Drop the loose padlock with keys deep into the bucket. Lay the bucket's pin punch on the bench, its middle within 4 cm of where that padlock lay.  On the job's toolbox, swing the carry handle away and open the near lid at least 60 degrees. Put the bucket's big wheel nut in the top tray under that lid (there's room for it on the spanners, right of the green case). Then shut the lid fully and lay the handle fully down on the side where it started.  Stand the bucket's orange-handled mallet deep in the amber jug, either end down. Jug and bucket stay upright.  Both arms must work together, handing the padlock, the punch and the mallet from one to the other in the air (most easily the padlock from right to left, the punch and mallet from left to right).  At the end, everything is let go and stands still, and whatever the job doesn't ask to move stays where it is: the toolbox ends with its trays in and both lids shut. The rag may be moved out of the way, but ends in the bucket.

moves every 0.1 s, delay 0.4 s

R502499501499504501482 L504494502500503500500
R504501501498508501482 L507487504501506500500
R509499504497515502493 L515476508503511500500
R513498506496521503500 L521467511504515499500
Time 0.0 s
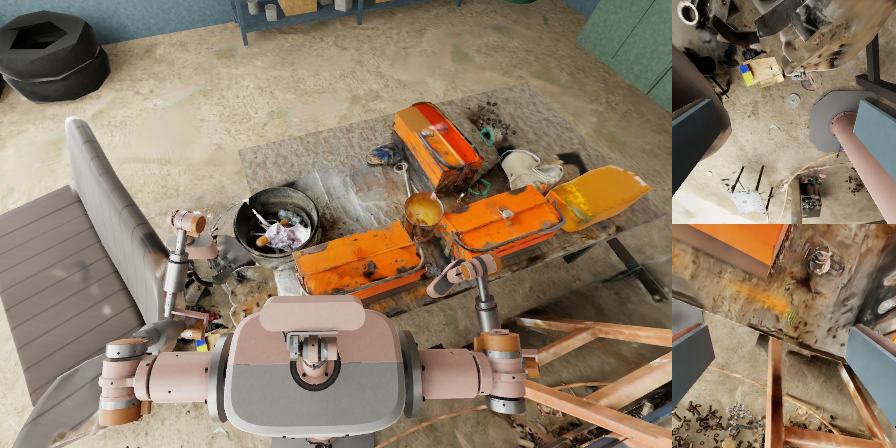C557 R595790375500596529572480566078e628773304 L385790391500600498600500503078e380768331

R516497509494526504500 L530456515504520499500
R518497511493530505500 L536449517505524499500
R516496514494532505500 L544449516506526498500
R513497515494532505500 L549453513506526497500
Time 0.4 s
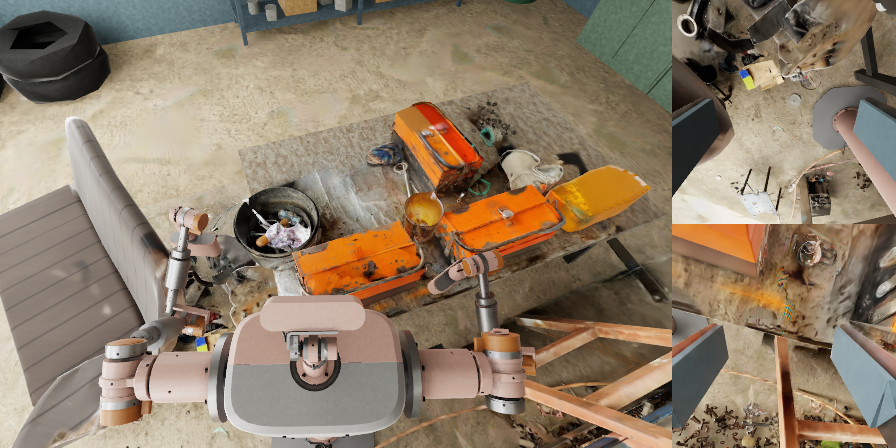C557 R598789377502597526583484554061e626773307 L390784393501600500600499492078e382765335

R507499519494531505500 L557462507506526495500
R503500522493531505500 L561469503506526494500e516480519
R497501526493531505500 L564477498505525494500e513484514
R492502530493531505500 L564482495505524494500
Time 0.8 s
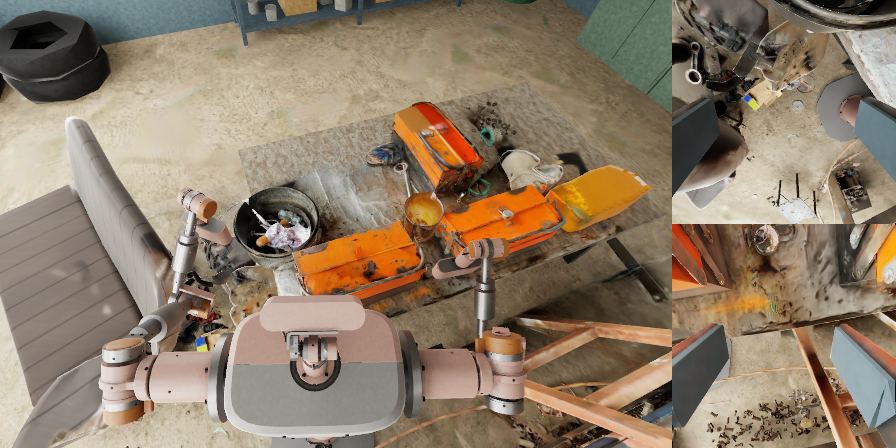C557 R606787383505599515600494507061e619772318 L409763400506600507589498454078e388755348

R487505531494531505500 L566485493505523493500
R485507532494530505500 L567486493505523492500
R485517528494525504500 L567487493505523493500e508484511
R487526525495522504500 L566487493504523493500e502479514
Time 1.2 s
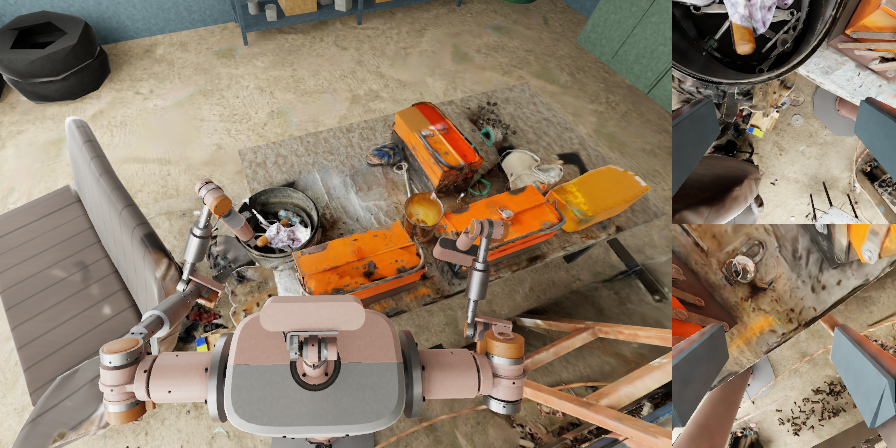C557 R606787392502600505594500466061e611769329 L432754401516598509570495429078e395748355

R490536514496513503500 L562487494505523494500
R492542505498504501500 L562487494505522493500
R494543500 L556489494504519494500e509478512
R495542498 L547491495503516495500e501476514
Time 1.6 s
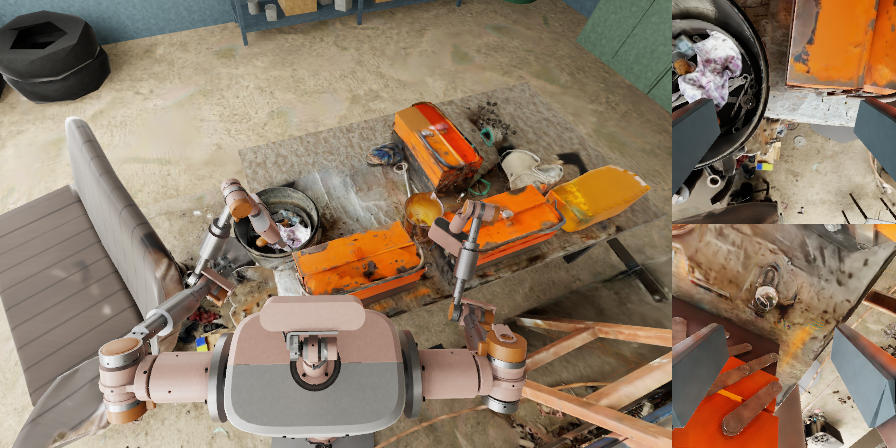C557 R601791405496600498571501430061e600765339 L461749398531595508541494409078e404744358

R497532497 L529494498502511498500
R497522497 L519496499501507499500
R498511498 L508497500501504499500e494489506
R499505498 Le490492505
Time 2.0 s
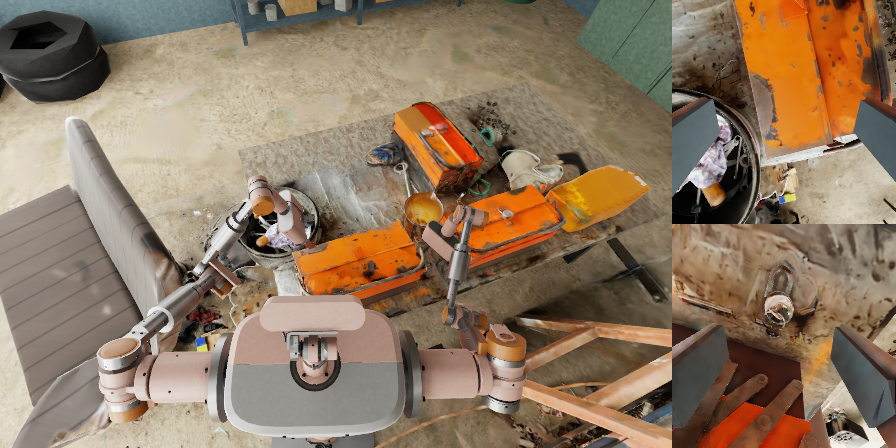C557 R599807408494600497565502424061e596767337 L486744396542591503512498401078e408736362

R499502498 L497500501
R499502498
hold
hold
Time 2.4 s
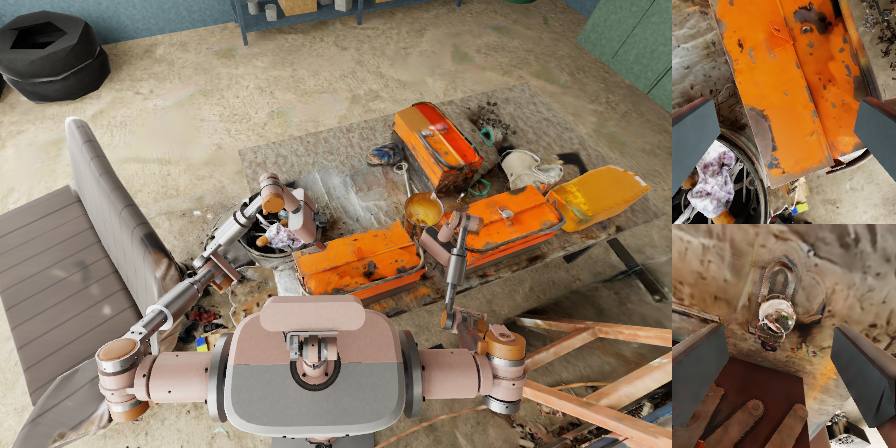C557 R598814408494600496565501424061e595769334 L493743395545589500503499400078e409731364

hold
R499505499502503501500
R498509499504505502500
R497519498504506502500
R497527498504506502500
R497527498502503501500
R497524499
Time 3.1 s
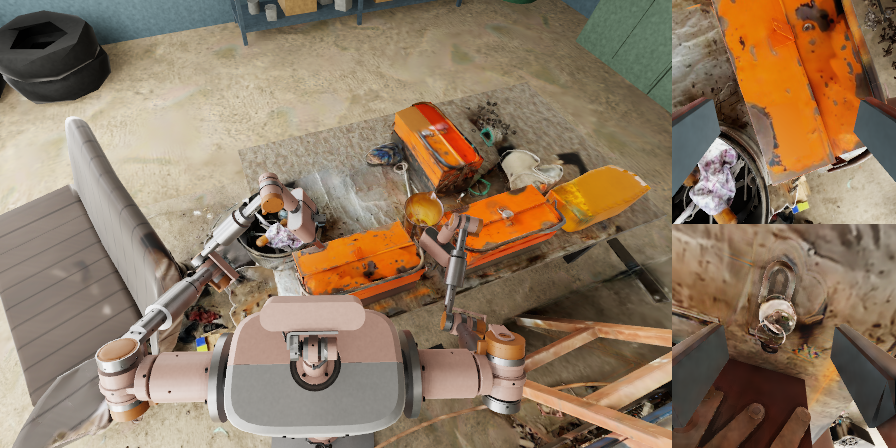C557 R598815408494600498563503423061e595770333 L493743396544590500503499400078e408731365

R498519500
R499514500
R499507499
R500503499
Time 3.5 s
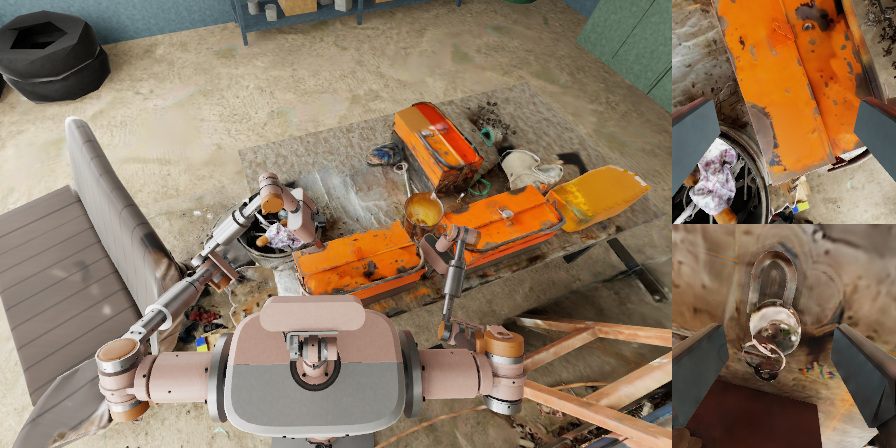C557 R597825407492600503558507419061e593773327 L493743396544590500503499400078e407731365

hold
hold
hold
R500500500500500500494
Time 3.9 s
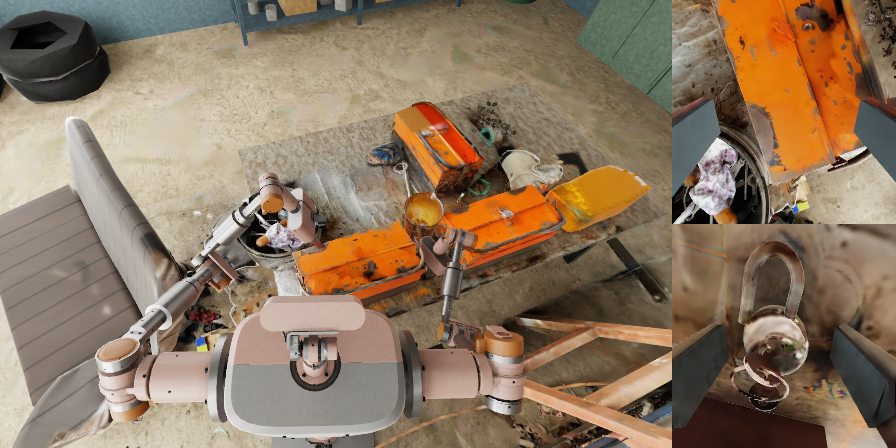C557 R596830407492600503558507419061e593774326 L493743396544590500503499400078e407731365

R500500500500500500494
R500500500500500500488
R500500500500500500488
R500500500500500500488
R500500500500500500488
R500500500500500500488
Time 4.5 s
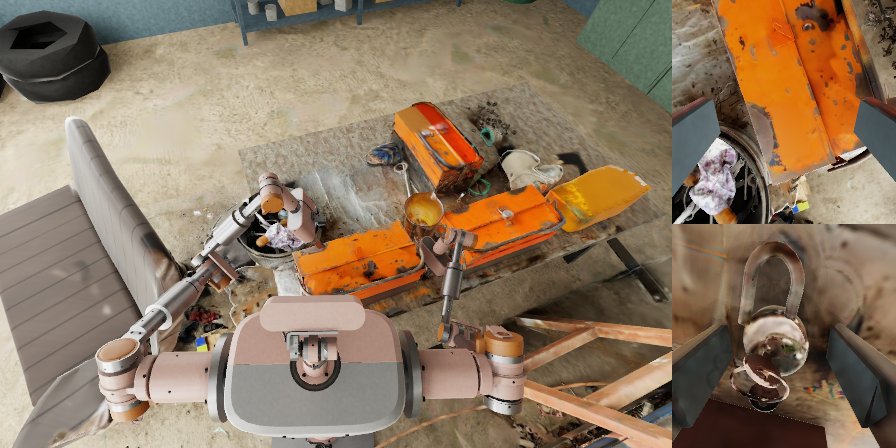C557 R596830408492600503558507419050e593774326 L493743396544590500503499400078e407731365

R500500500500500500488
R500500500500500500488
R500500500500500500494
R500500500500500500494
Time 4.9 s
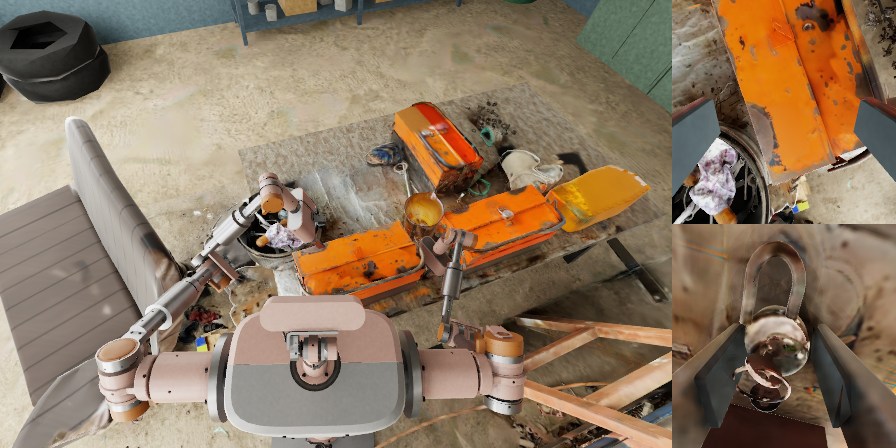C557 R596830408492600503558507419036e593774326 L493743396544590500503499400078e407731365

R501492500500500500494
R501484500500500500504
R502469500
R504456500
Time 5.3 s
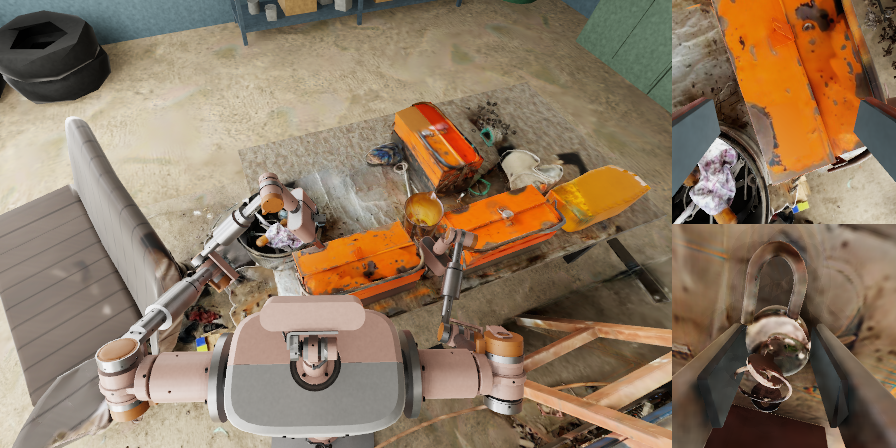C557 R596830408492600503558507419035e593774326 L493743396544590500503499400078e407731365

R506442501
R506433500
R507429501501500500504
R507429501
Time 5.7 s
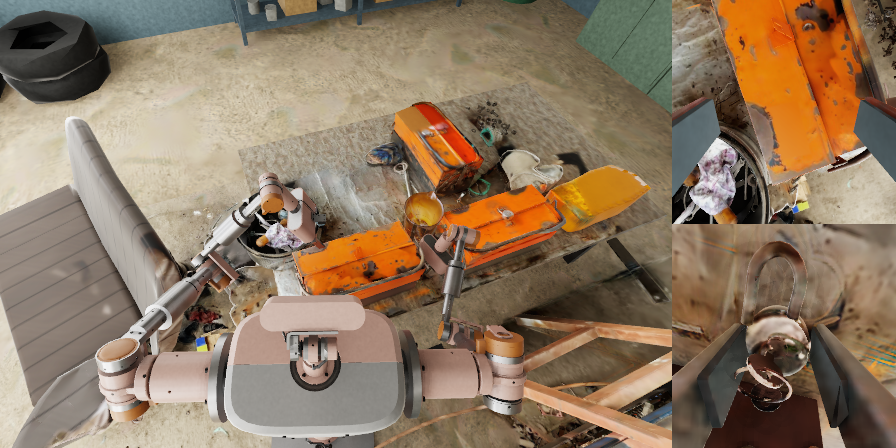C557 R596821406491600502558507419035e593773328 L493743396544590500503499400078e407731365

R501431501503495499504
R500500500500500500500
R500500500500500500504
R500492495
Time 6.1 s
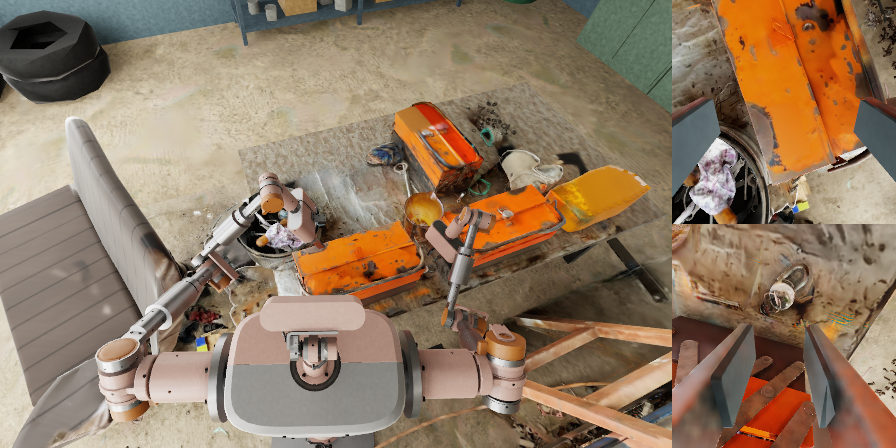C557 R599791406491600502558507419027e596767337 L493743396544590500503499400078e407731365

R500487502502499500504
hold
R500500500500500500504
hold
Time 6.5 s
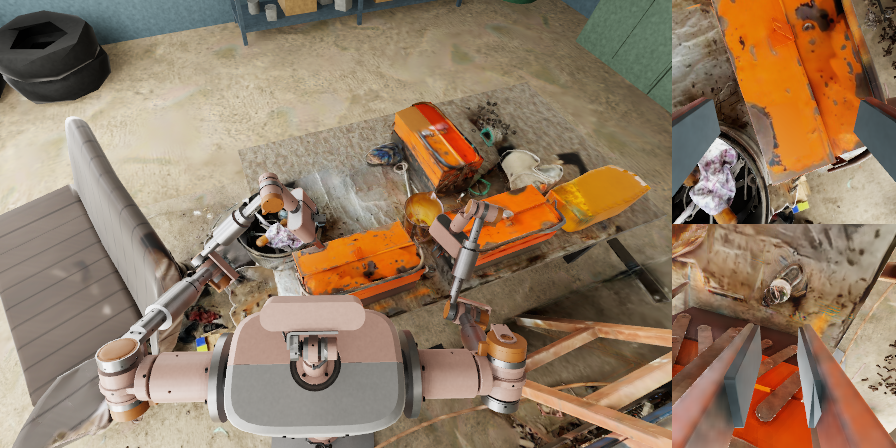C557 R598783406491600504561508421020e597764341 L493743396544590500503499400078e407731365

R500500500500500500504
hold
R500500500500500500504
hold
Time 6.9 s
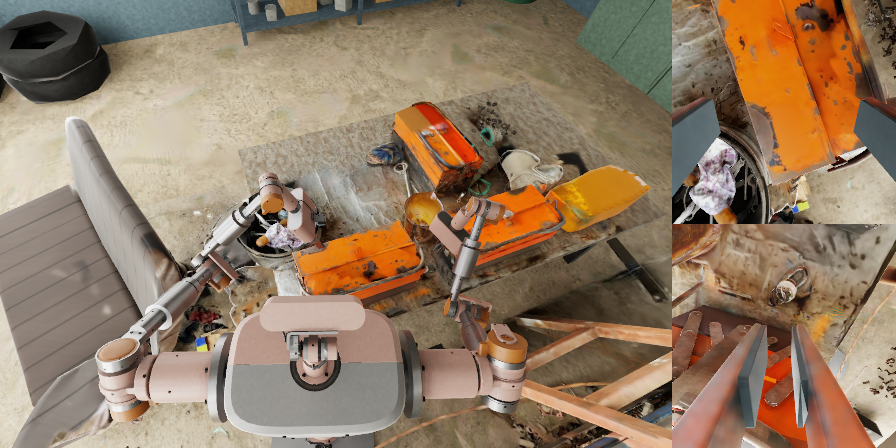C557 R599784406491600504561508421013e597763342 L493743396544590500503499400078e407731365

R500500500500500500504
hold
R500500500500500500504
hold
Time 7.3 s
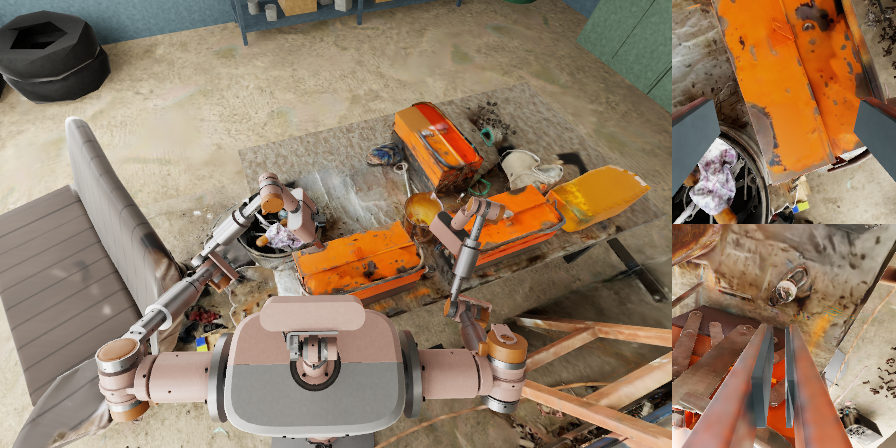C557 R599784406491600504561508421006e597763342 L493743396544590500503499400078e407731365

R500500500500500500504
hold
R500506501499503499540
R500512501499506499540
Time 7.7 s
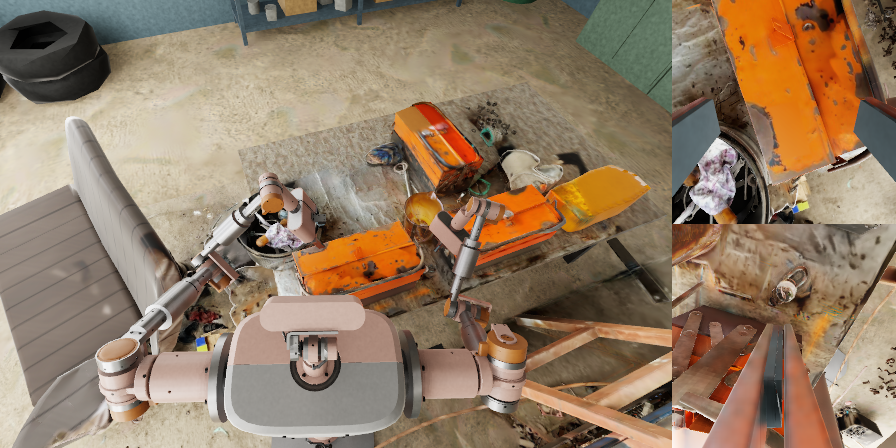C557 R599784406491600504561508421000e597763342 L493743396544590500503499400078e407731365

R499524501499512499540
R498533501499517498521
R498541500498520497508
R498545500497521497500
R497543500497520498500
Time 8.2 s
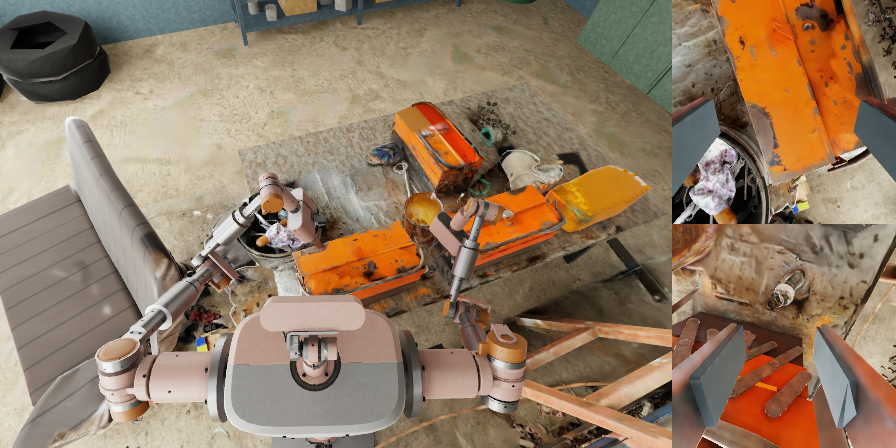C557 R599787406493600504555507417046e596764341 L493743396544590500503499400078e407731365

R497539500498518498500
R498528500499513499500
R498519499499508499500
R499509500499504499500
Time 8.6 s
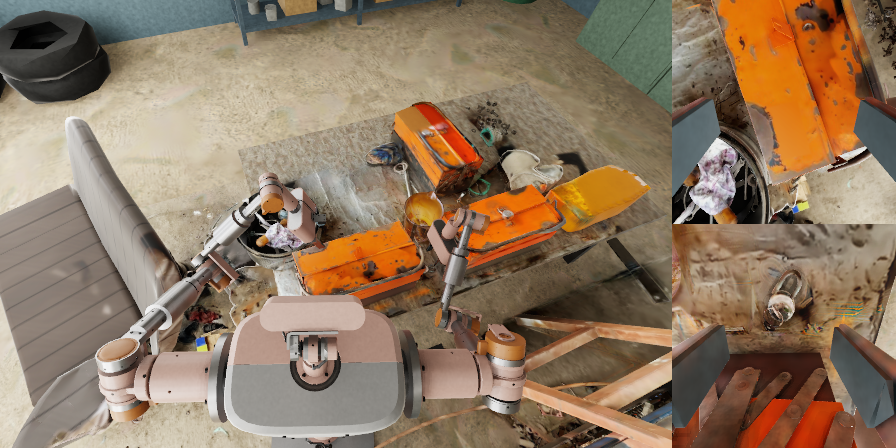C557 R599803407498600502528503404060e590769335 L493743396544590500503499400078e407731365

R499503500
hold
hold
hold
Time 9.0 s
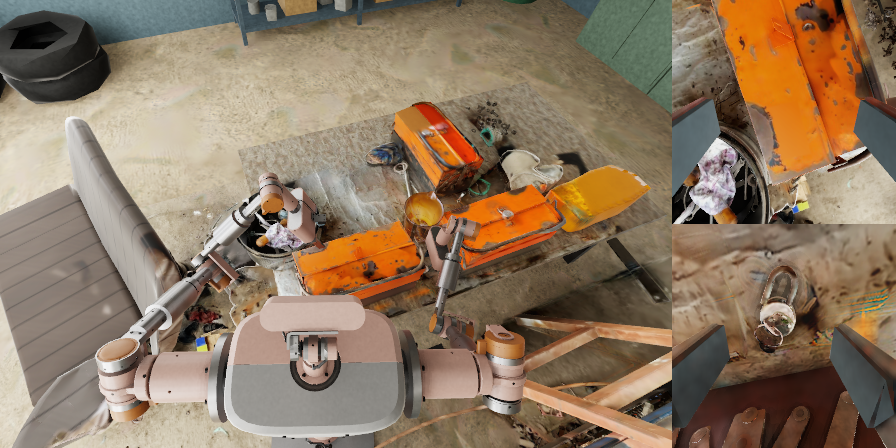C557 R599814407500600501511501401060e586771332 L493743396544590500503499400078e407731365

R499505501
R498511502
R497521502
R497529502
R498529500
R499524499
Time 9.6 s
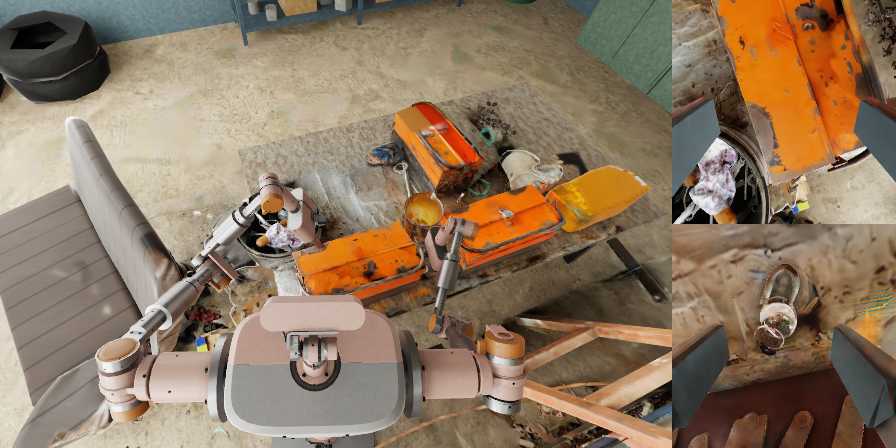C557 R598816408500600501510501401060e586771331 L493743396544590500503499400078e407731365

R500517499
R500514499
R500508500
R500502500
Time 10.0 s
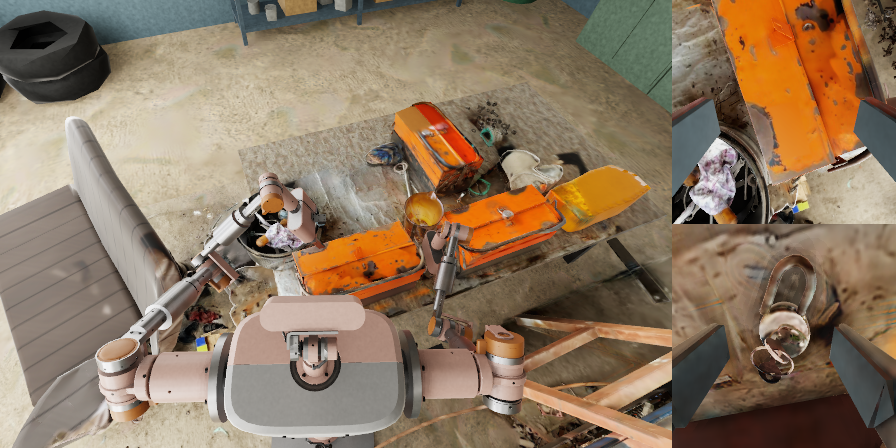C557 R598826408501600501510501401060e585772330 L493743396544590500503499400078e407731365

Re505501498
Re505501498
hold
R501500499500500500492
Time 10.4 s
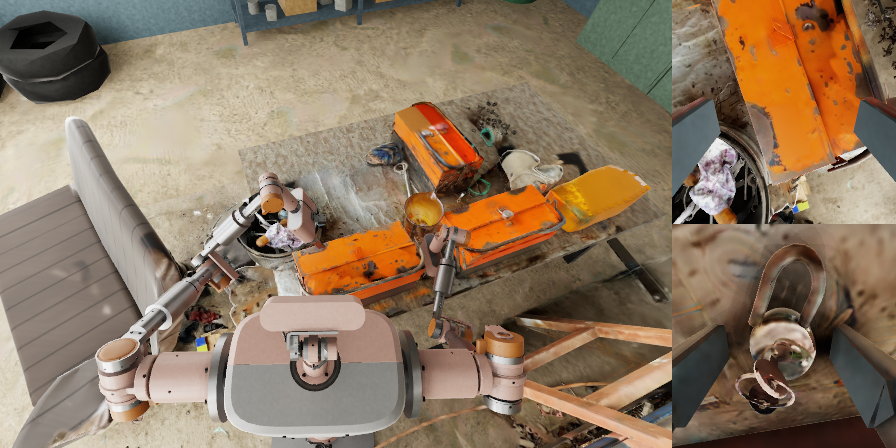C557 R598830408500600500510500401060e586772329 L493743396544590500503499400078e407731365

R500500500500500500492
R499500500500500500484
R500500500500500500484
R500500500500500500484
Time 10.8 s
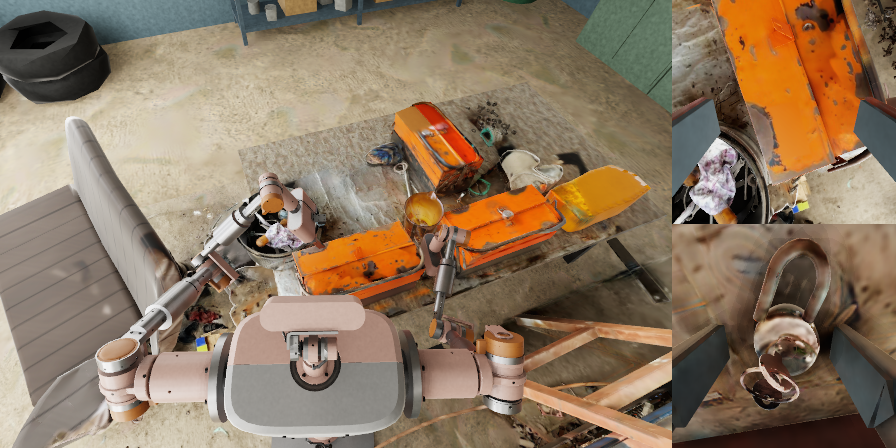C557 R597830409500600501510501401058e586772329 L493743396544590500503499400078e407731365

R500500500500500500484
R500500500500500500484
R500500500500500500492
R500500500500500500492
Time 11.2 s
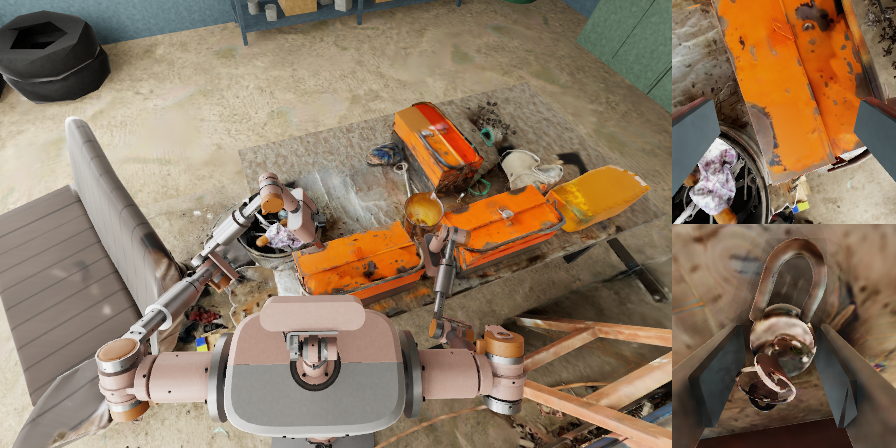C557 R597830408500600500510500401035e586773328 L493743396544590500503499400078e407731365

R500500500500500500492
hold
hold
hold
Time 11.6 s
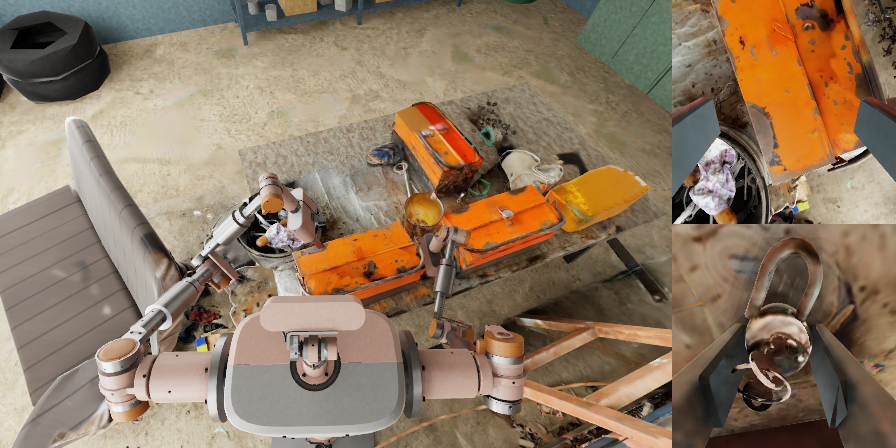C557 R597830408500600500510500401035e586773328 L493743396544590500503499400078e407731365

R500493500
R500485500
R500471500
R500460501
R500446502
R501437502
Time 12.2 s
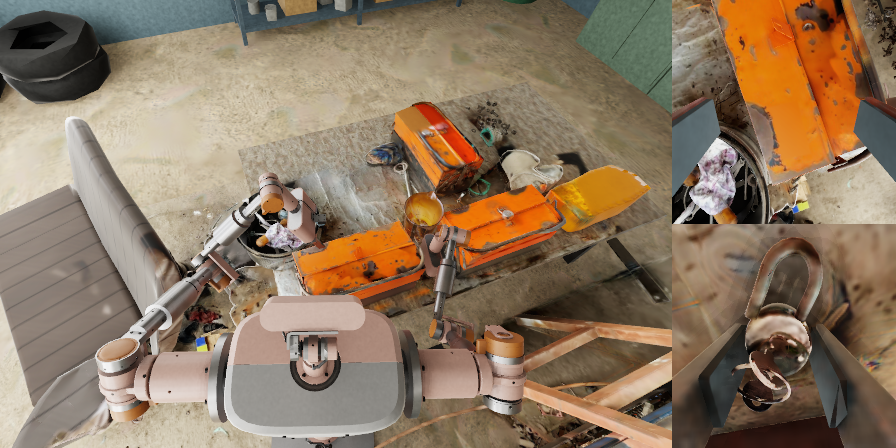C557 R597829408500600500510500401035e586772329 L493743396544590500503499400078e407731365

R501433503
R501433503
R499433502502497500490
R497433502503494499490
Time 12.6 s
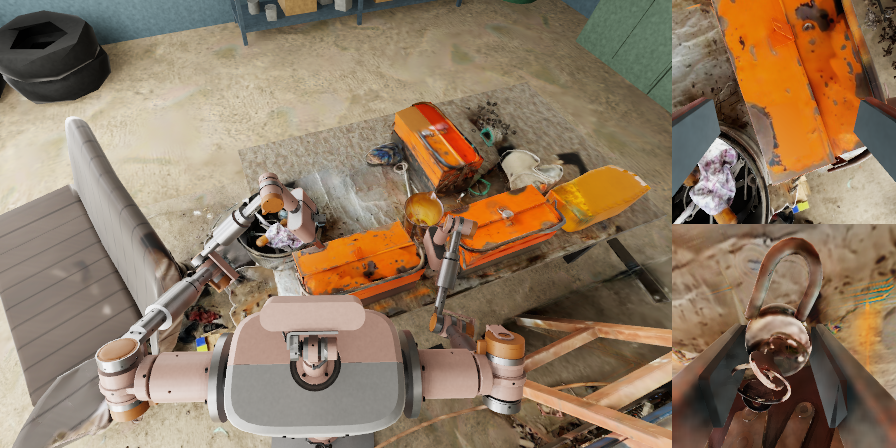C557 R597811407499600499510499400035e587769334 L493743396544590500503499400078e407731365

R488444503506482497490
R480455503509471496490
R475470502511463495490
R473480501513459494490
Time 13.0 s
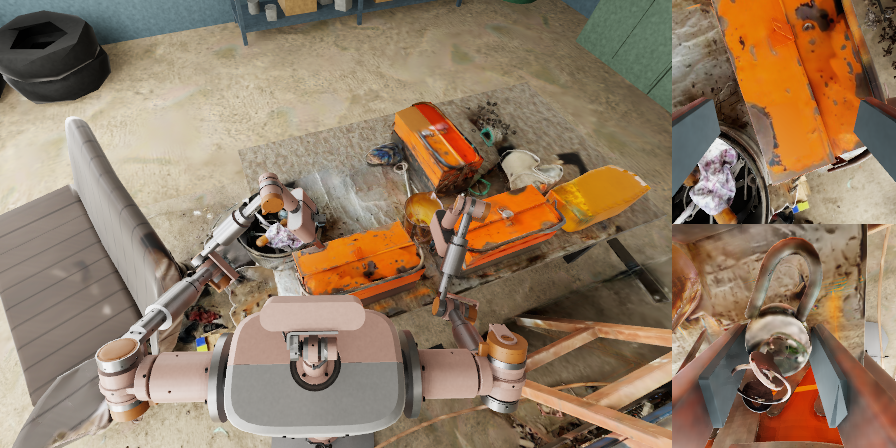C557 R596784407499600500513500401035e589762344 L493743396544590500503499400078e407731365

R471488501513459494490
R471493500512458494490
R470494500512458494490
R469494500513458495490
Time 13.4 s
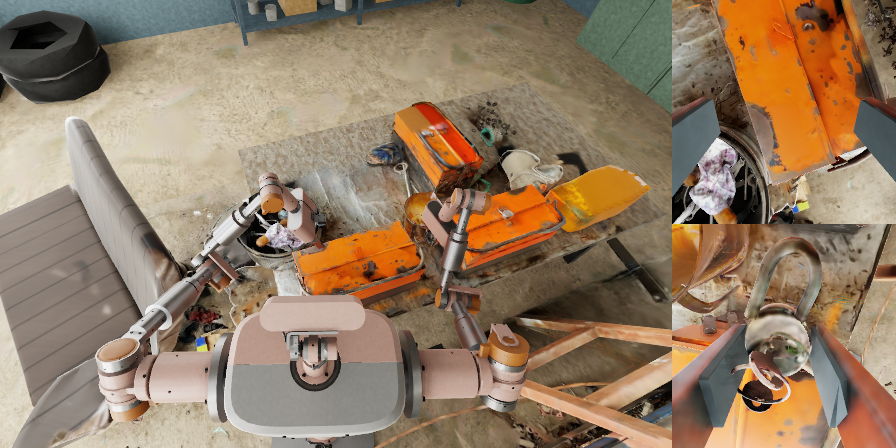C557 R588767408502599515556511418035e591759348 L493743396544590500503499400078e407731365

R467494499513458496490
R465495498513459497490
R460496497514458499490
R457496497514458501490
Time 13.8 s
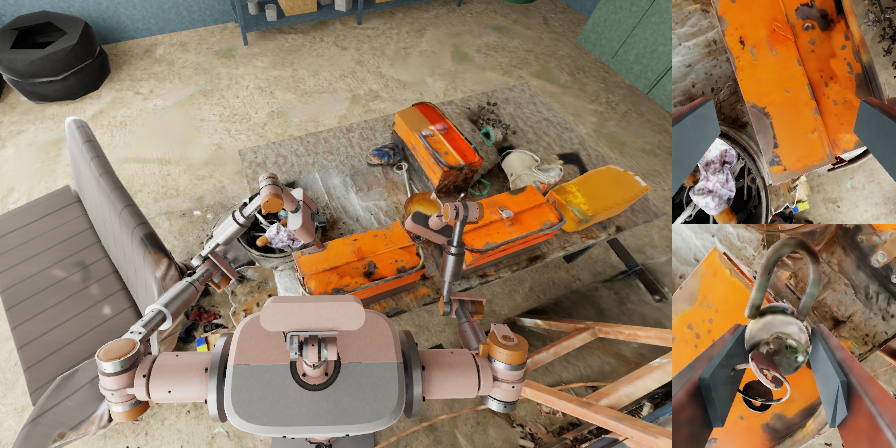C557 R575764408495594532594515470035e594763343 L493743396544590500503499400078e407731365

R452497495514459504490
R447499493514459506490
R439501489513461511490
R434502487512463515490
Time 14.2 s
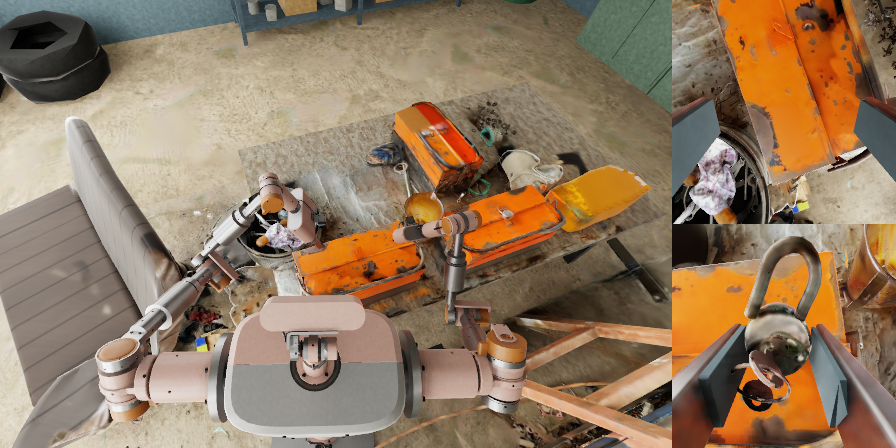C557 R559761407474587542593511535035e598766338 L493743396544590500503499400078e407731365

R431503486510465518490
R430504486508467518490
R439503487506473516490
R447502488504477514490
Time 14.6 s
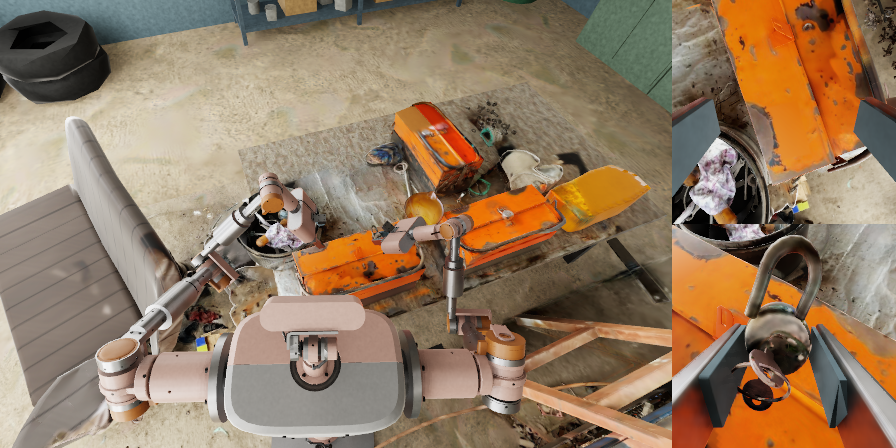C557 R537761404441574534555506584035e598770332 L493743396544590500503499400078e407731365

R463501492503484510490
R476500495501489506490
R489500498501495503490
R496499500
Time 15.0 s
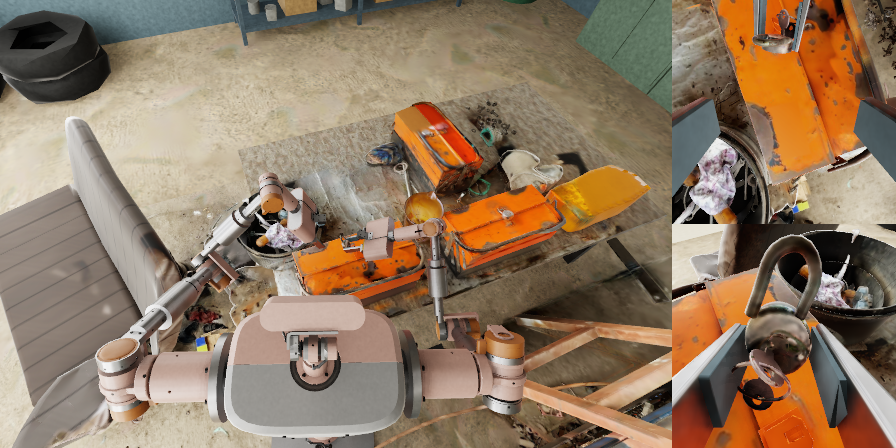C557 R511763398416554508511502599035e590773329 L493743396544590500503499400078e407731365

hold
hold
hold
L502504502497501500468
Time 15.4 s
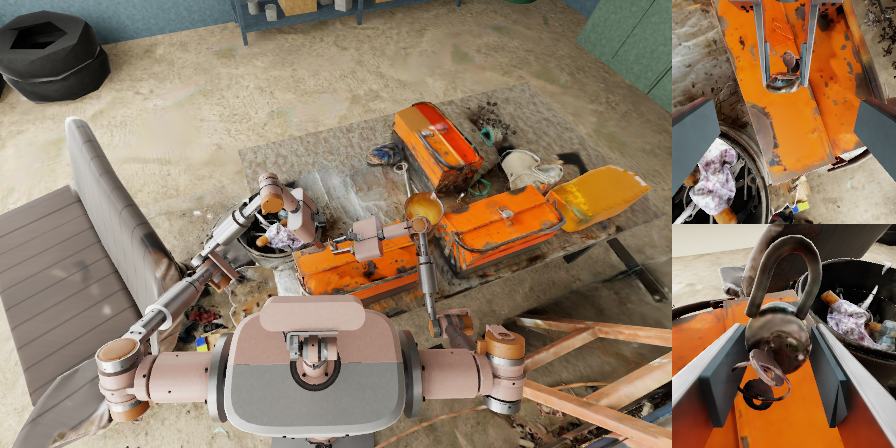C557 R502763396412547498498500600035e586772331 L493743396544590500503499400078e407731365

L505509503493503499468
L510518505487506498486e496487506
L515523506483508497500e500481508
L512525505487505499500
L512524501492502500500
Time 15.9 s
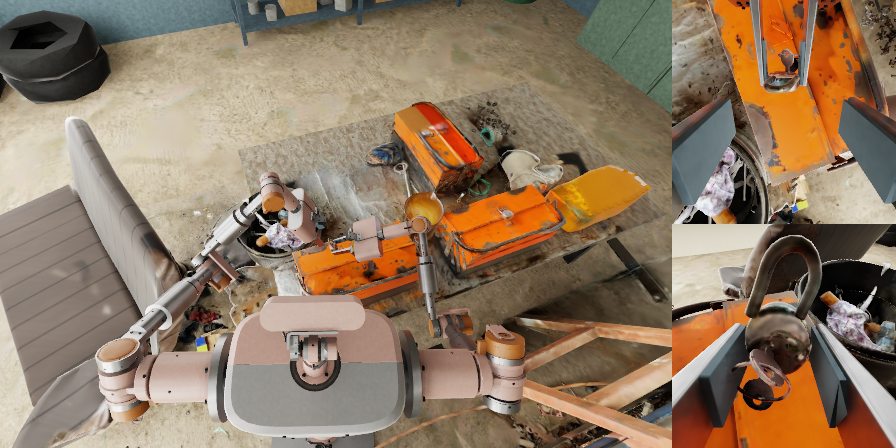C557 R502763396412547498498500600035e586772330 L493745396544590495500495400049e408730365

L511519497497501500500
L508515496e494497502
L504508497e491495504
L499503500
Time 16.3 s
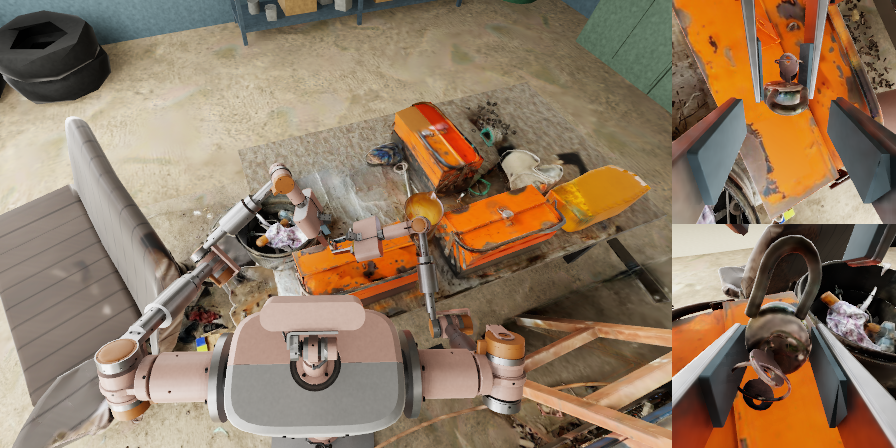C557 R502763396412547498498500600035e586772330 L498753398546586477492479403046e408726367

hold
hold
L500500500500500500494
L500500500500500500494
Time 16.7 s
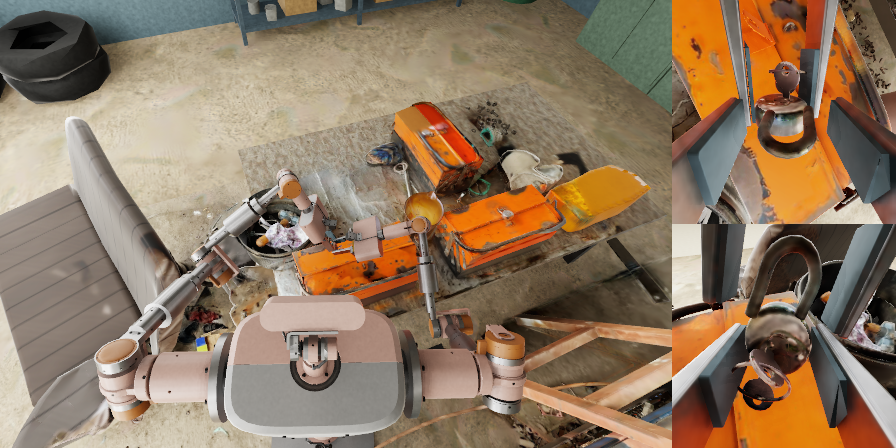C557 R502763396412547498498500600035e586772330 L502758396546585475490477403046e409726367

L500500500500500500488
L500500500500500500488
L500500500500500500488
L500500500500500500488
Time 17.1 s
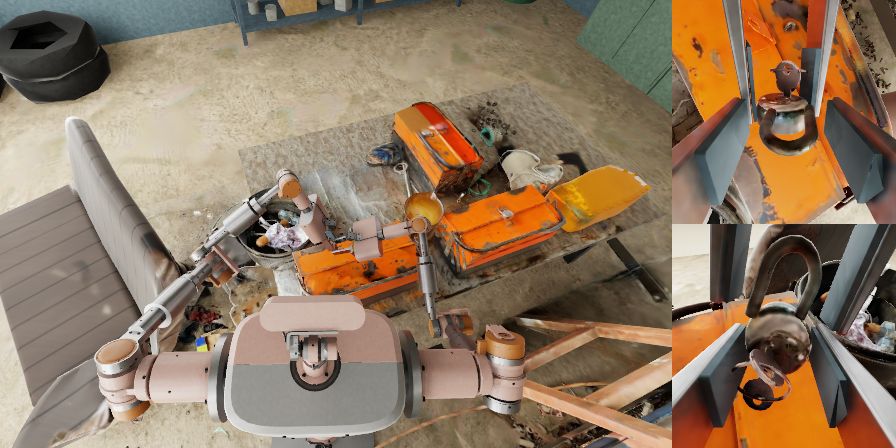C557 R502763396412547498498500600035e586772330 L501758396546585476491477403042e408726367

L500500500500500500488
L500500500500500500494
L500500500500500500494
L500500500500500500494
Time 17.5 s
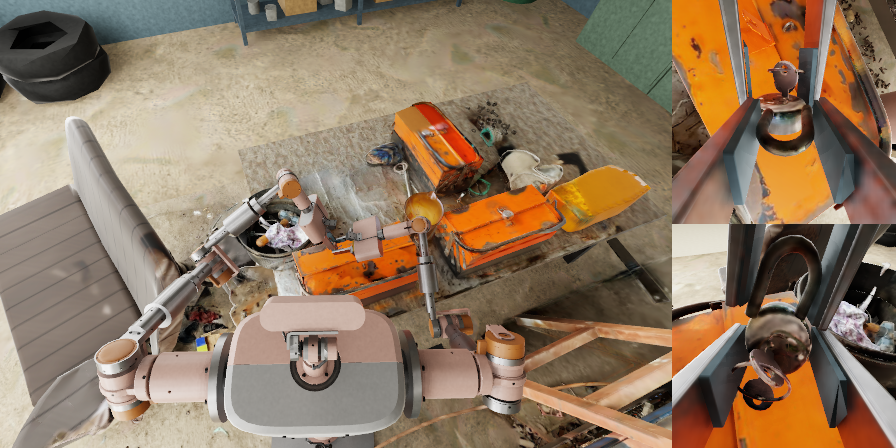C557 R502763396412547498498500600035e586772330 L501758396546585475490477403028e408726367

L500500500500500500504
hold
hold
R500500500500500500536
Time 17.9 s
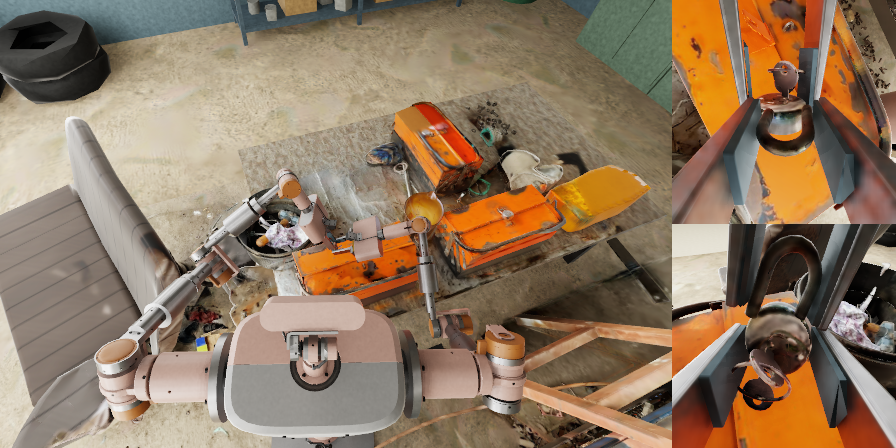C557 R502763396412547498498499600035e586772330 L501758396546585475490477403028e408726367

R500500500500500500536
R500500500500500500520
hold
hold
hold
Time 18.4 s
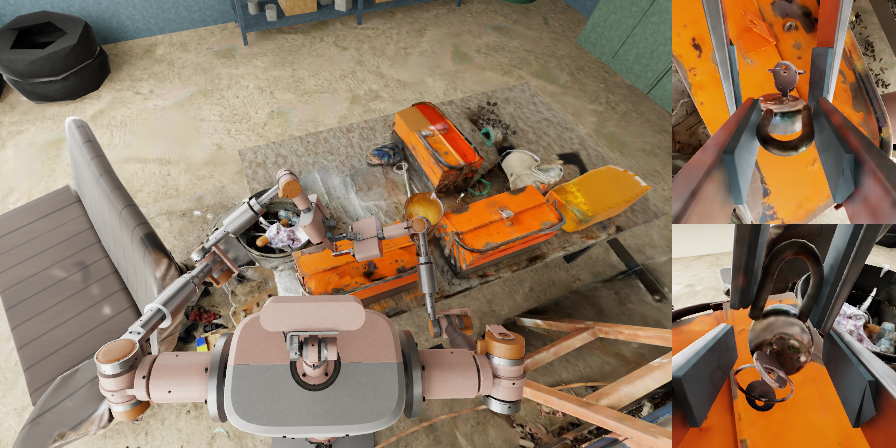C557 R502763396412547498498499600060e586772330 L501758396546585475491477403028e408726367

R506497500
R512494500
R519489501501500500500 L497495502
R524486503503500499500 L494489504e489485507
R515487507511499498500 L487490511501498502500e486482508
R504489509518499497500 L481494517503497504500
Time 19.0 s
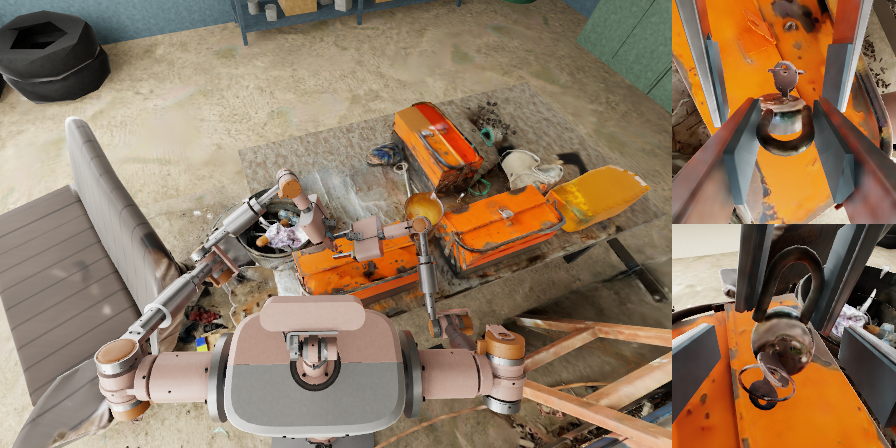C557 R503762396411546498497499600070e586772331 L501758396546585475491477403028e408725367

R491491512525498496500 L472503526505495508500
R483493514530497495500 L466510534507492511500
R480494515532498494500 L461514539508491512500
R479494515533498494500 L460514540509491513500
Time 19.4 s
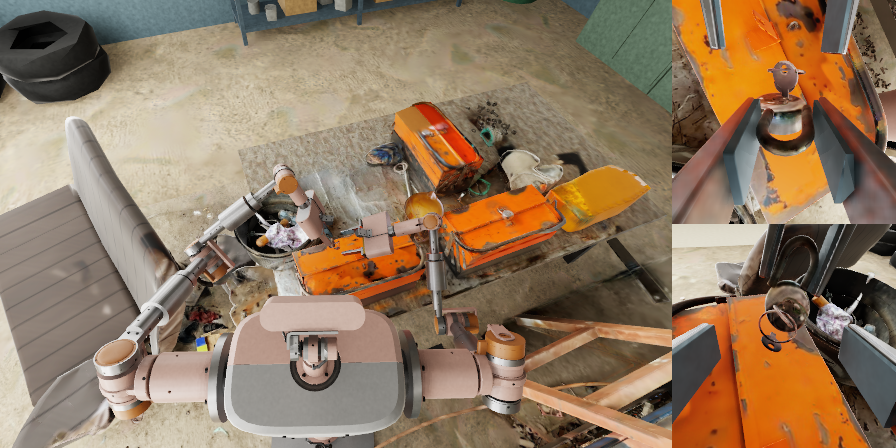C557 R510757397412548502496488599070e590771332 L498754399545586477492478403028e405721369

R479494514533497494500 L461520539508490513500
R479494514533497494500 L464525536507491512500e502507498
R479494515533498494500 L472535528505492510500e507517495
R478494514532498495500 L480542520503491508500
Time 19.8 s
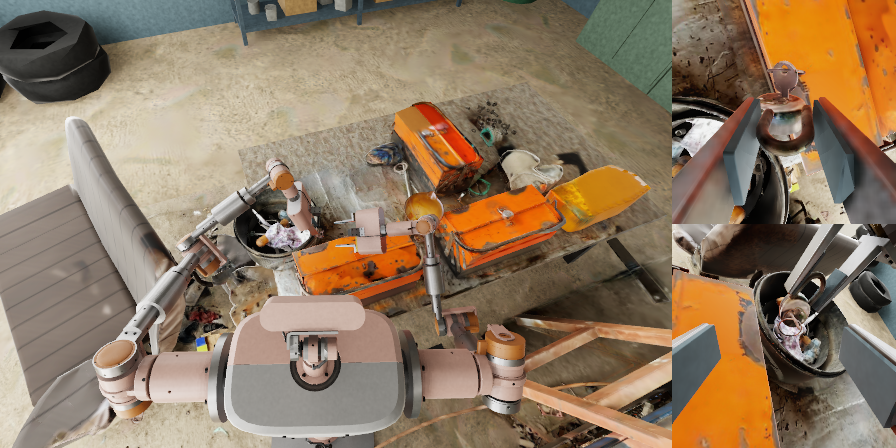C557 R502752405416548524490441580070e590772331 L482759415531595492508489401028e400717371

R480495512528498496500 L489547512501493506500
R483497510525498496500 L494549508499494505500
R488498507517498497500 L497550504499494504500e516521491
R492500505511499498500 L498549503499494504500e517522490
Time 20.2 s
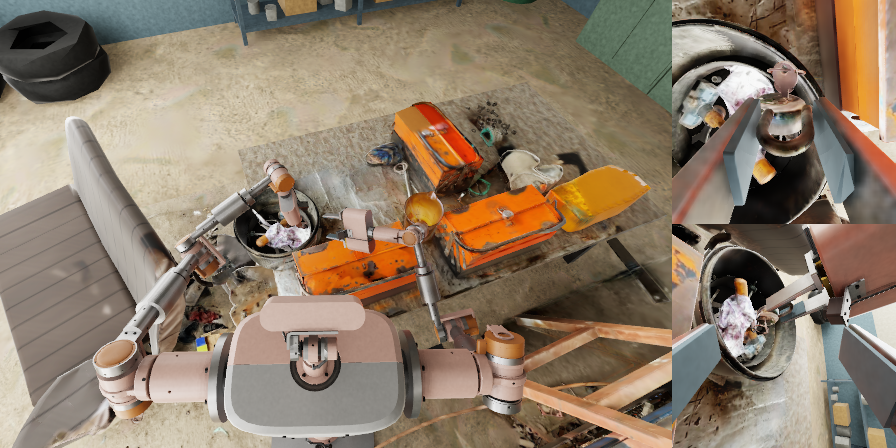C557 R495750411418539541483413547070e590774328 L470770426518598502520499402028e400719370

R496500503505500499500 L499547502499495503500
L499544502499495503500
L499532501499497502500
L500522501499498502500
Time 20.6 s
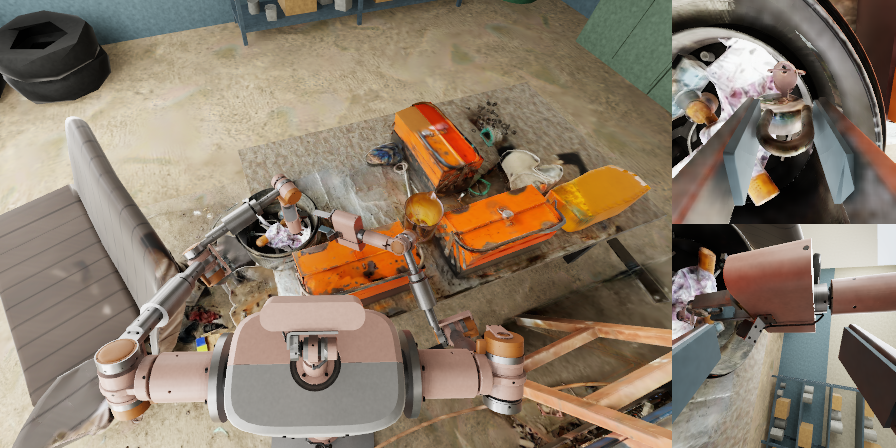C557 R488747414418528550478404516070e590775325 L467790430510599503529500404028e404726368

L499511501
L500503500
hold
hold
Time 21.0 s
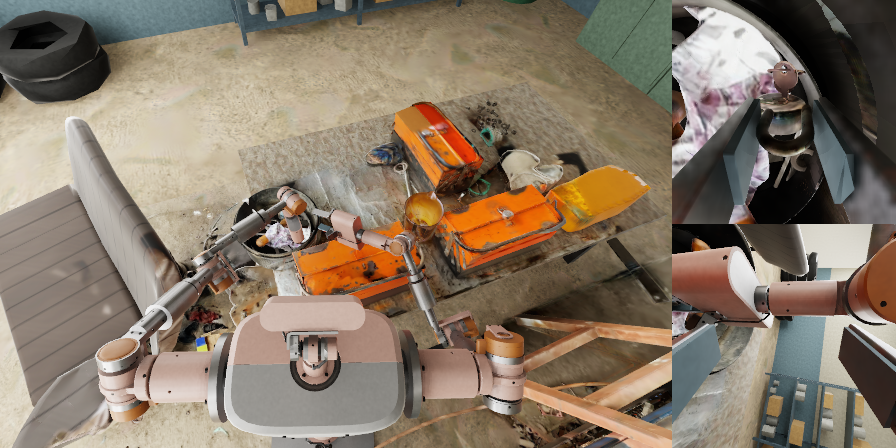C557 R488747415418526551477404513070e590775325 L467806430507600502535499406028e409731365

L500500500500500500526
L500500500500500500526
L500500500500500500511
hold
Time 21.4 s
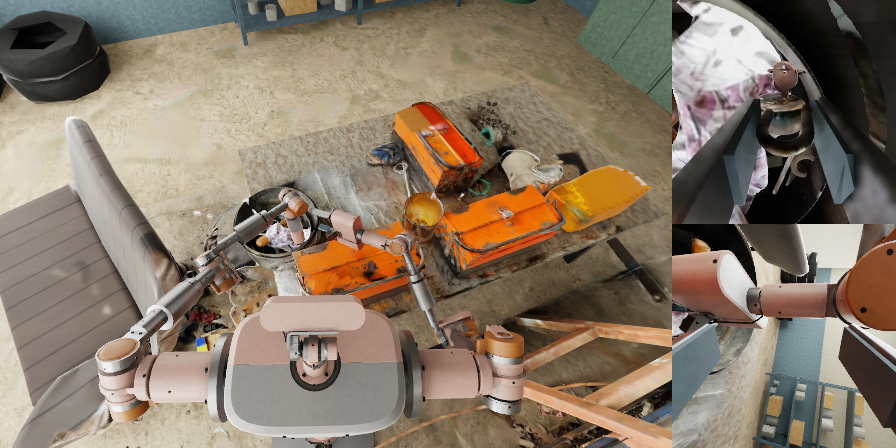C557 R488747415418526551477404513070e590775325 L467808430506600502536499407028e411730365

hold
hold
L498494500
L496488500
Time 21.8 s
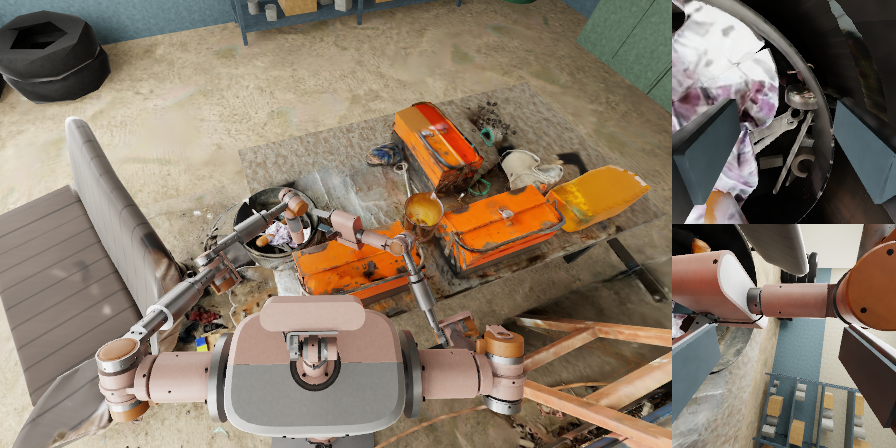C557 R488747415418526551477404513070e590775325 L467808430506600502536499407053e411730365

L492477500
L488470499500498500500
L478475501500491500500
L469484502499485501500
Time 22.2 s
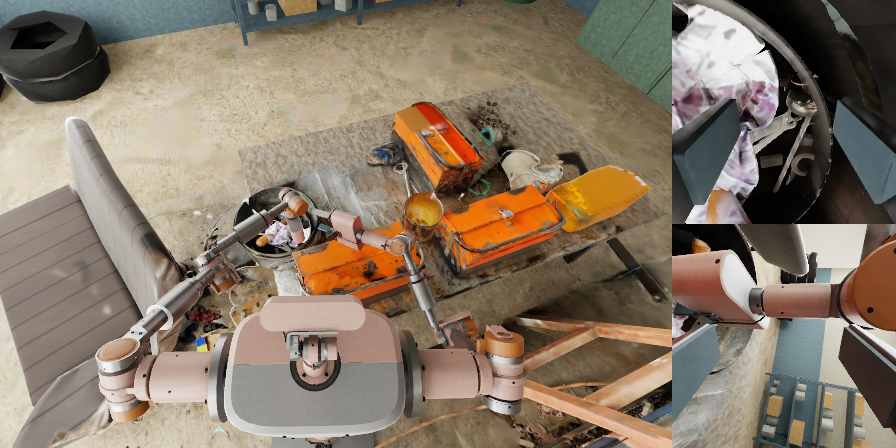C557 R488747415418526551477404513070e590775325 L467805430506600502535500406053e409730365

L456493504499477502500
L450499504498471503500
L452503504498474503500
L458503503498477502500
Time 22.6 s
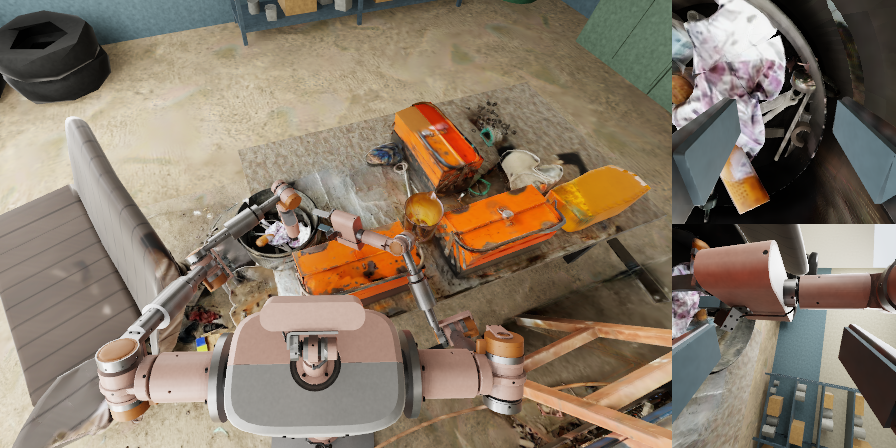C557 R488747415418526551477404513070e590775325 L460796430506600502544500410053e403729366

L470501502499484501500
L481501501499490501500
L491501501500495501500
L498500500
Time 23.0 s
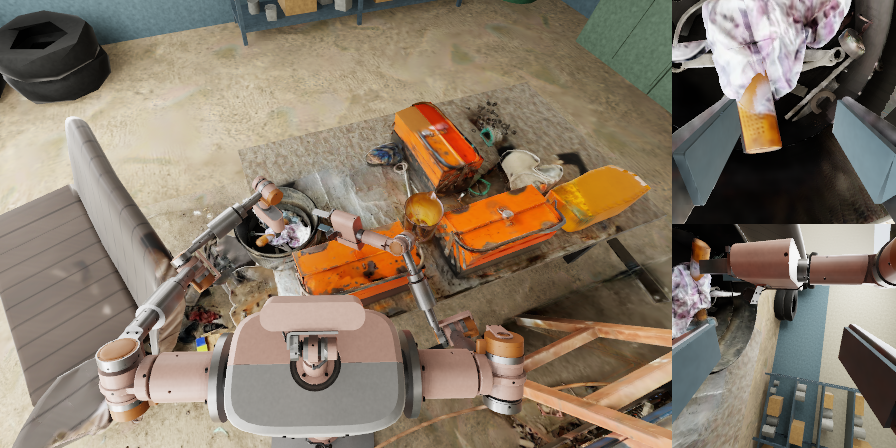C557 R488747415418526551477404513070e590775325 L441795432501600501574500433053e393732365

hold
hold
hold
hold
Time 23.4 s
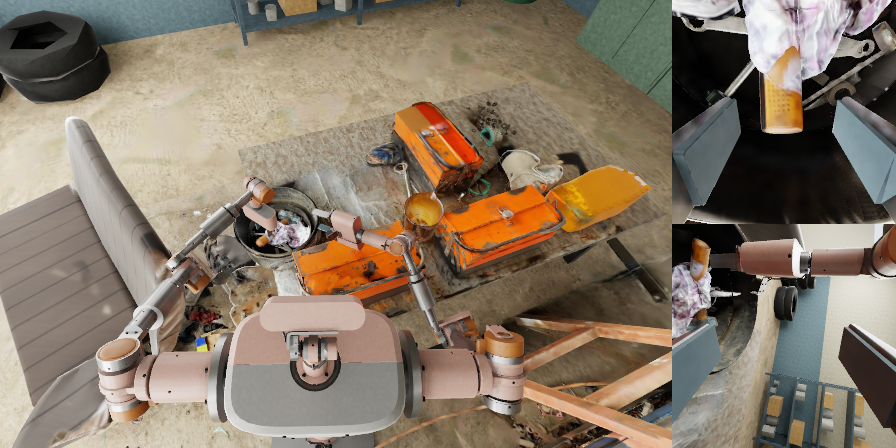C557 R488747415418526551477404513070e590775325 L434796432500600500582500443053e389733364

L498506500
L497512499
L496521499
L494528499
L495527498
L497524498
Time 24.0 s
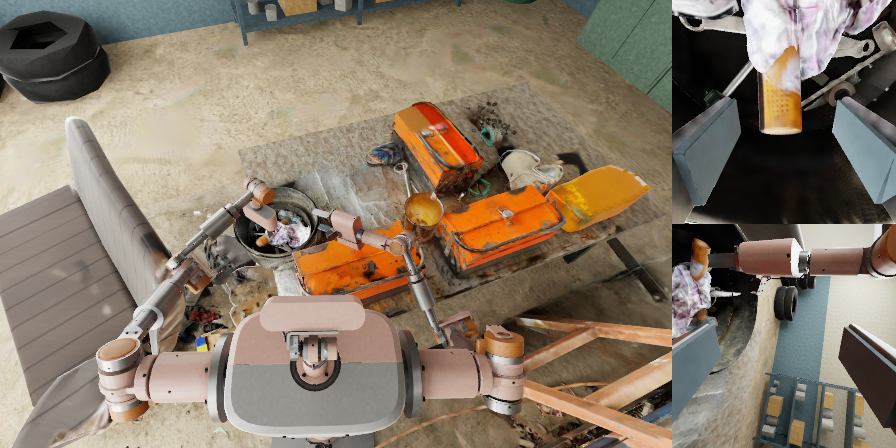C557 R488747415418526551477404513070e590775325 L434797432500600500582500443053e389734364

L499519499
L500515500
L500508500
L500503500
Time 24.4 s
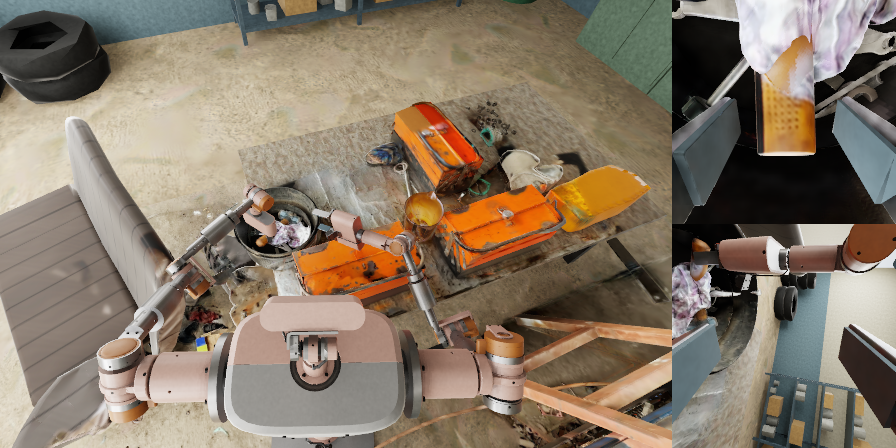C557 R488747415418526551477404513070e590775325 L432808431500600500583500444053e389737362

hold
hold
hold
L500500500500500500460
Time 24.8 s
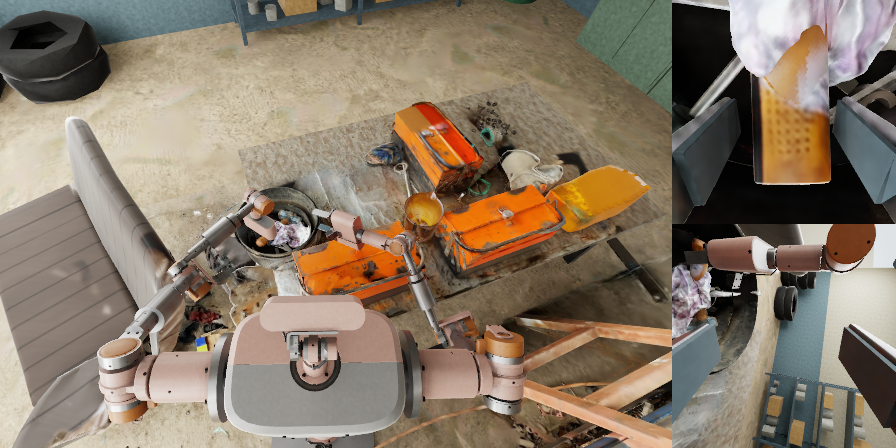C557 R488747415418526551477404513070e590775325 L432811431500600500583500444053e389738361

L500500500500500500460
L500500500500500500461
L500500500500500500461
L500500500500500500461
hold
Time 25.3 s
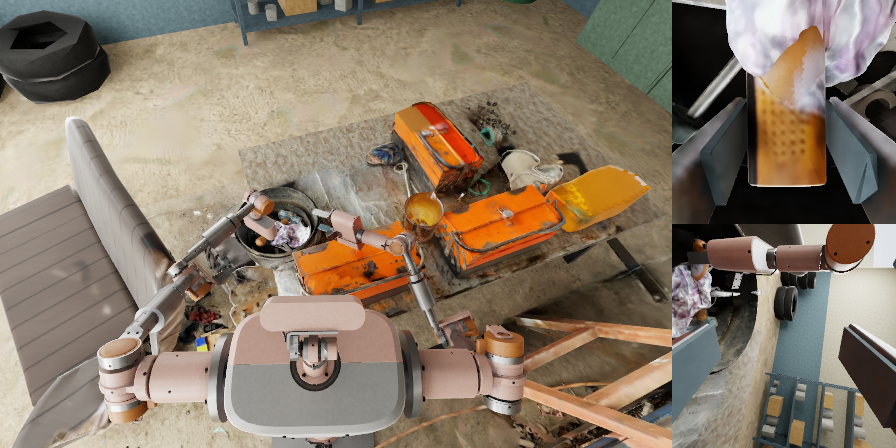C557 R488747415418526551477404513070e590775325 L432812431500600500583500444040e389738361

hold
L500494500
L500488500
L500477501
L500469501
L497461505
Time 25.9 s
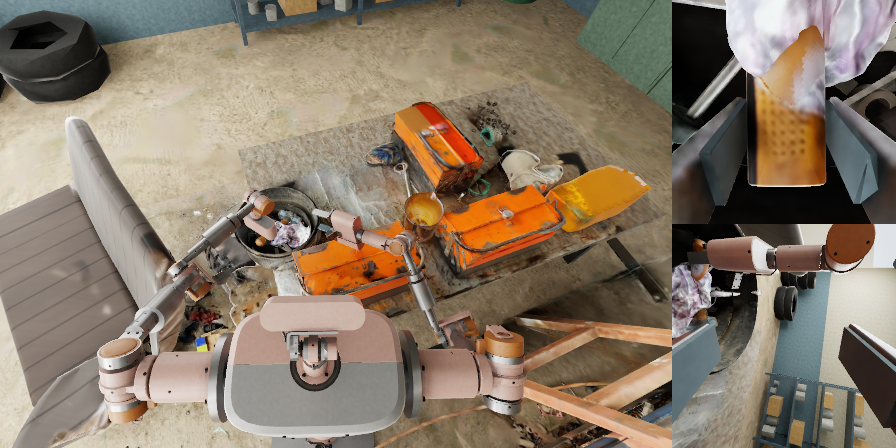C557 R488747415418526551477404513070e590775325 L432812431500600500583500444040e389738361

L494456507
L492452511
L491451512
L492450512500498500490
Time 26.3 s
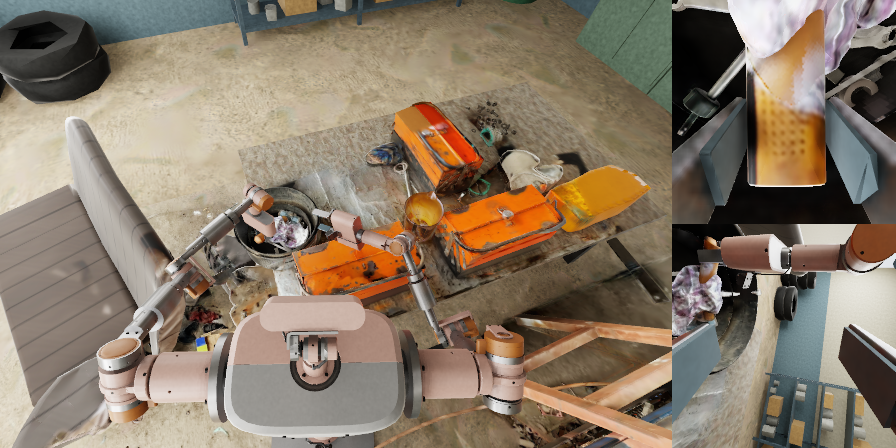C557 R488747415418526551477404513070e590775325 L432803431499600499582500443040e388735363

L493450511500495500490
L503456507501488499490
L512464502501483499490
L520474497500479500490
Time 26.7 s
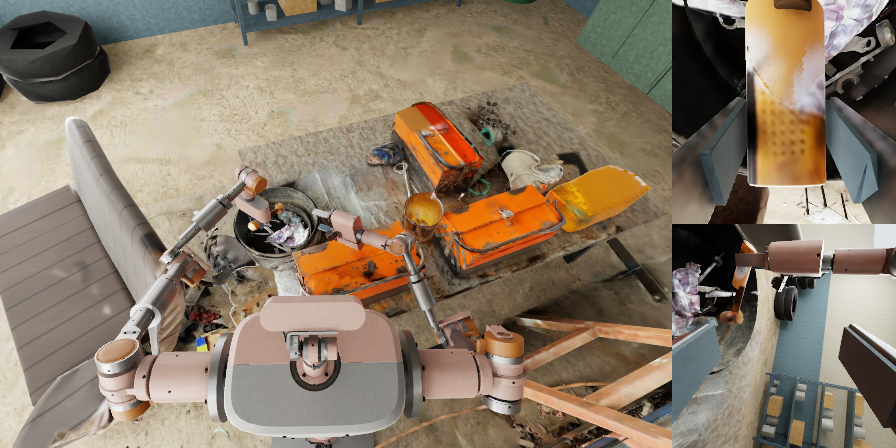C557 R488747415418526551477404513070e590775325 L428784435499600499583500444040e387726367

L525480495500475500490
L529487493500474500490e527503500
L530491492500474499490e527505498
L531493490500473499490
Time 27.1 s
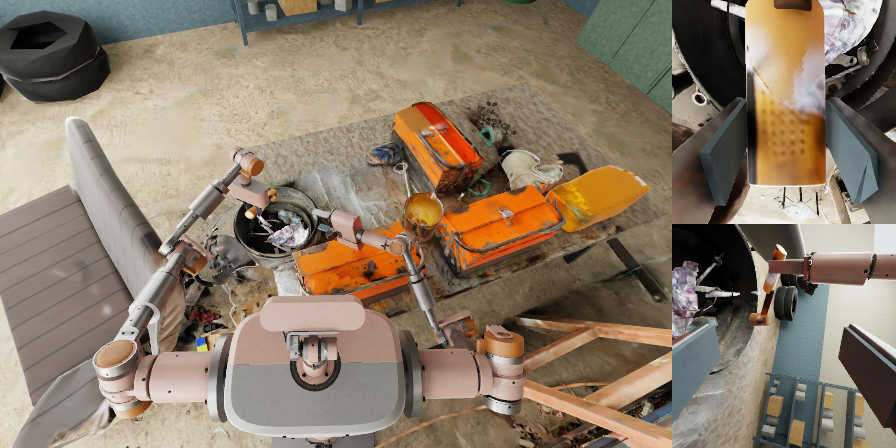C557 R488747415418526551477404513070e590775325 L429768437499600499593500463040e390719370

L530494490500473500490
L530494490500474500490
L530494491500474500490
L530494491500474500490e518495499
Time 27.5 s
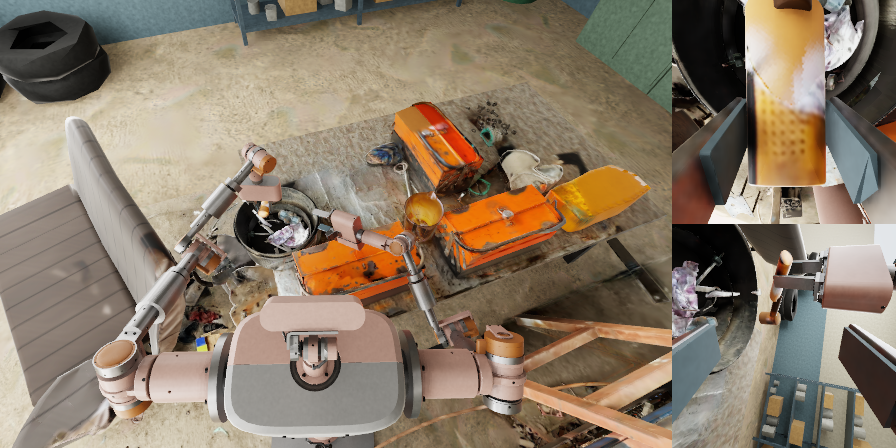C557 R488747415418526551477404513070e590775325 L442763434500600499600500509040e401718370

L530494490500474500490e516494499
L529493490501474500490
L530493491501474500490
L526495492500479500490
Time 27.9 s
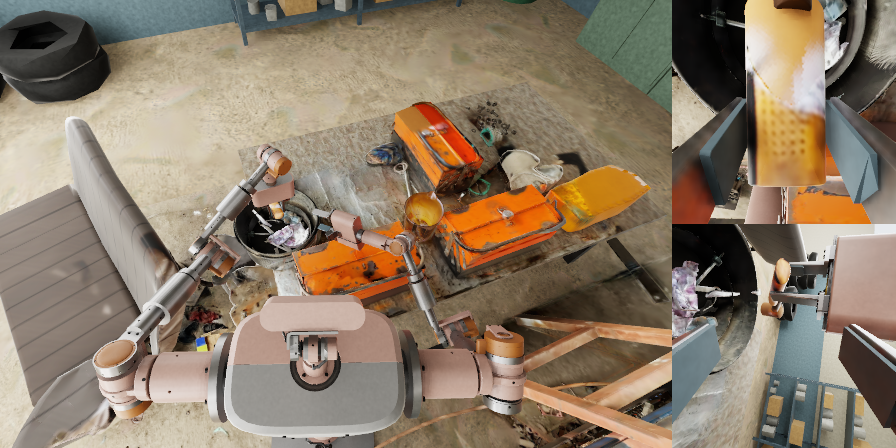C557 R488747415418526551477404513070e590775325 L452761430500600499590501544040e410718369

L521495493500482499490e508490501
L514496495500487499490e501490503
L509497497500493500490
L505498499500496501490
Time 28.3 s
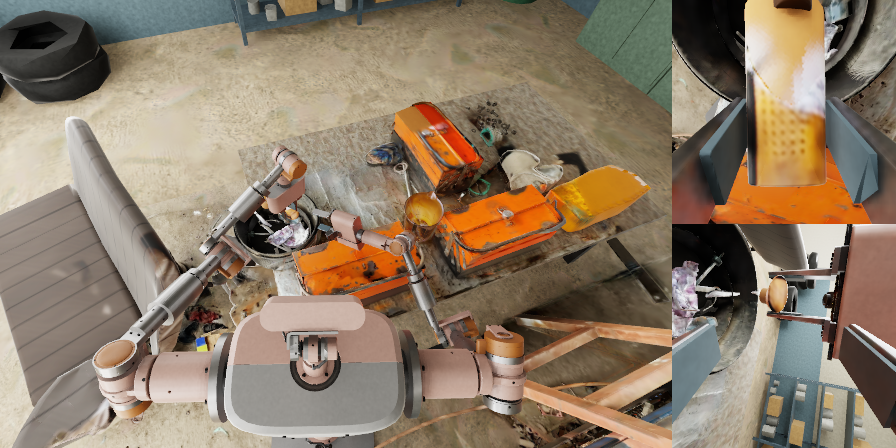C557 R488747415418526551477404513070e590775325 L464758427499600500566501575040e417717369

L501499500
hold
hold
hold
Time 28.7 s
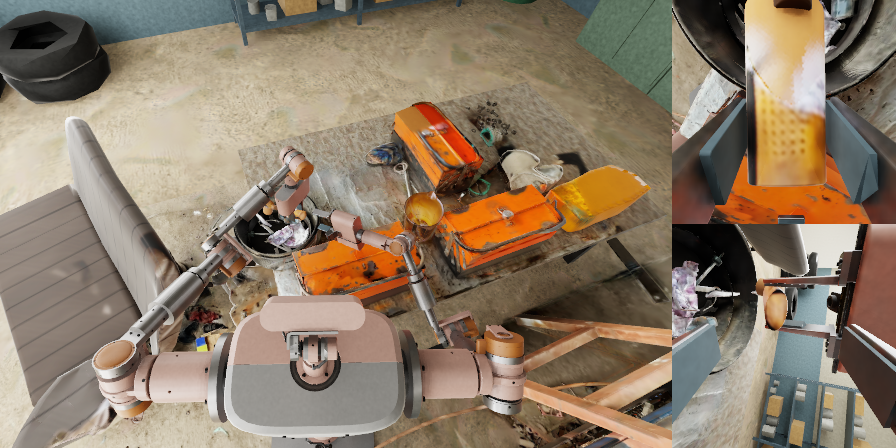C557 R488747415418526551477404513070e590775325 L469757425500600499552501585040e419714369

R494503503500500500492
R488506506500500500492
R478510511500500500484
R471512515500500500484
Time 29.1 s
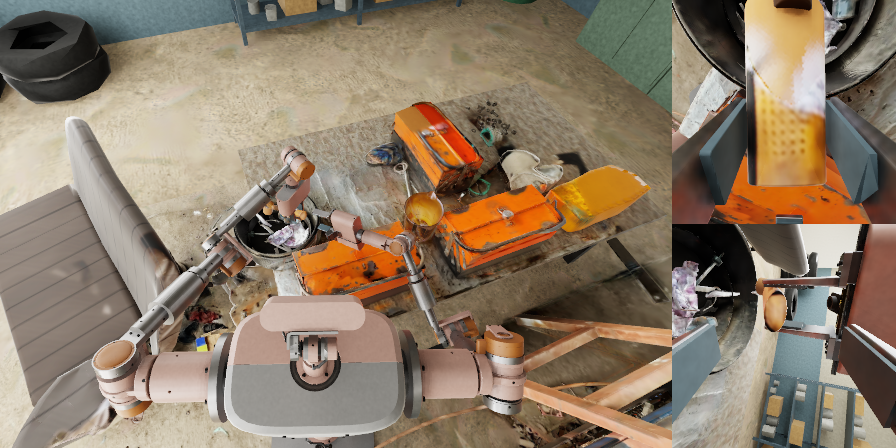C557 R488747415418526551477404513070e590775325 L470757425500600499552501586040e420713369

R471512515500500500491
R474509515
R479506512
R483505510e497492514
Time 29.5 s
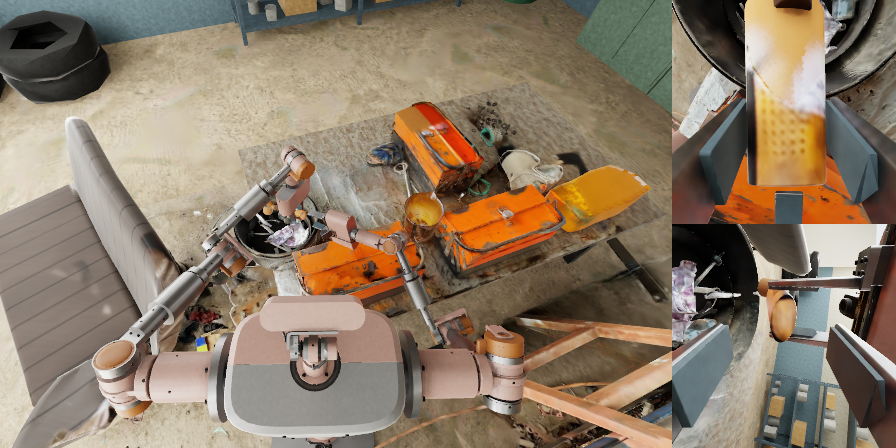C557 R482751418418527551477404514053e587775326 L470757425500600499552501586040e420713369

R490502505e502494510
R496500501
hold
hold
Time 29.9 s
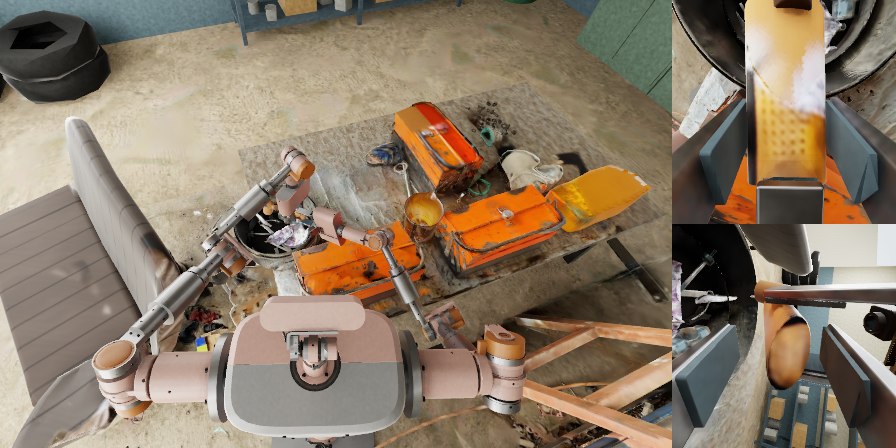C557 R472755424418527551477404514047e580773329 L470757425500600499552501586040e420713369

R500500500500500500460
R501500500500500500460
R500500500500500500472
R500500500500500500474
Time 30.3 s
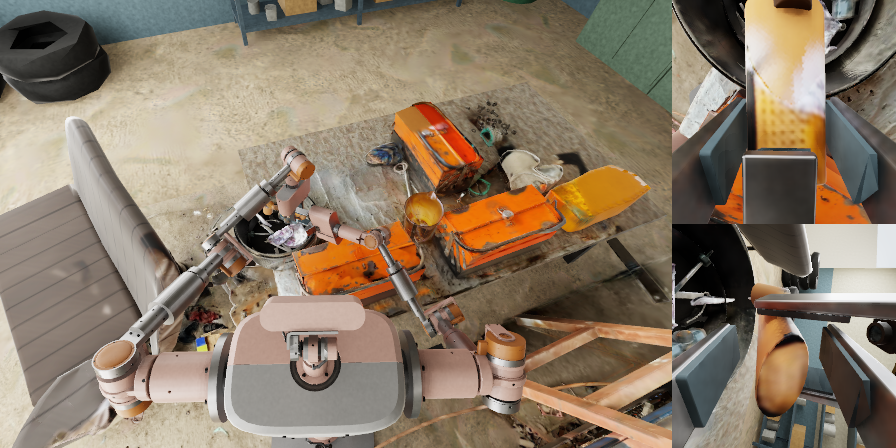C557 R470755424418527551477404514047e580771332 L470757425500600499552501586040e420713369

R500500500500500500474
R500500500500500500474
hold
hold
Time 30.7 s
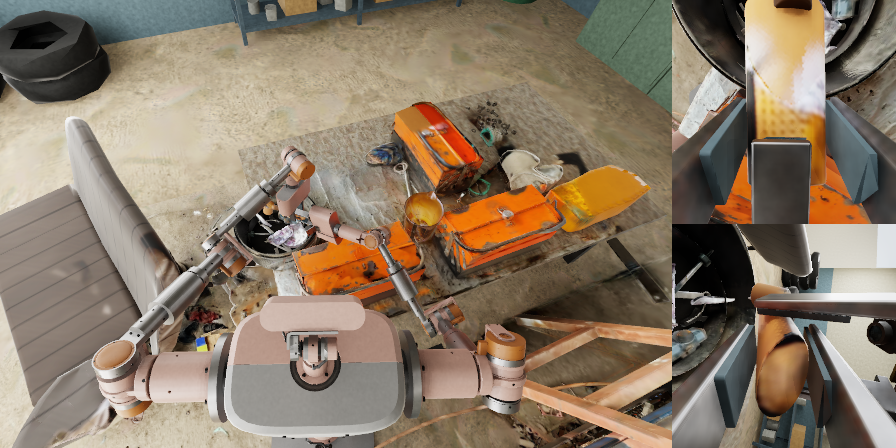C557 R470755424418527551477404514026e581771332 L470757425500600499552501586040e420713369

hold
hold
L500500500500500500514
L500500500500500500514
L500500500500500500510
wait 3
L500493500
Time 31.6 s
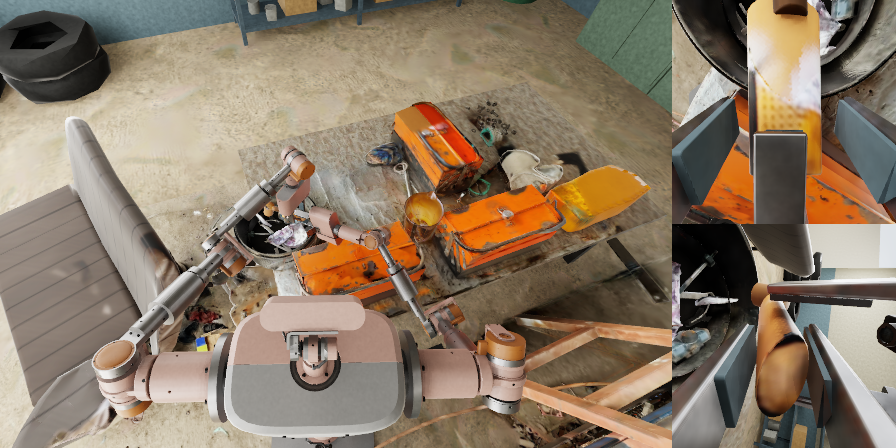C557 R470757424418528550476404514026e581771331 L470757425500600500552501586054e420713369

L500485500
L496477499500504500500
Re507497505 L492472498500508500500
R507498501e514497507 L480481495500518499500e474494507
R515497502 L469492493500526500500e461505507
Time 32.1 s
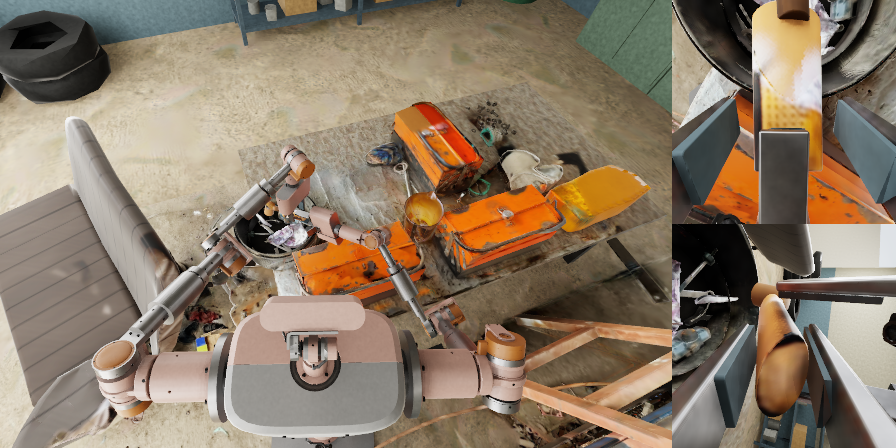C557 R470756425418528551476404514026e581771332 L470755425500600500552500586054e419712369

R531495505 L459502494501532501500
R542493507499500500490 L457506494500537500500
R556489508492505502490 L459512499500539500500
R563487506487509504490 L464517505500540500500
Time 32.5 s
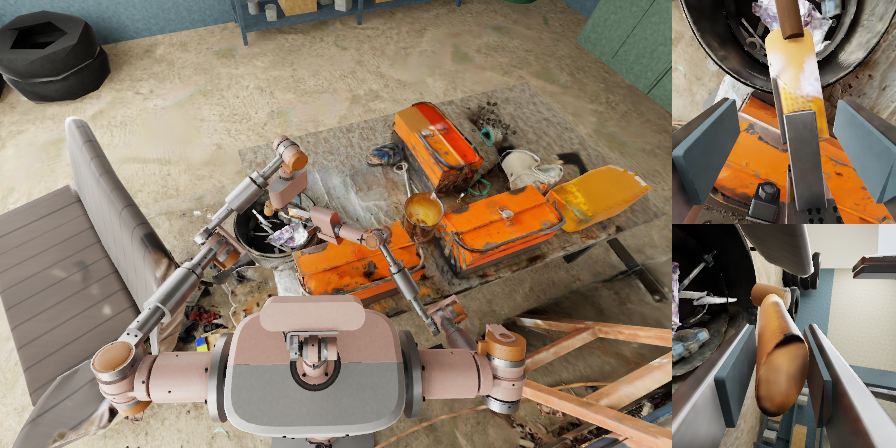C557 R472755424418527550476404514026e584771333 L465746424501600500568500573054e413708371

R568484505483512506490 L469524511500541500500
R570484504478514507490 L473528515500542500500
R571482503477515507490 L475530517500542501500e485510496
R571481503478515507490 L475531517500542501500e490512496
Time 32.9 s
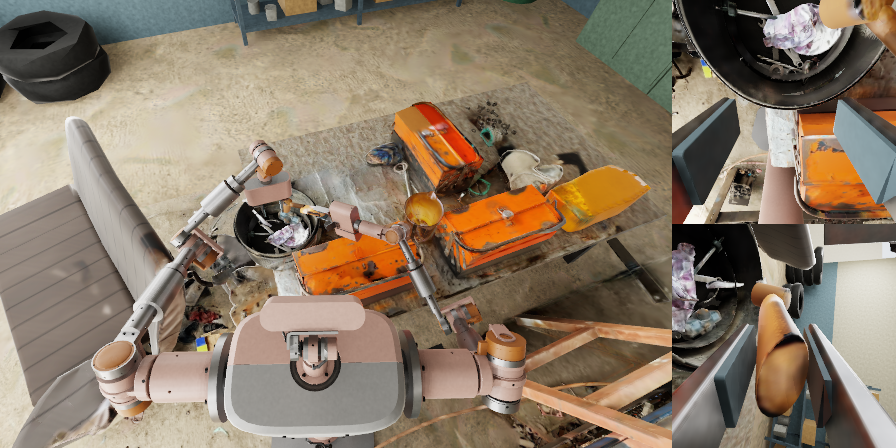C557 R490752427419530551479405523026e595770333 L449749422500600500597500524054e397712372

R571481504478515507490 L477532517499542500500
R571482504477515507490 L477531518499542500500
R570481503477515507490 L476533518500541500500
R570481503477515507490 L476535517500540500500e495511496
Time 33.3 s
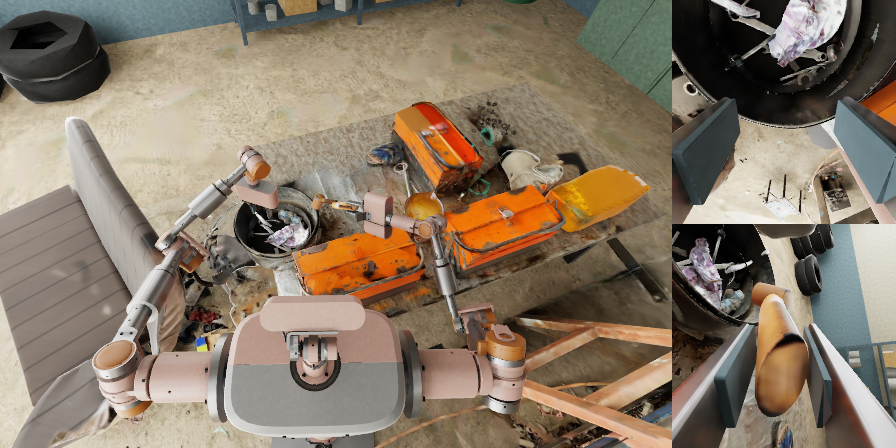C557 R518746428427540555496417555026e605769334 L438760428500600500591500458054e387715371

R570481503477515507490 L480543513500532501500e501519494
R571481504477516507476 L485551510500524500500
R571481503477516507477 L493552504499513500500
R571480503477515507477 L497549500
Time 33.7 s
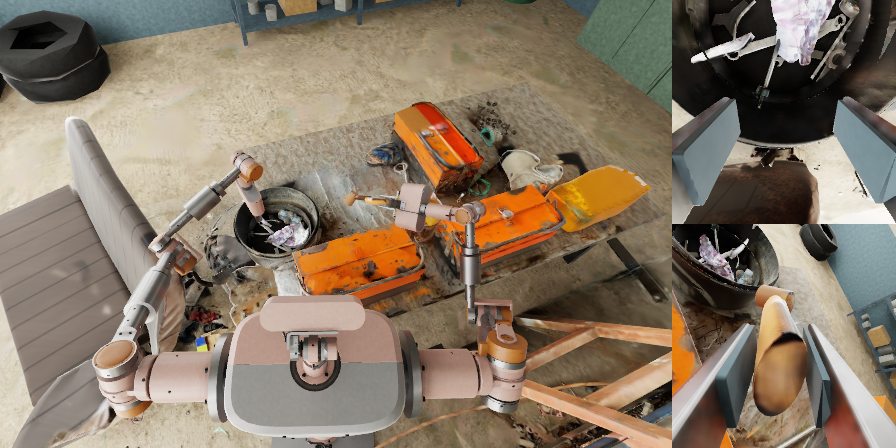C557 R550738430435554553521446581025e616760340 L427775437500600500538500408054e383718369

R566482504478514506477 L500536499
R562484504480514505490 L500525499e507514495
R551497510483516499490e511472514 L500512499e505510496
R543509516485518492490e505476514 L501503499
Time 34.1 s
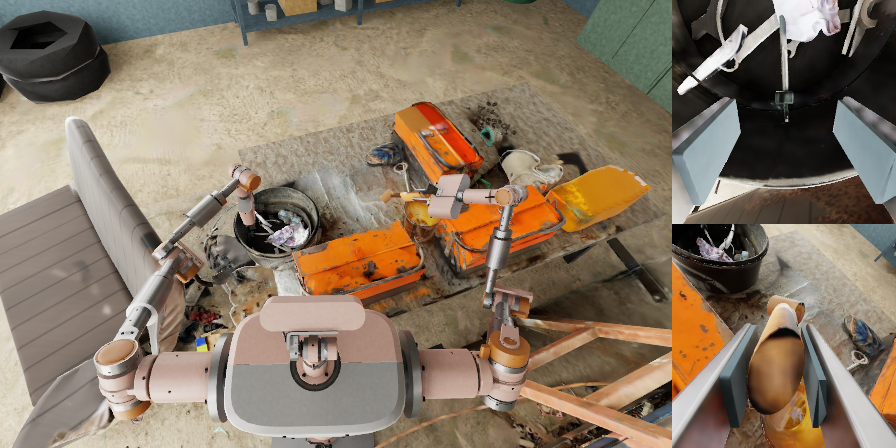C557 R578732431440566546544479587024e626748347 L423795440500600500518500402054e384724367

R528511514489514491490
R518508510493509492490
R509505505497505496490
R503502502
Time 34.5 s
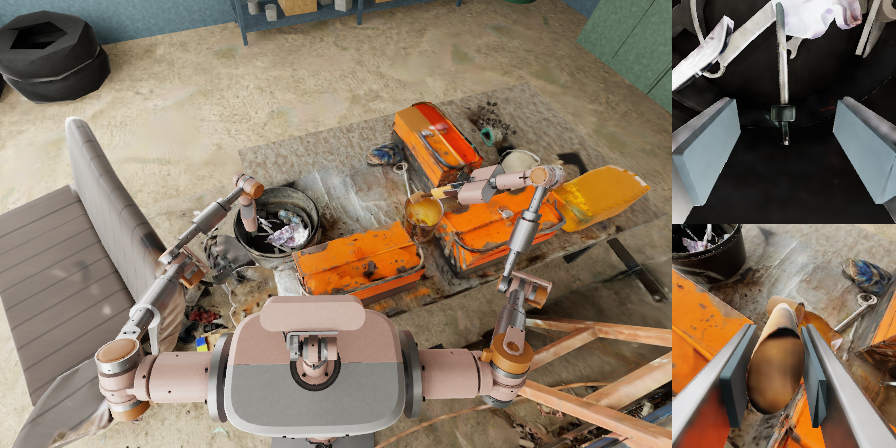C557 R598730434449576541561499579024e632738353 L423801439500600500518500402054e386728366

hold
hold
hold
R499507502499501498490 L500504501500500500474
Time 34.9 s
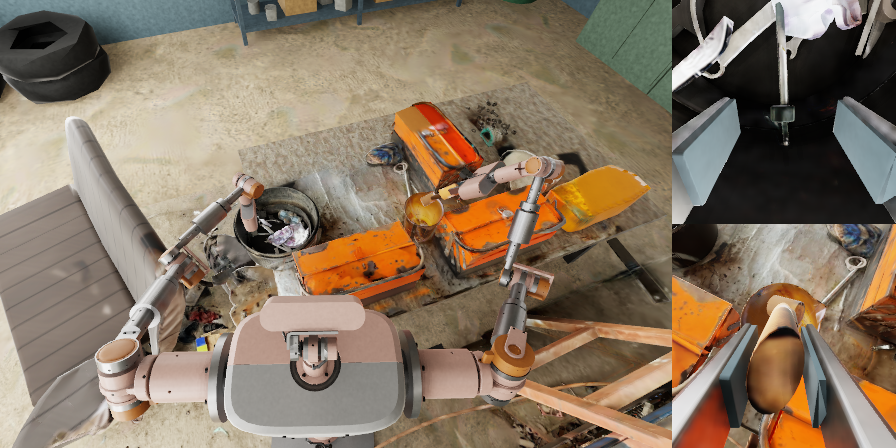C557 R604733437459583539569500572024e632733355 L423801439500600500518500402054e386728366

R497514504497501497490 L501507501500499500474
R493529507494502495490 L501511500500499500491
R490540510492503493490 L501515500
R489550511490503491490 L501516500500498500500
R489555511490503491490e476511506 L501516500
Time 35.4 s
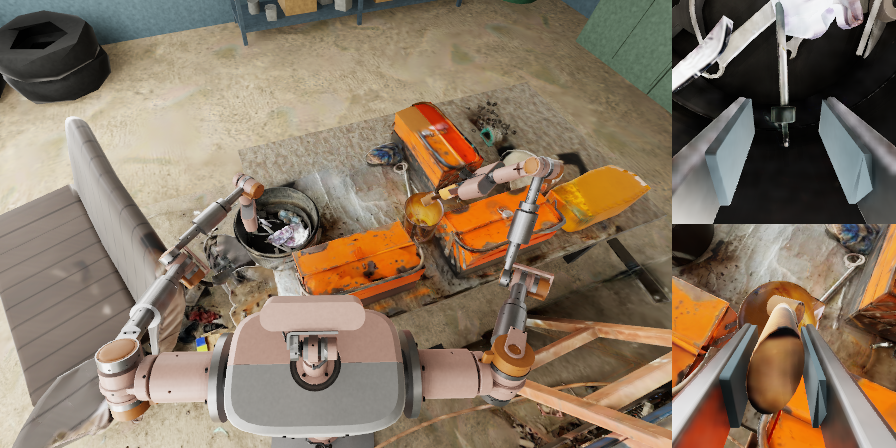C557 R604736438462584538570500571024e631734356 L423802439500600500518500402030e386729366

R491556509492503493490e476514503 L501515501
R492556507493502494490 L501513500
R495554506493502495490 L501511500
R495550506493502495490 L500510500
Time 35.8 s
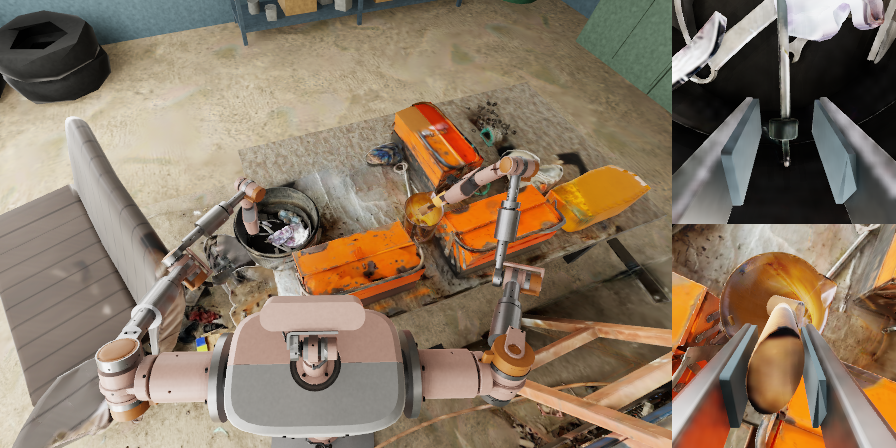C557 R601752442472591530573500568024e627736357 L424807440500600500520500402029e388730365

R496538504495501496490 L500509500
R496528502497500498490 L500509500
R498520501498500499490 L500508500
R499517501e489505501 L500507499
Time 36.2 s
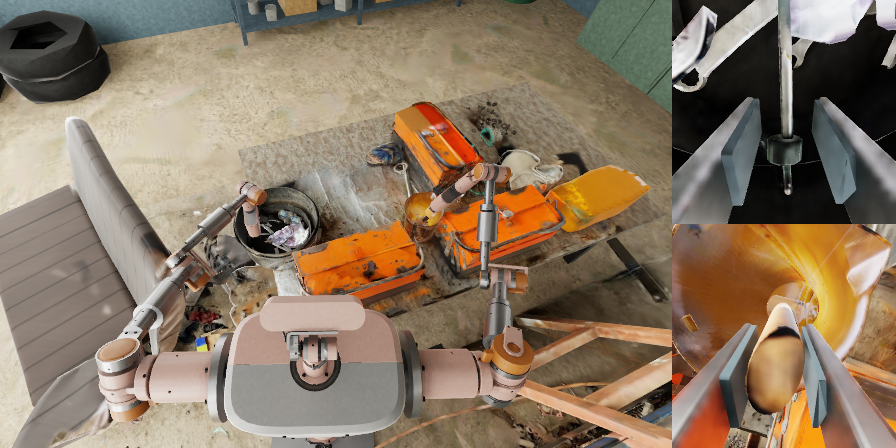C557 R599774446482596522576500565024e619741357 L424812440500600500520500402029e390731365

R499509501e490503501 L500504499
R498503500
hold
hold
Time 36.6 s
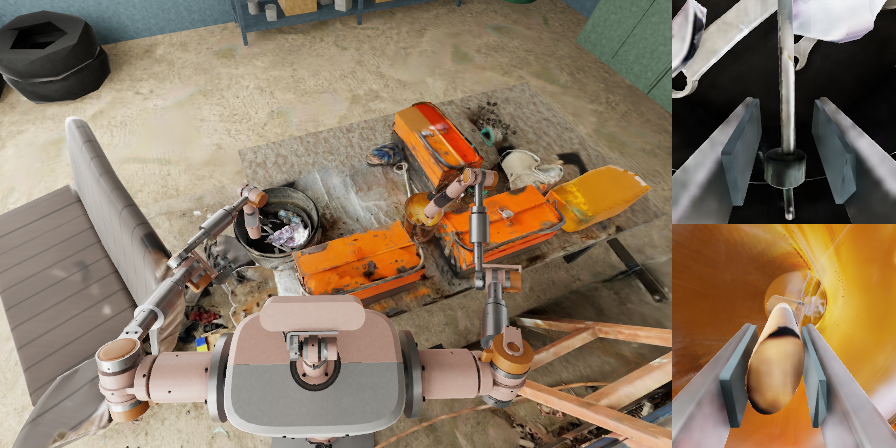C557 R597785447485597518576500565024e616742357 L424816440500600500520500402029e391732365

hold
R500500500499500499533 L500500500500499500495
R500500500499500499533 L500500500500499500495
R500499500500500500523 L500500500500500500492
L500500500500500500492
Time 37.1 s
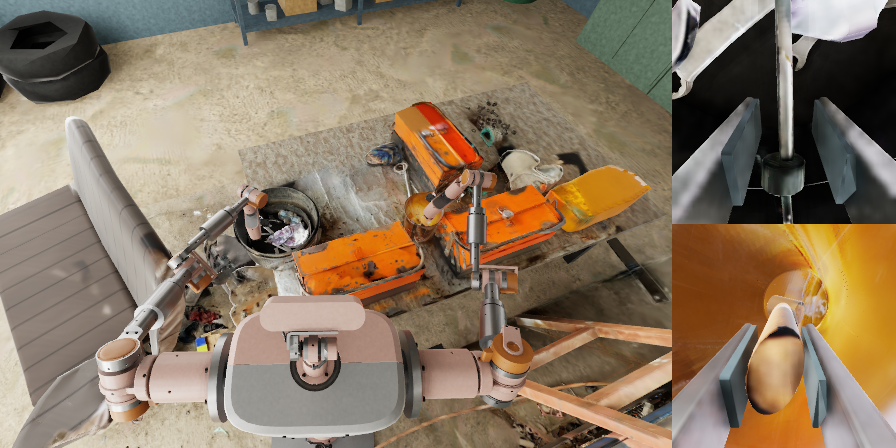C557 R597786447485597518576500565024e614743357 L424816440500600500520500402029e391732365

L500500500500500500492
L500500500500500500492
L500500500500500500495
L500500500500500500495
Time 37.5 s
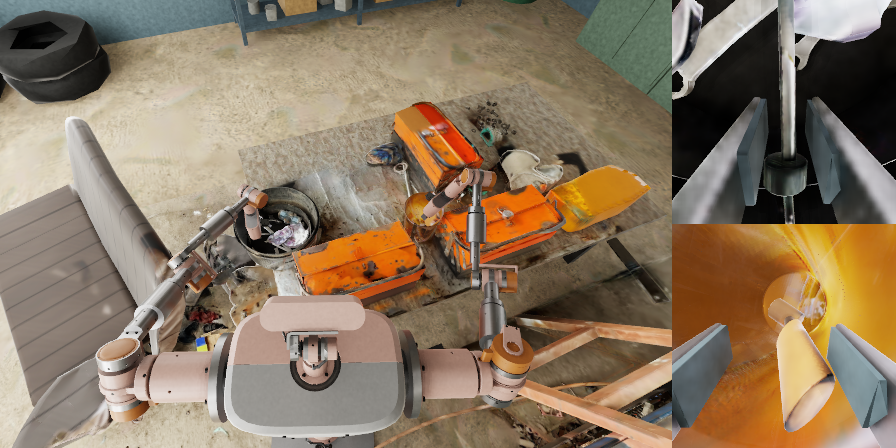C557 R597785448485597518576500565056e614743358 L424816440500600500521500402020e391732365

R501493498 L500500500500500500506
R502486497
R502472496501499500500 L500493500
R502459495502499501500 L500486500
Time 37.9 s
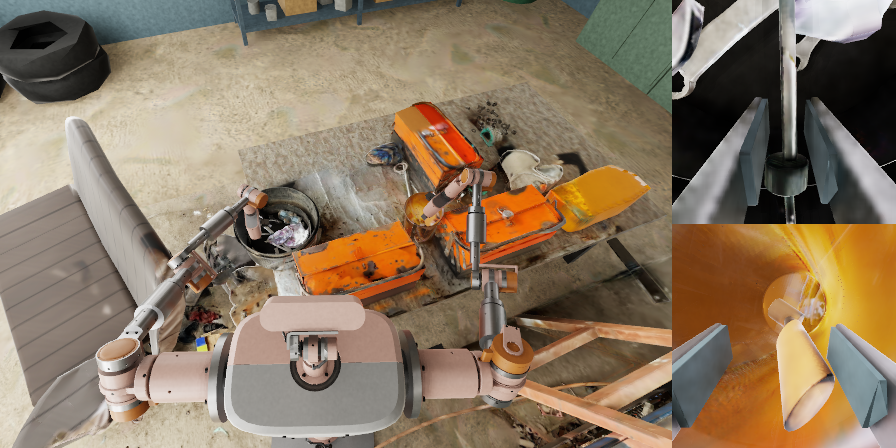C557 R597785448485597518576500565056e614742358 L424816440500600500521500402019e391732365

R497447496506497505500 L501471500
R491441496508494507500 L501460500
R480451491509491509500e495501501 L507449500
R470463487509489511500e490509497 L511442498
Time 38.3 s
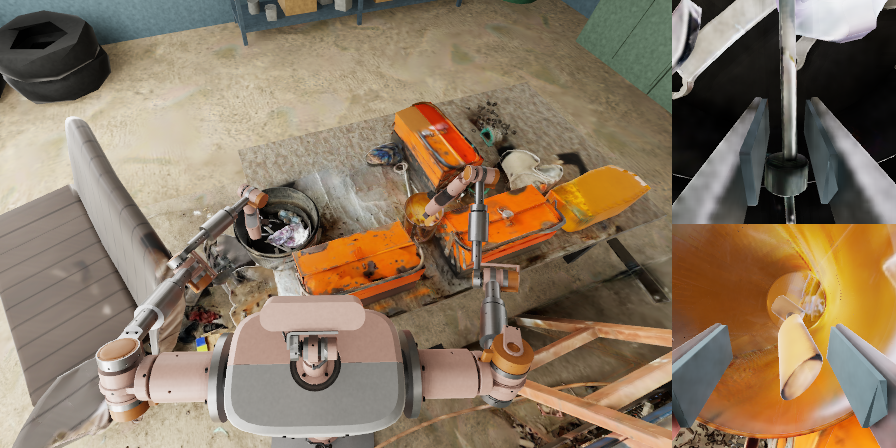C557 R597778445485597518575500566056e615741359 L424815439500600500521500402020e390732365

R455480479509486513500 L515438497
R444490473509483514500 L517438495
R438497469509482515500 L525443489501502499500
R437497468509482516500 L534447484501503498500
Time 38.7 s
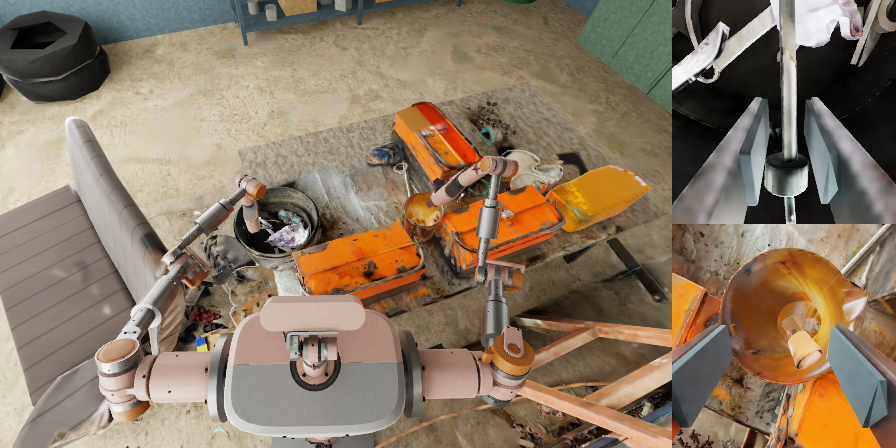C557 R590755442469591527567501574056e615741358 L426796438499600499521499402020e388727367

R438499467508483516500 L544461477501504496500e519501501
R438500467508484517500 L550473472501506495500e522509498
R438502466507485518500 L554486467500506494500
R438504465505485519500 L555492465500506494500
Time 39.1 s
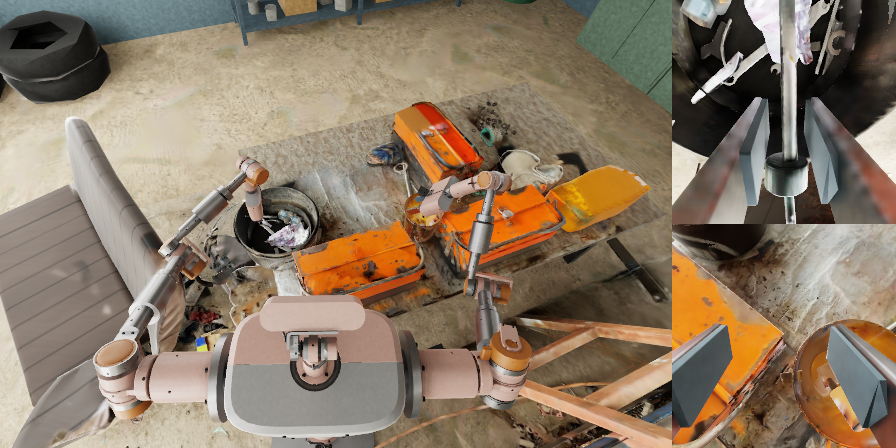C557 R566752429444579527545502589056e607752352 L436773434501600499520499402020e390721369

R439505465504486519500 L555494465501507495500
R440505465503487519500 L555494465501507495500
R448505469502489517500 L555494465500507494500
R456505473502490514500 L555494464500507494500e521501497
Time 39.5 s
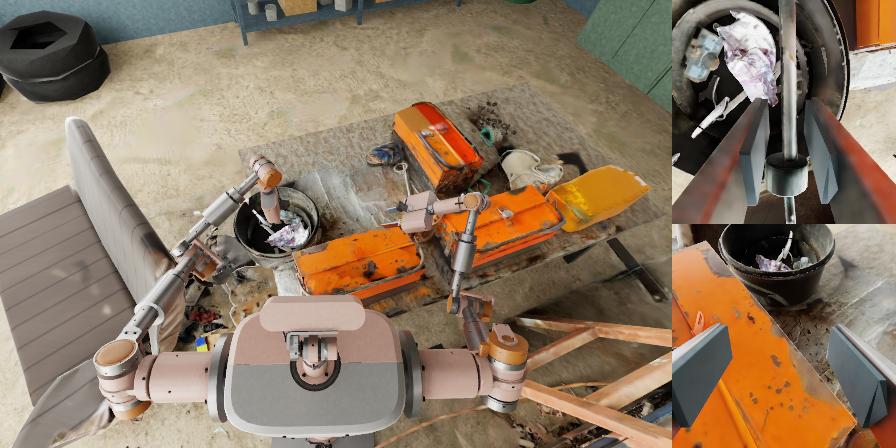C557 R544752417424562520526501597056e598762343 L454765424508600500514499401020e397722369

R469503482501493510500 L548495468501506495500e517497499
R479502488500496507500 L541496473501506496500
R490501494500498503500 L529497482500504497500
R497500498e508502498 L520497488500502498500
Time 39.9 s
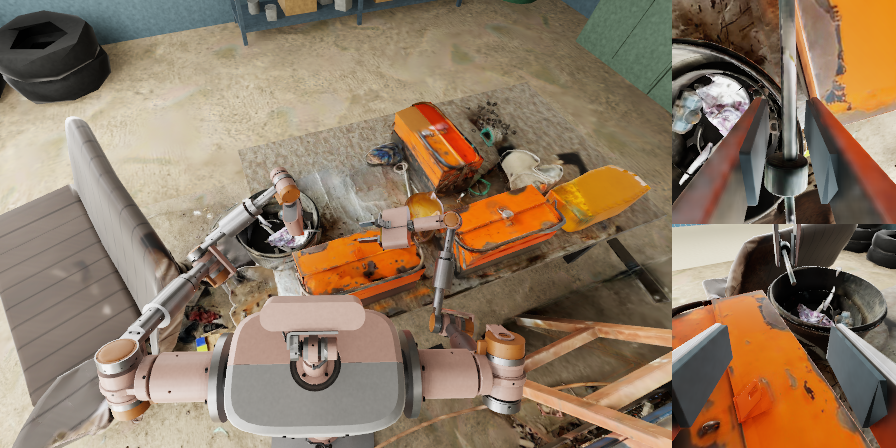C557 R520754403408538506506499600056e585771331 L480762408516599499504499400020e408726367

Re510501499 L509499494
L503500498e498496502
Le496495503
hold
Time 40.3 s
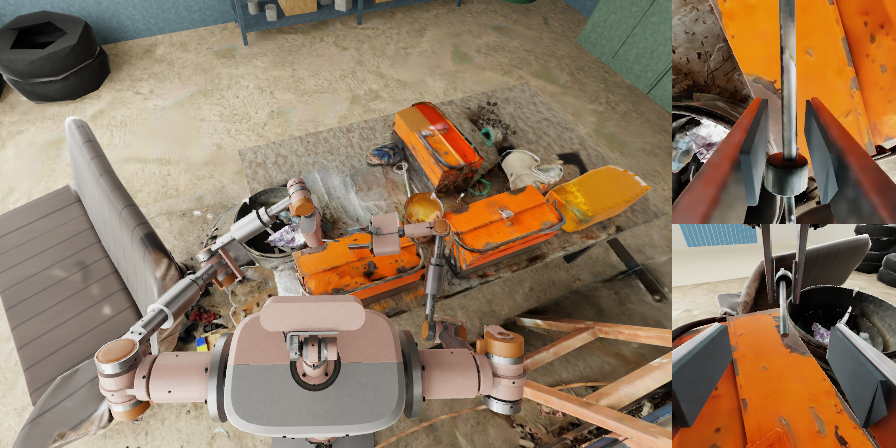C557 R515754399405532503502499600056e581773328 L492760400521598499498499400020e413726366

hold
hold
hold
R495502499500500500495
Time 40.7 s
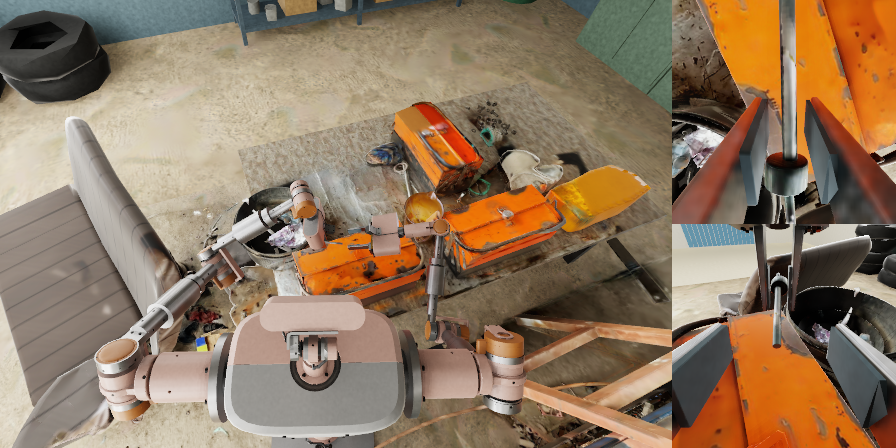C557 R515754399405532502502499600056e583773328 L494761399521598499498499400020e413725366

R491504499500500500495
R482508498500500500492
R475511498500500500492
R475511498500500500492e497503494
R478509499500500500492e501503496
R483507499500500500492
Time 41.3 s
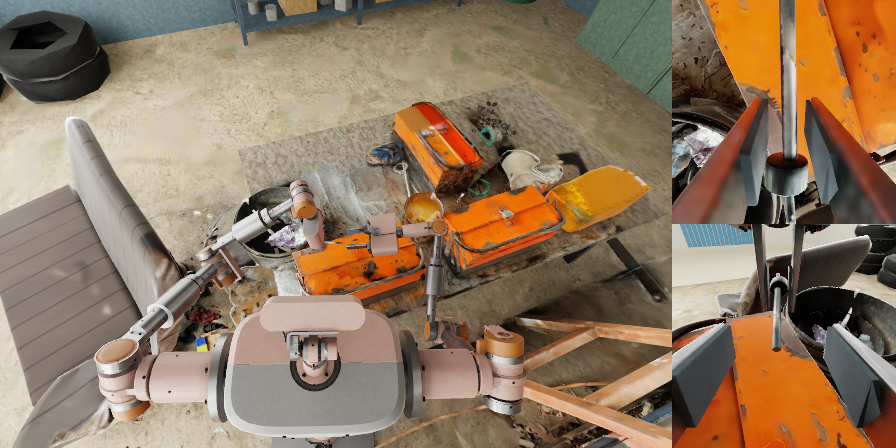C557 R512755399405532503503499600049e581773327 L494761399521598499498499400020e413725367

R487505500500500500492
R493502500500500500492
R497501499500500500493e504500501
R500500500e505500501
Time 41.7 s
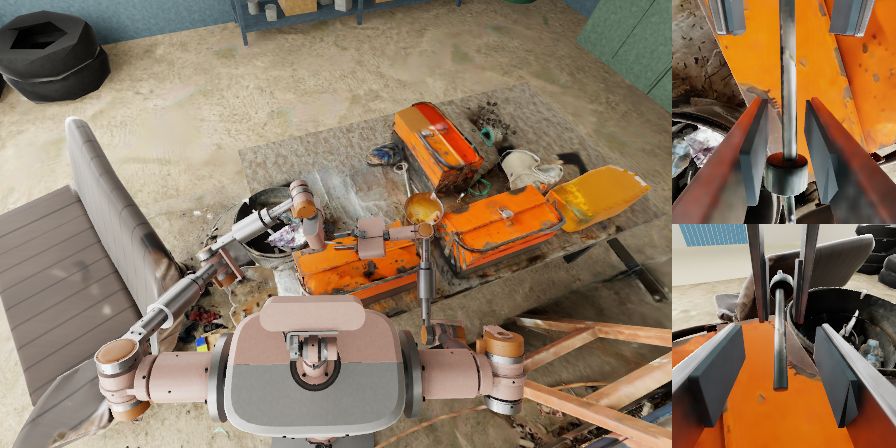C557 R503759399405532503503499600039e580774325 L494761399521598499498499400020e413725367

hold
hold
R500500500500500500494
R500500500500500500494
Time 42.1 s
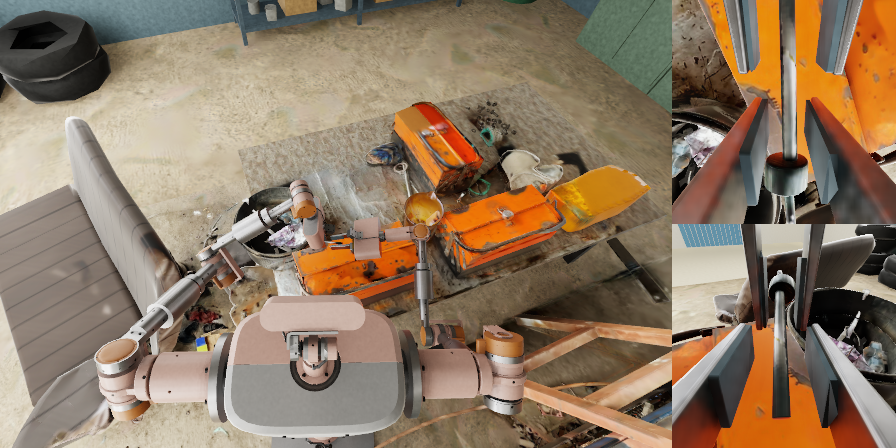C557 R500760398405532503503499600029e579774325 L494761399521598499498499400020e413725367

R500500500500500500488
R500500500500500500488
R500500500500500500490
R500500500500500500492
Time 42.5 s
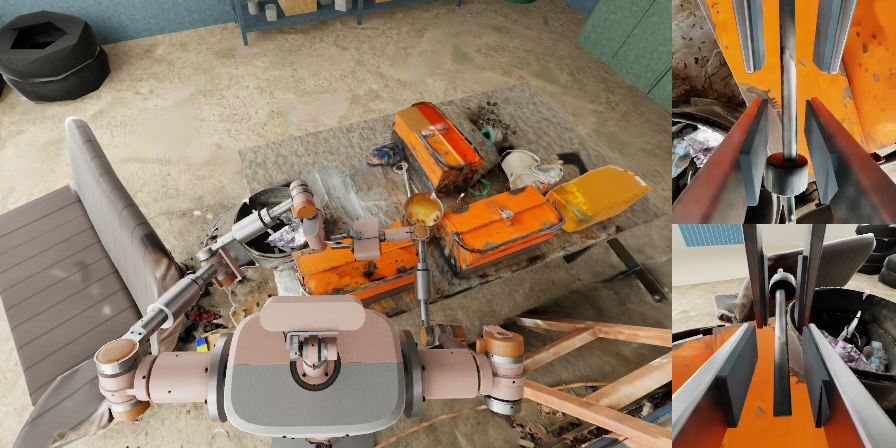C557 R500760398405532503503499600025e579774325 L494761399521598499498499400020e413725367

R500500500500500500492
R500500500500500500495
R500500500500500500495
R500500500500500500504
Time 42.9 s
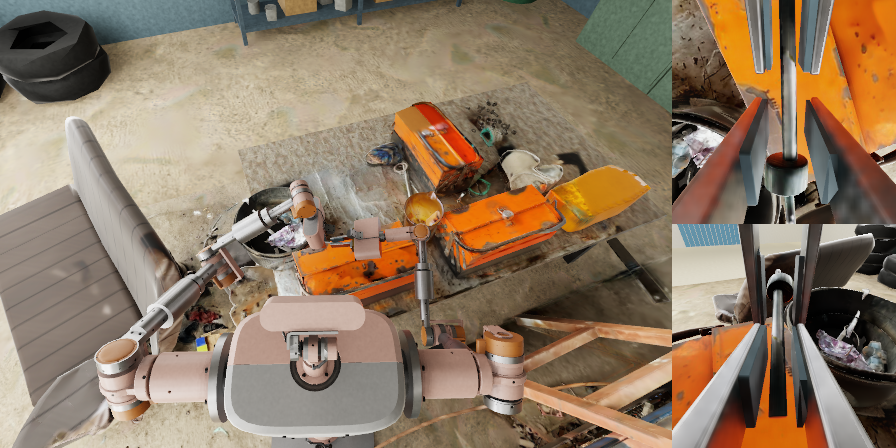C557 R500760399405532503503499600013e579774325 L494761399521598499498499400020e413725367

hold
hold
hold
L500500500500500500532
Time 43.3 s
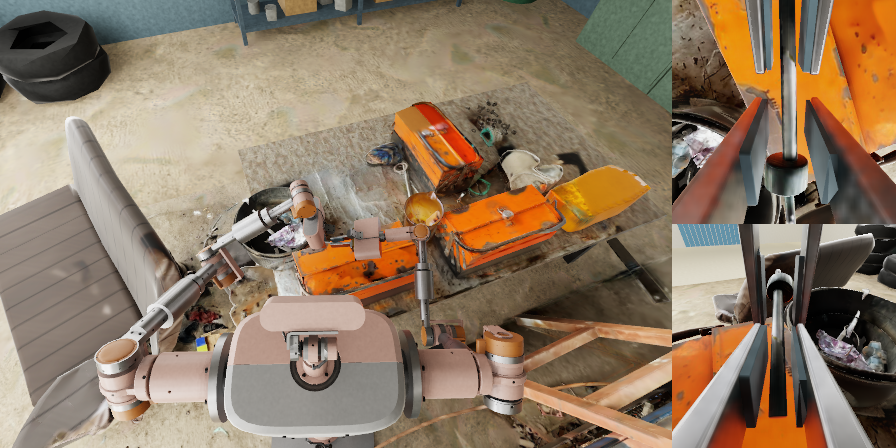C557 R500760399405532503503499600013e579774325 L494761399521598499498499400020e413725367

L500500500500500500532
L500500500500500500515
hold
hold
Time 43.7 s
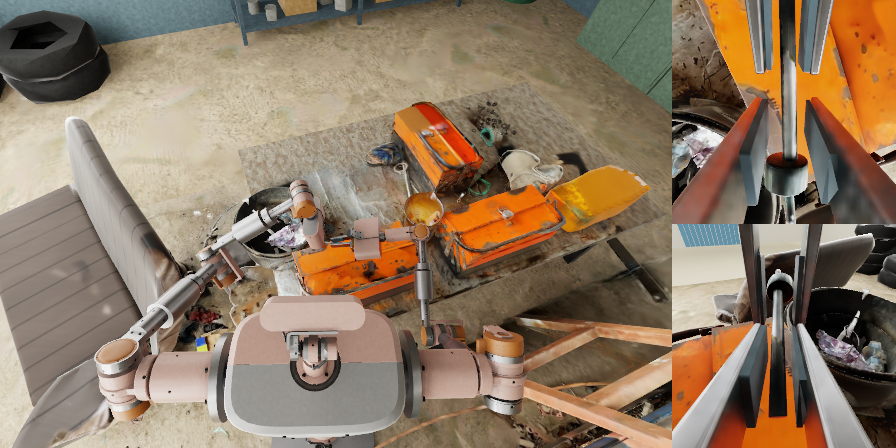C557 R500760399405532503503499600013e579774325 L494761399521598499498499400028e413725367

hold
R508499500
R515498499
R532496499
R544495498
R560497498499506499500 L495501503499496501500
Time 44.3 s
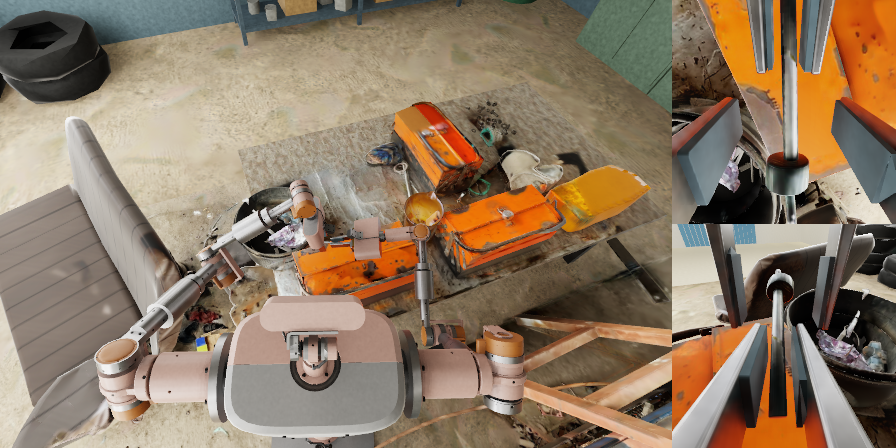C557 R501760398405532503503499600013e581774325 L494761399521598499498499400051e413725367

R568498497499511497500 L490502505498491502500
R575500495499516496500 L480505511497482504500
R577501493499519495500 L472508516495474505500e488498503
R578502492498519495500 L466510519494469506500e487498503
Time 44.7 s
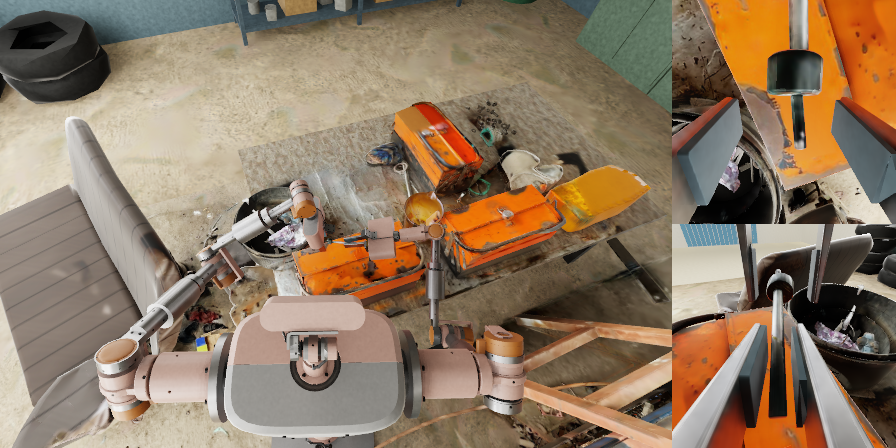C557 R515758398405532504504499600013e588775324 L494761399521598499499499400051e413725367

R578502493498519495500 L462510521494466507500
R578501493499519495500 L461510522494465508500
R578501492499519495500 L461511522493465508500
R577505493498520495500 L462511521493465507500
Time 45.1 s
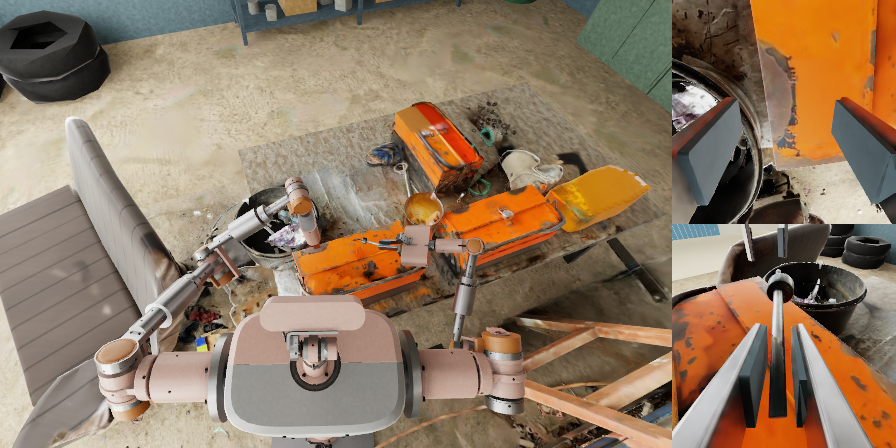C557 R545758396411538524526501596013e602778313 L485763404515599499530494405051e410725367

R576508493498521495500 L462511521493465507500
R565523495498521496500 L462515521493465507500e490491504
R554536497498521496500 L462518520493465507500e490491504
R535554499497520498500 L466532515494470506500
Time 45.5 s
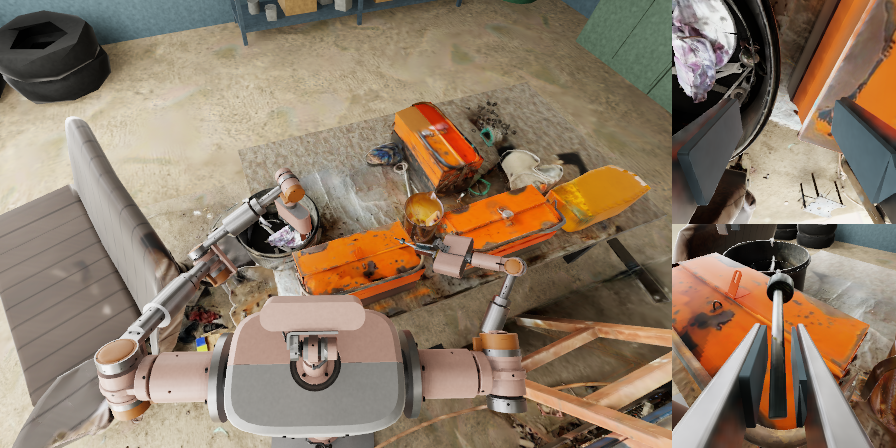C557 R576759394423544546551501586013e615779299 L469768412506600494574492434051e407725368

R521565502498520499500 L471544509495474505500
R509571503498519500500 L482553500497484504500
R502572503498518500500 L492556493498494502500
R498567506499514501500 L497554490
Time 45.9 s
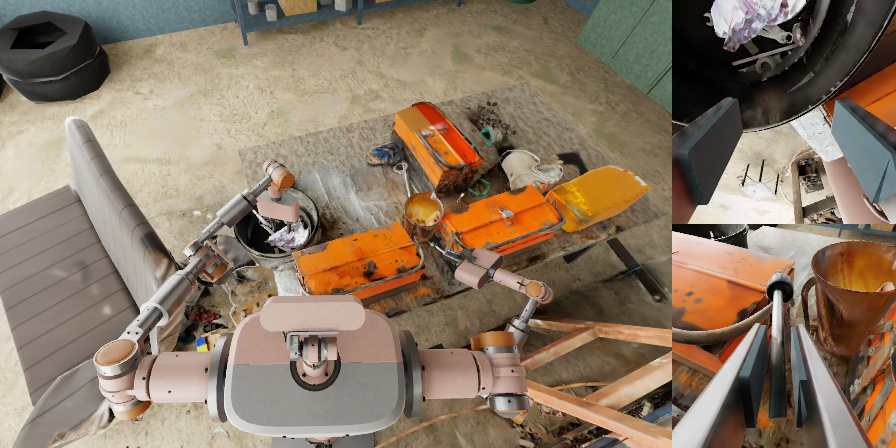C557 R604772394446550568577498563013e614780281 L452776421501599486599497485051e403724368

R495562508501510503500e464500489 L498551490
R493554512503505504500 L499538492e494513494
R491548515505502504500 L500525494e494506497
R492538514504501503500 L498512498
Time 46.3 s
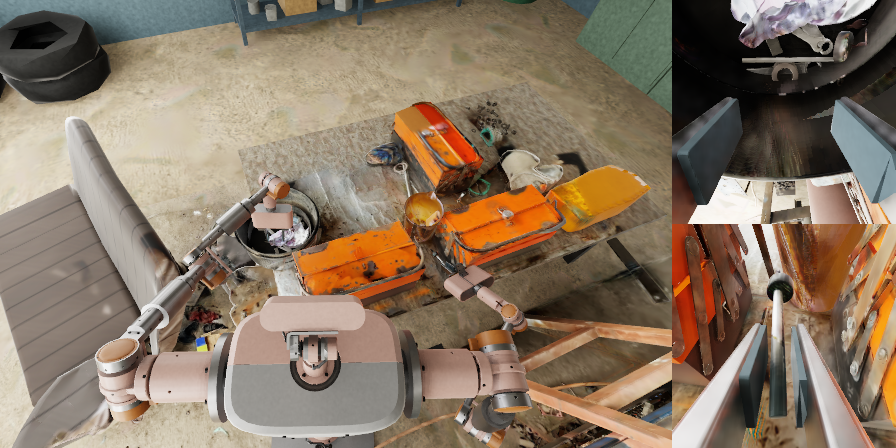C557 R607797396463551577589498545013e598782269 L447795421500599483600500500051e402730366

R493531512503501503500 L500504499
R496521508
R496515504e503500501
R499507502e505500498
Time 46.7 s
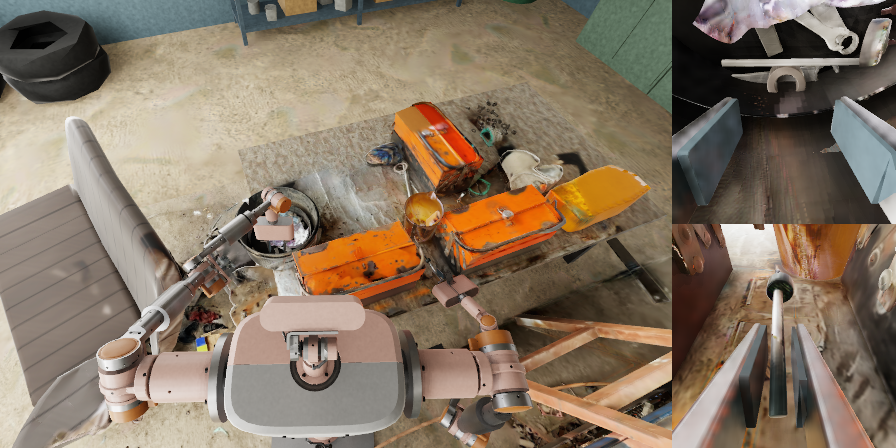C557 R604821401466546582592499539013e587782269 L447809418500598482600500500051e401735363

R499503500
hold
hold
hold
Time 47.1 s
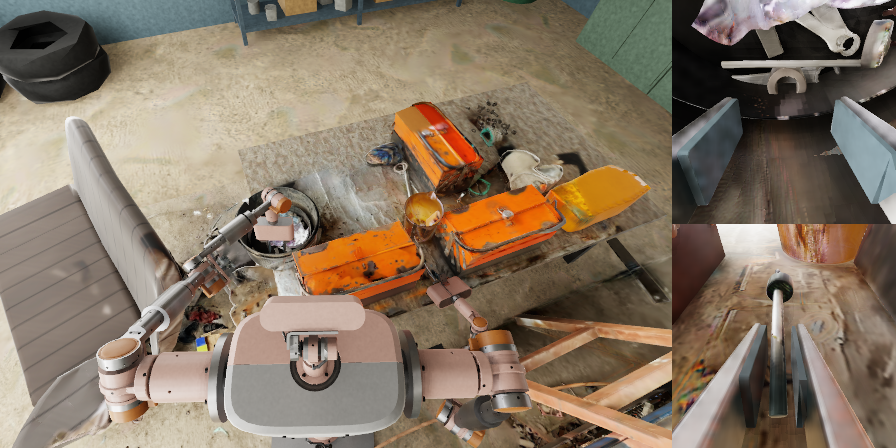C557 R602827403465543583592500538013e586783271 L447809418500598482600500500051e401735363

R500499500500500500521 L500507499
R500499500500500500521 L500515498
R500500500500500500508 L500526495
L500533494
R502494496 L500531494
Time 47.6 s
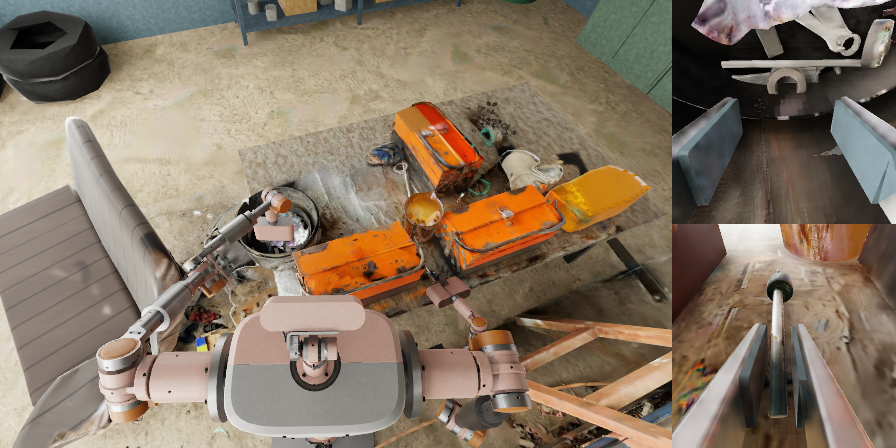C557 R602827403466544583592500538019e586783271 L447810418500598482600500500051e401736363

R504488492 L500526494
R507478486e511497481 L500520496
R509470481e514496477 L499516497
R508458478495494496500 L500508498
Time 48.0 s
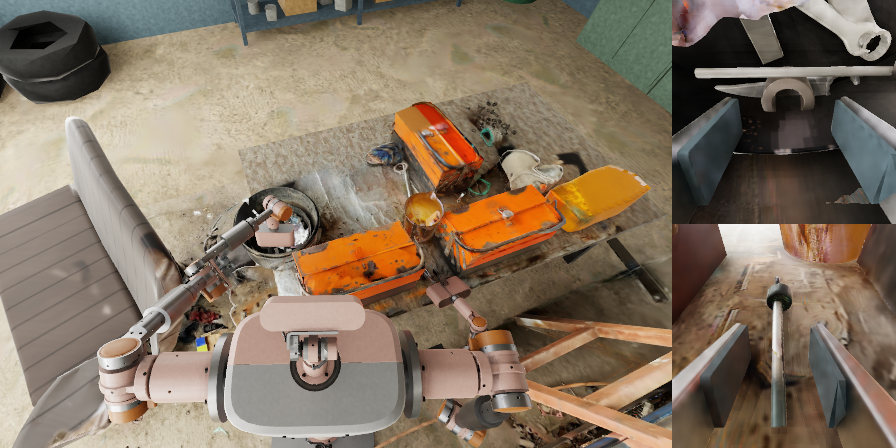C557 R602827403466543583592500538034e587783270 L447820416500598482600500500051e402739361

R505449478491489493500 L500503499
R504439481488484489500
R502436483486482487500
R497435484488478483500
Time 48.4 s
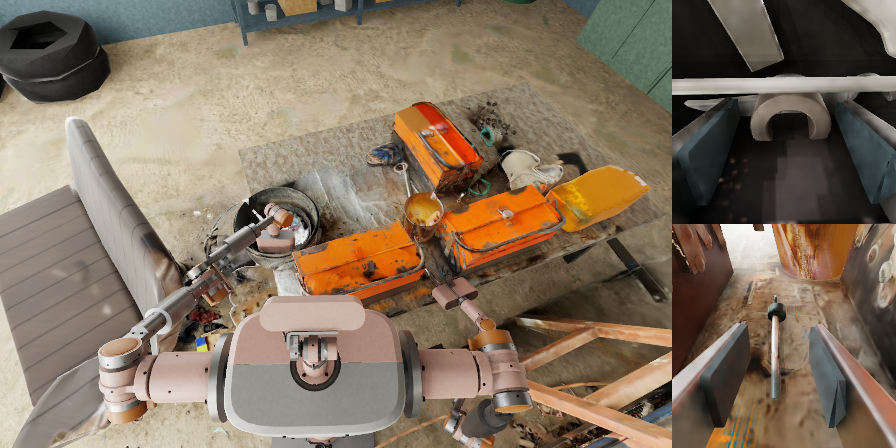C557 R605817397464545582592501539034e593781265 L447828415500598482600500500051e403741360

R491438483490475482500
R480451485497471479500
R470463487503468478500
R462476487506468479500
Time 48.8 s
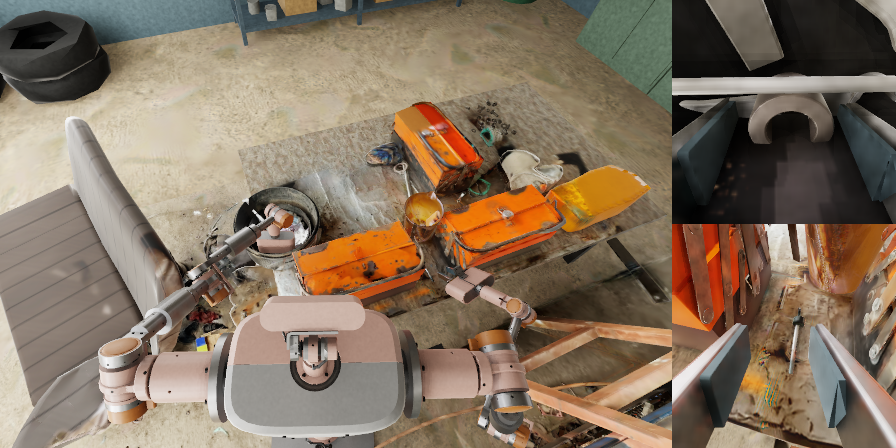C557 R605793389455564563581499559034e616778270 L447828415500598482600500500051e403741360

R460483489509468479500
R459489489510468480500
R458491490510468481500
R462492491509473483500
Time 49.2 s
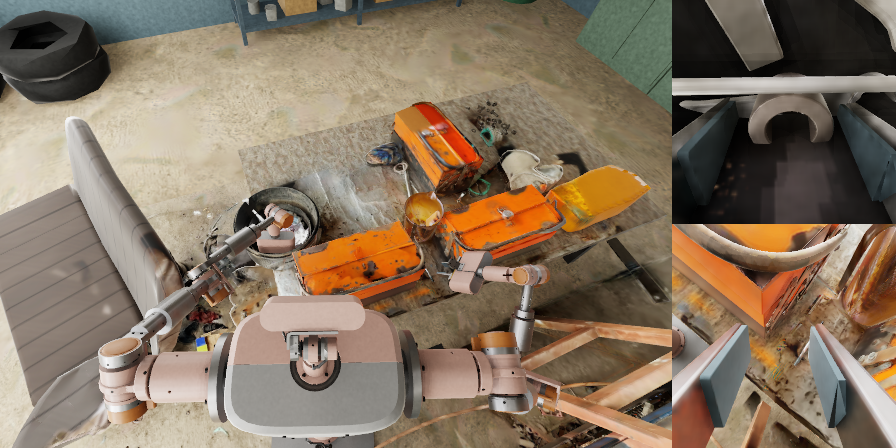C557 R595775382455579541547481586034e636771291 L447828415500598482600500500051e403741360

R467493493508477485500
R477495495506483490500
R484496497504489494500
R493498499502495497500
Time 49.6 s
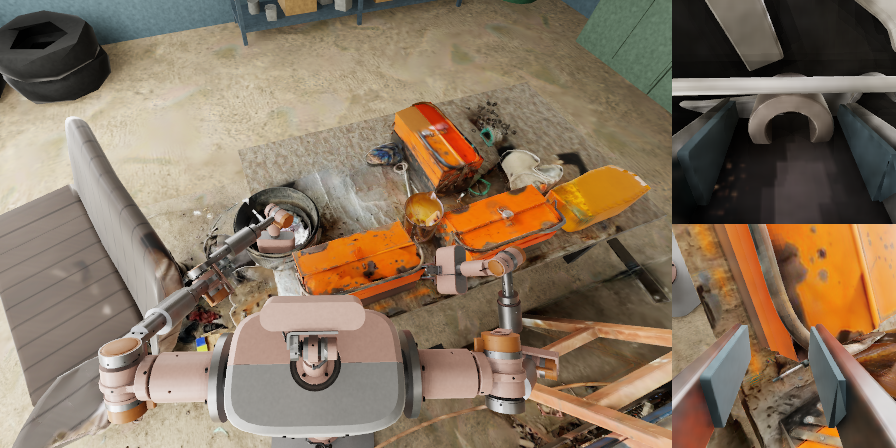C557 R578770377461586534496462592034e639767306 L447828415500598482600500500051e403741360

R497499500
hold
hold
hold
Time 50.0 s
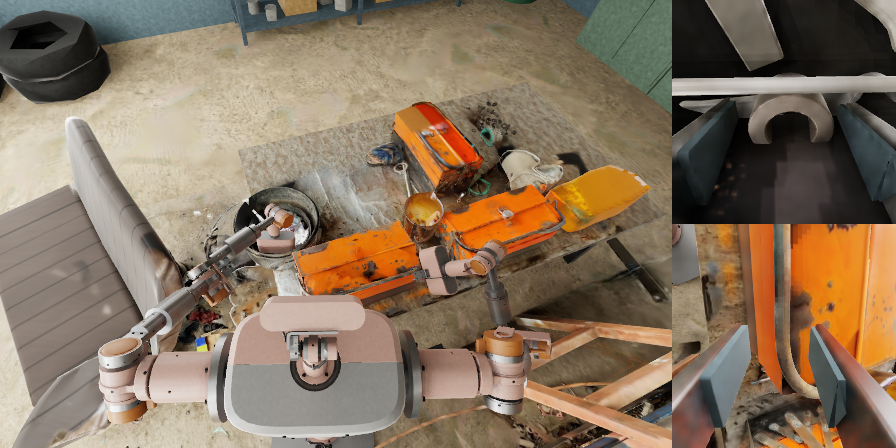C557 R570768375465588532472457586034e637765316 L447828415500598482600500500051e403741360

L500500500500499500494
L500500500500499500494
L500500500500500500488
L500500500500500500488
L500500500500500500488
L500500500500500500488
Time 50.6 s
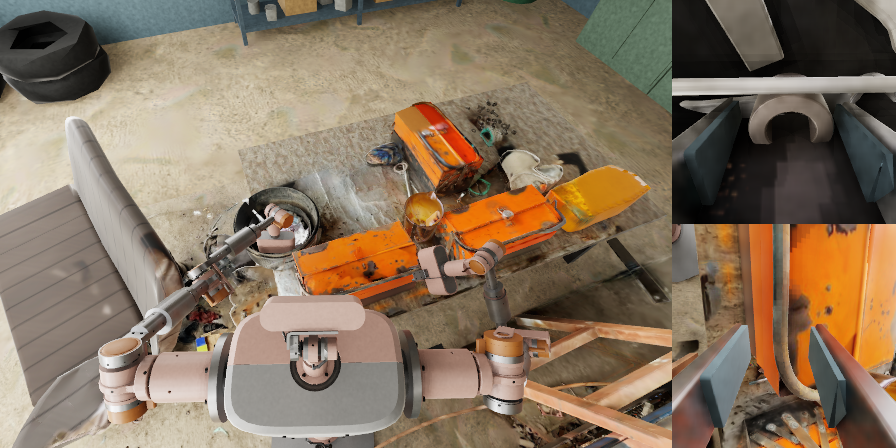C557 R569768375465588533471457585034e636765317 L447828415500598482600500500046e403741360

L500500500500499500494
L500500500500500500494
R498505502 L500493501500500500494
R497509503 L500486502500500500504
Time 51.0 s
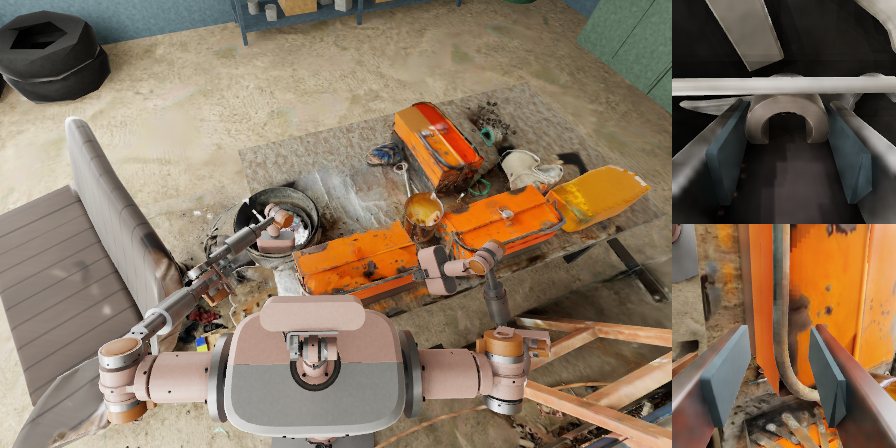C557 R569768375465588533471457585034e636765317 L447828415500598482600500500037e403741360

R493518506 L500472505
R491524508 L500461507
R491524507 L502448508
R492520506 L502441506
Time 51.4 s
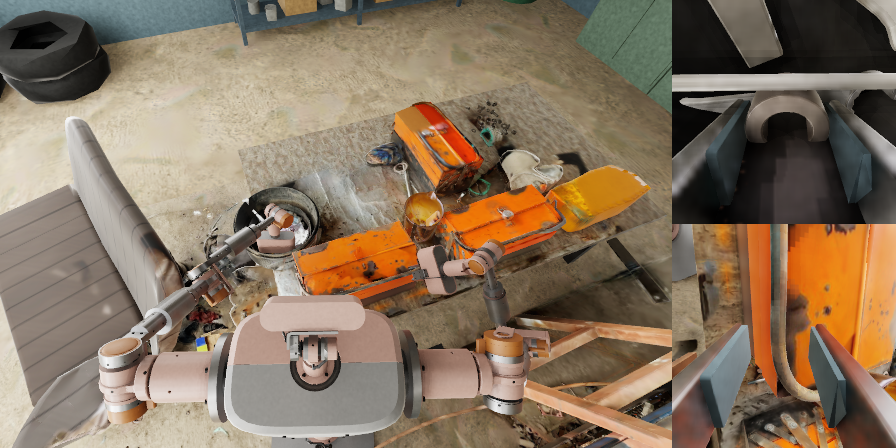C557 R569769375466588533471456585034e636765316 L447827414500598482600500500037e403741360

R494515504 L503435506
R496512503 L503432505
R498507502 L504430504
R499502500 L505430504501500498500
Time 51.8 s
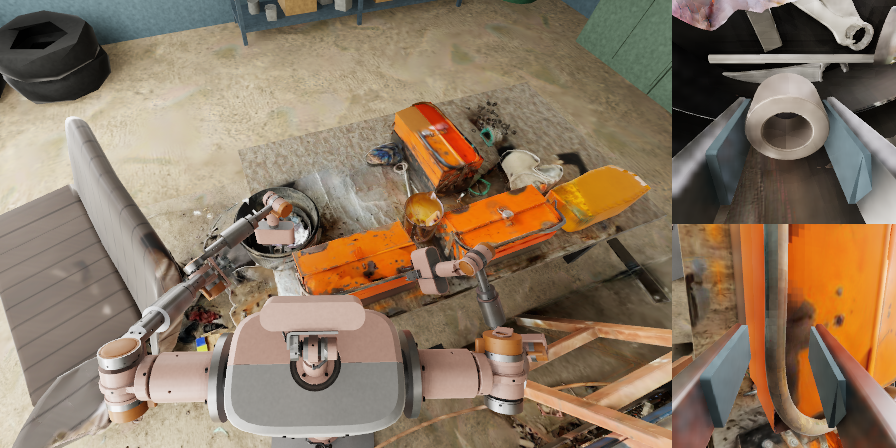C557 R566777379466588533471456585034e635767313 L447810416499598482600501500037e401736363

L514432502501500490500
L521434500501500483500
L534442496500500471500
L543450493500500462500
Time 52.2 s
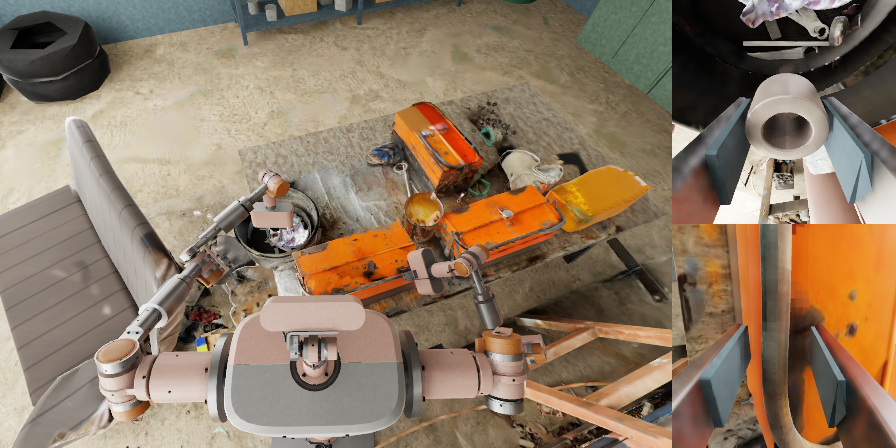C557 R564781380466588533471457585034e634769311 L448783418500598482600500501037e399727367

L547463491500499457500
L548472490500499456500
L547477489499499456500e495552471
L547479489499499455500e502552467
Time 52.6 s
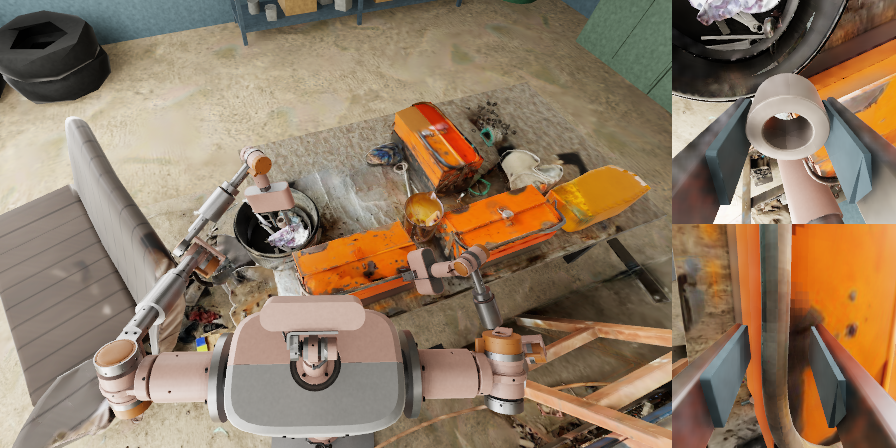C557 R564781380465588533471457585034e634769311 L460757417530594483595469500037e397723368

L545480489498499456500
L545480489498499457500
L540482490498499462500
L533486491497499468500e520522476
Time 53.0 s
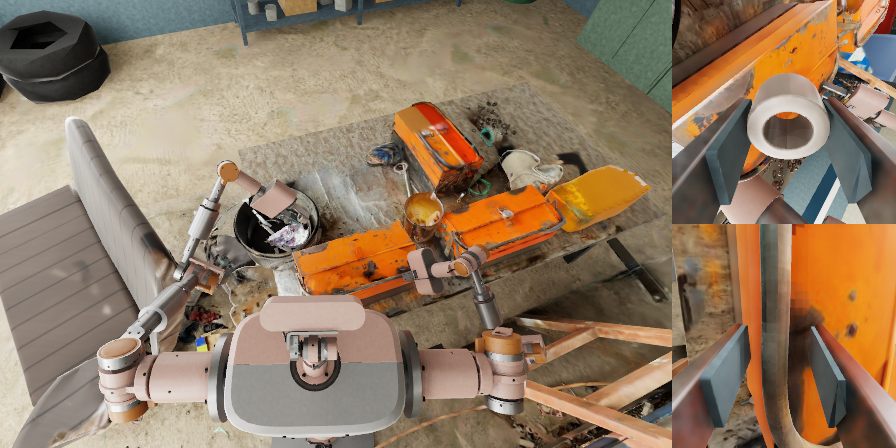C557 R564781380465588533471457585034e634769311 L482744414585551485551414499037e396744357

L523489494497500478500e506511488
L515494496498500486500
L508498498499500494500
L502498499e498500501
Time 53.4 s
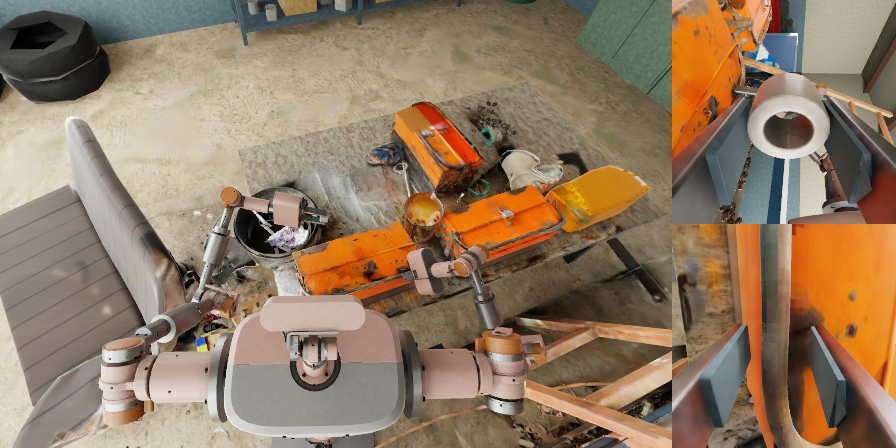C557 R564781380465588533471457585034e634769311 L499737410599498486498400499037e405758345

Le495499502
hold
R500500500500500500493
R500500500500500500493
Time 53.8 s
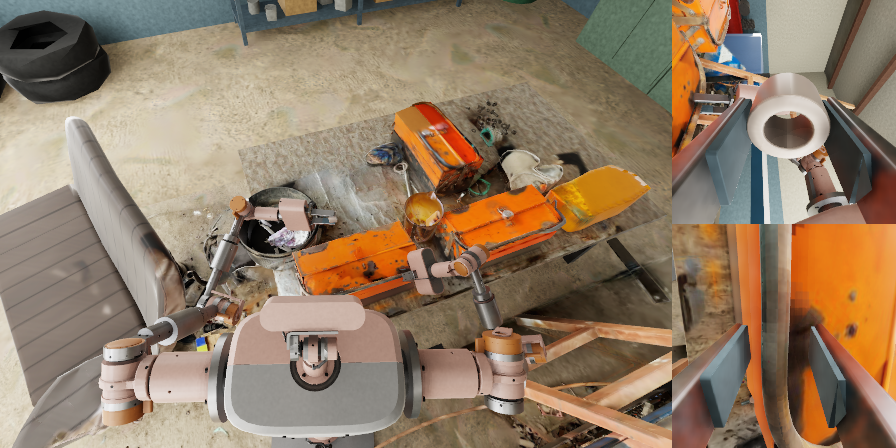C557 R564781380465588533471457585034e634769311 L503736409598487485487401500037e407760342

R500500500500500500486
R500500500500500500486
R500501500500500500487
R500501499499500500489
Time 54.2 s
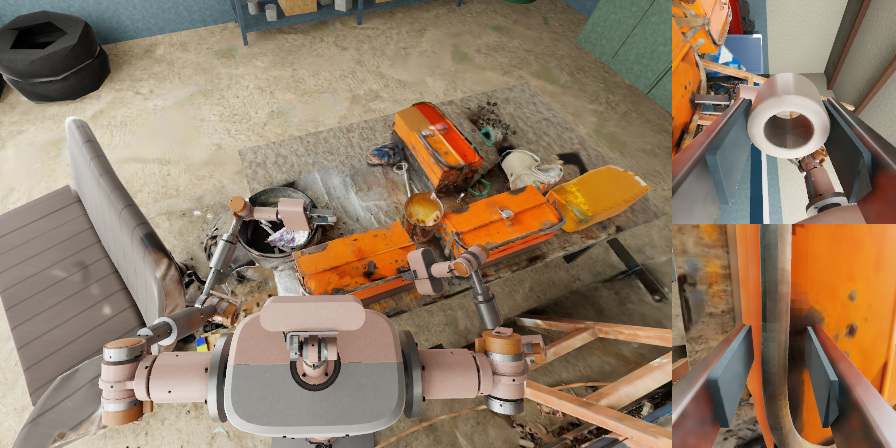C557 R564781380465588533471457585028e634769311 L502736409598487486487401501037e406760342

R500501500499500500491
R500501500500500500495
R500501500500500500495
R500498500497500499495
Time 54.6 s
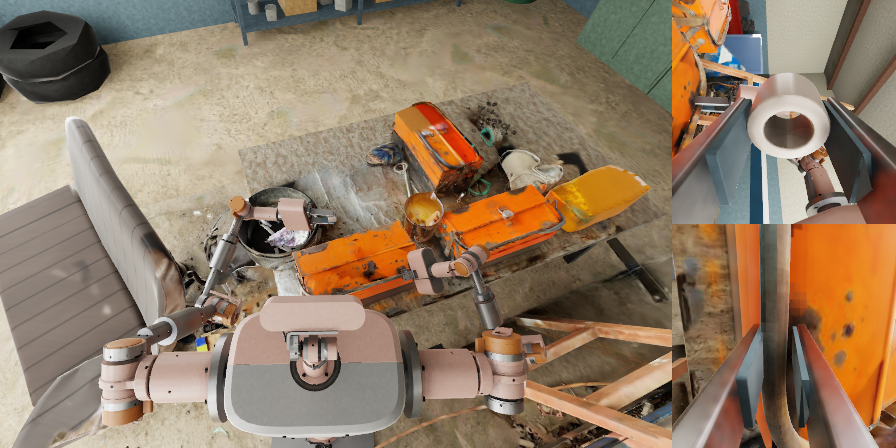C557 R564780380465588533470456585014e634769311 L502736409598487486487401501037e406760342

R500496500495500498490
R499491501491500496490
R499486502487500495490
R498482504486500495490
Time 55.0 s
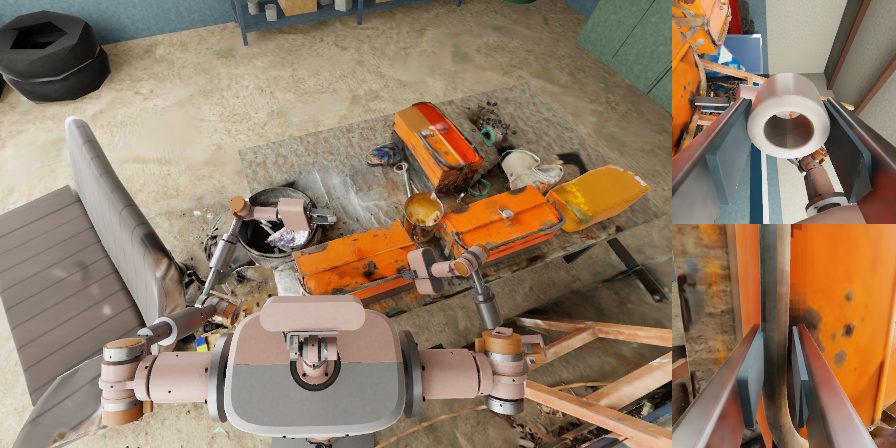C557 R564780380466588532470458586014e632768314 L502736409598487486487401501037e406760342

R497479506486500495490
R497479508487500496490
R496479510489500497490
R495480511492500497490
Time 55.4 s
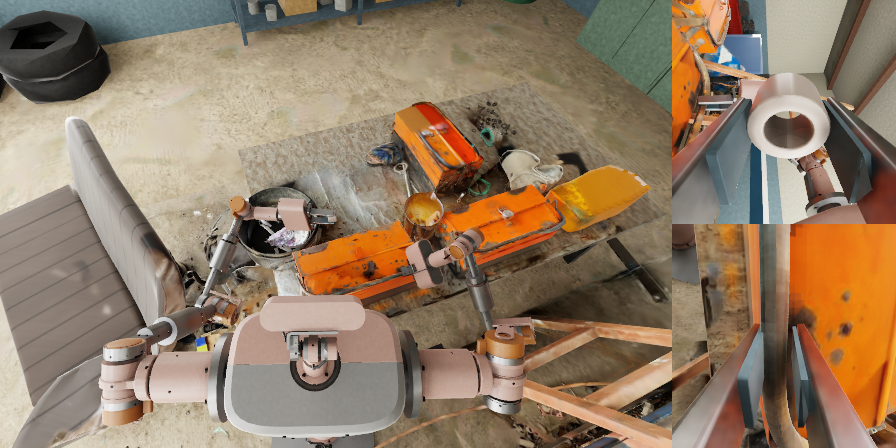C557 R564777380471594519469472591014e627765326 L502736409598487486487401501037e406760342

R495482512495500498490
R496486511497500499490
R497489509498500500490
R497493506
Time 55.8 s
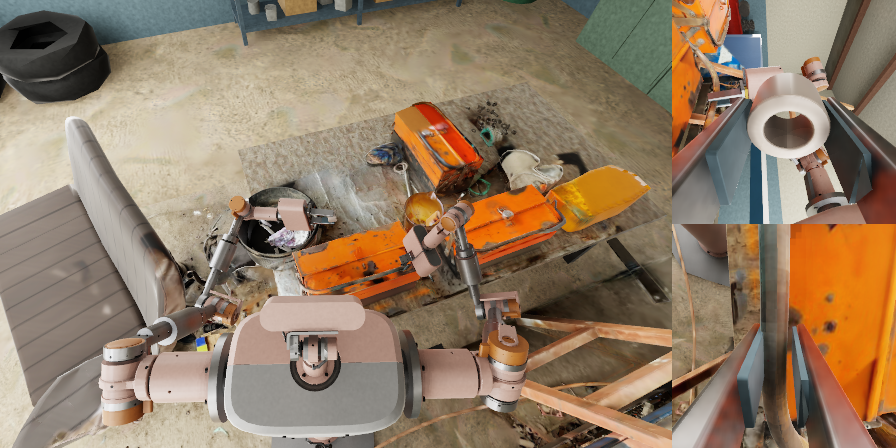C557 R563770382478598500467492594014e619758342 L502736409598487486487401501037e406760342

R498497503
R499499502
hold
R499499501
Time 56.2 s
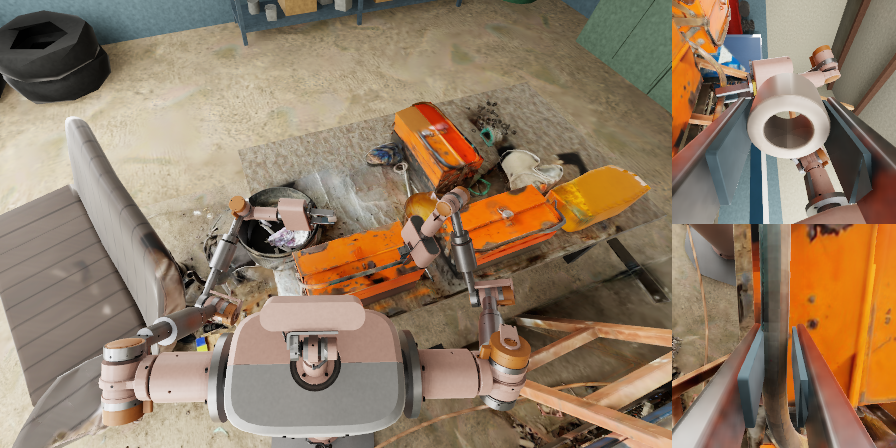C557 R562766385480598495467498594014e615753349 L502736409598487486487401501037e406760342

R499499501500500500540
R499500501500500500540
R500500499500500500540
R501500499500500500526
R501500500500500500514
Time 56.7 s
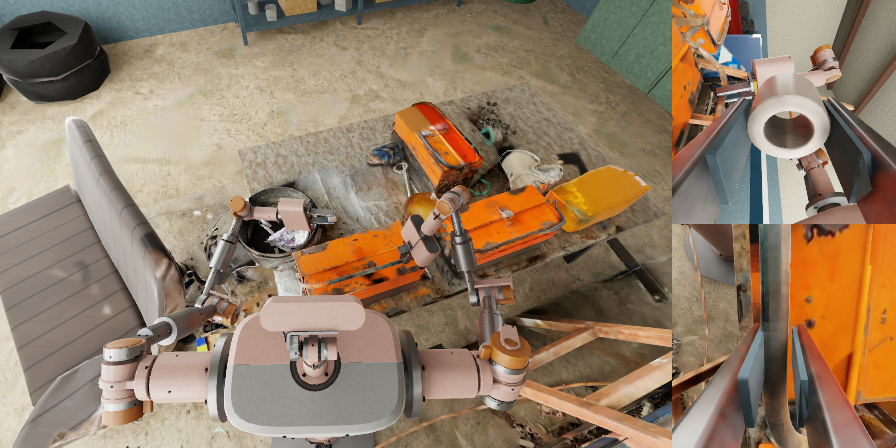C557 R562765386479598495467497594021e614753349 L502736409598487486487401501037e406760342

hold
hold
hold
hold
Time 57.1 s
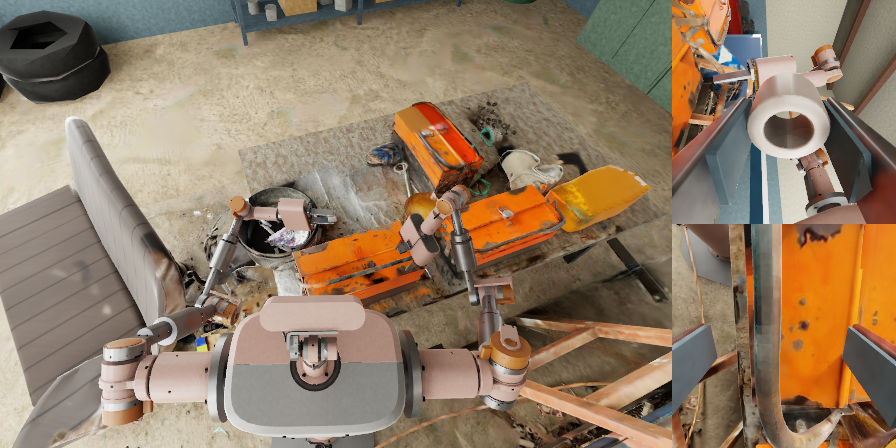C557 R561764386479598496467496594078e614753350 L502736409598487486487401501037e406760342

R499503502
R497505504
R495506510
R493508514
R492505516
R493501517499500499500
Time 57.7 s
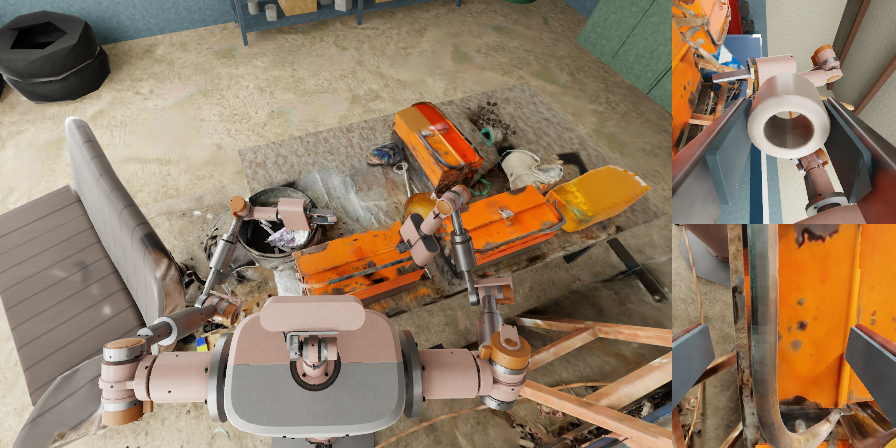C557 R561765387479598497467496594078e614753350 L502736409598487486487401501037e406760342

R494493517
R494487516499500500500e484488515
R492483523499500500500e481485518
R490483527
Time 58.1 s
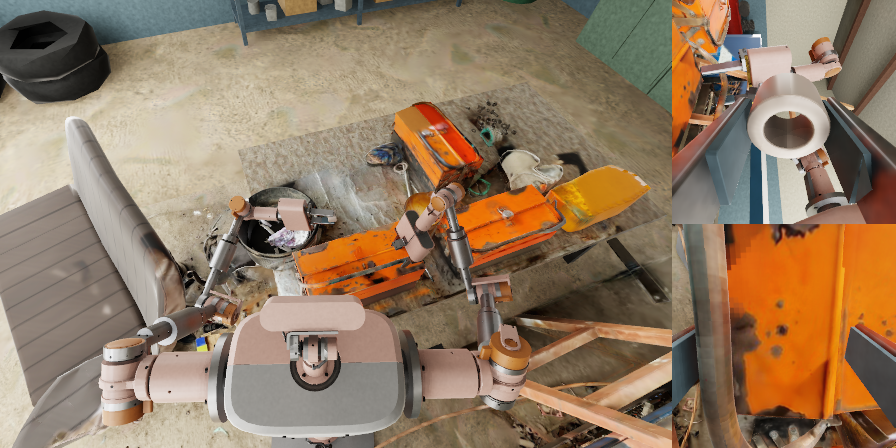C557 R558767393479598495467498594078e611751352 L502736409598487486487401501037e406760342

R489486532
R488489534
R487495534
R487500534e477484513
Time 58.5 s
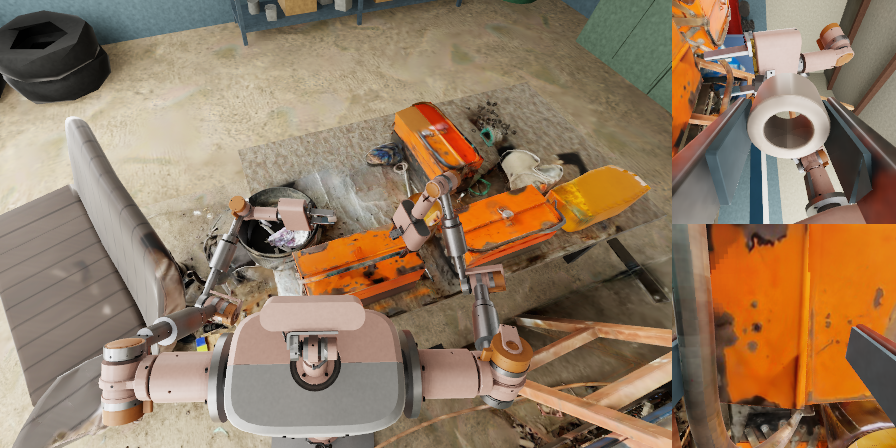C557 R556762401480598493466500594079e606745358 L502736409598487486487401501037e406760342

R488506532e477489510
R488509529
R490512524
R492513520
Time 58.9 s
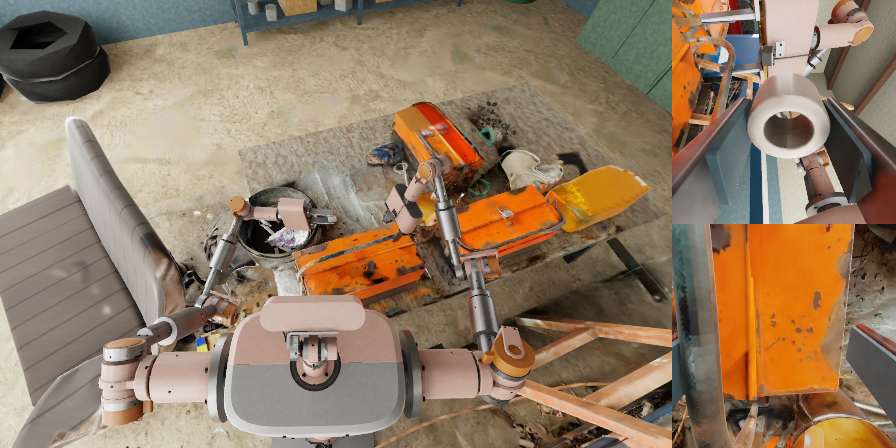C557 R551760415480598494466499594079e600737365 L502736409598487486487401501037e406760342

R495511513
R496508508e486501500
R499497502e487501500
R499487497
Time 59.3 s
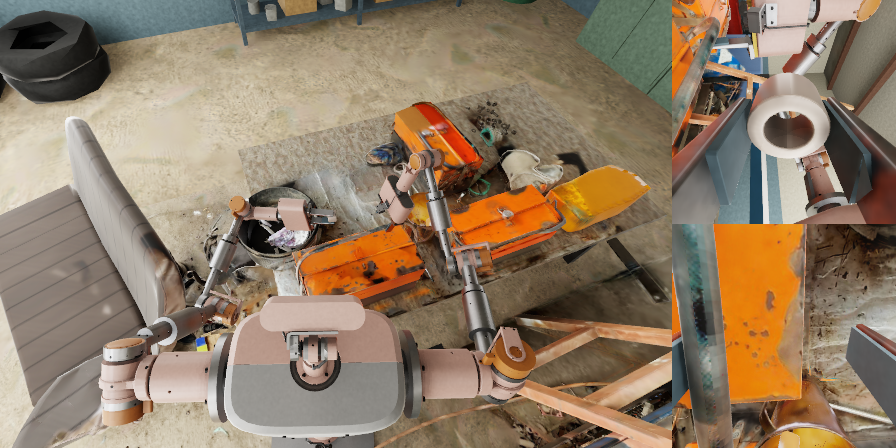C557 R547763424480598494467499594079e594734367 L502736409598487486487401501037e406760342

R504479489500500499500
R507474484
R514480472502499495500
R520489461503499492500e504521488
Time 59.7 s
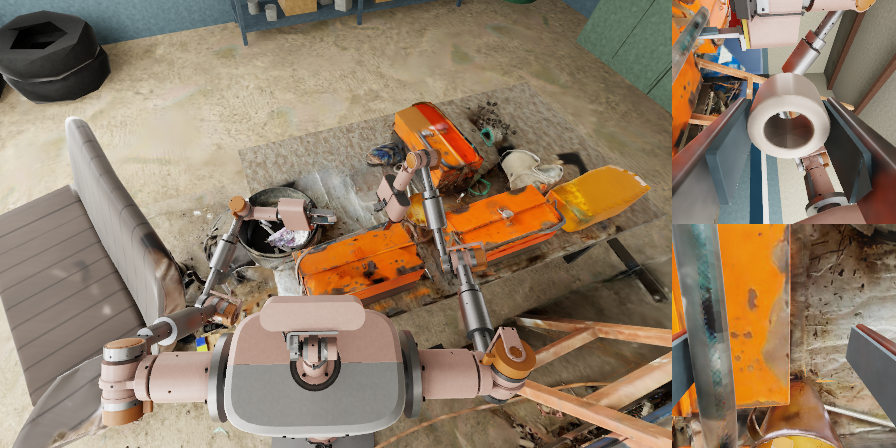C557 R546764426480598494467499594079e591734367 L502736409598487486487401501037e406760342

R523497456503499491500e505526484
R522499456503499492500
R517513466503499493500
R512526477503500495500
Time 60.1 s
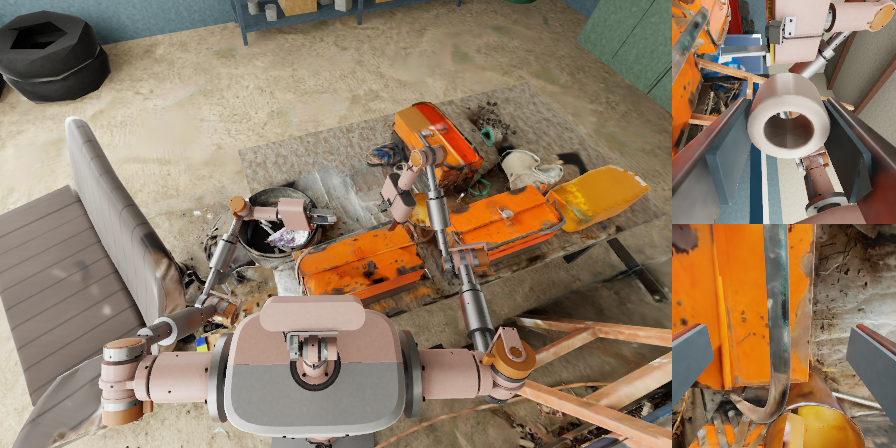C557 R550756418485599495466499594079e592734367 L502736409598487486487401501037e406760342

R507538486501500496500
R504542492
R502533495
R502523496500500499500
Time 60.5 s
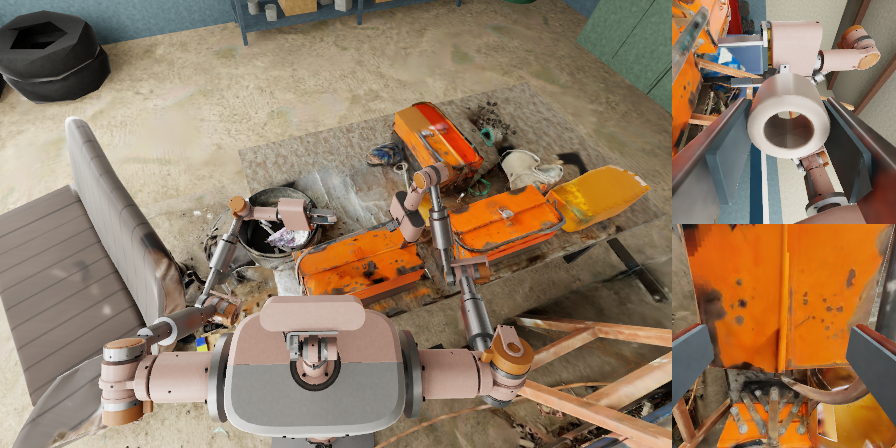C557 R558760401496600500465499594079e595746360 L502736409598487486487401501037e406760342

R501511499
R500503499
R500500500
hold
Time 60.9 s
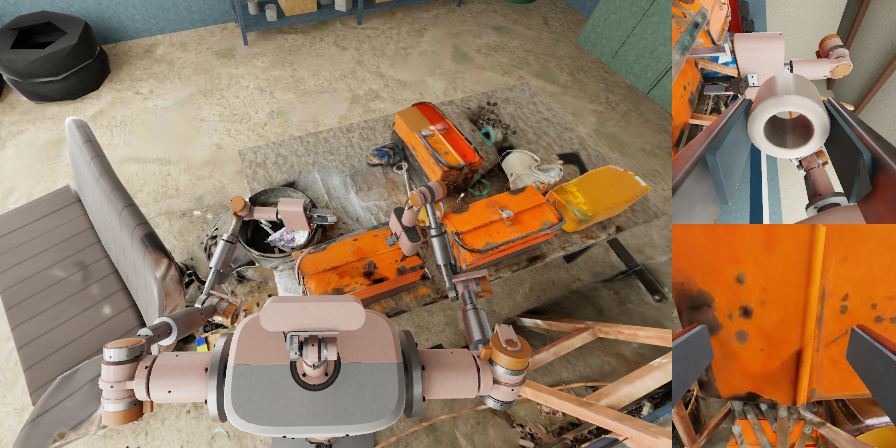C557 R559772399499600500465500594079e598753353 L502736409598487486487401501037e406760342

R501505500
R501509499
R502512499
R502513499
R502511496
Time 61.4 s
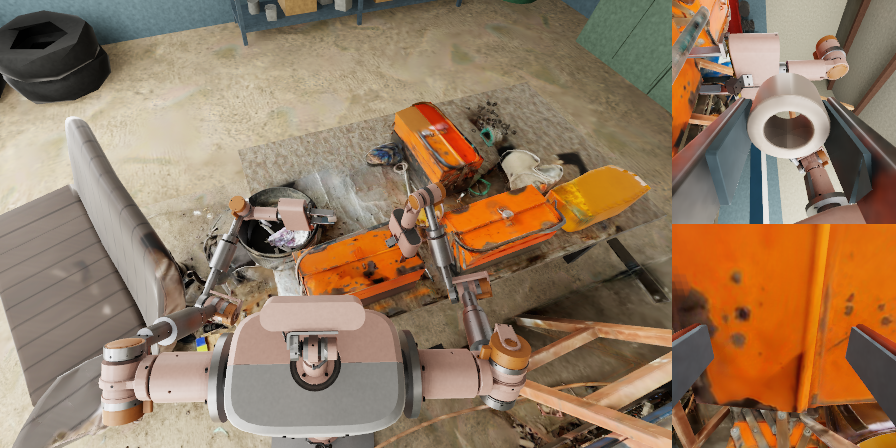C557 R559774399499600501465499594079e599755352 L502736409598487486487401501037e406760342

R503508494
R504504491
R504501489
R504498489
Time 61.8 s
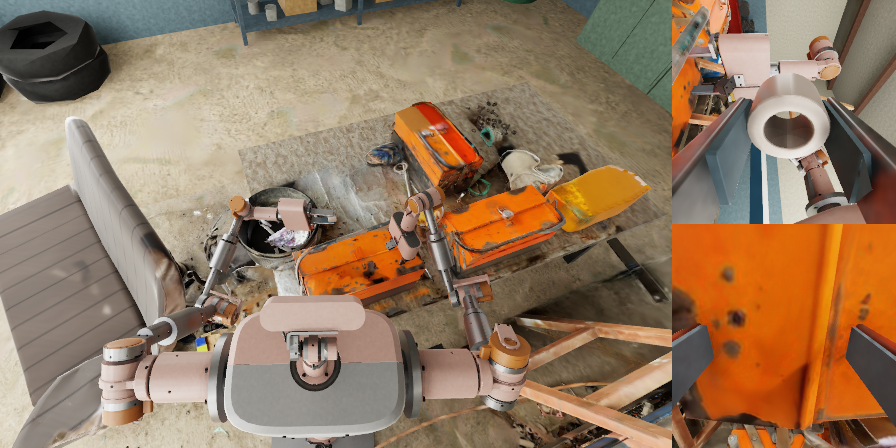C557 R560779399499600500465499594079e600757350 L502736409598487486487401501037e406760342

R503495491
R503486492
R504479491499499501500
R506472483497499506500
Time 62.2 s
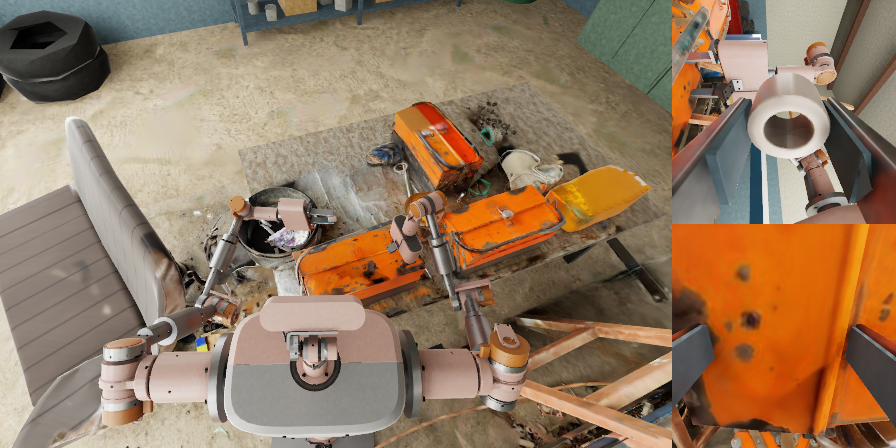C557 R561779396498600502466497594078e601758348 L502736409598487486487401501037e406760342

R507468477495500510500
R505480484496500506500e506496502 Le501500500
R503495494e510496502 Le501500500
R506491484498499506500
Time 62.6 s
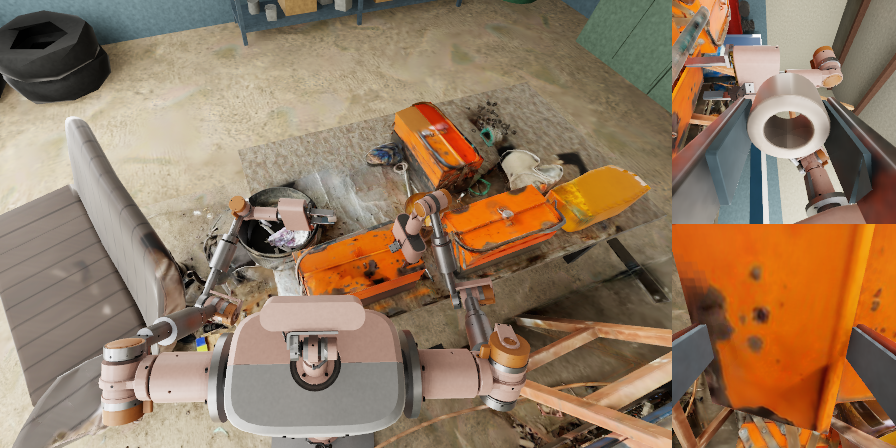C557 R562772394496600502466496594079e601757349 L502736409598487486487401501037e406760342

R510481470496499511500
R508486478497499508500e510502495 Le500499501
R506492483498500505500
R509493478498500505500
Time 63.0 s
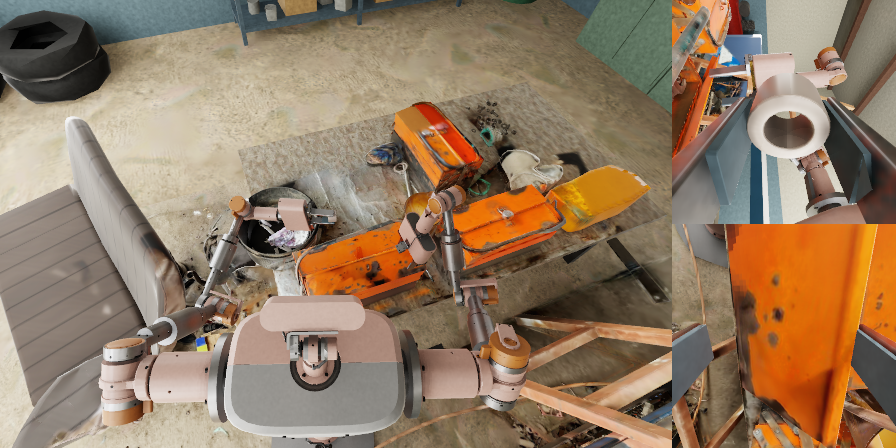C557 R564765387486599497466498594079e604756350 L502736409598487486487401501037e406760342

R508494478499500505500
R506495482499500503500e515502493
R502491494499500502500e516493502
R500487504
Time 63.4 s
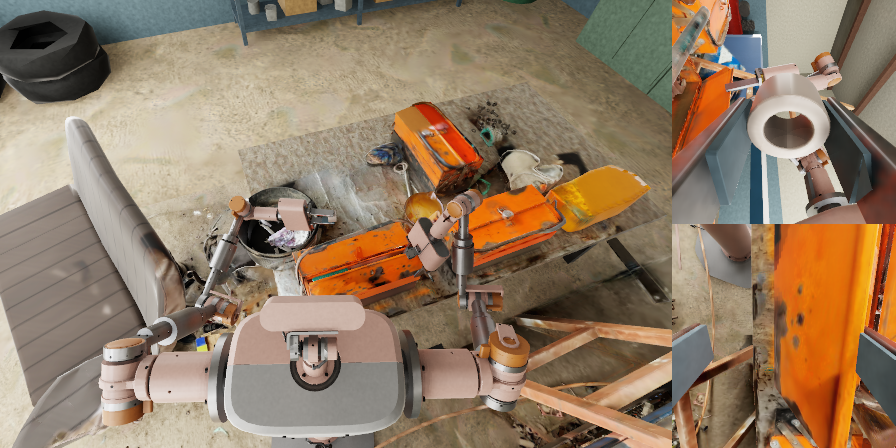C557 R568760376477597492465499594079e607757347 L502736409598487486487401501037e406760342

R495477514499500504500
R492469518499501506500
R481464525497505513500e496477522
R472462531495508519500e495479519
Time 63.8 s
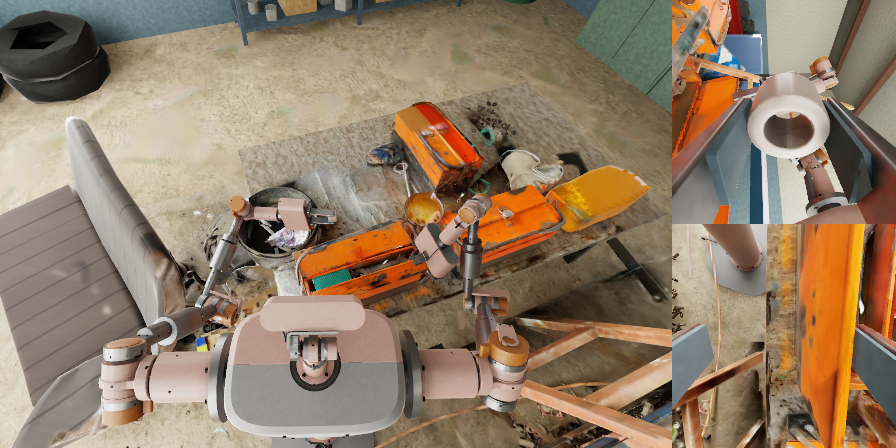C557 R569757372474596491466500594079e610757347 L502736409598487486487401501037e406760342

R464467534495508523500
R458471535495509526500
R450480533495508528500
R445488531496508528500
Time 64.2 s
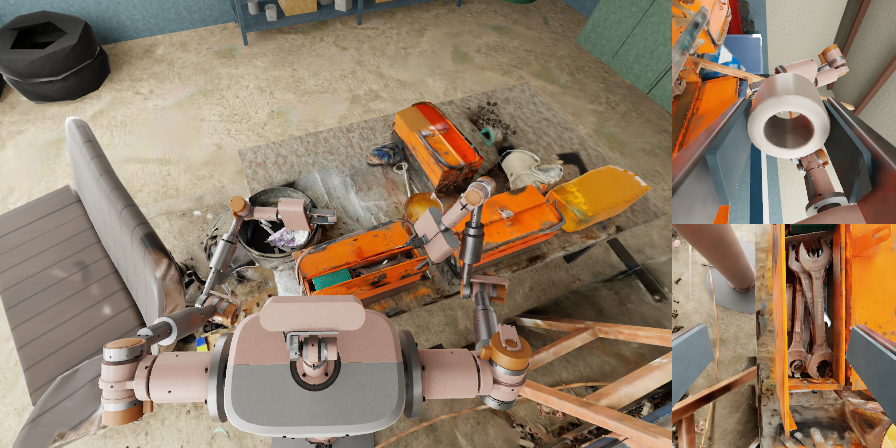C557 R563745381460591489471499596079e607750354 L502736409598487486487401501037e406760342

R443492530496507528500
R443493529496507528500
R450494525496506525500
R457495522497505522500
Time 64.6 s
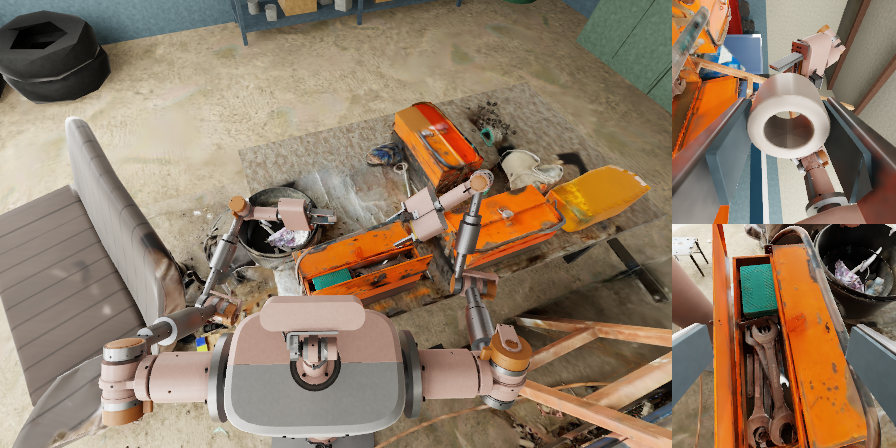C557 R542734397425566491485497599079e597751355 L502736409598487486487401501037e406760342

R470496516498504515500
R479498509498502510500
R490499504499501505500
R497499501e503502498
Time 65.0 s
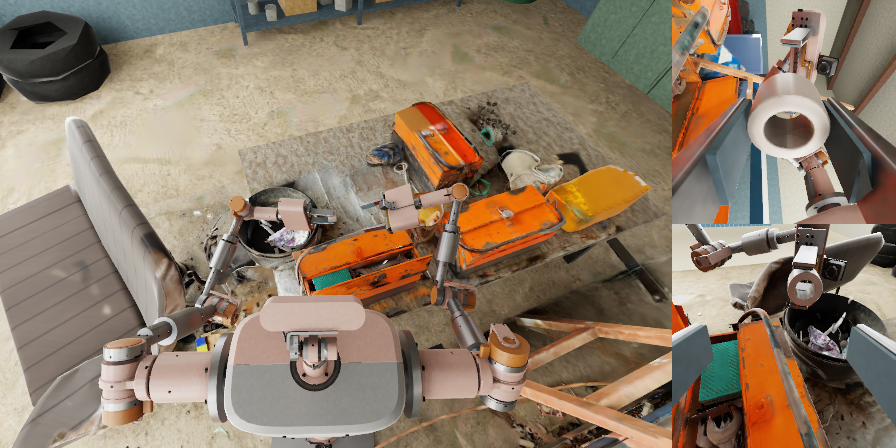C557 R523731406408538495494498600079e586757349 L502736409598487486487401501037e406760342

Re506501500
hold
hold
hold
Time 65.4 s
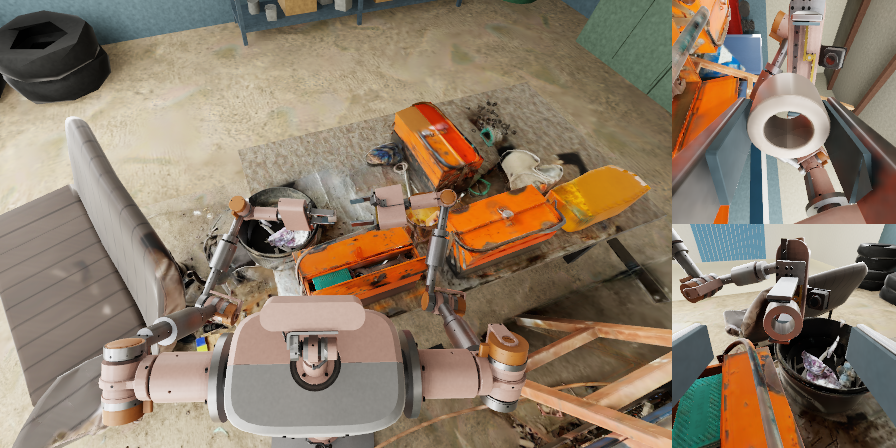C557 R516730410403525497497499600079e580759346 L502736409598487486487401501037e406760342

hold
R495503500500500499493
R490505500500500499493
R481509501500500498486
R475512501500500497486
R474511500500500497486e498502498
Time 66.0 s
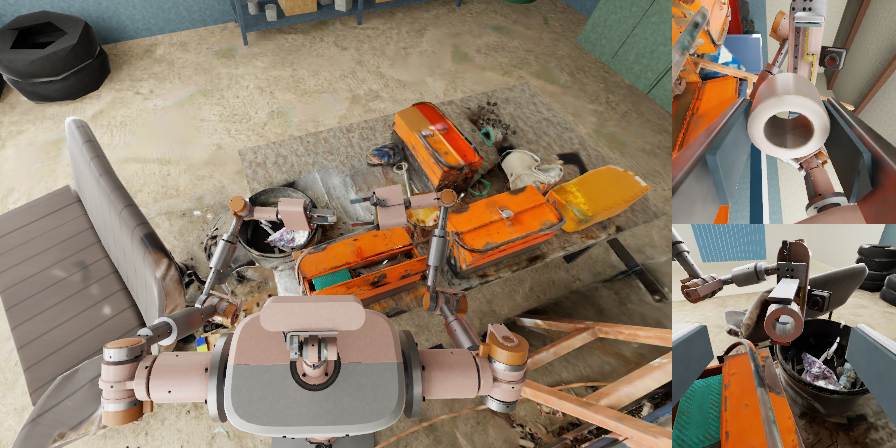C557 R516730410403526498497499600077e580760346 L502736409598487486487401501037e406760342

R476509499500499498490e500502498
R481507498
R486504499
R493502500
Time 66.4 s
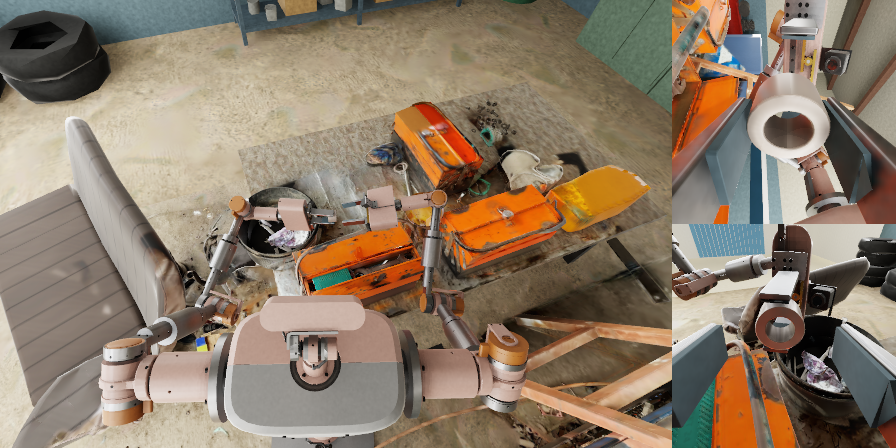C557 R506734410404529498498499600056e578760345 L502736409598487486487401501037e406760342

R497501500e504502499
Re505502499
hold
R501500500500500500494
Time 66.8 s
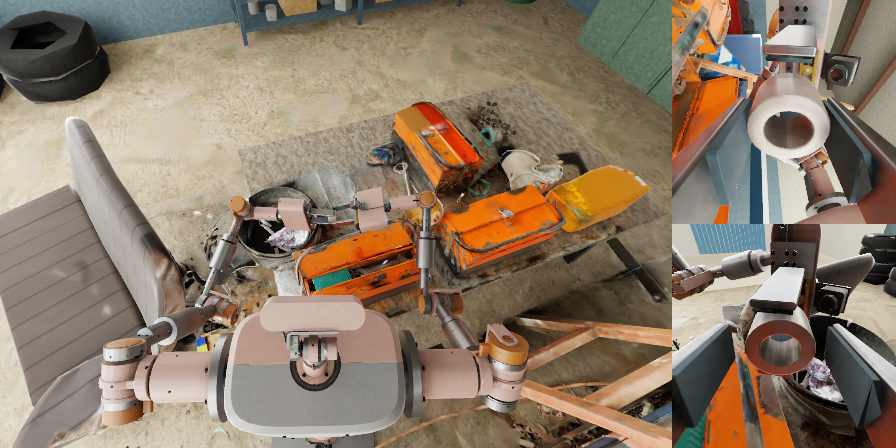C557 R501736410405530497497500600053e577760345 L502736409598487486487401501037e406760342

R501500500500500501494
R500500500500500500488
R500500500500501500488
R500500500500500500488
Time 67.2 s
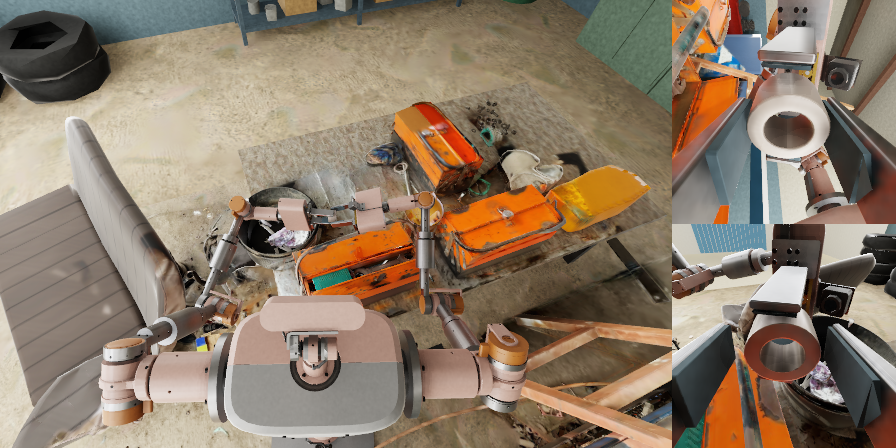C557 R500736410405530497497499600051e578761345 L502736409598487486487401501037e406760342

R500500500500500500488
R500500500500500500488
R500500500500500500494
R500500500500500500494
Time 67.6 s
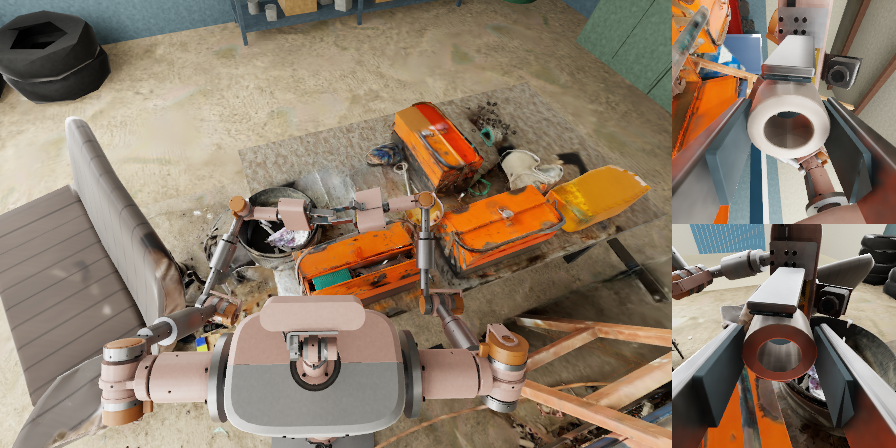C557 R501736410405530498497499600038e578761345 L502736409598487486487401501037e406760342

R500500500500500500494
R500500500500500500504
hold
hold
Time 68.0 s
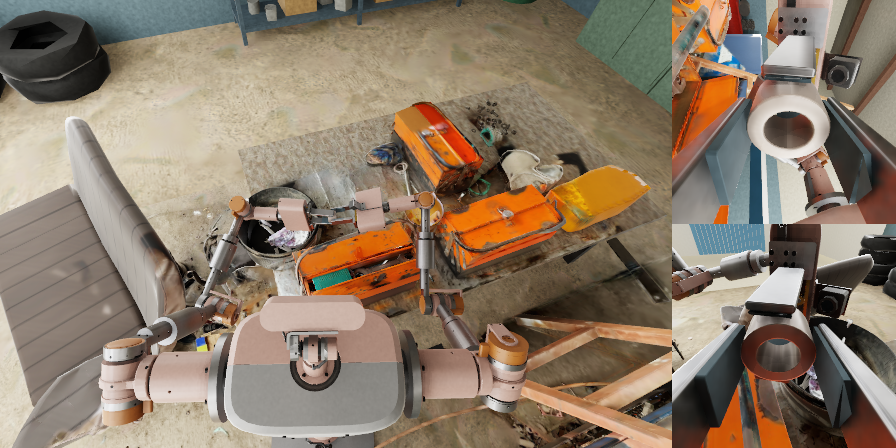C557 R501736410404530498497499600037e578761345 L502736409598487486487401501037e406760342

L500500500500500500533
L500500500500500500533
L500501500500500500516
hold
hold
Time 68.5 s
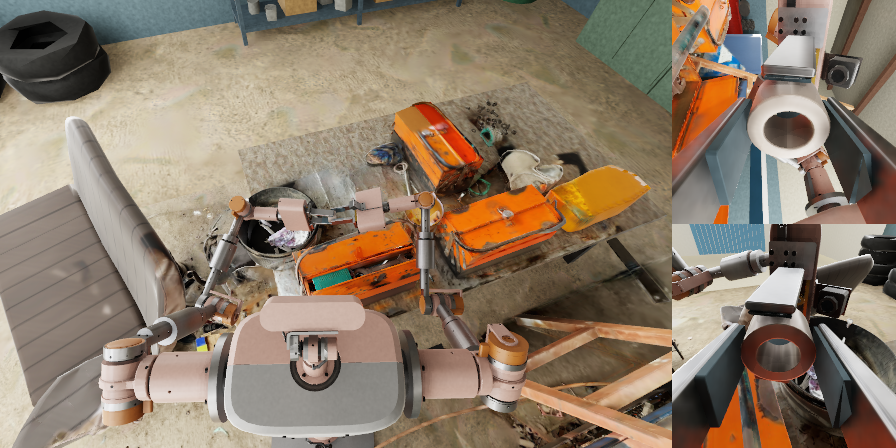C557 R501736410405530497497499600037e578761345 L502736409598487486487401501053e406760342

hold
R507498500 L493501502
R514495500 L485502503
R528493499500502497500 L469505506e471499504
R540492498499504494500 L458506508e462498505
R547499493498509483500e536495507 L452508509
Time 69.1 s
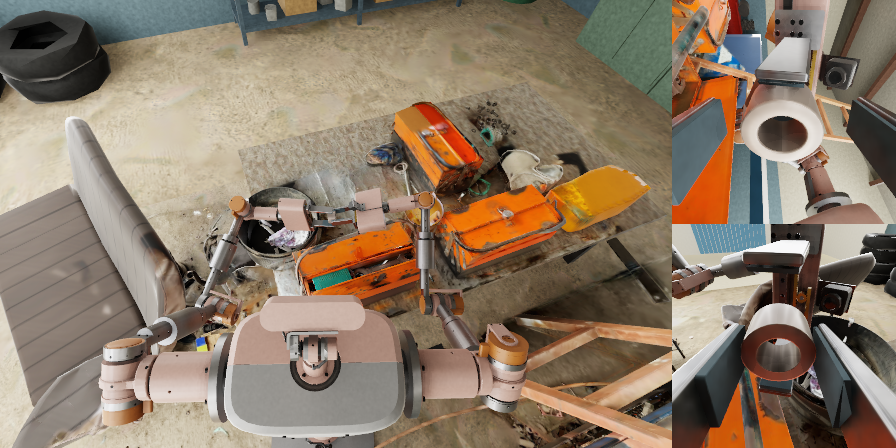C557 R501737410405530497497499600037e579761345 L502736409598487485486401501069e405760342

R549506488496513473500e539490511 L452508508
R551511485495516467500 L464506507
R553512485494518465500 L476504506
R550515487491520468500 L488501503
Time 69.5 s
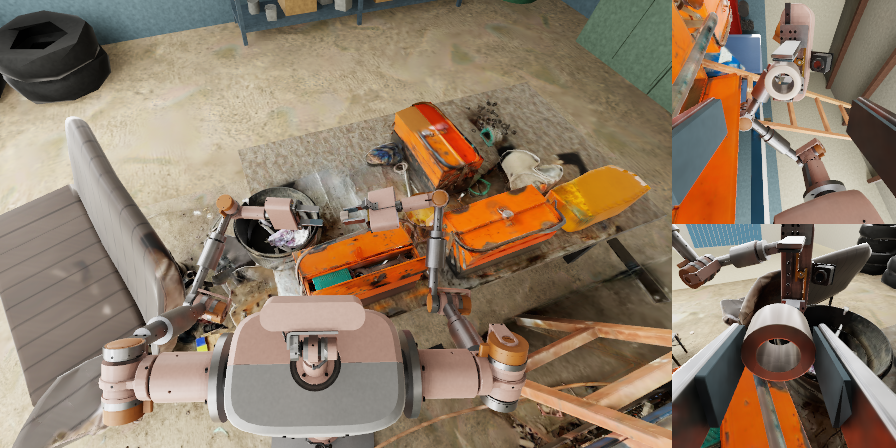C557 R513735409407537501502502600037e585760347 L489737411598486485486401501069e396760343

R547517489488522472500 L496501501
R542521490485523477500 Le492498501
R538523492483524481500 Le492498501
R535525493482525484500
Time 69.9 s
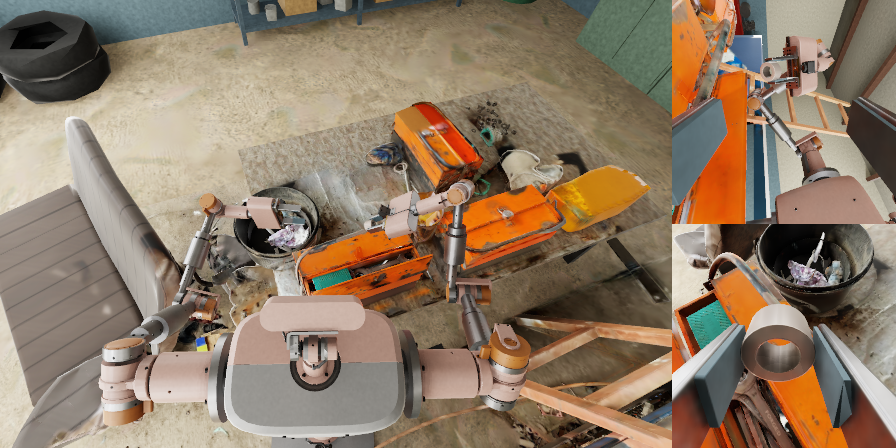C557 R534740403436575514529507596037e598754353 L476739413598487486487401501069e388759344

R532526494481526486500e496499502
R530532495482525486500e496504498
R527538495484524486500
R520545496488518486500
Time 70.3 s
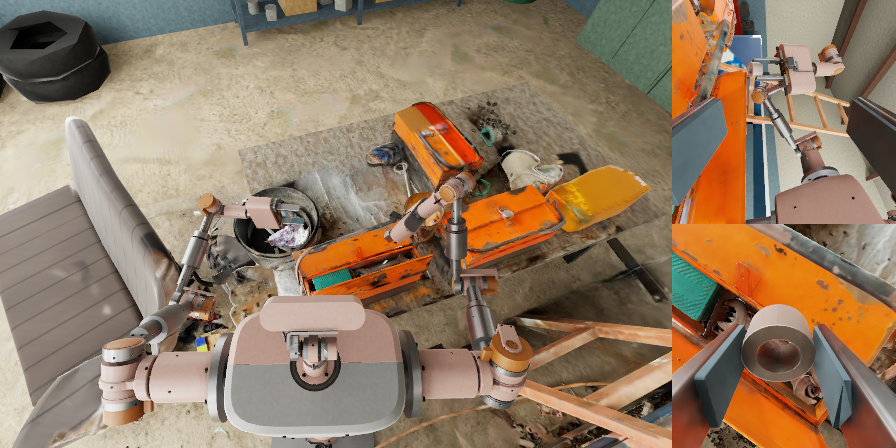C557 R551749399468594511563513577037e601748357 L476739413598486486486401500069e386759344

R514548497492512487500
R509546499495507489500
R506542499497504491500 Le494498501
R503531499499502495500 Le493498501
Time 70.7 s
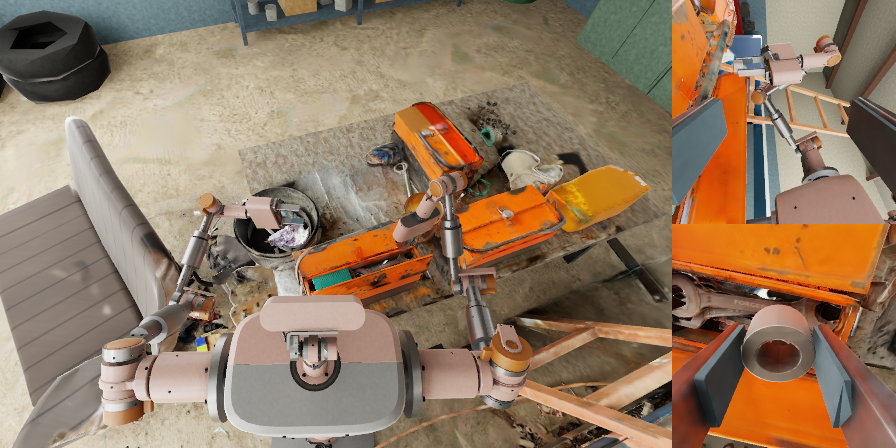C557 R564765397492599494589510544037e601750355 L476739413598486486486401501069e386758344

R501521499
R501514499
R501511499
R500507499
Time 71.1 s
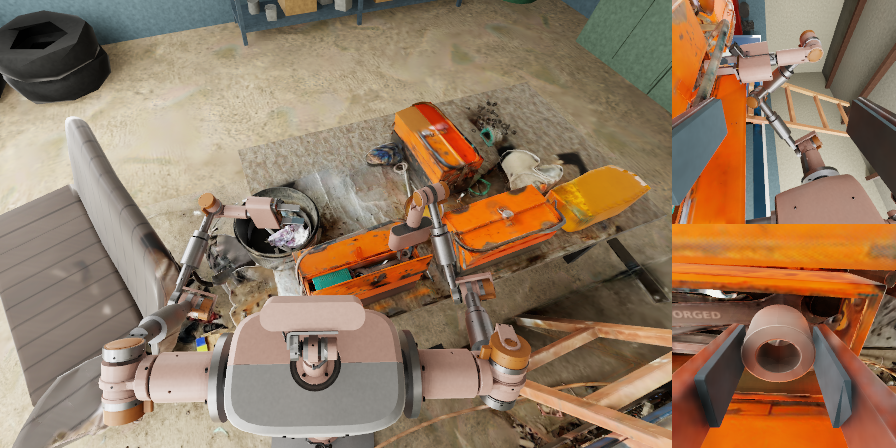C557 R567782397503599489593501537037e601755351 L476739413598486486486401500069e385758344

R500503500
hold
hold
hold
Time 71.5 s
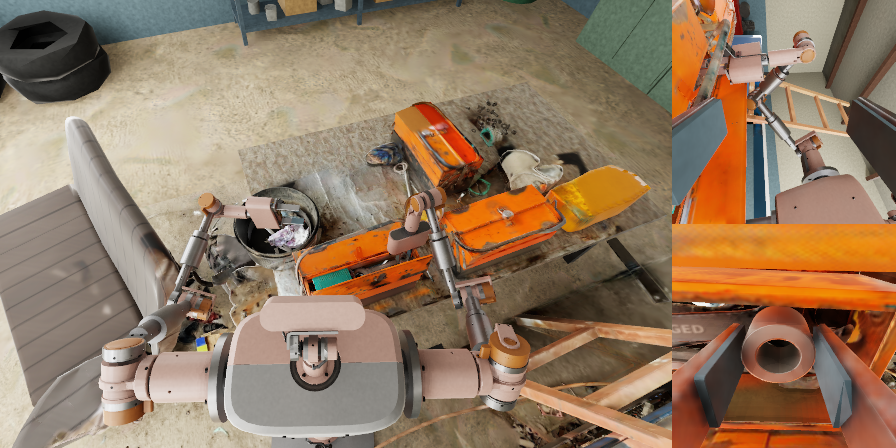C557 R566785398503600490593501536037e602757349 L476739413598486486486401501069e385758344

R501501499499501499514
R501501499499501499511
hold
hold
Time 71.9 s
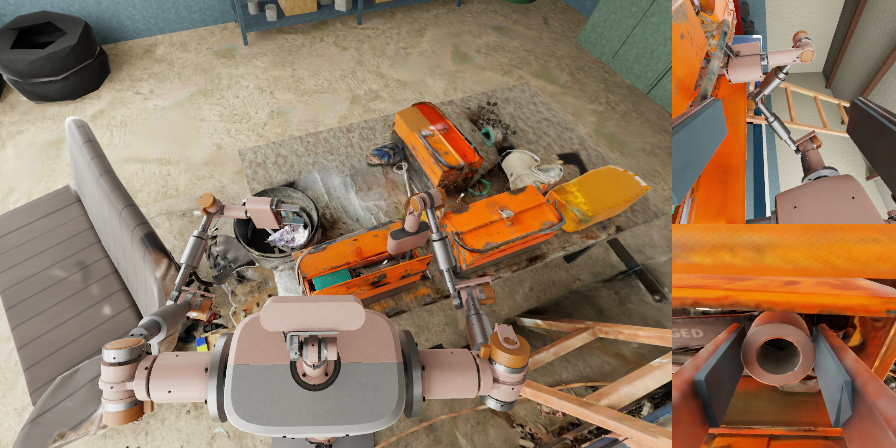C557 R566785398503600491593501536037e602757349 L476739413598486486486401501069e385758344

hold
hold
R500493501
R500485501
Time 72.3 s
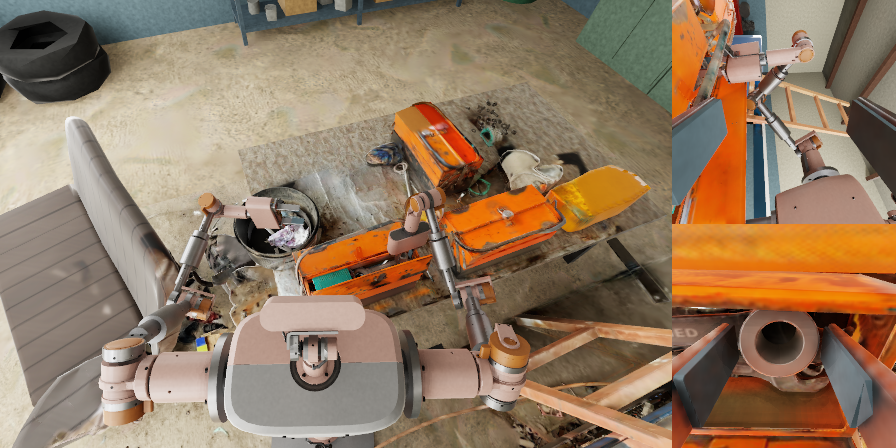C557 R567786398504599490593500536048e602757349 L476739413598486486486401500069e385758344

R499471501501495501500
R498460501502490502500
R498460500504479504500
R498464499506470506500
R499465498507466506500
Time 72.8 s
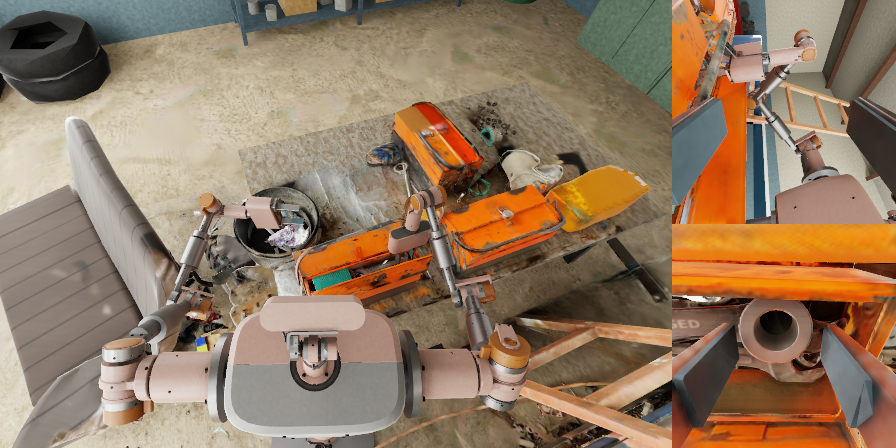C557 R567781397504599489593500538048e602755351 L476739413598486486486401500069e385758344

R499465497507464506500
R499468495506464507500
R499471494505465507500
R500478490504466508500
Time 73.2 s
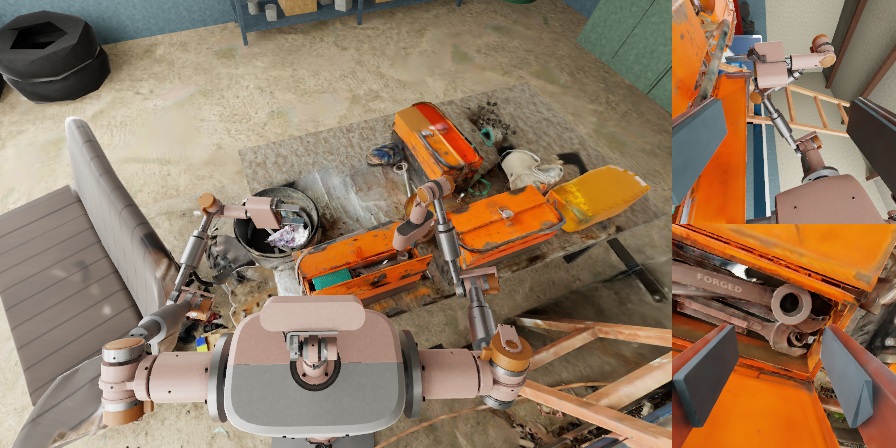C557 R566765396499600497570503572048e605749356 L476739413598486486486401500069e385758344

R500484485503466509500
R501492481502467510500
R501498478500468510500
R501504481500474508500e507510490
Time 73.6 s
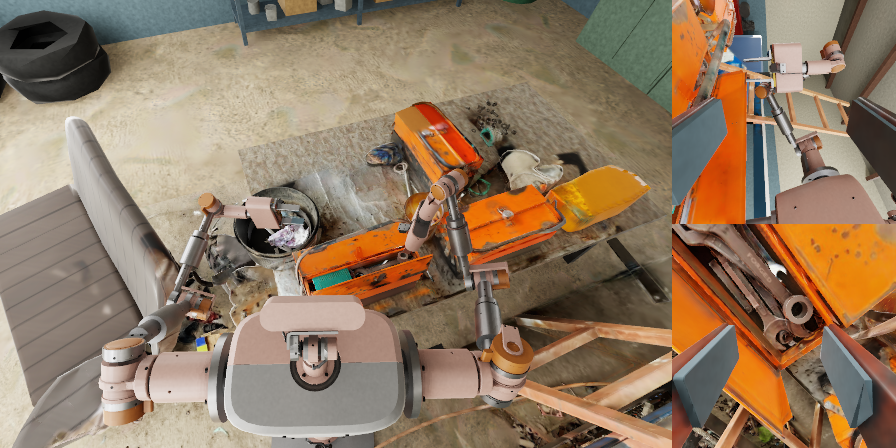C557 R565754394490599501528502596048e610744358 L476739413598486486486401500069e385758344

R500507485500480506500e505510490
R500519492500489501500
R500529498500497498500
R498530507501500495500
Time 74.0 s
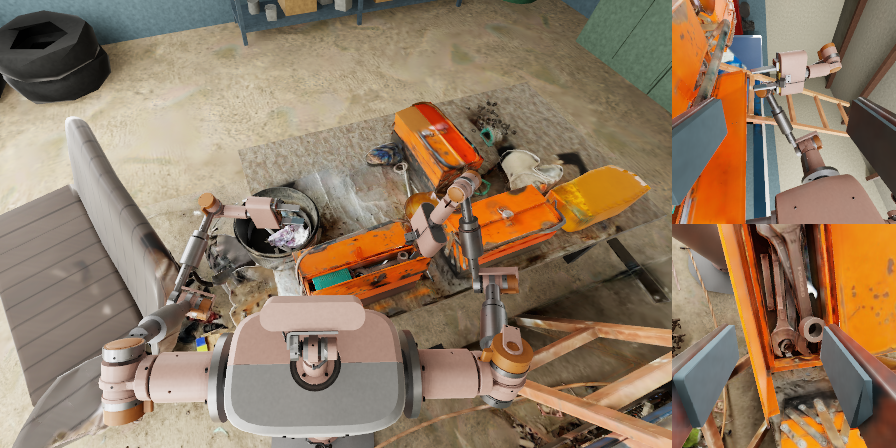C557 R565751386477597495479500598048e616745356 L476739413598486486486401500069e385758344

R496527514502500493500
R494523519503500492500
R494521520503500491500
R493517520503500490500
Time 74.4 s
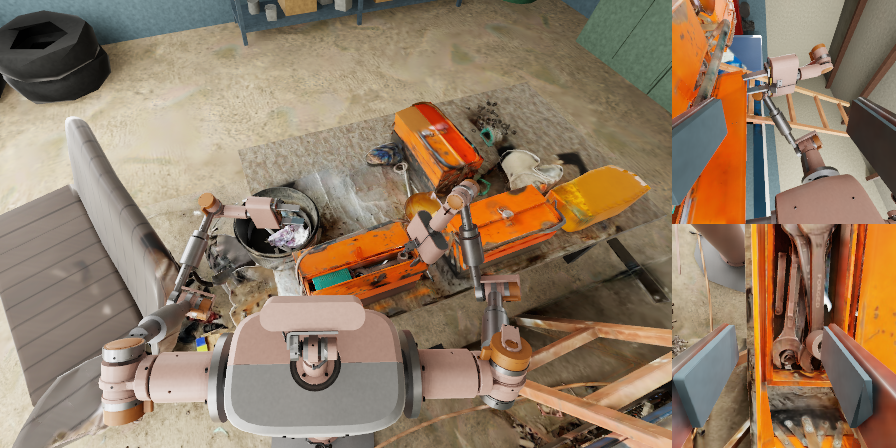C557 R565760384477597493466499594048e618749352 L476739413598486486486401500069e385758344

R493515519503500489500e481498509
R494515515503500491500e482503505
R495516511502500495500
R495509511
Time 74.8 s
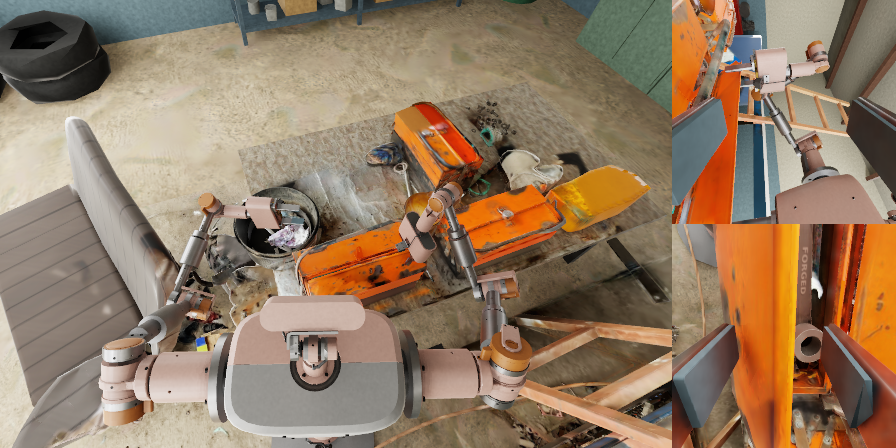C557 R563769391489599497466499594048e616749352 L476739413598486486486401500069e385758344

R495501512
R495485508499500502500
R494472504498500505500e485493510
R493460505498501508500e481488513
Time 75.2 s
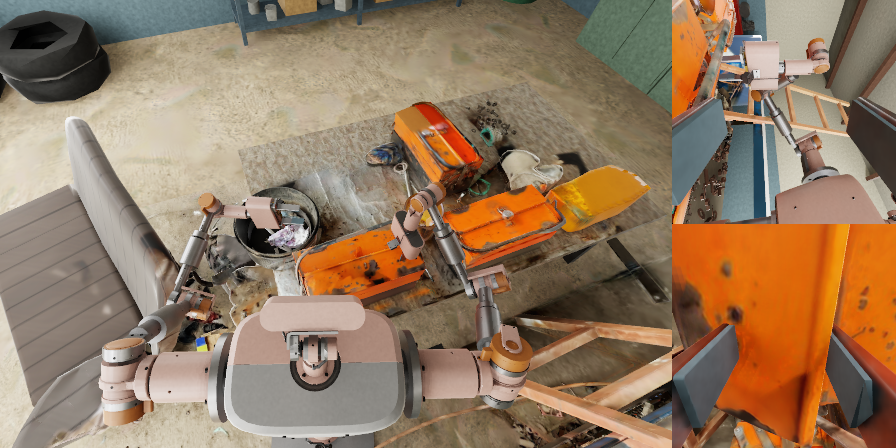C557 R561775398499600501466499594048e611749355 L476739413598486486486401500069e385758344

R490453507497502509500
R489461519497501508500
R488472531498500508500
R489487538498501506500
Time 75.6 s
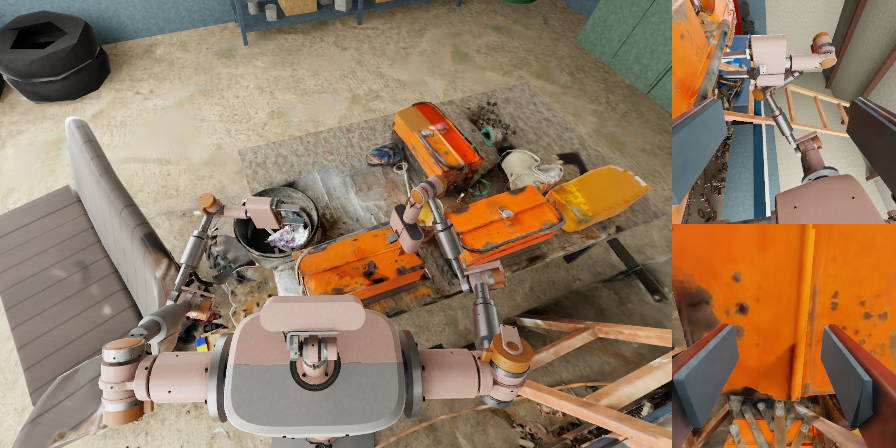C557 R558766400493600498466499594048e606745359 L476739413598486486486401500069e385758344

R489496540498501505500e481481513
R491509528e482495505
R491518514
R493520504
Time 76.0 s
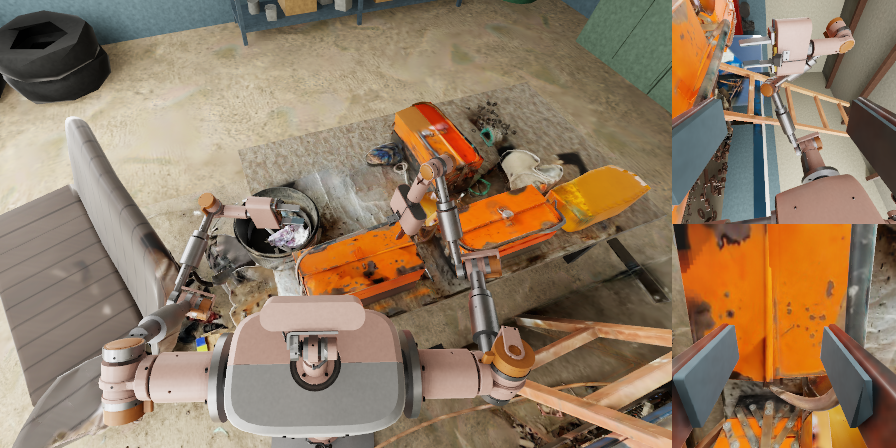C557 R554754411482598494467499594048e601737365 L476739413598486486486401500069e385758344

R495519500
R498511499
R499504499e495505497
Re495503498
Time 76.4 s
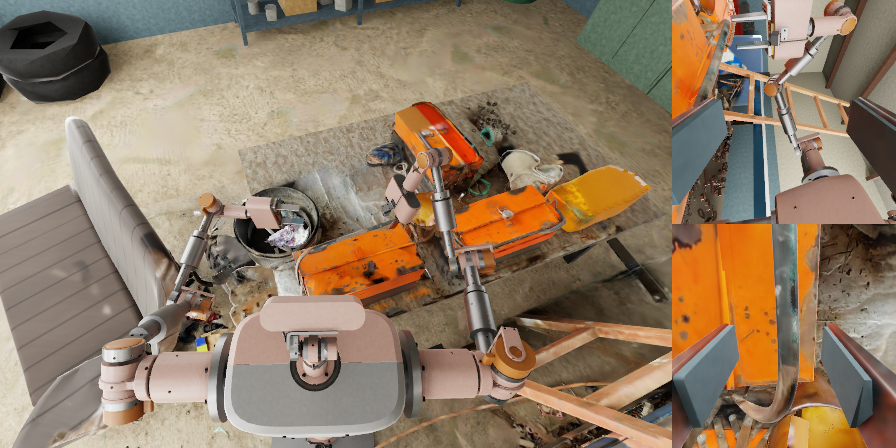C557 R550759419480598494468499595048e596735367 L476739413598486486486401500069e385758344

hold
hold
hold
R500500501500500500495
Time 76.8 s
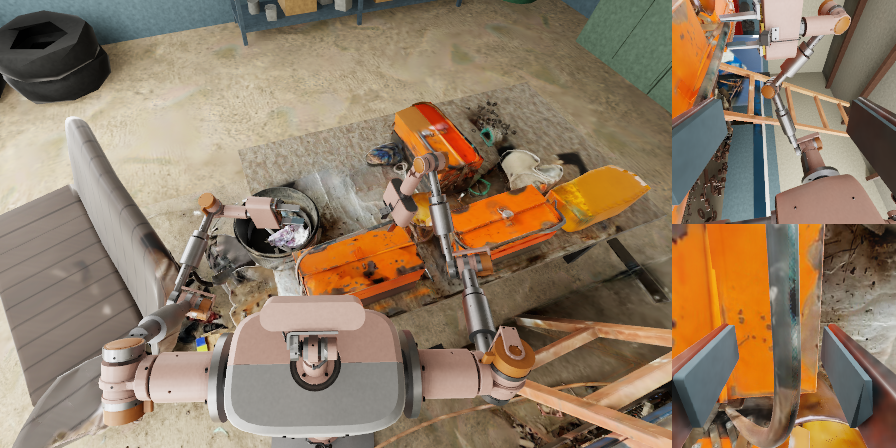C557 R550762419480598494467499595048e595737365 L476739413598486486486401500069e385758344

R500500500500500500495
R500500500500500500491
R500500500500500500491
R500500500500500500491
R500500500500500500491
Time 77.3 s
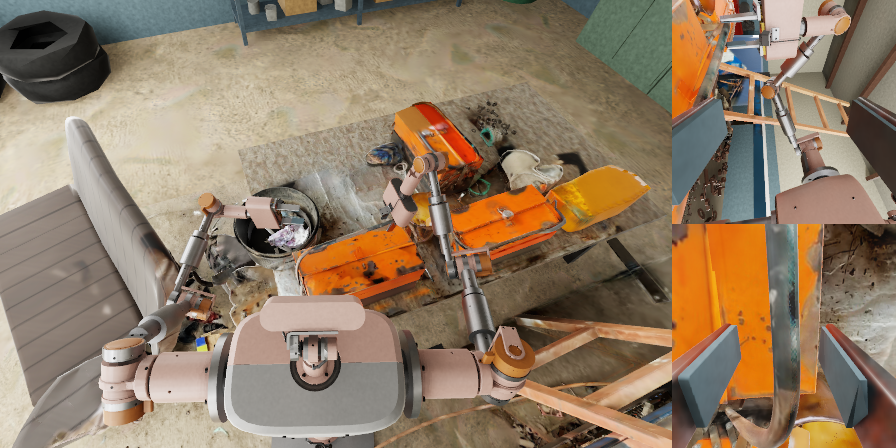C557 R550762419480598494467499595045e595737365 L476739413598486486486401500069e385758344

R501500500500500500491
R500500500500500500491
R500500500500500500491
R500500500500500500491
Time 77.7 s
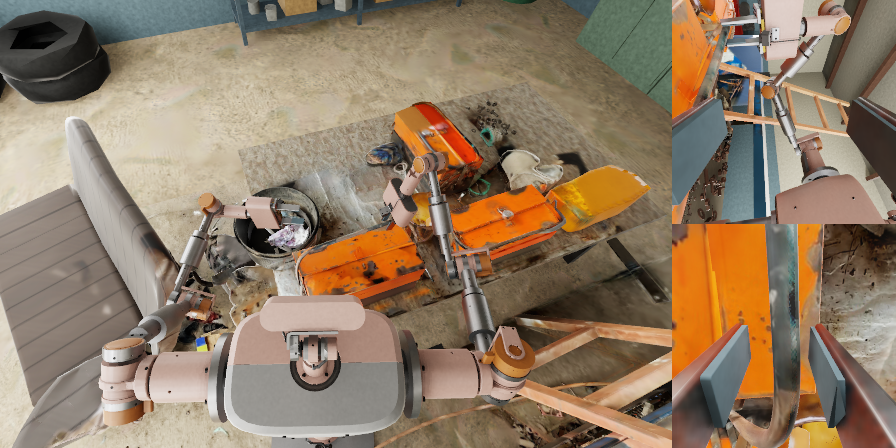C557 R550762419480598494467499595031e595737365 L476739413598486486486401500069e385758344

R500500500500500500491
R500500500500500500492
R500500500500500500493
R501500500500500500495
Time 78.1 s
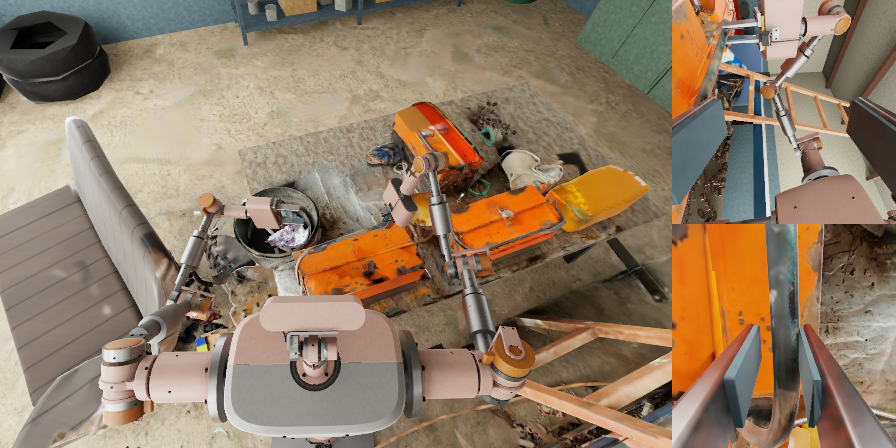C557 R550762420480598494467499594018e595737365 L476739413598486486486401500069e385758344

R500500500500500500495
R501497496500500500506
R503493493
R505491487
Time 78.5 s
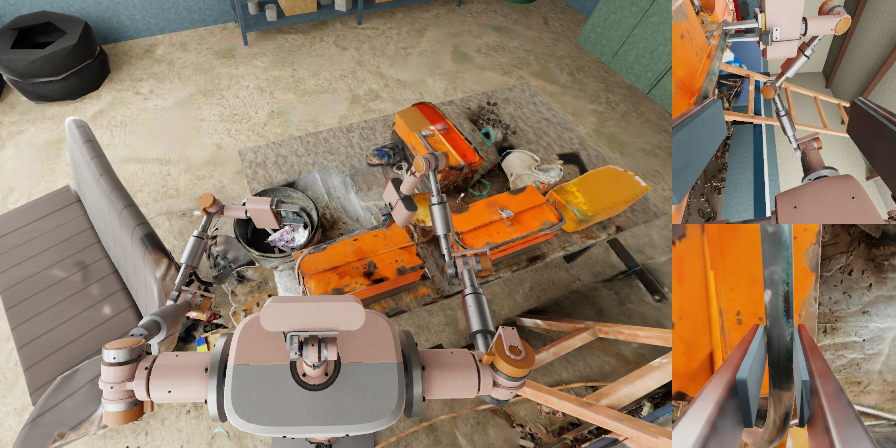C557 R549762420480598494467499594015e595737365 L476739413598486486486401500069e385758344

R506490483
R508490477e498511493
R509491473e497514491
R510495470
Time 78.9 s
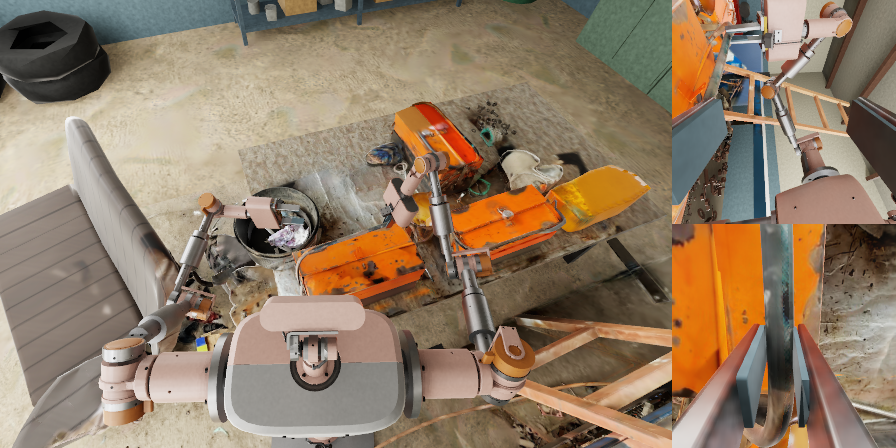C557 R550760418480598495467498594014e595738365 L476739413598486486486401500069e385758344

R510498469500500500506
R511503468
R511507468
R510512470
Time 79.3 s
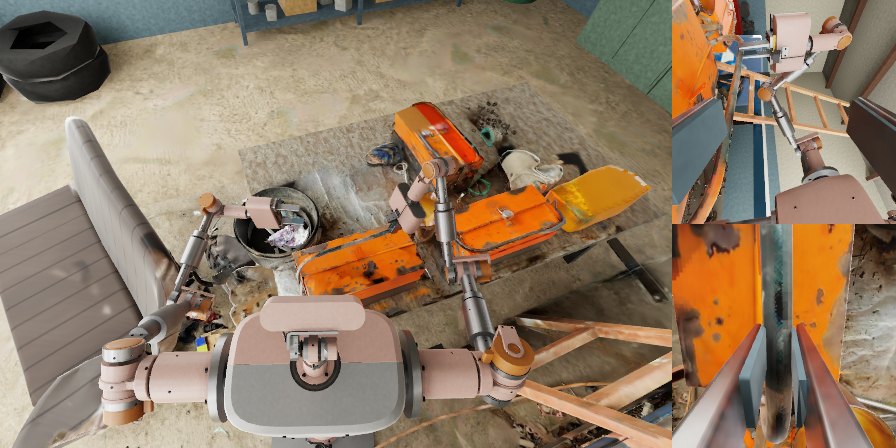C557 R554755407480598495467498594013e596743362 L476739413598486486486401500069e385758344

R509515473501501501500
R508517476
R508518479502500501500
R506519483505500502500e519520475
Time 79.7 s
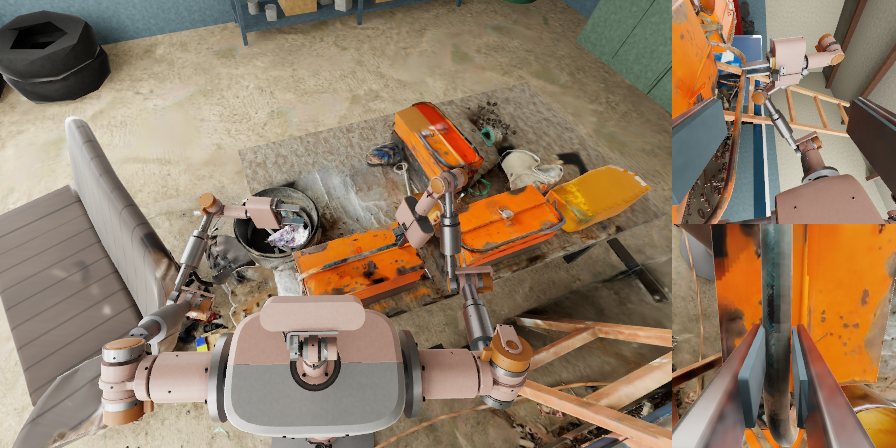C557 R558757395480598495466498594013e598749357 L476739413598486486486401500069e385758344

R505521485507500503500e522520471
R505521487509500503500
R504520489510500503500
R503519492511500504500
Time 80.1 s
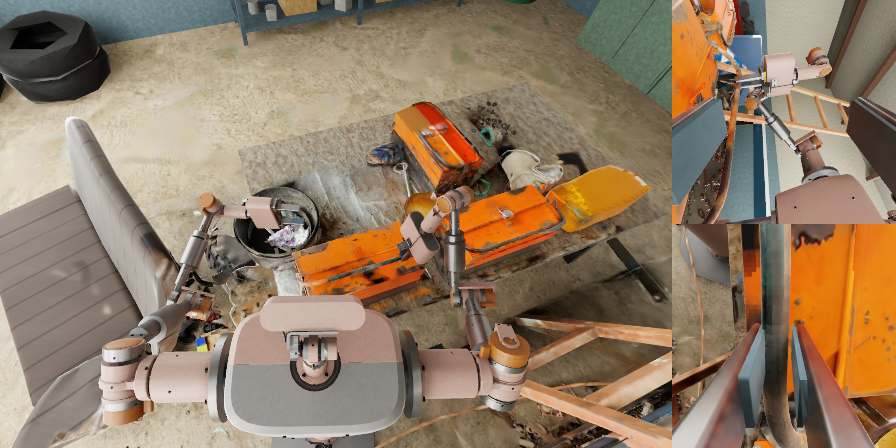C557 R561764386478598498467495594014e602758348 L476739413598486486486401500069e385758344

R503519493512500504500
R502517495512500504500
R501515496512500504500
R501513497510500504500
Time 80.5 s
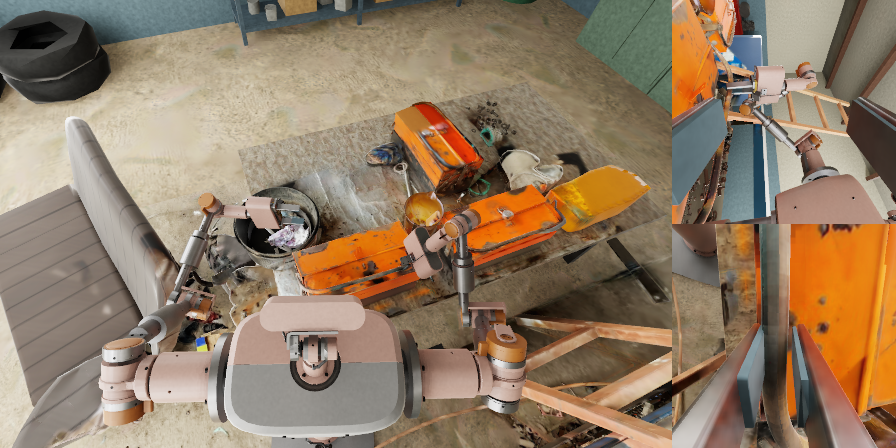C557 R563771381474596510468481593014e610766335 L476739413598486486486401500069e385758344

R501511498508500503500
R501508499505500502500
R500506499503500501500
R500503500
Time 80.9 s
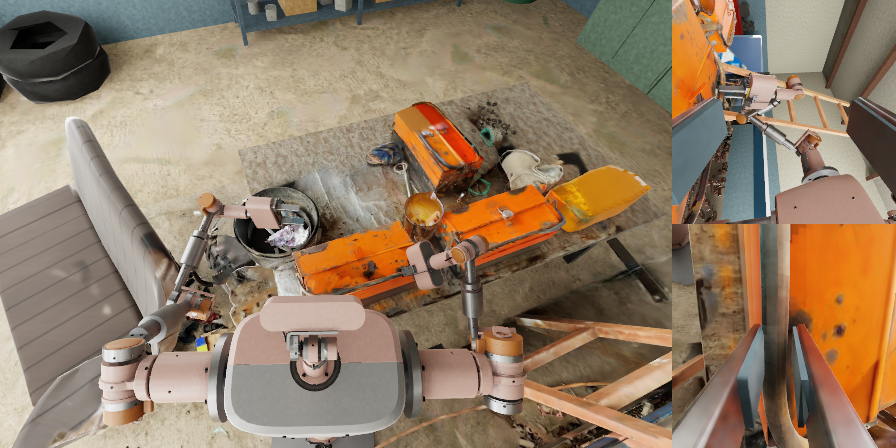C557 R564778380468591526470464588014e617773319 L476739413598486486486401500069e385758344

hold
hold
hold
R500501500500500500520
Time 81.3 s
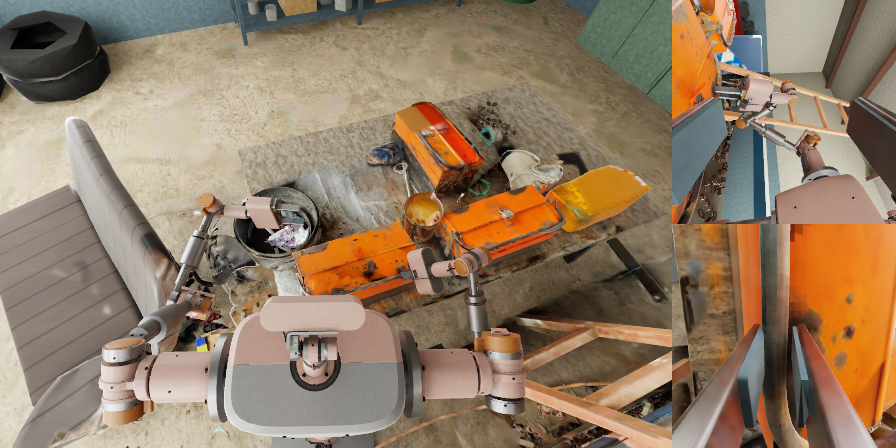C557 R564780380465588533471457585014e619775310 L476739413598486486486401500069e385758344

R500501500500500500520
R500500501501500500507
hold
hold
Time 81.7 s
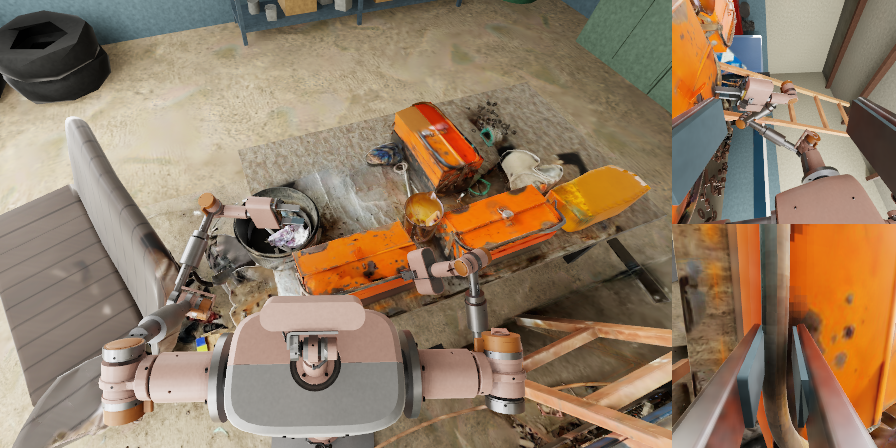C557 R564780380465588533471457585020e619776309 L476739413598486486486401500069e385758344

hold
R502493498
R505487495
R510475491
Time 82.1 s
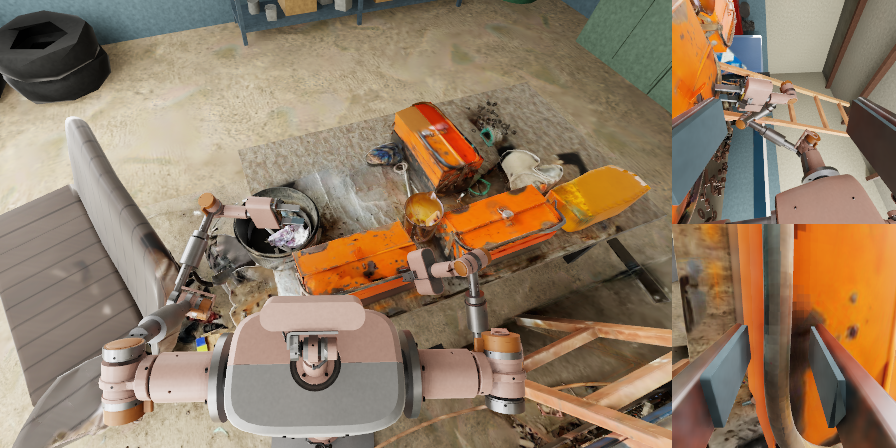C557 R564781380465588533471457585034e620775309 L476739413598486486486401500069e385758344

R515466488
R519462488
R521463488
R517472491
R512481494
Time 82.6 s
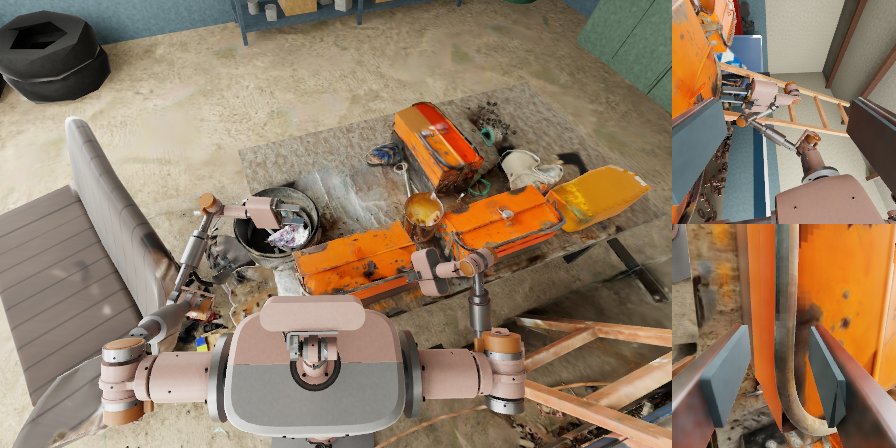C557 R568772375465588532470458585034e621773313 L476739413598486486486401500069e385758344

R506491497
R502497500e505497502
hold
hold
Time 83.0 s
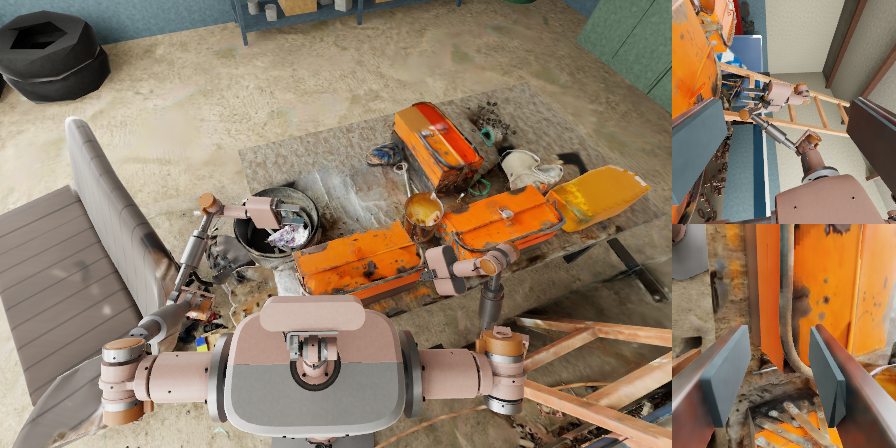C557 R575761371465588532470457585034e623770321 L476739413598486486486401500069e385758344

hold
hold
hold
hold
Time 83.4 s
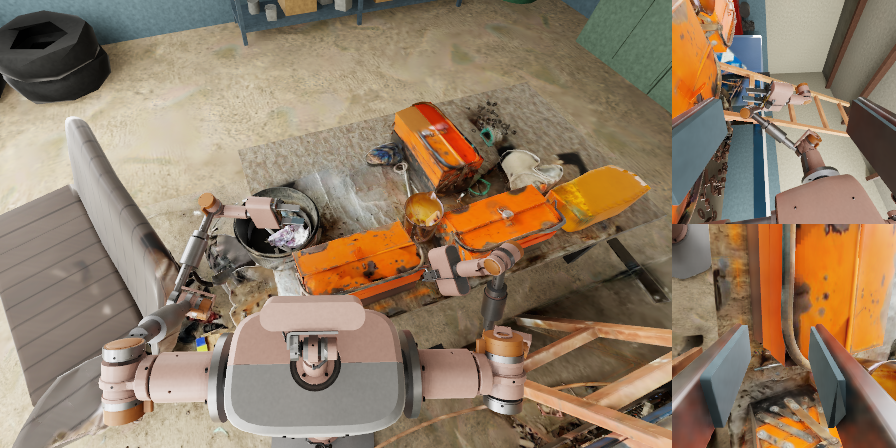C557 R575760371466588533470457585034e624769322 L476739413598486486486401500069e385758344

hold
hold
hold
hold
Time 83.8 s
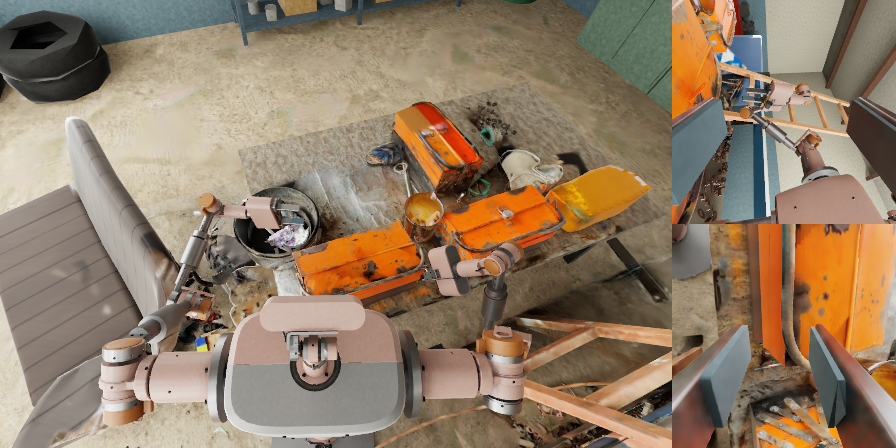C557 R575760371466588533470457585034e624769322 L476739413598486486486401500069e385758344

hold
hold
hold
hold
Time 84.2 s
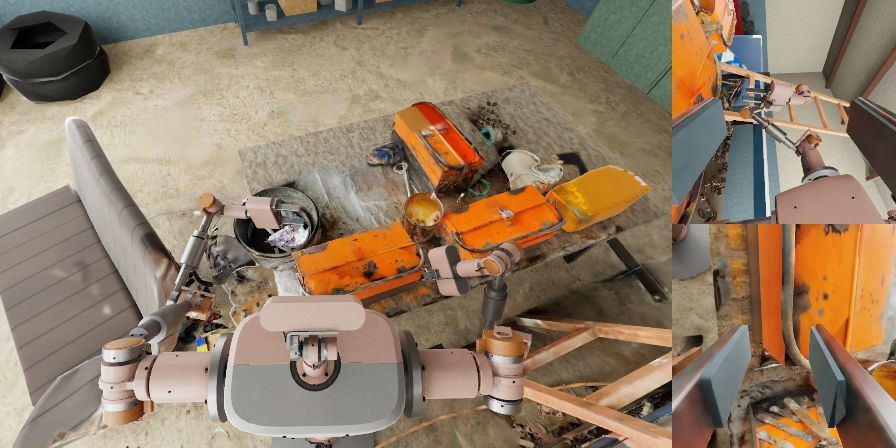C557 R575760371466588533470457585034e624769322 L476739413598486486486401500069e385758344

done
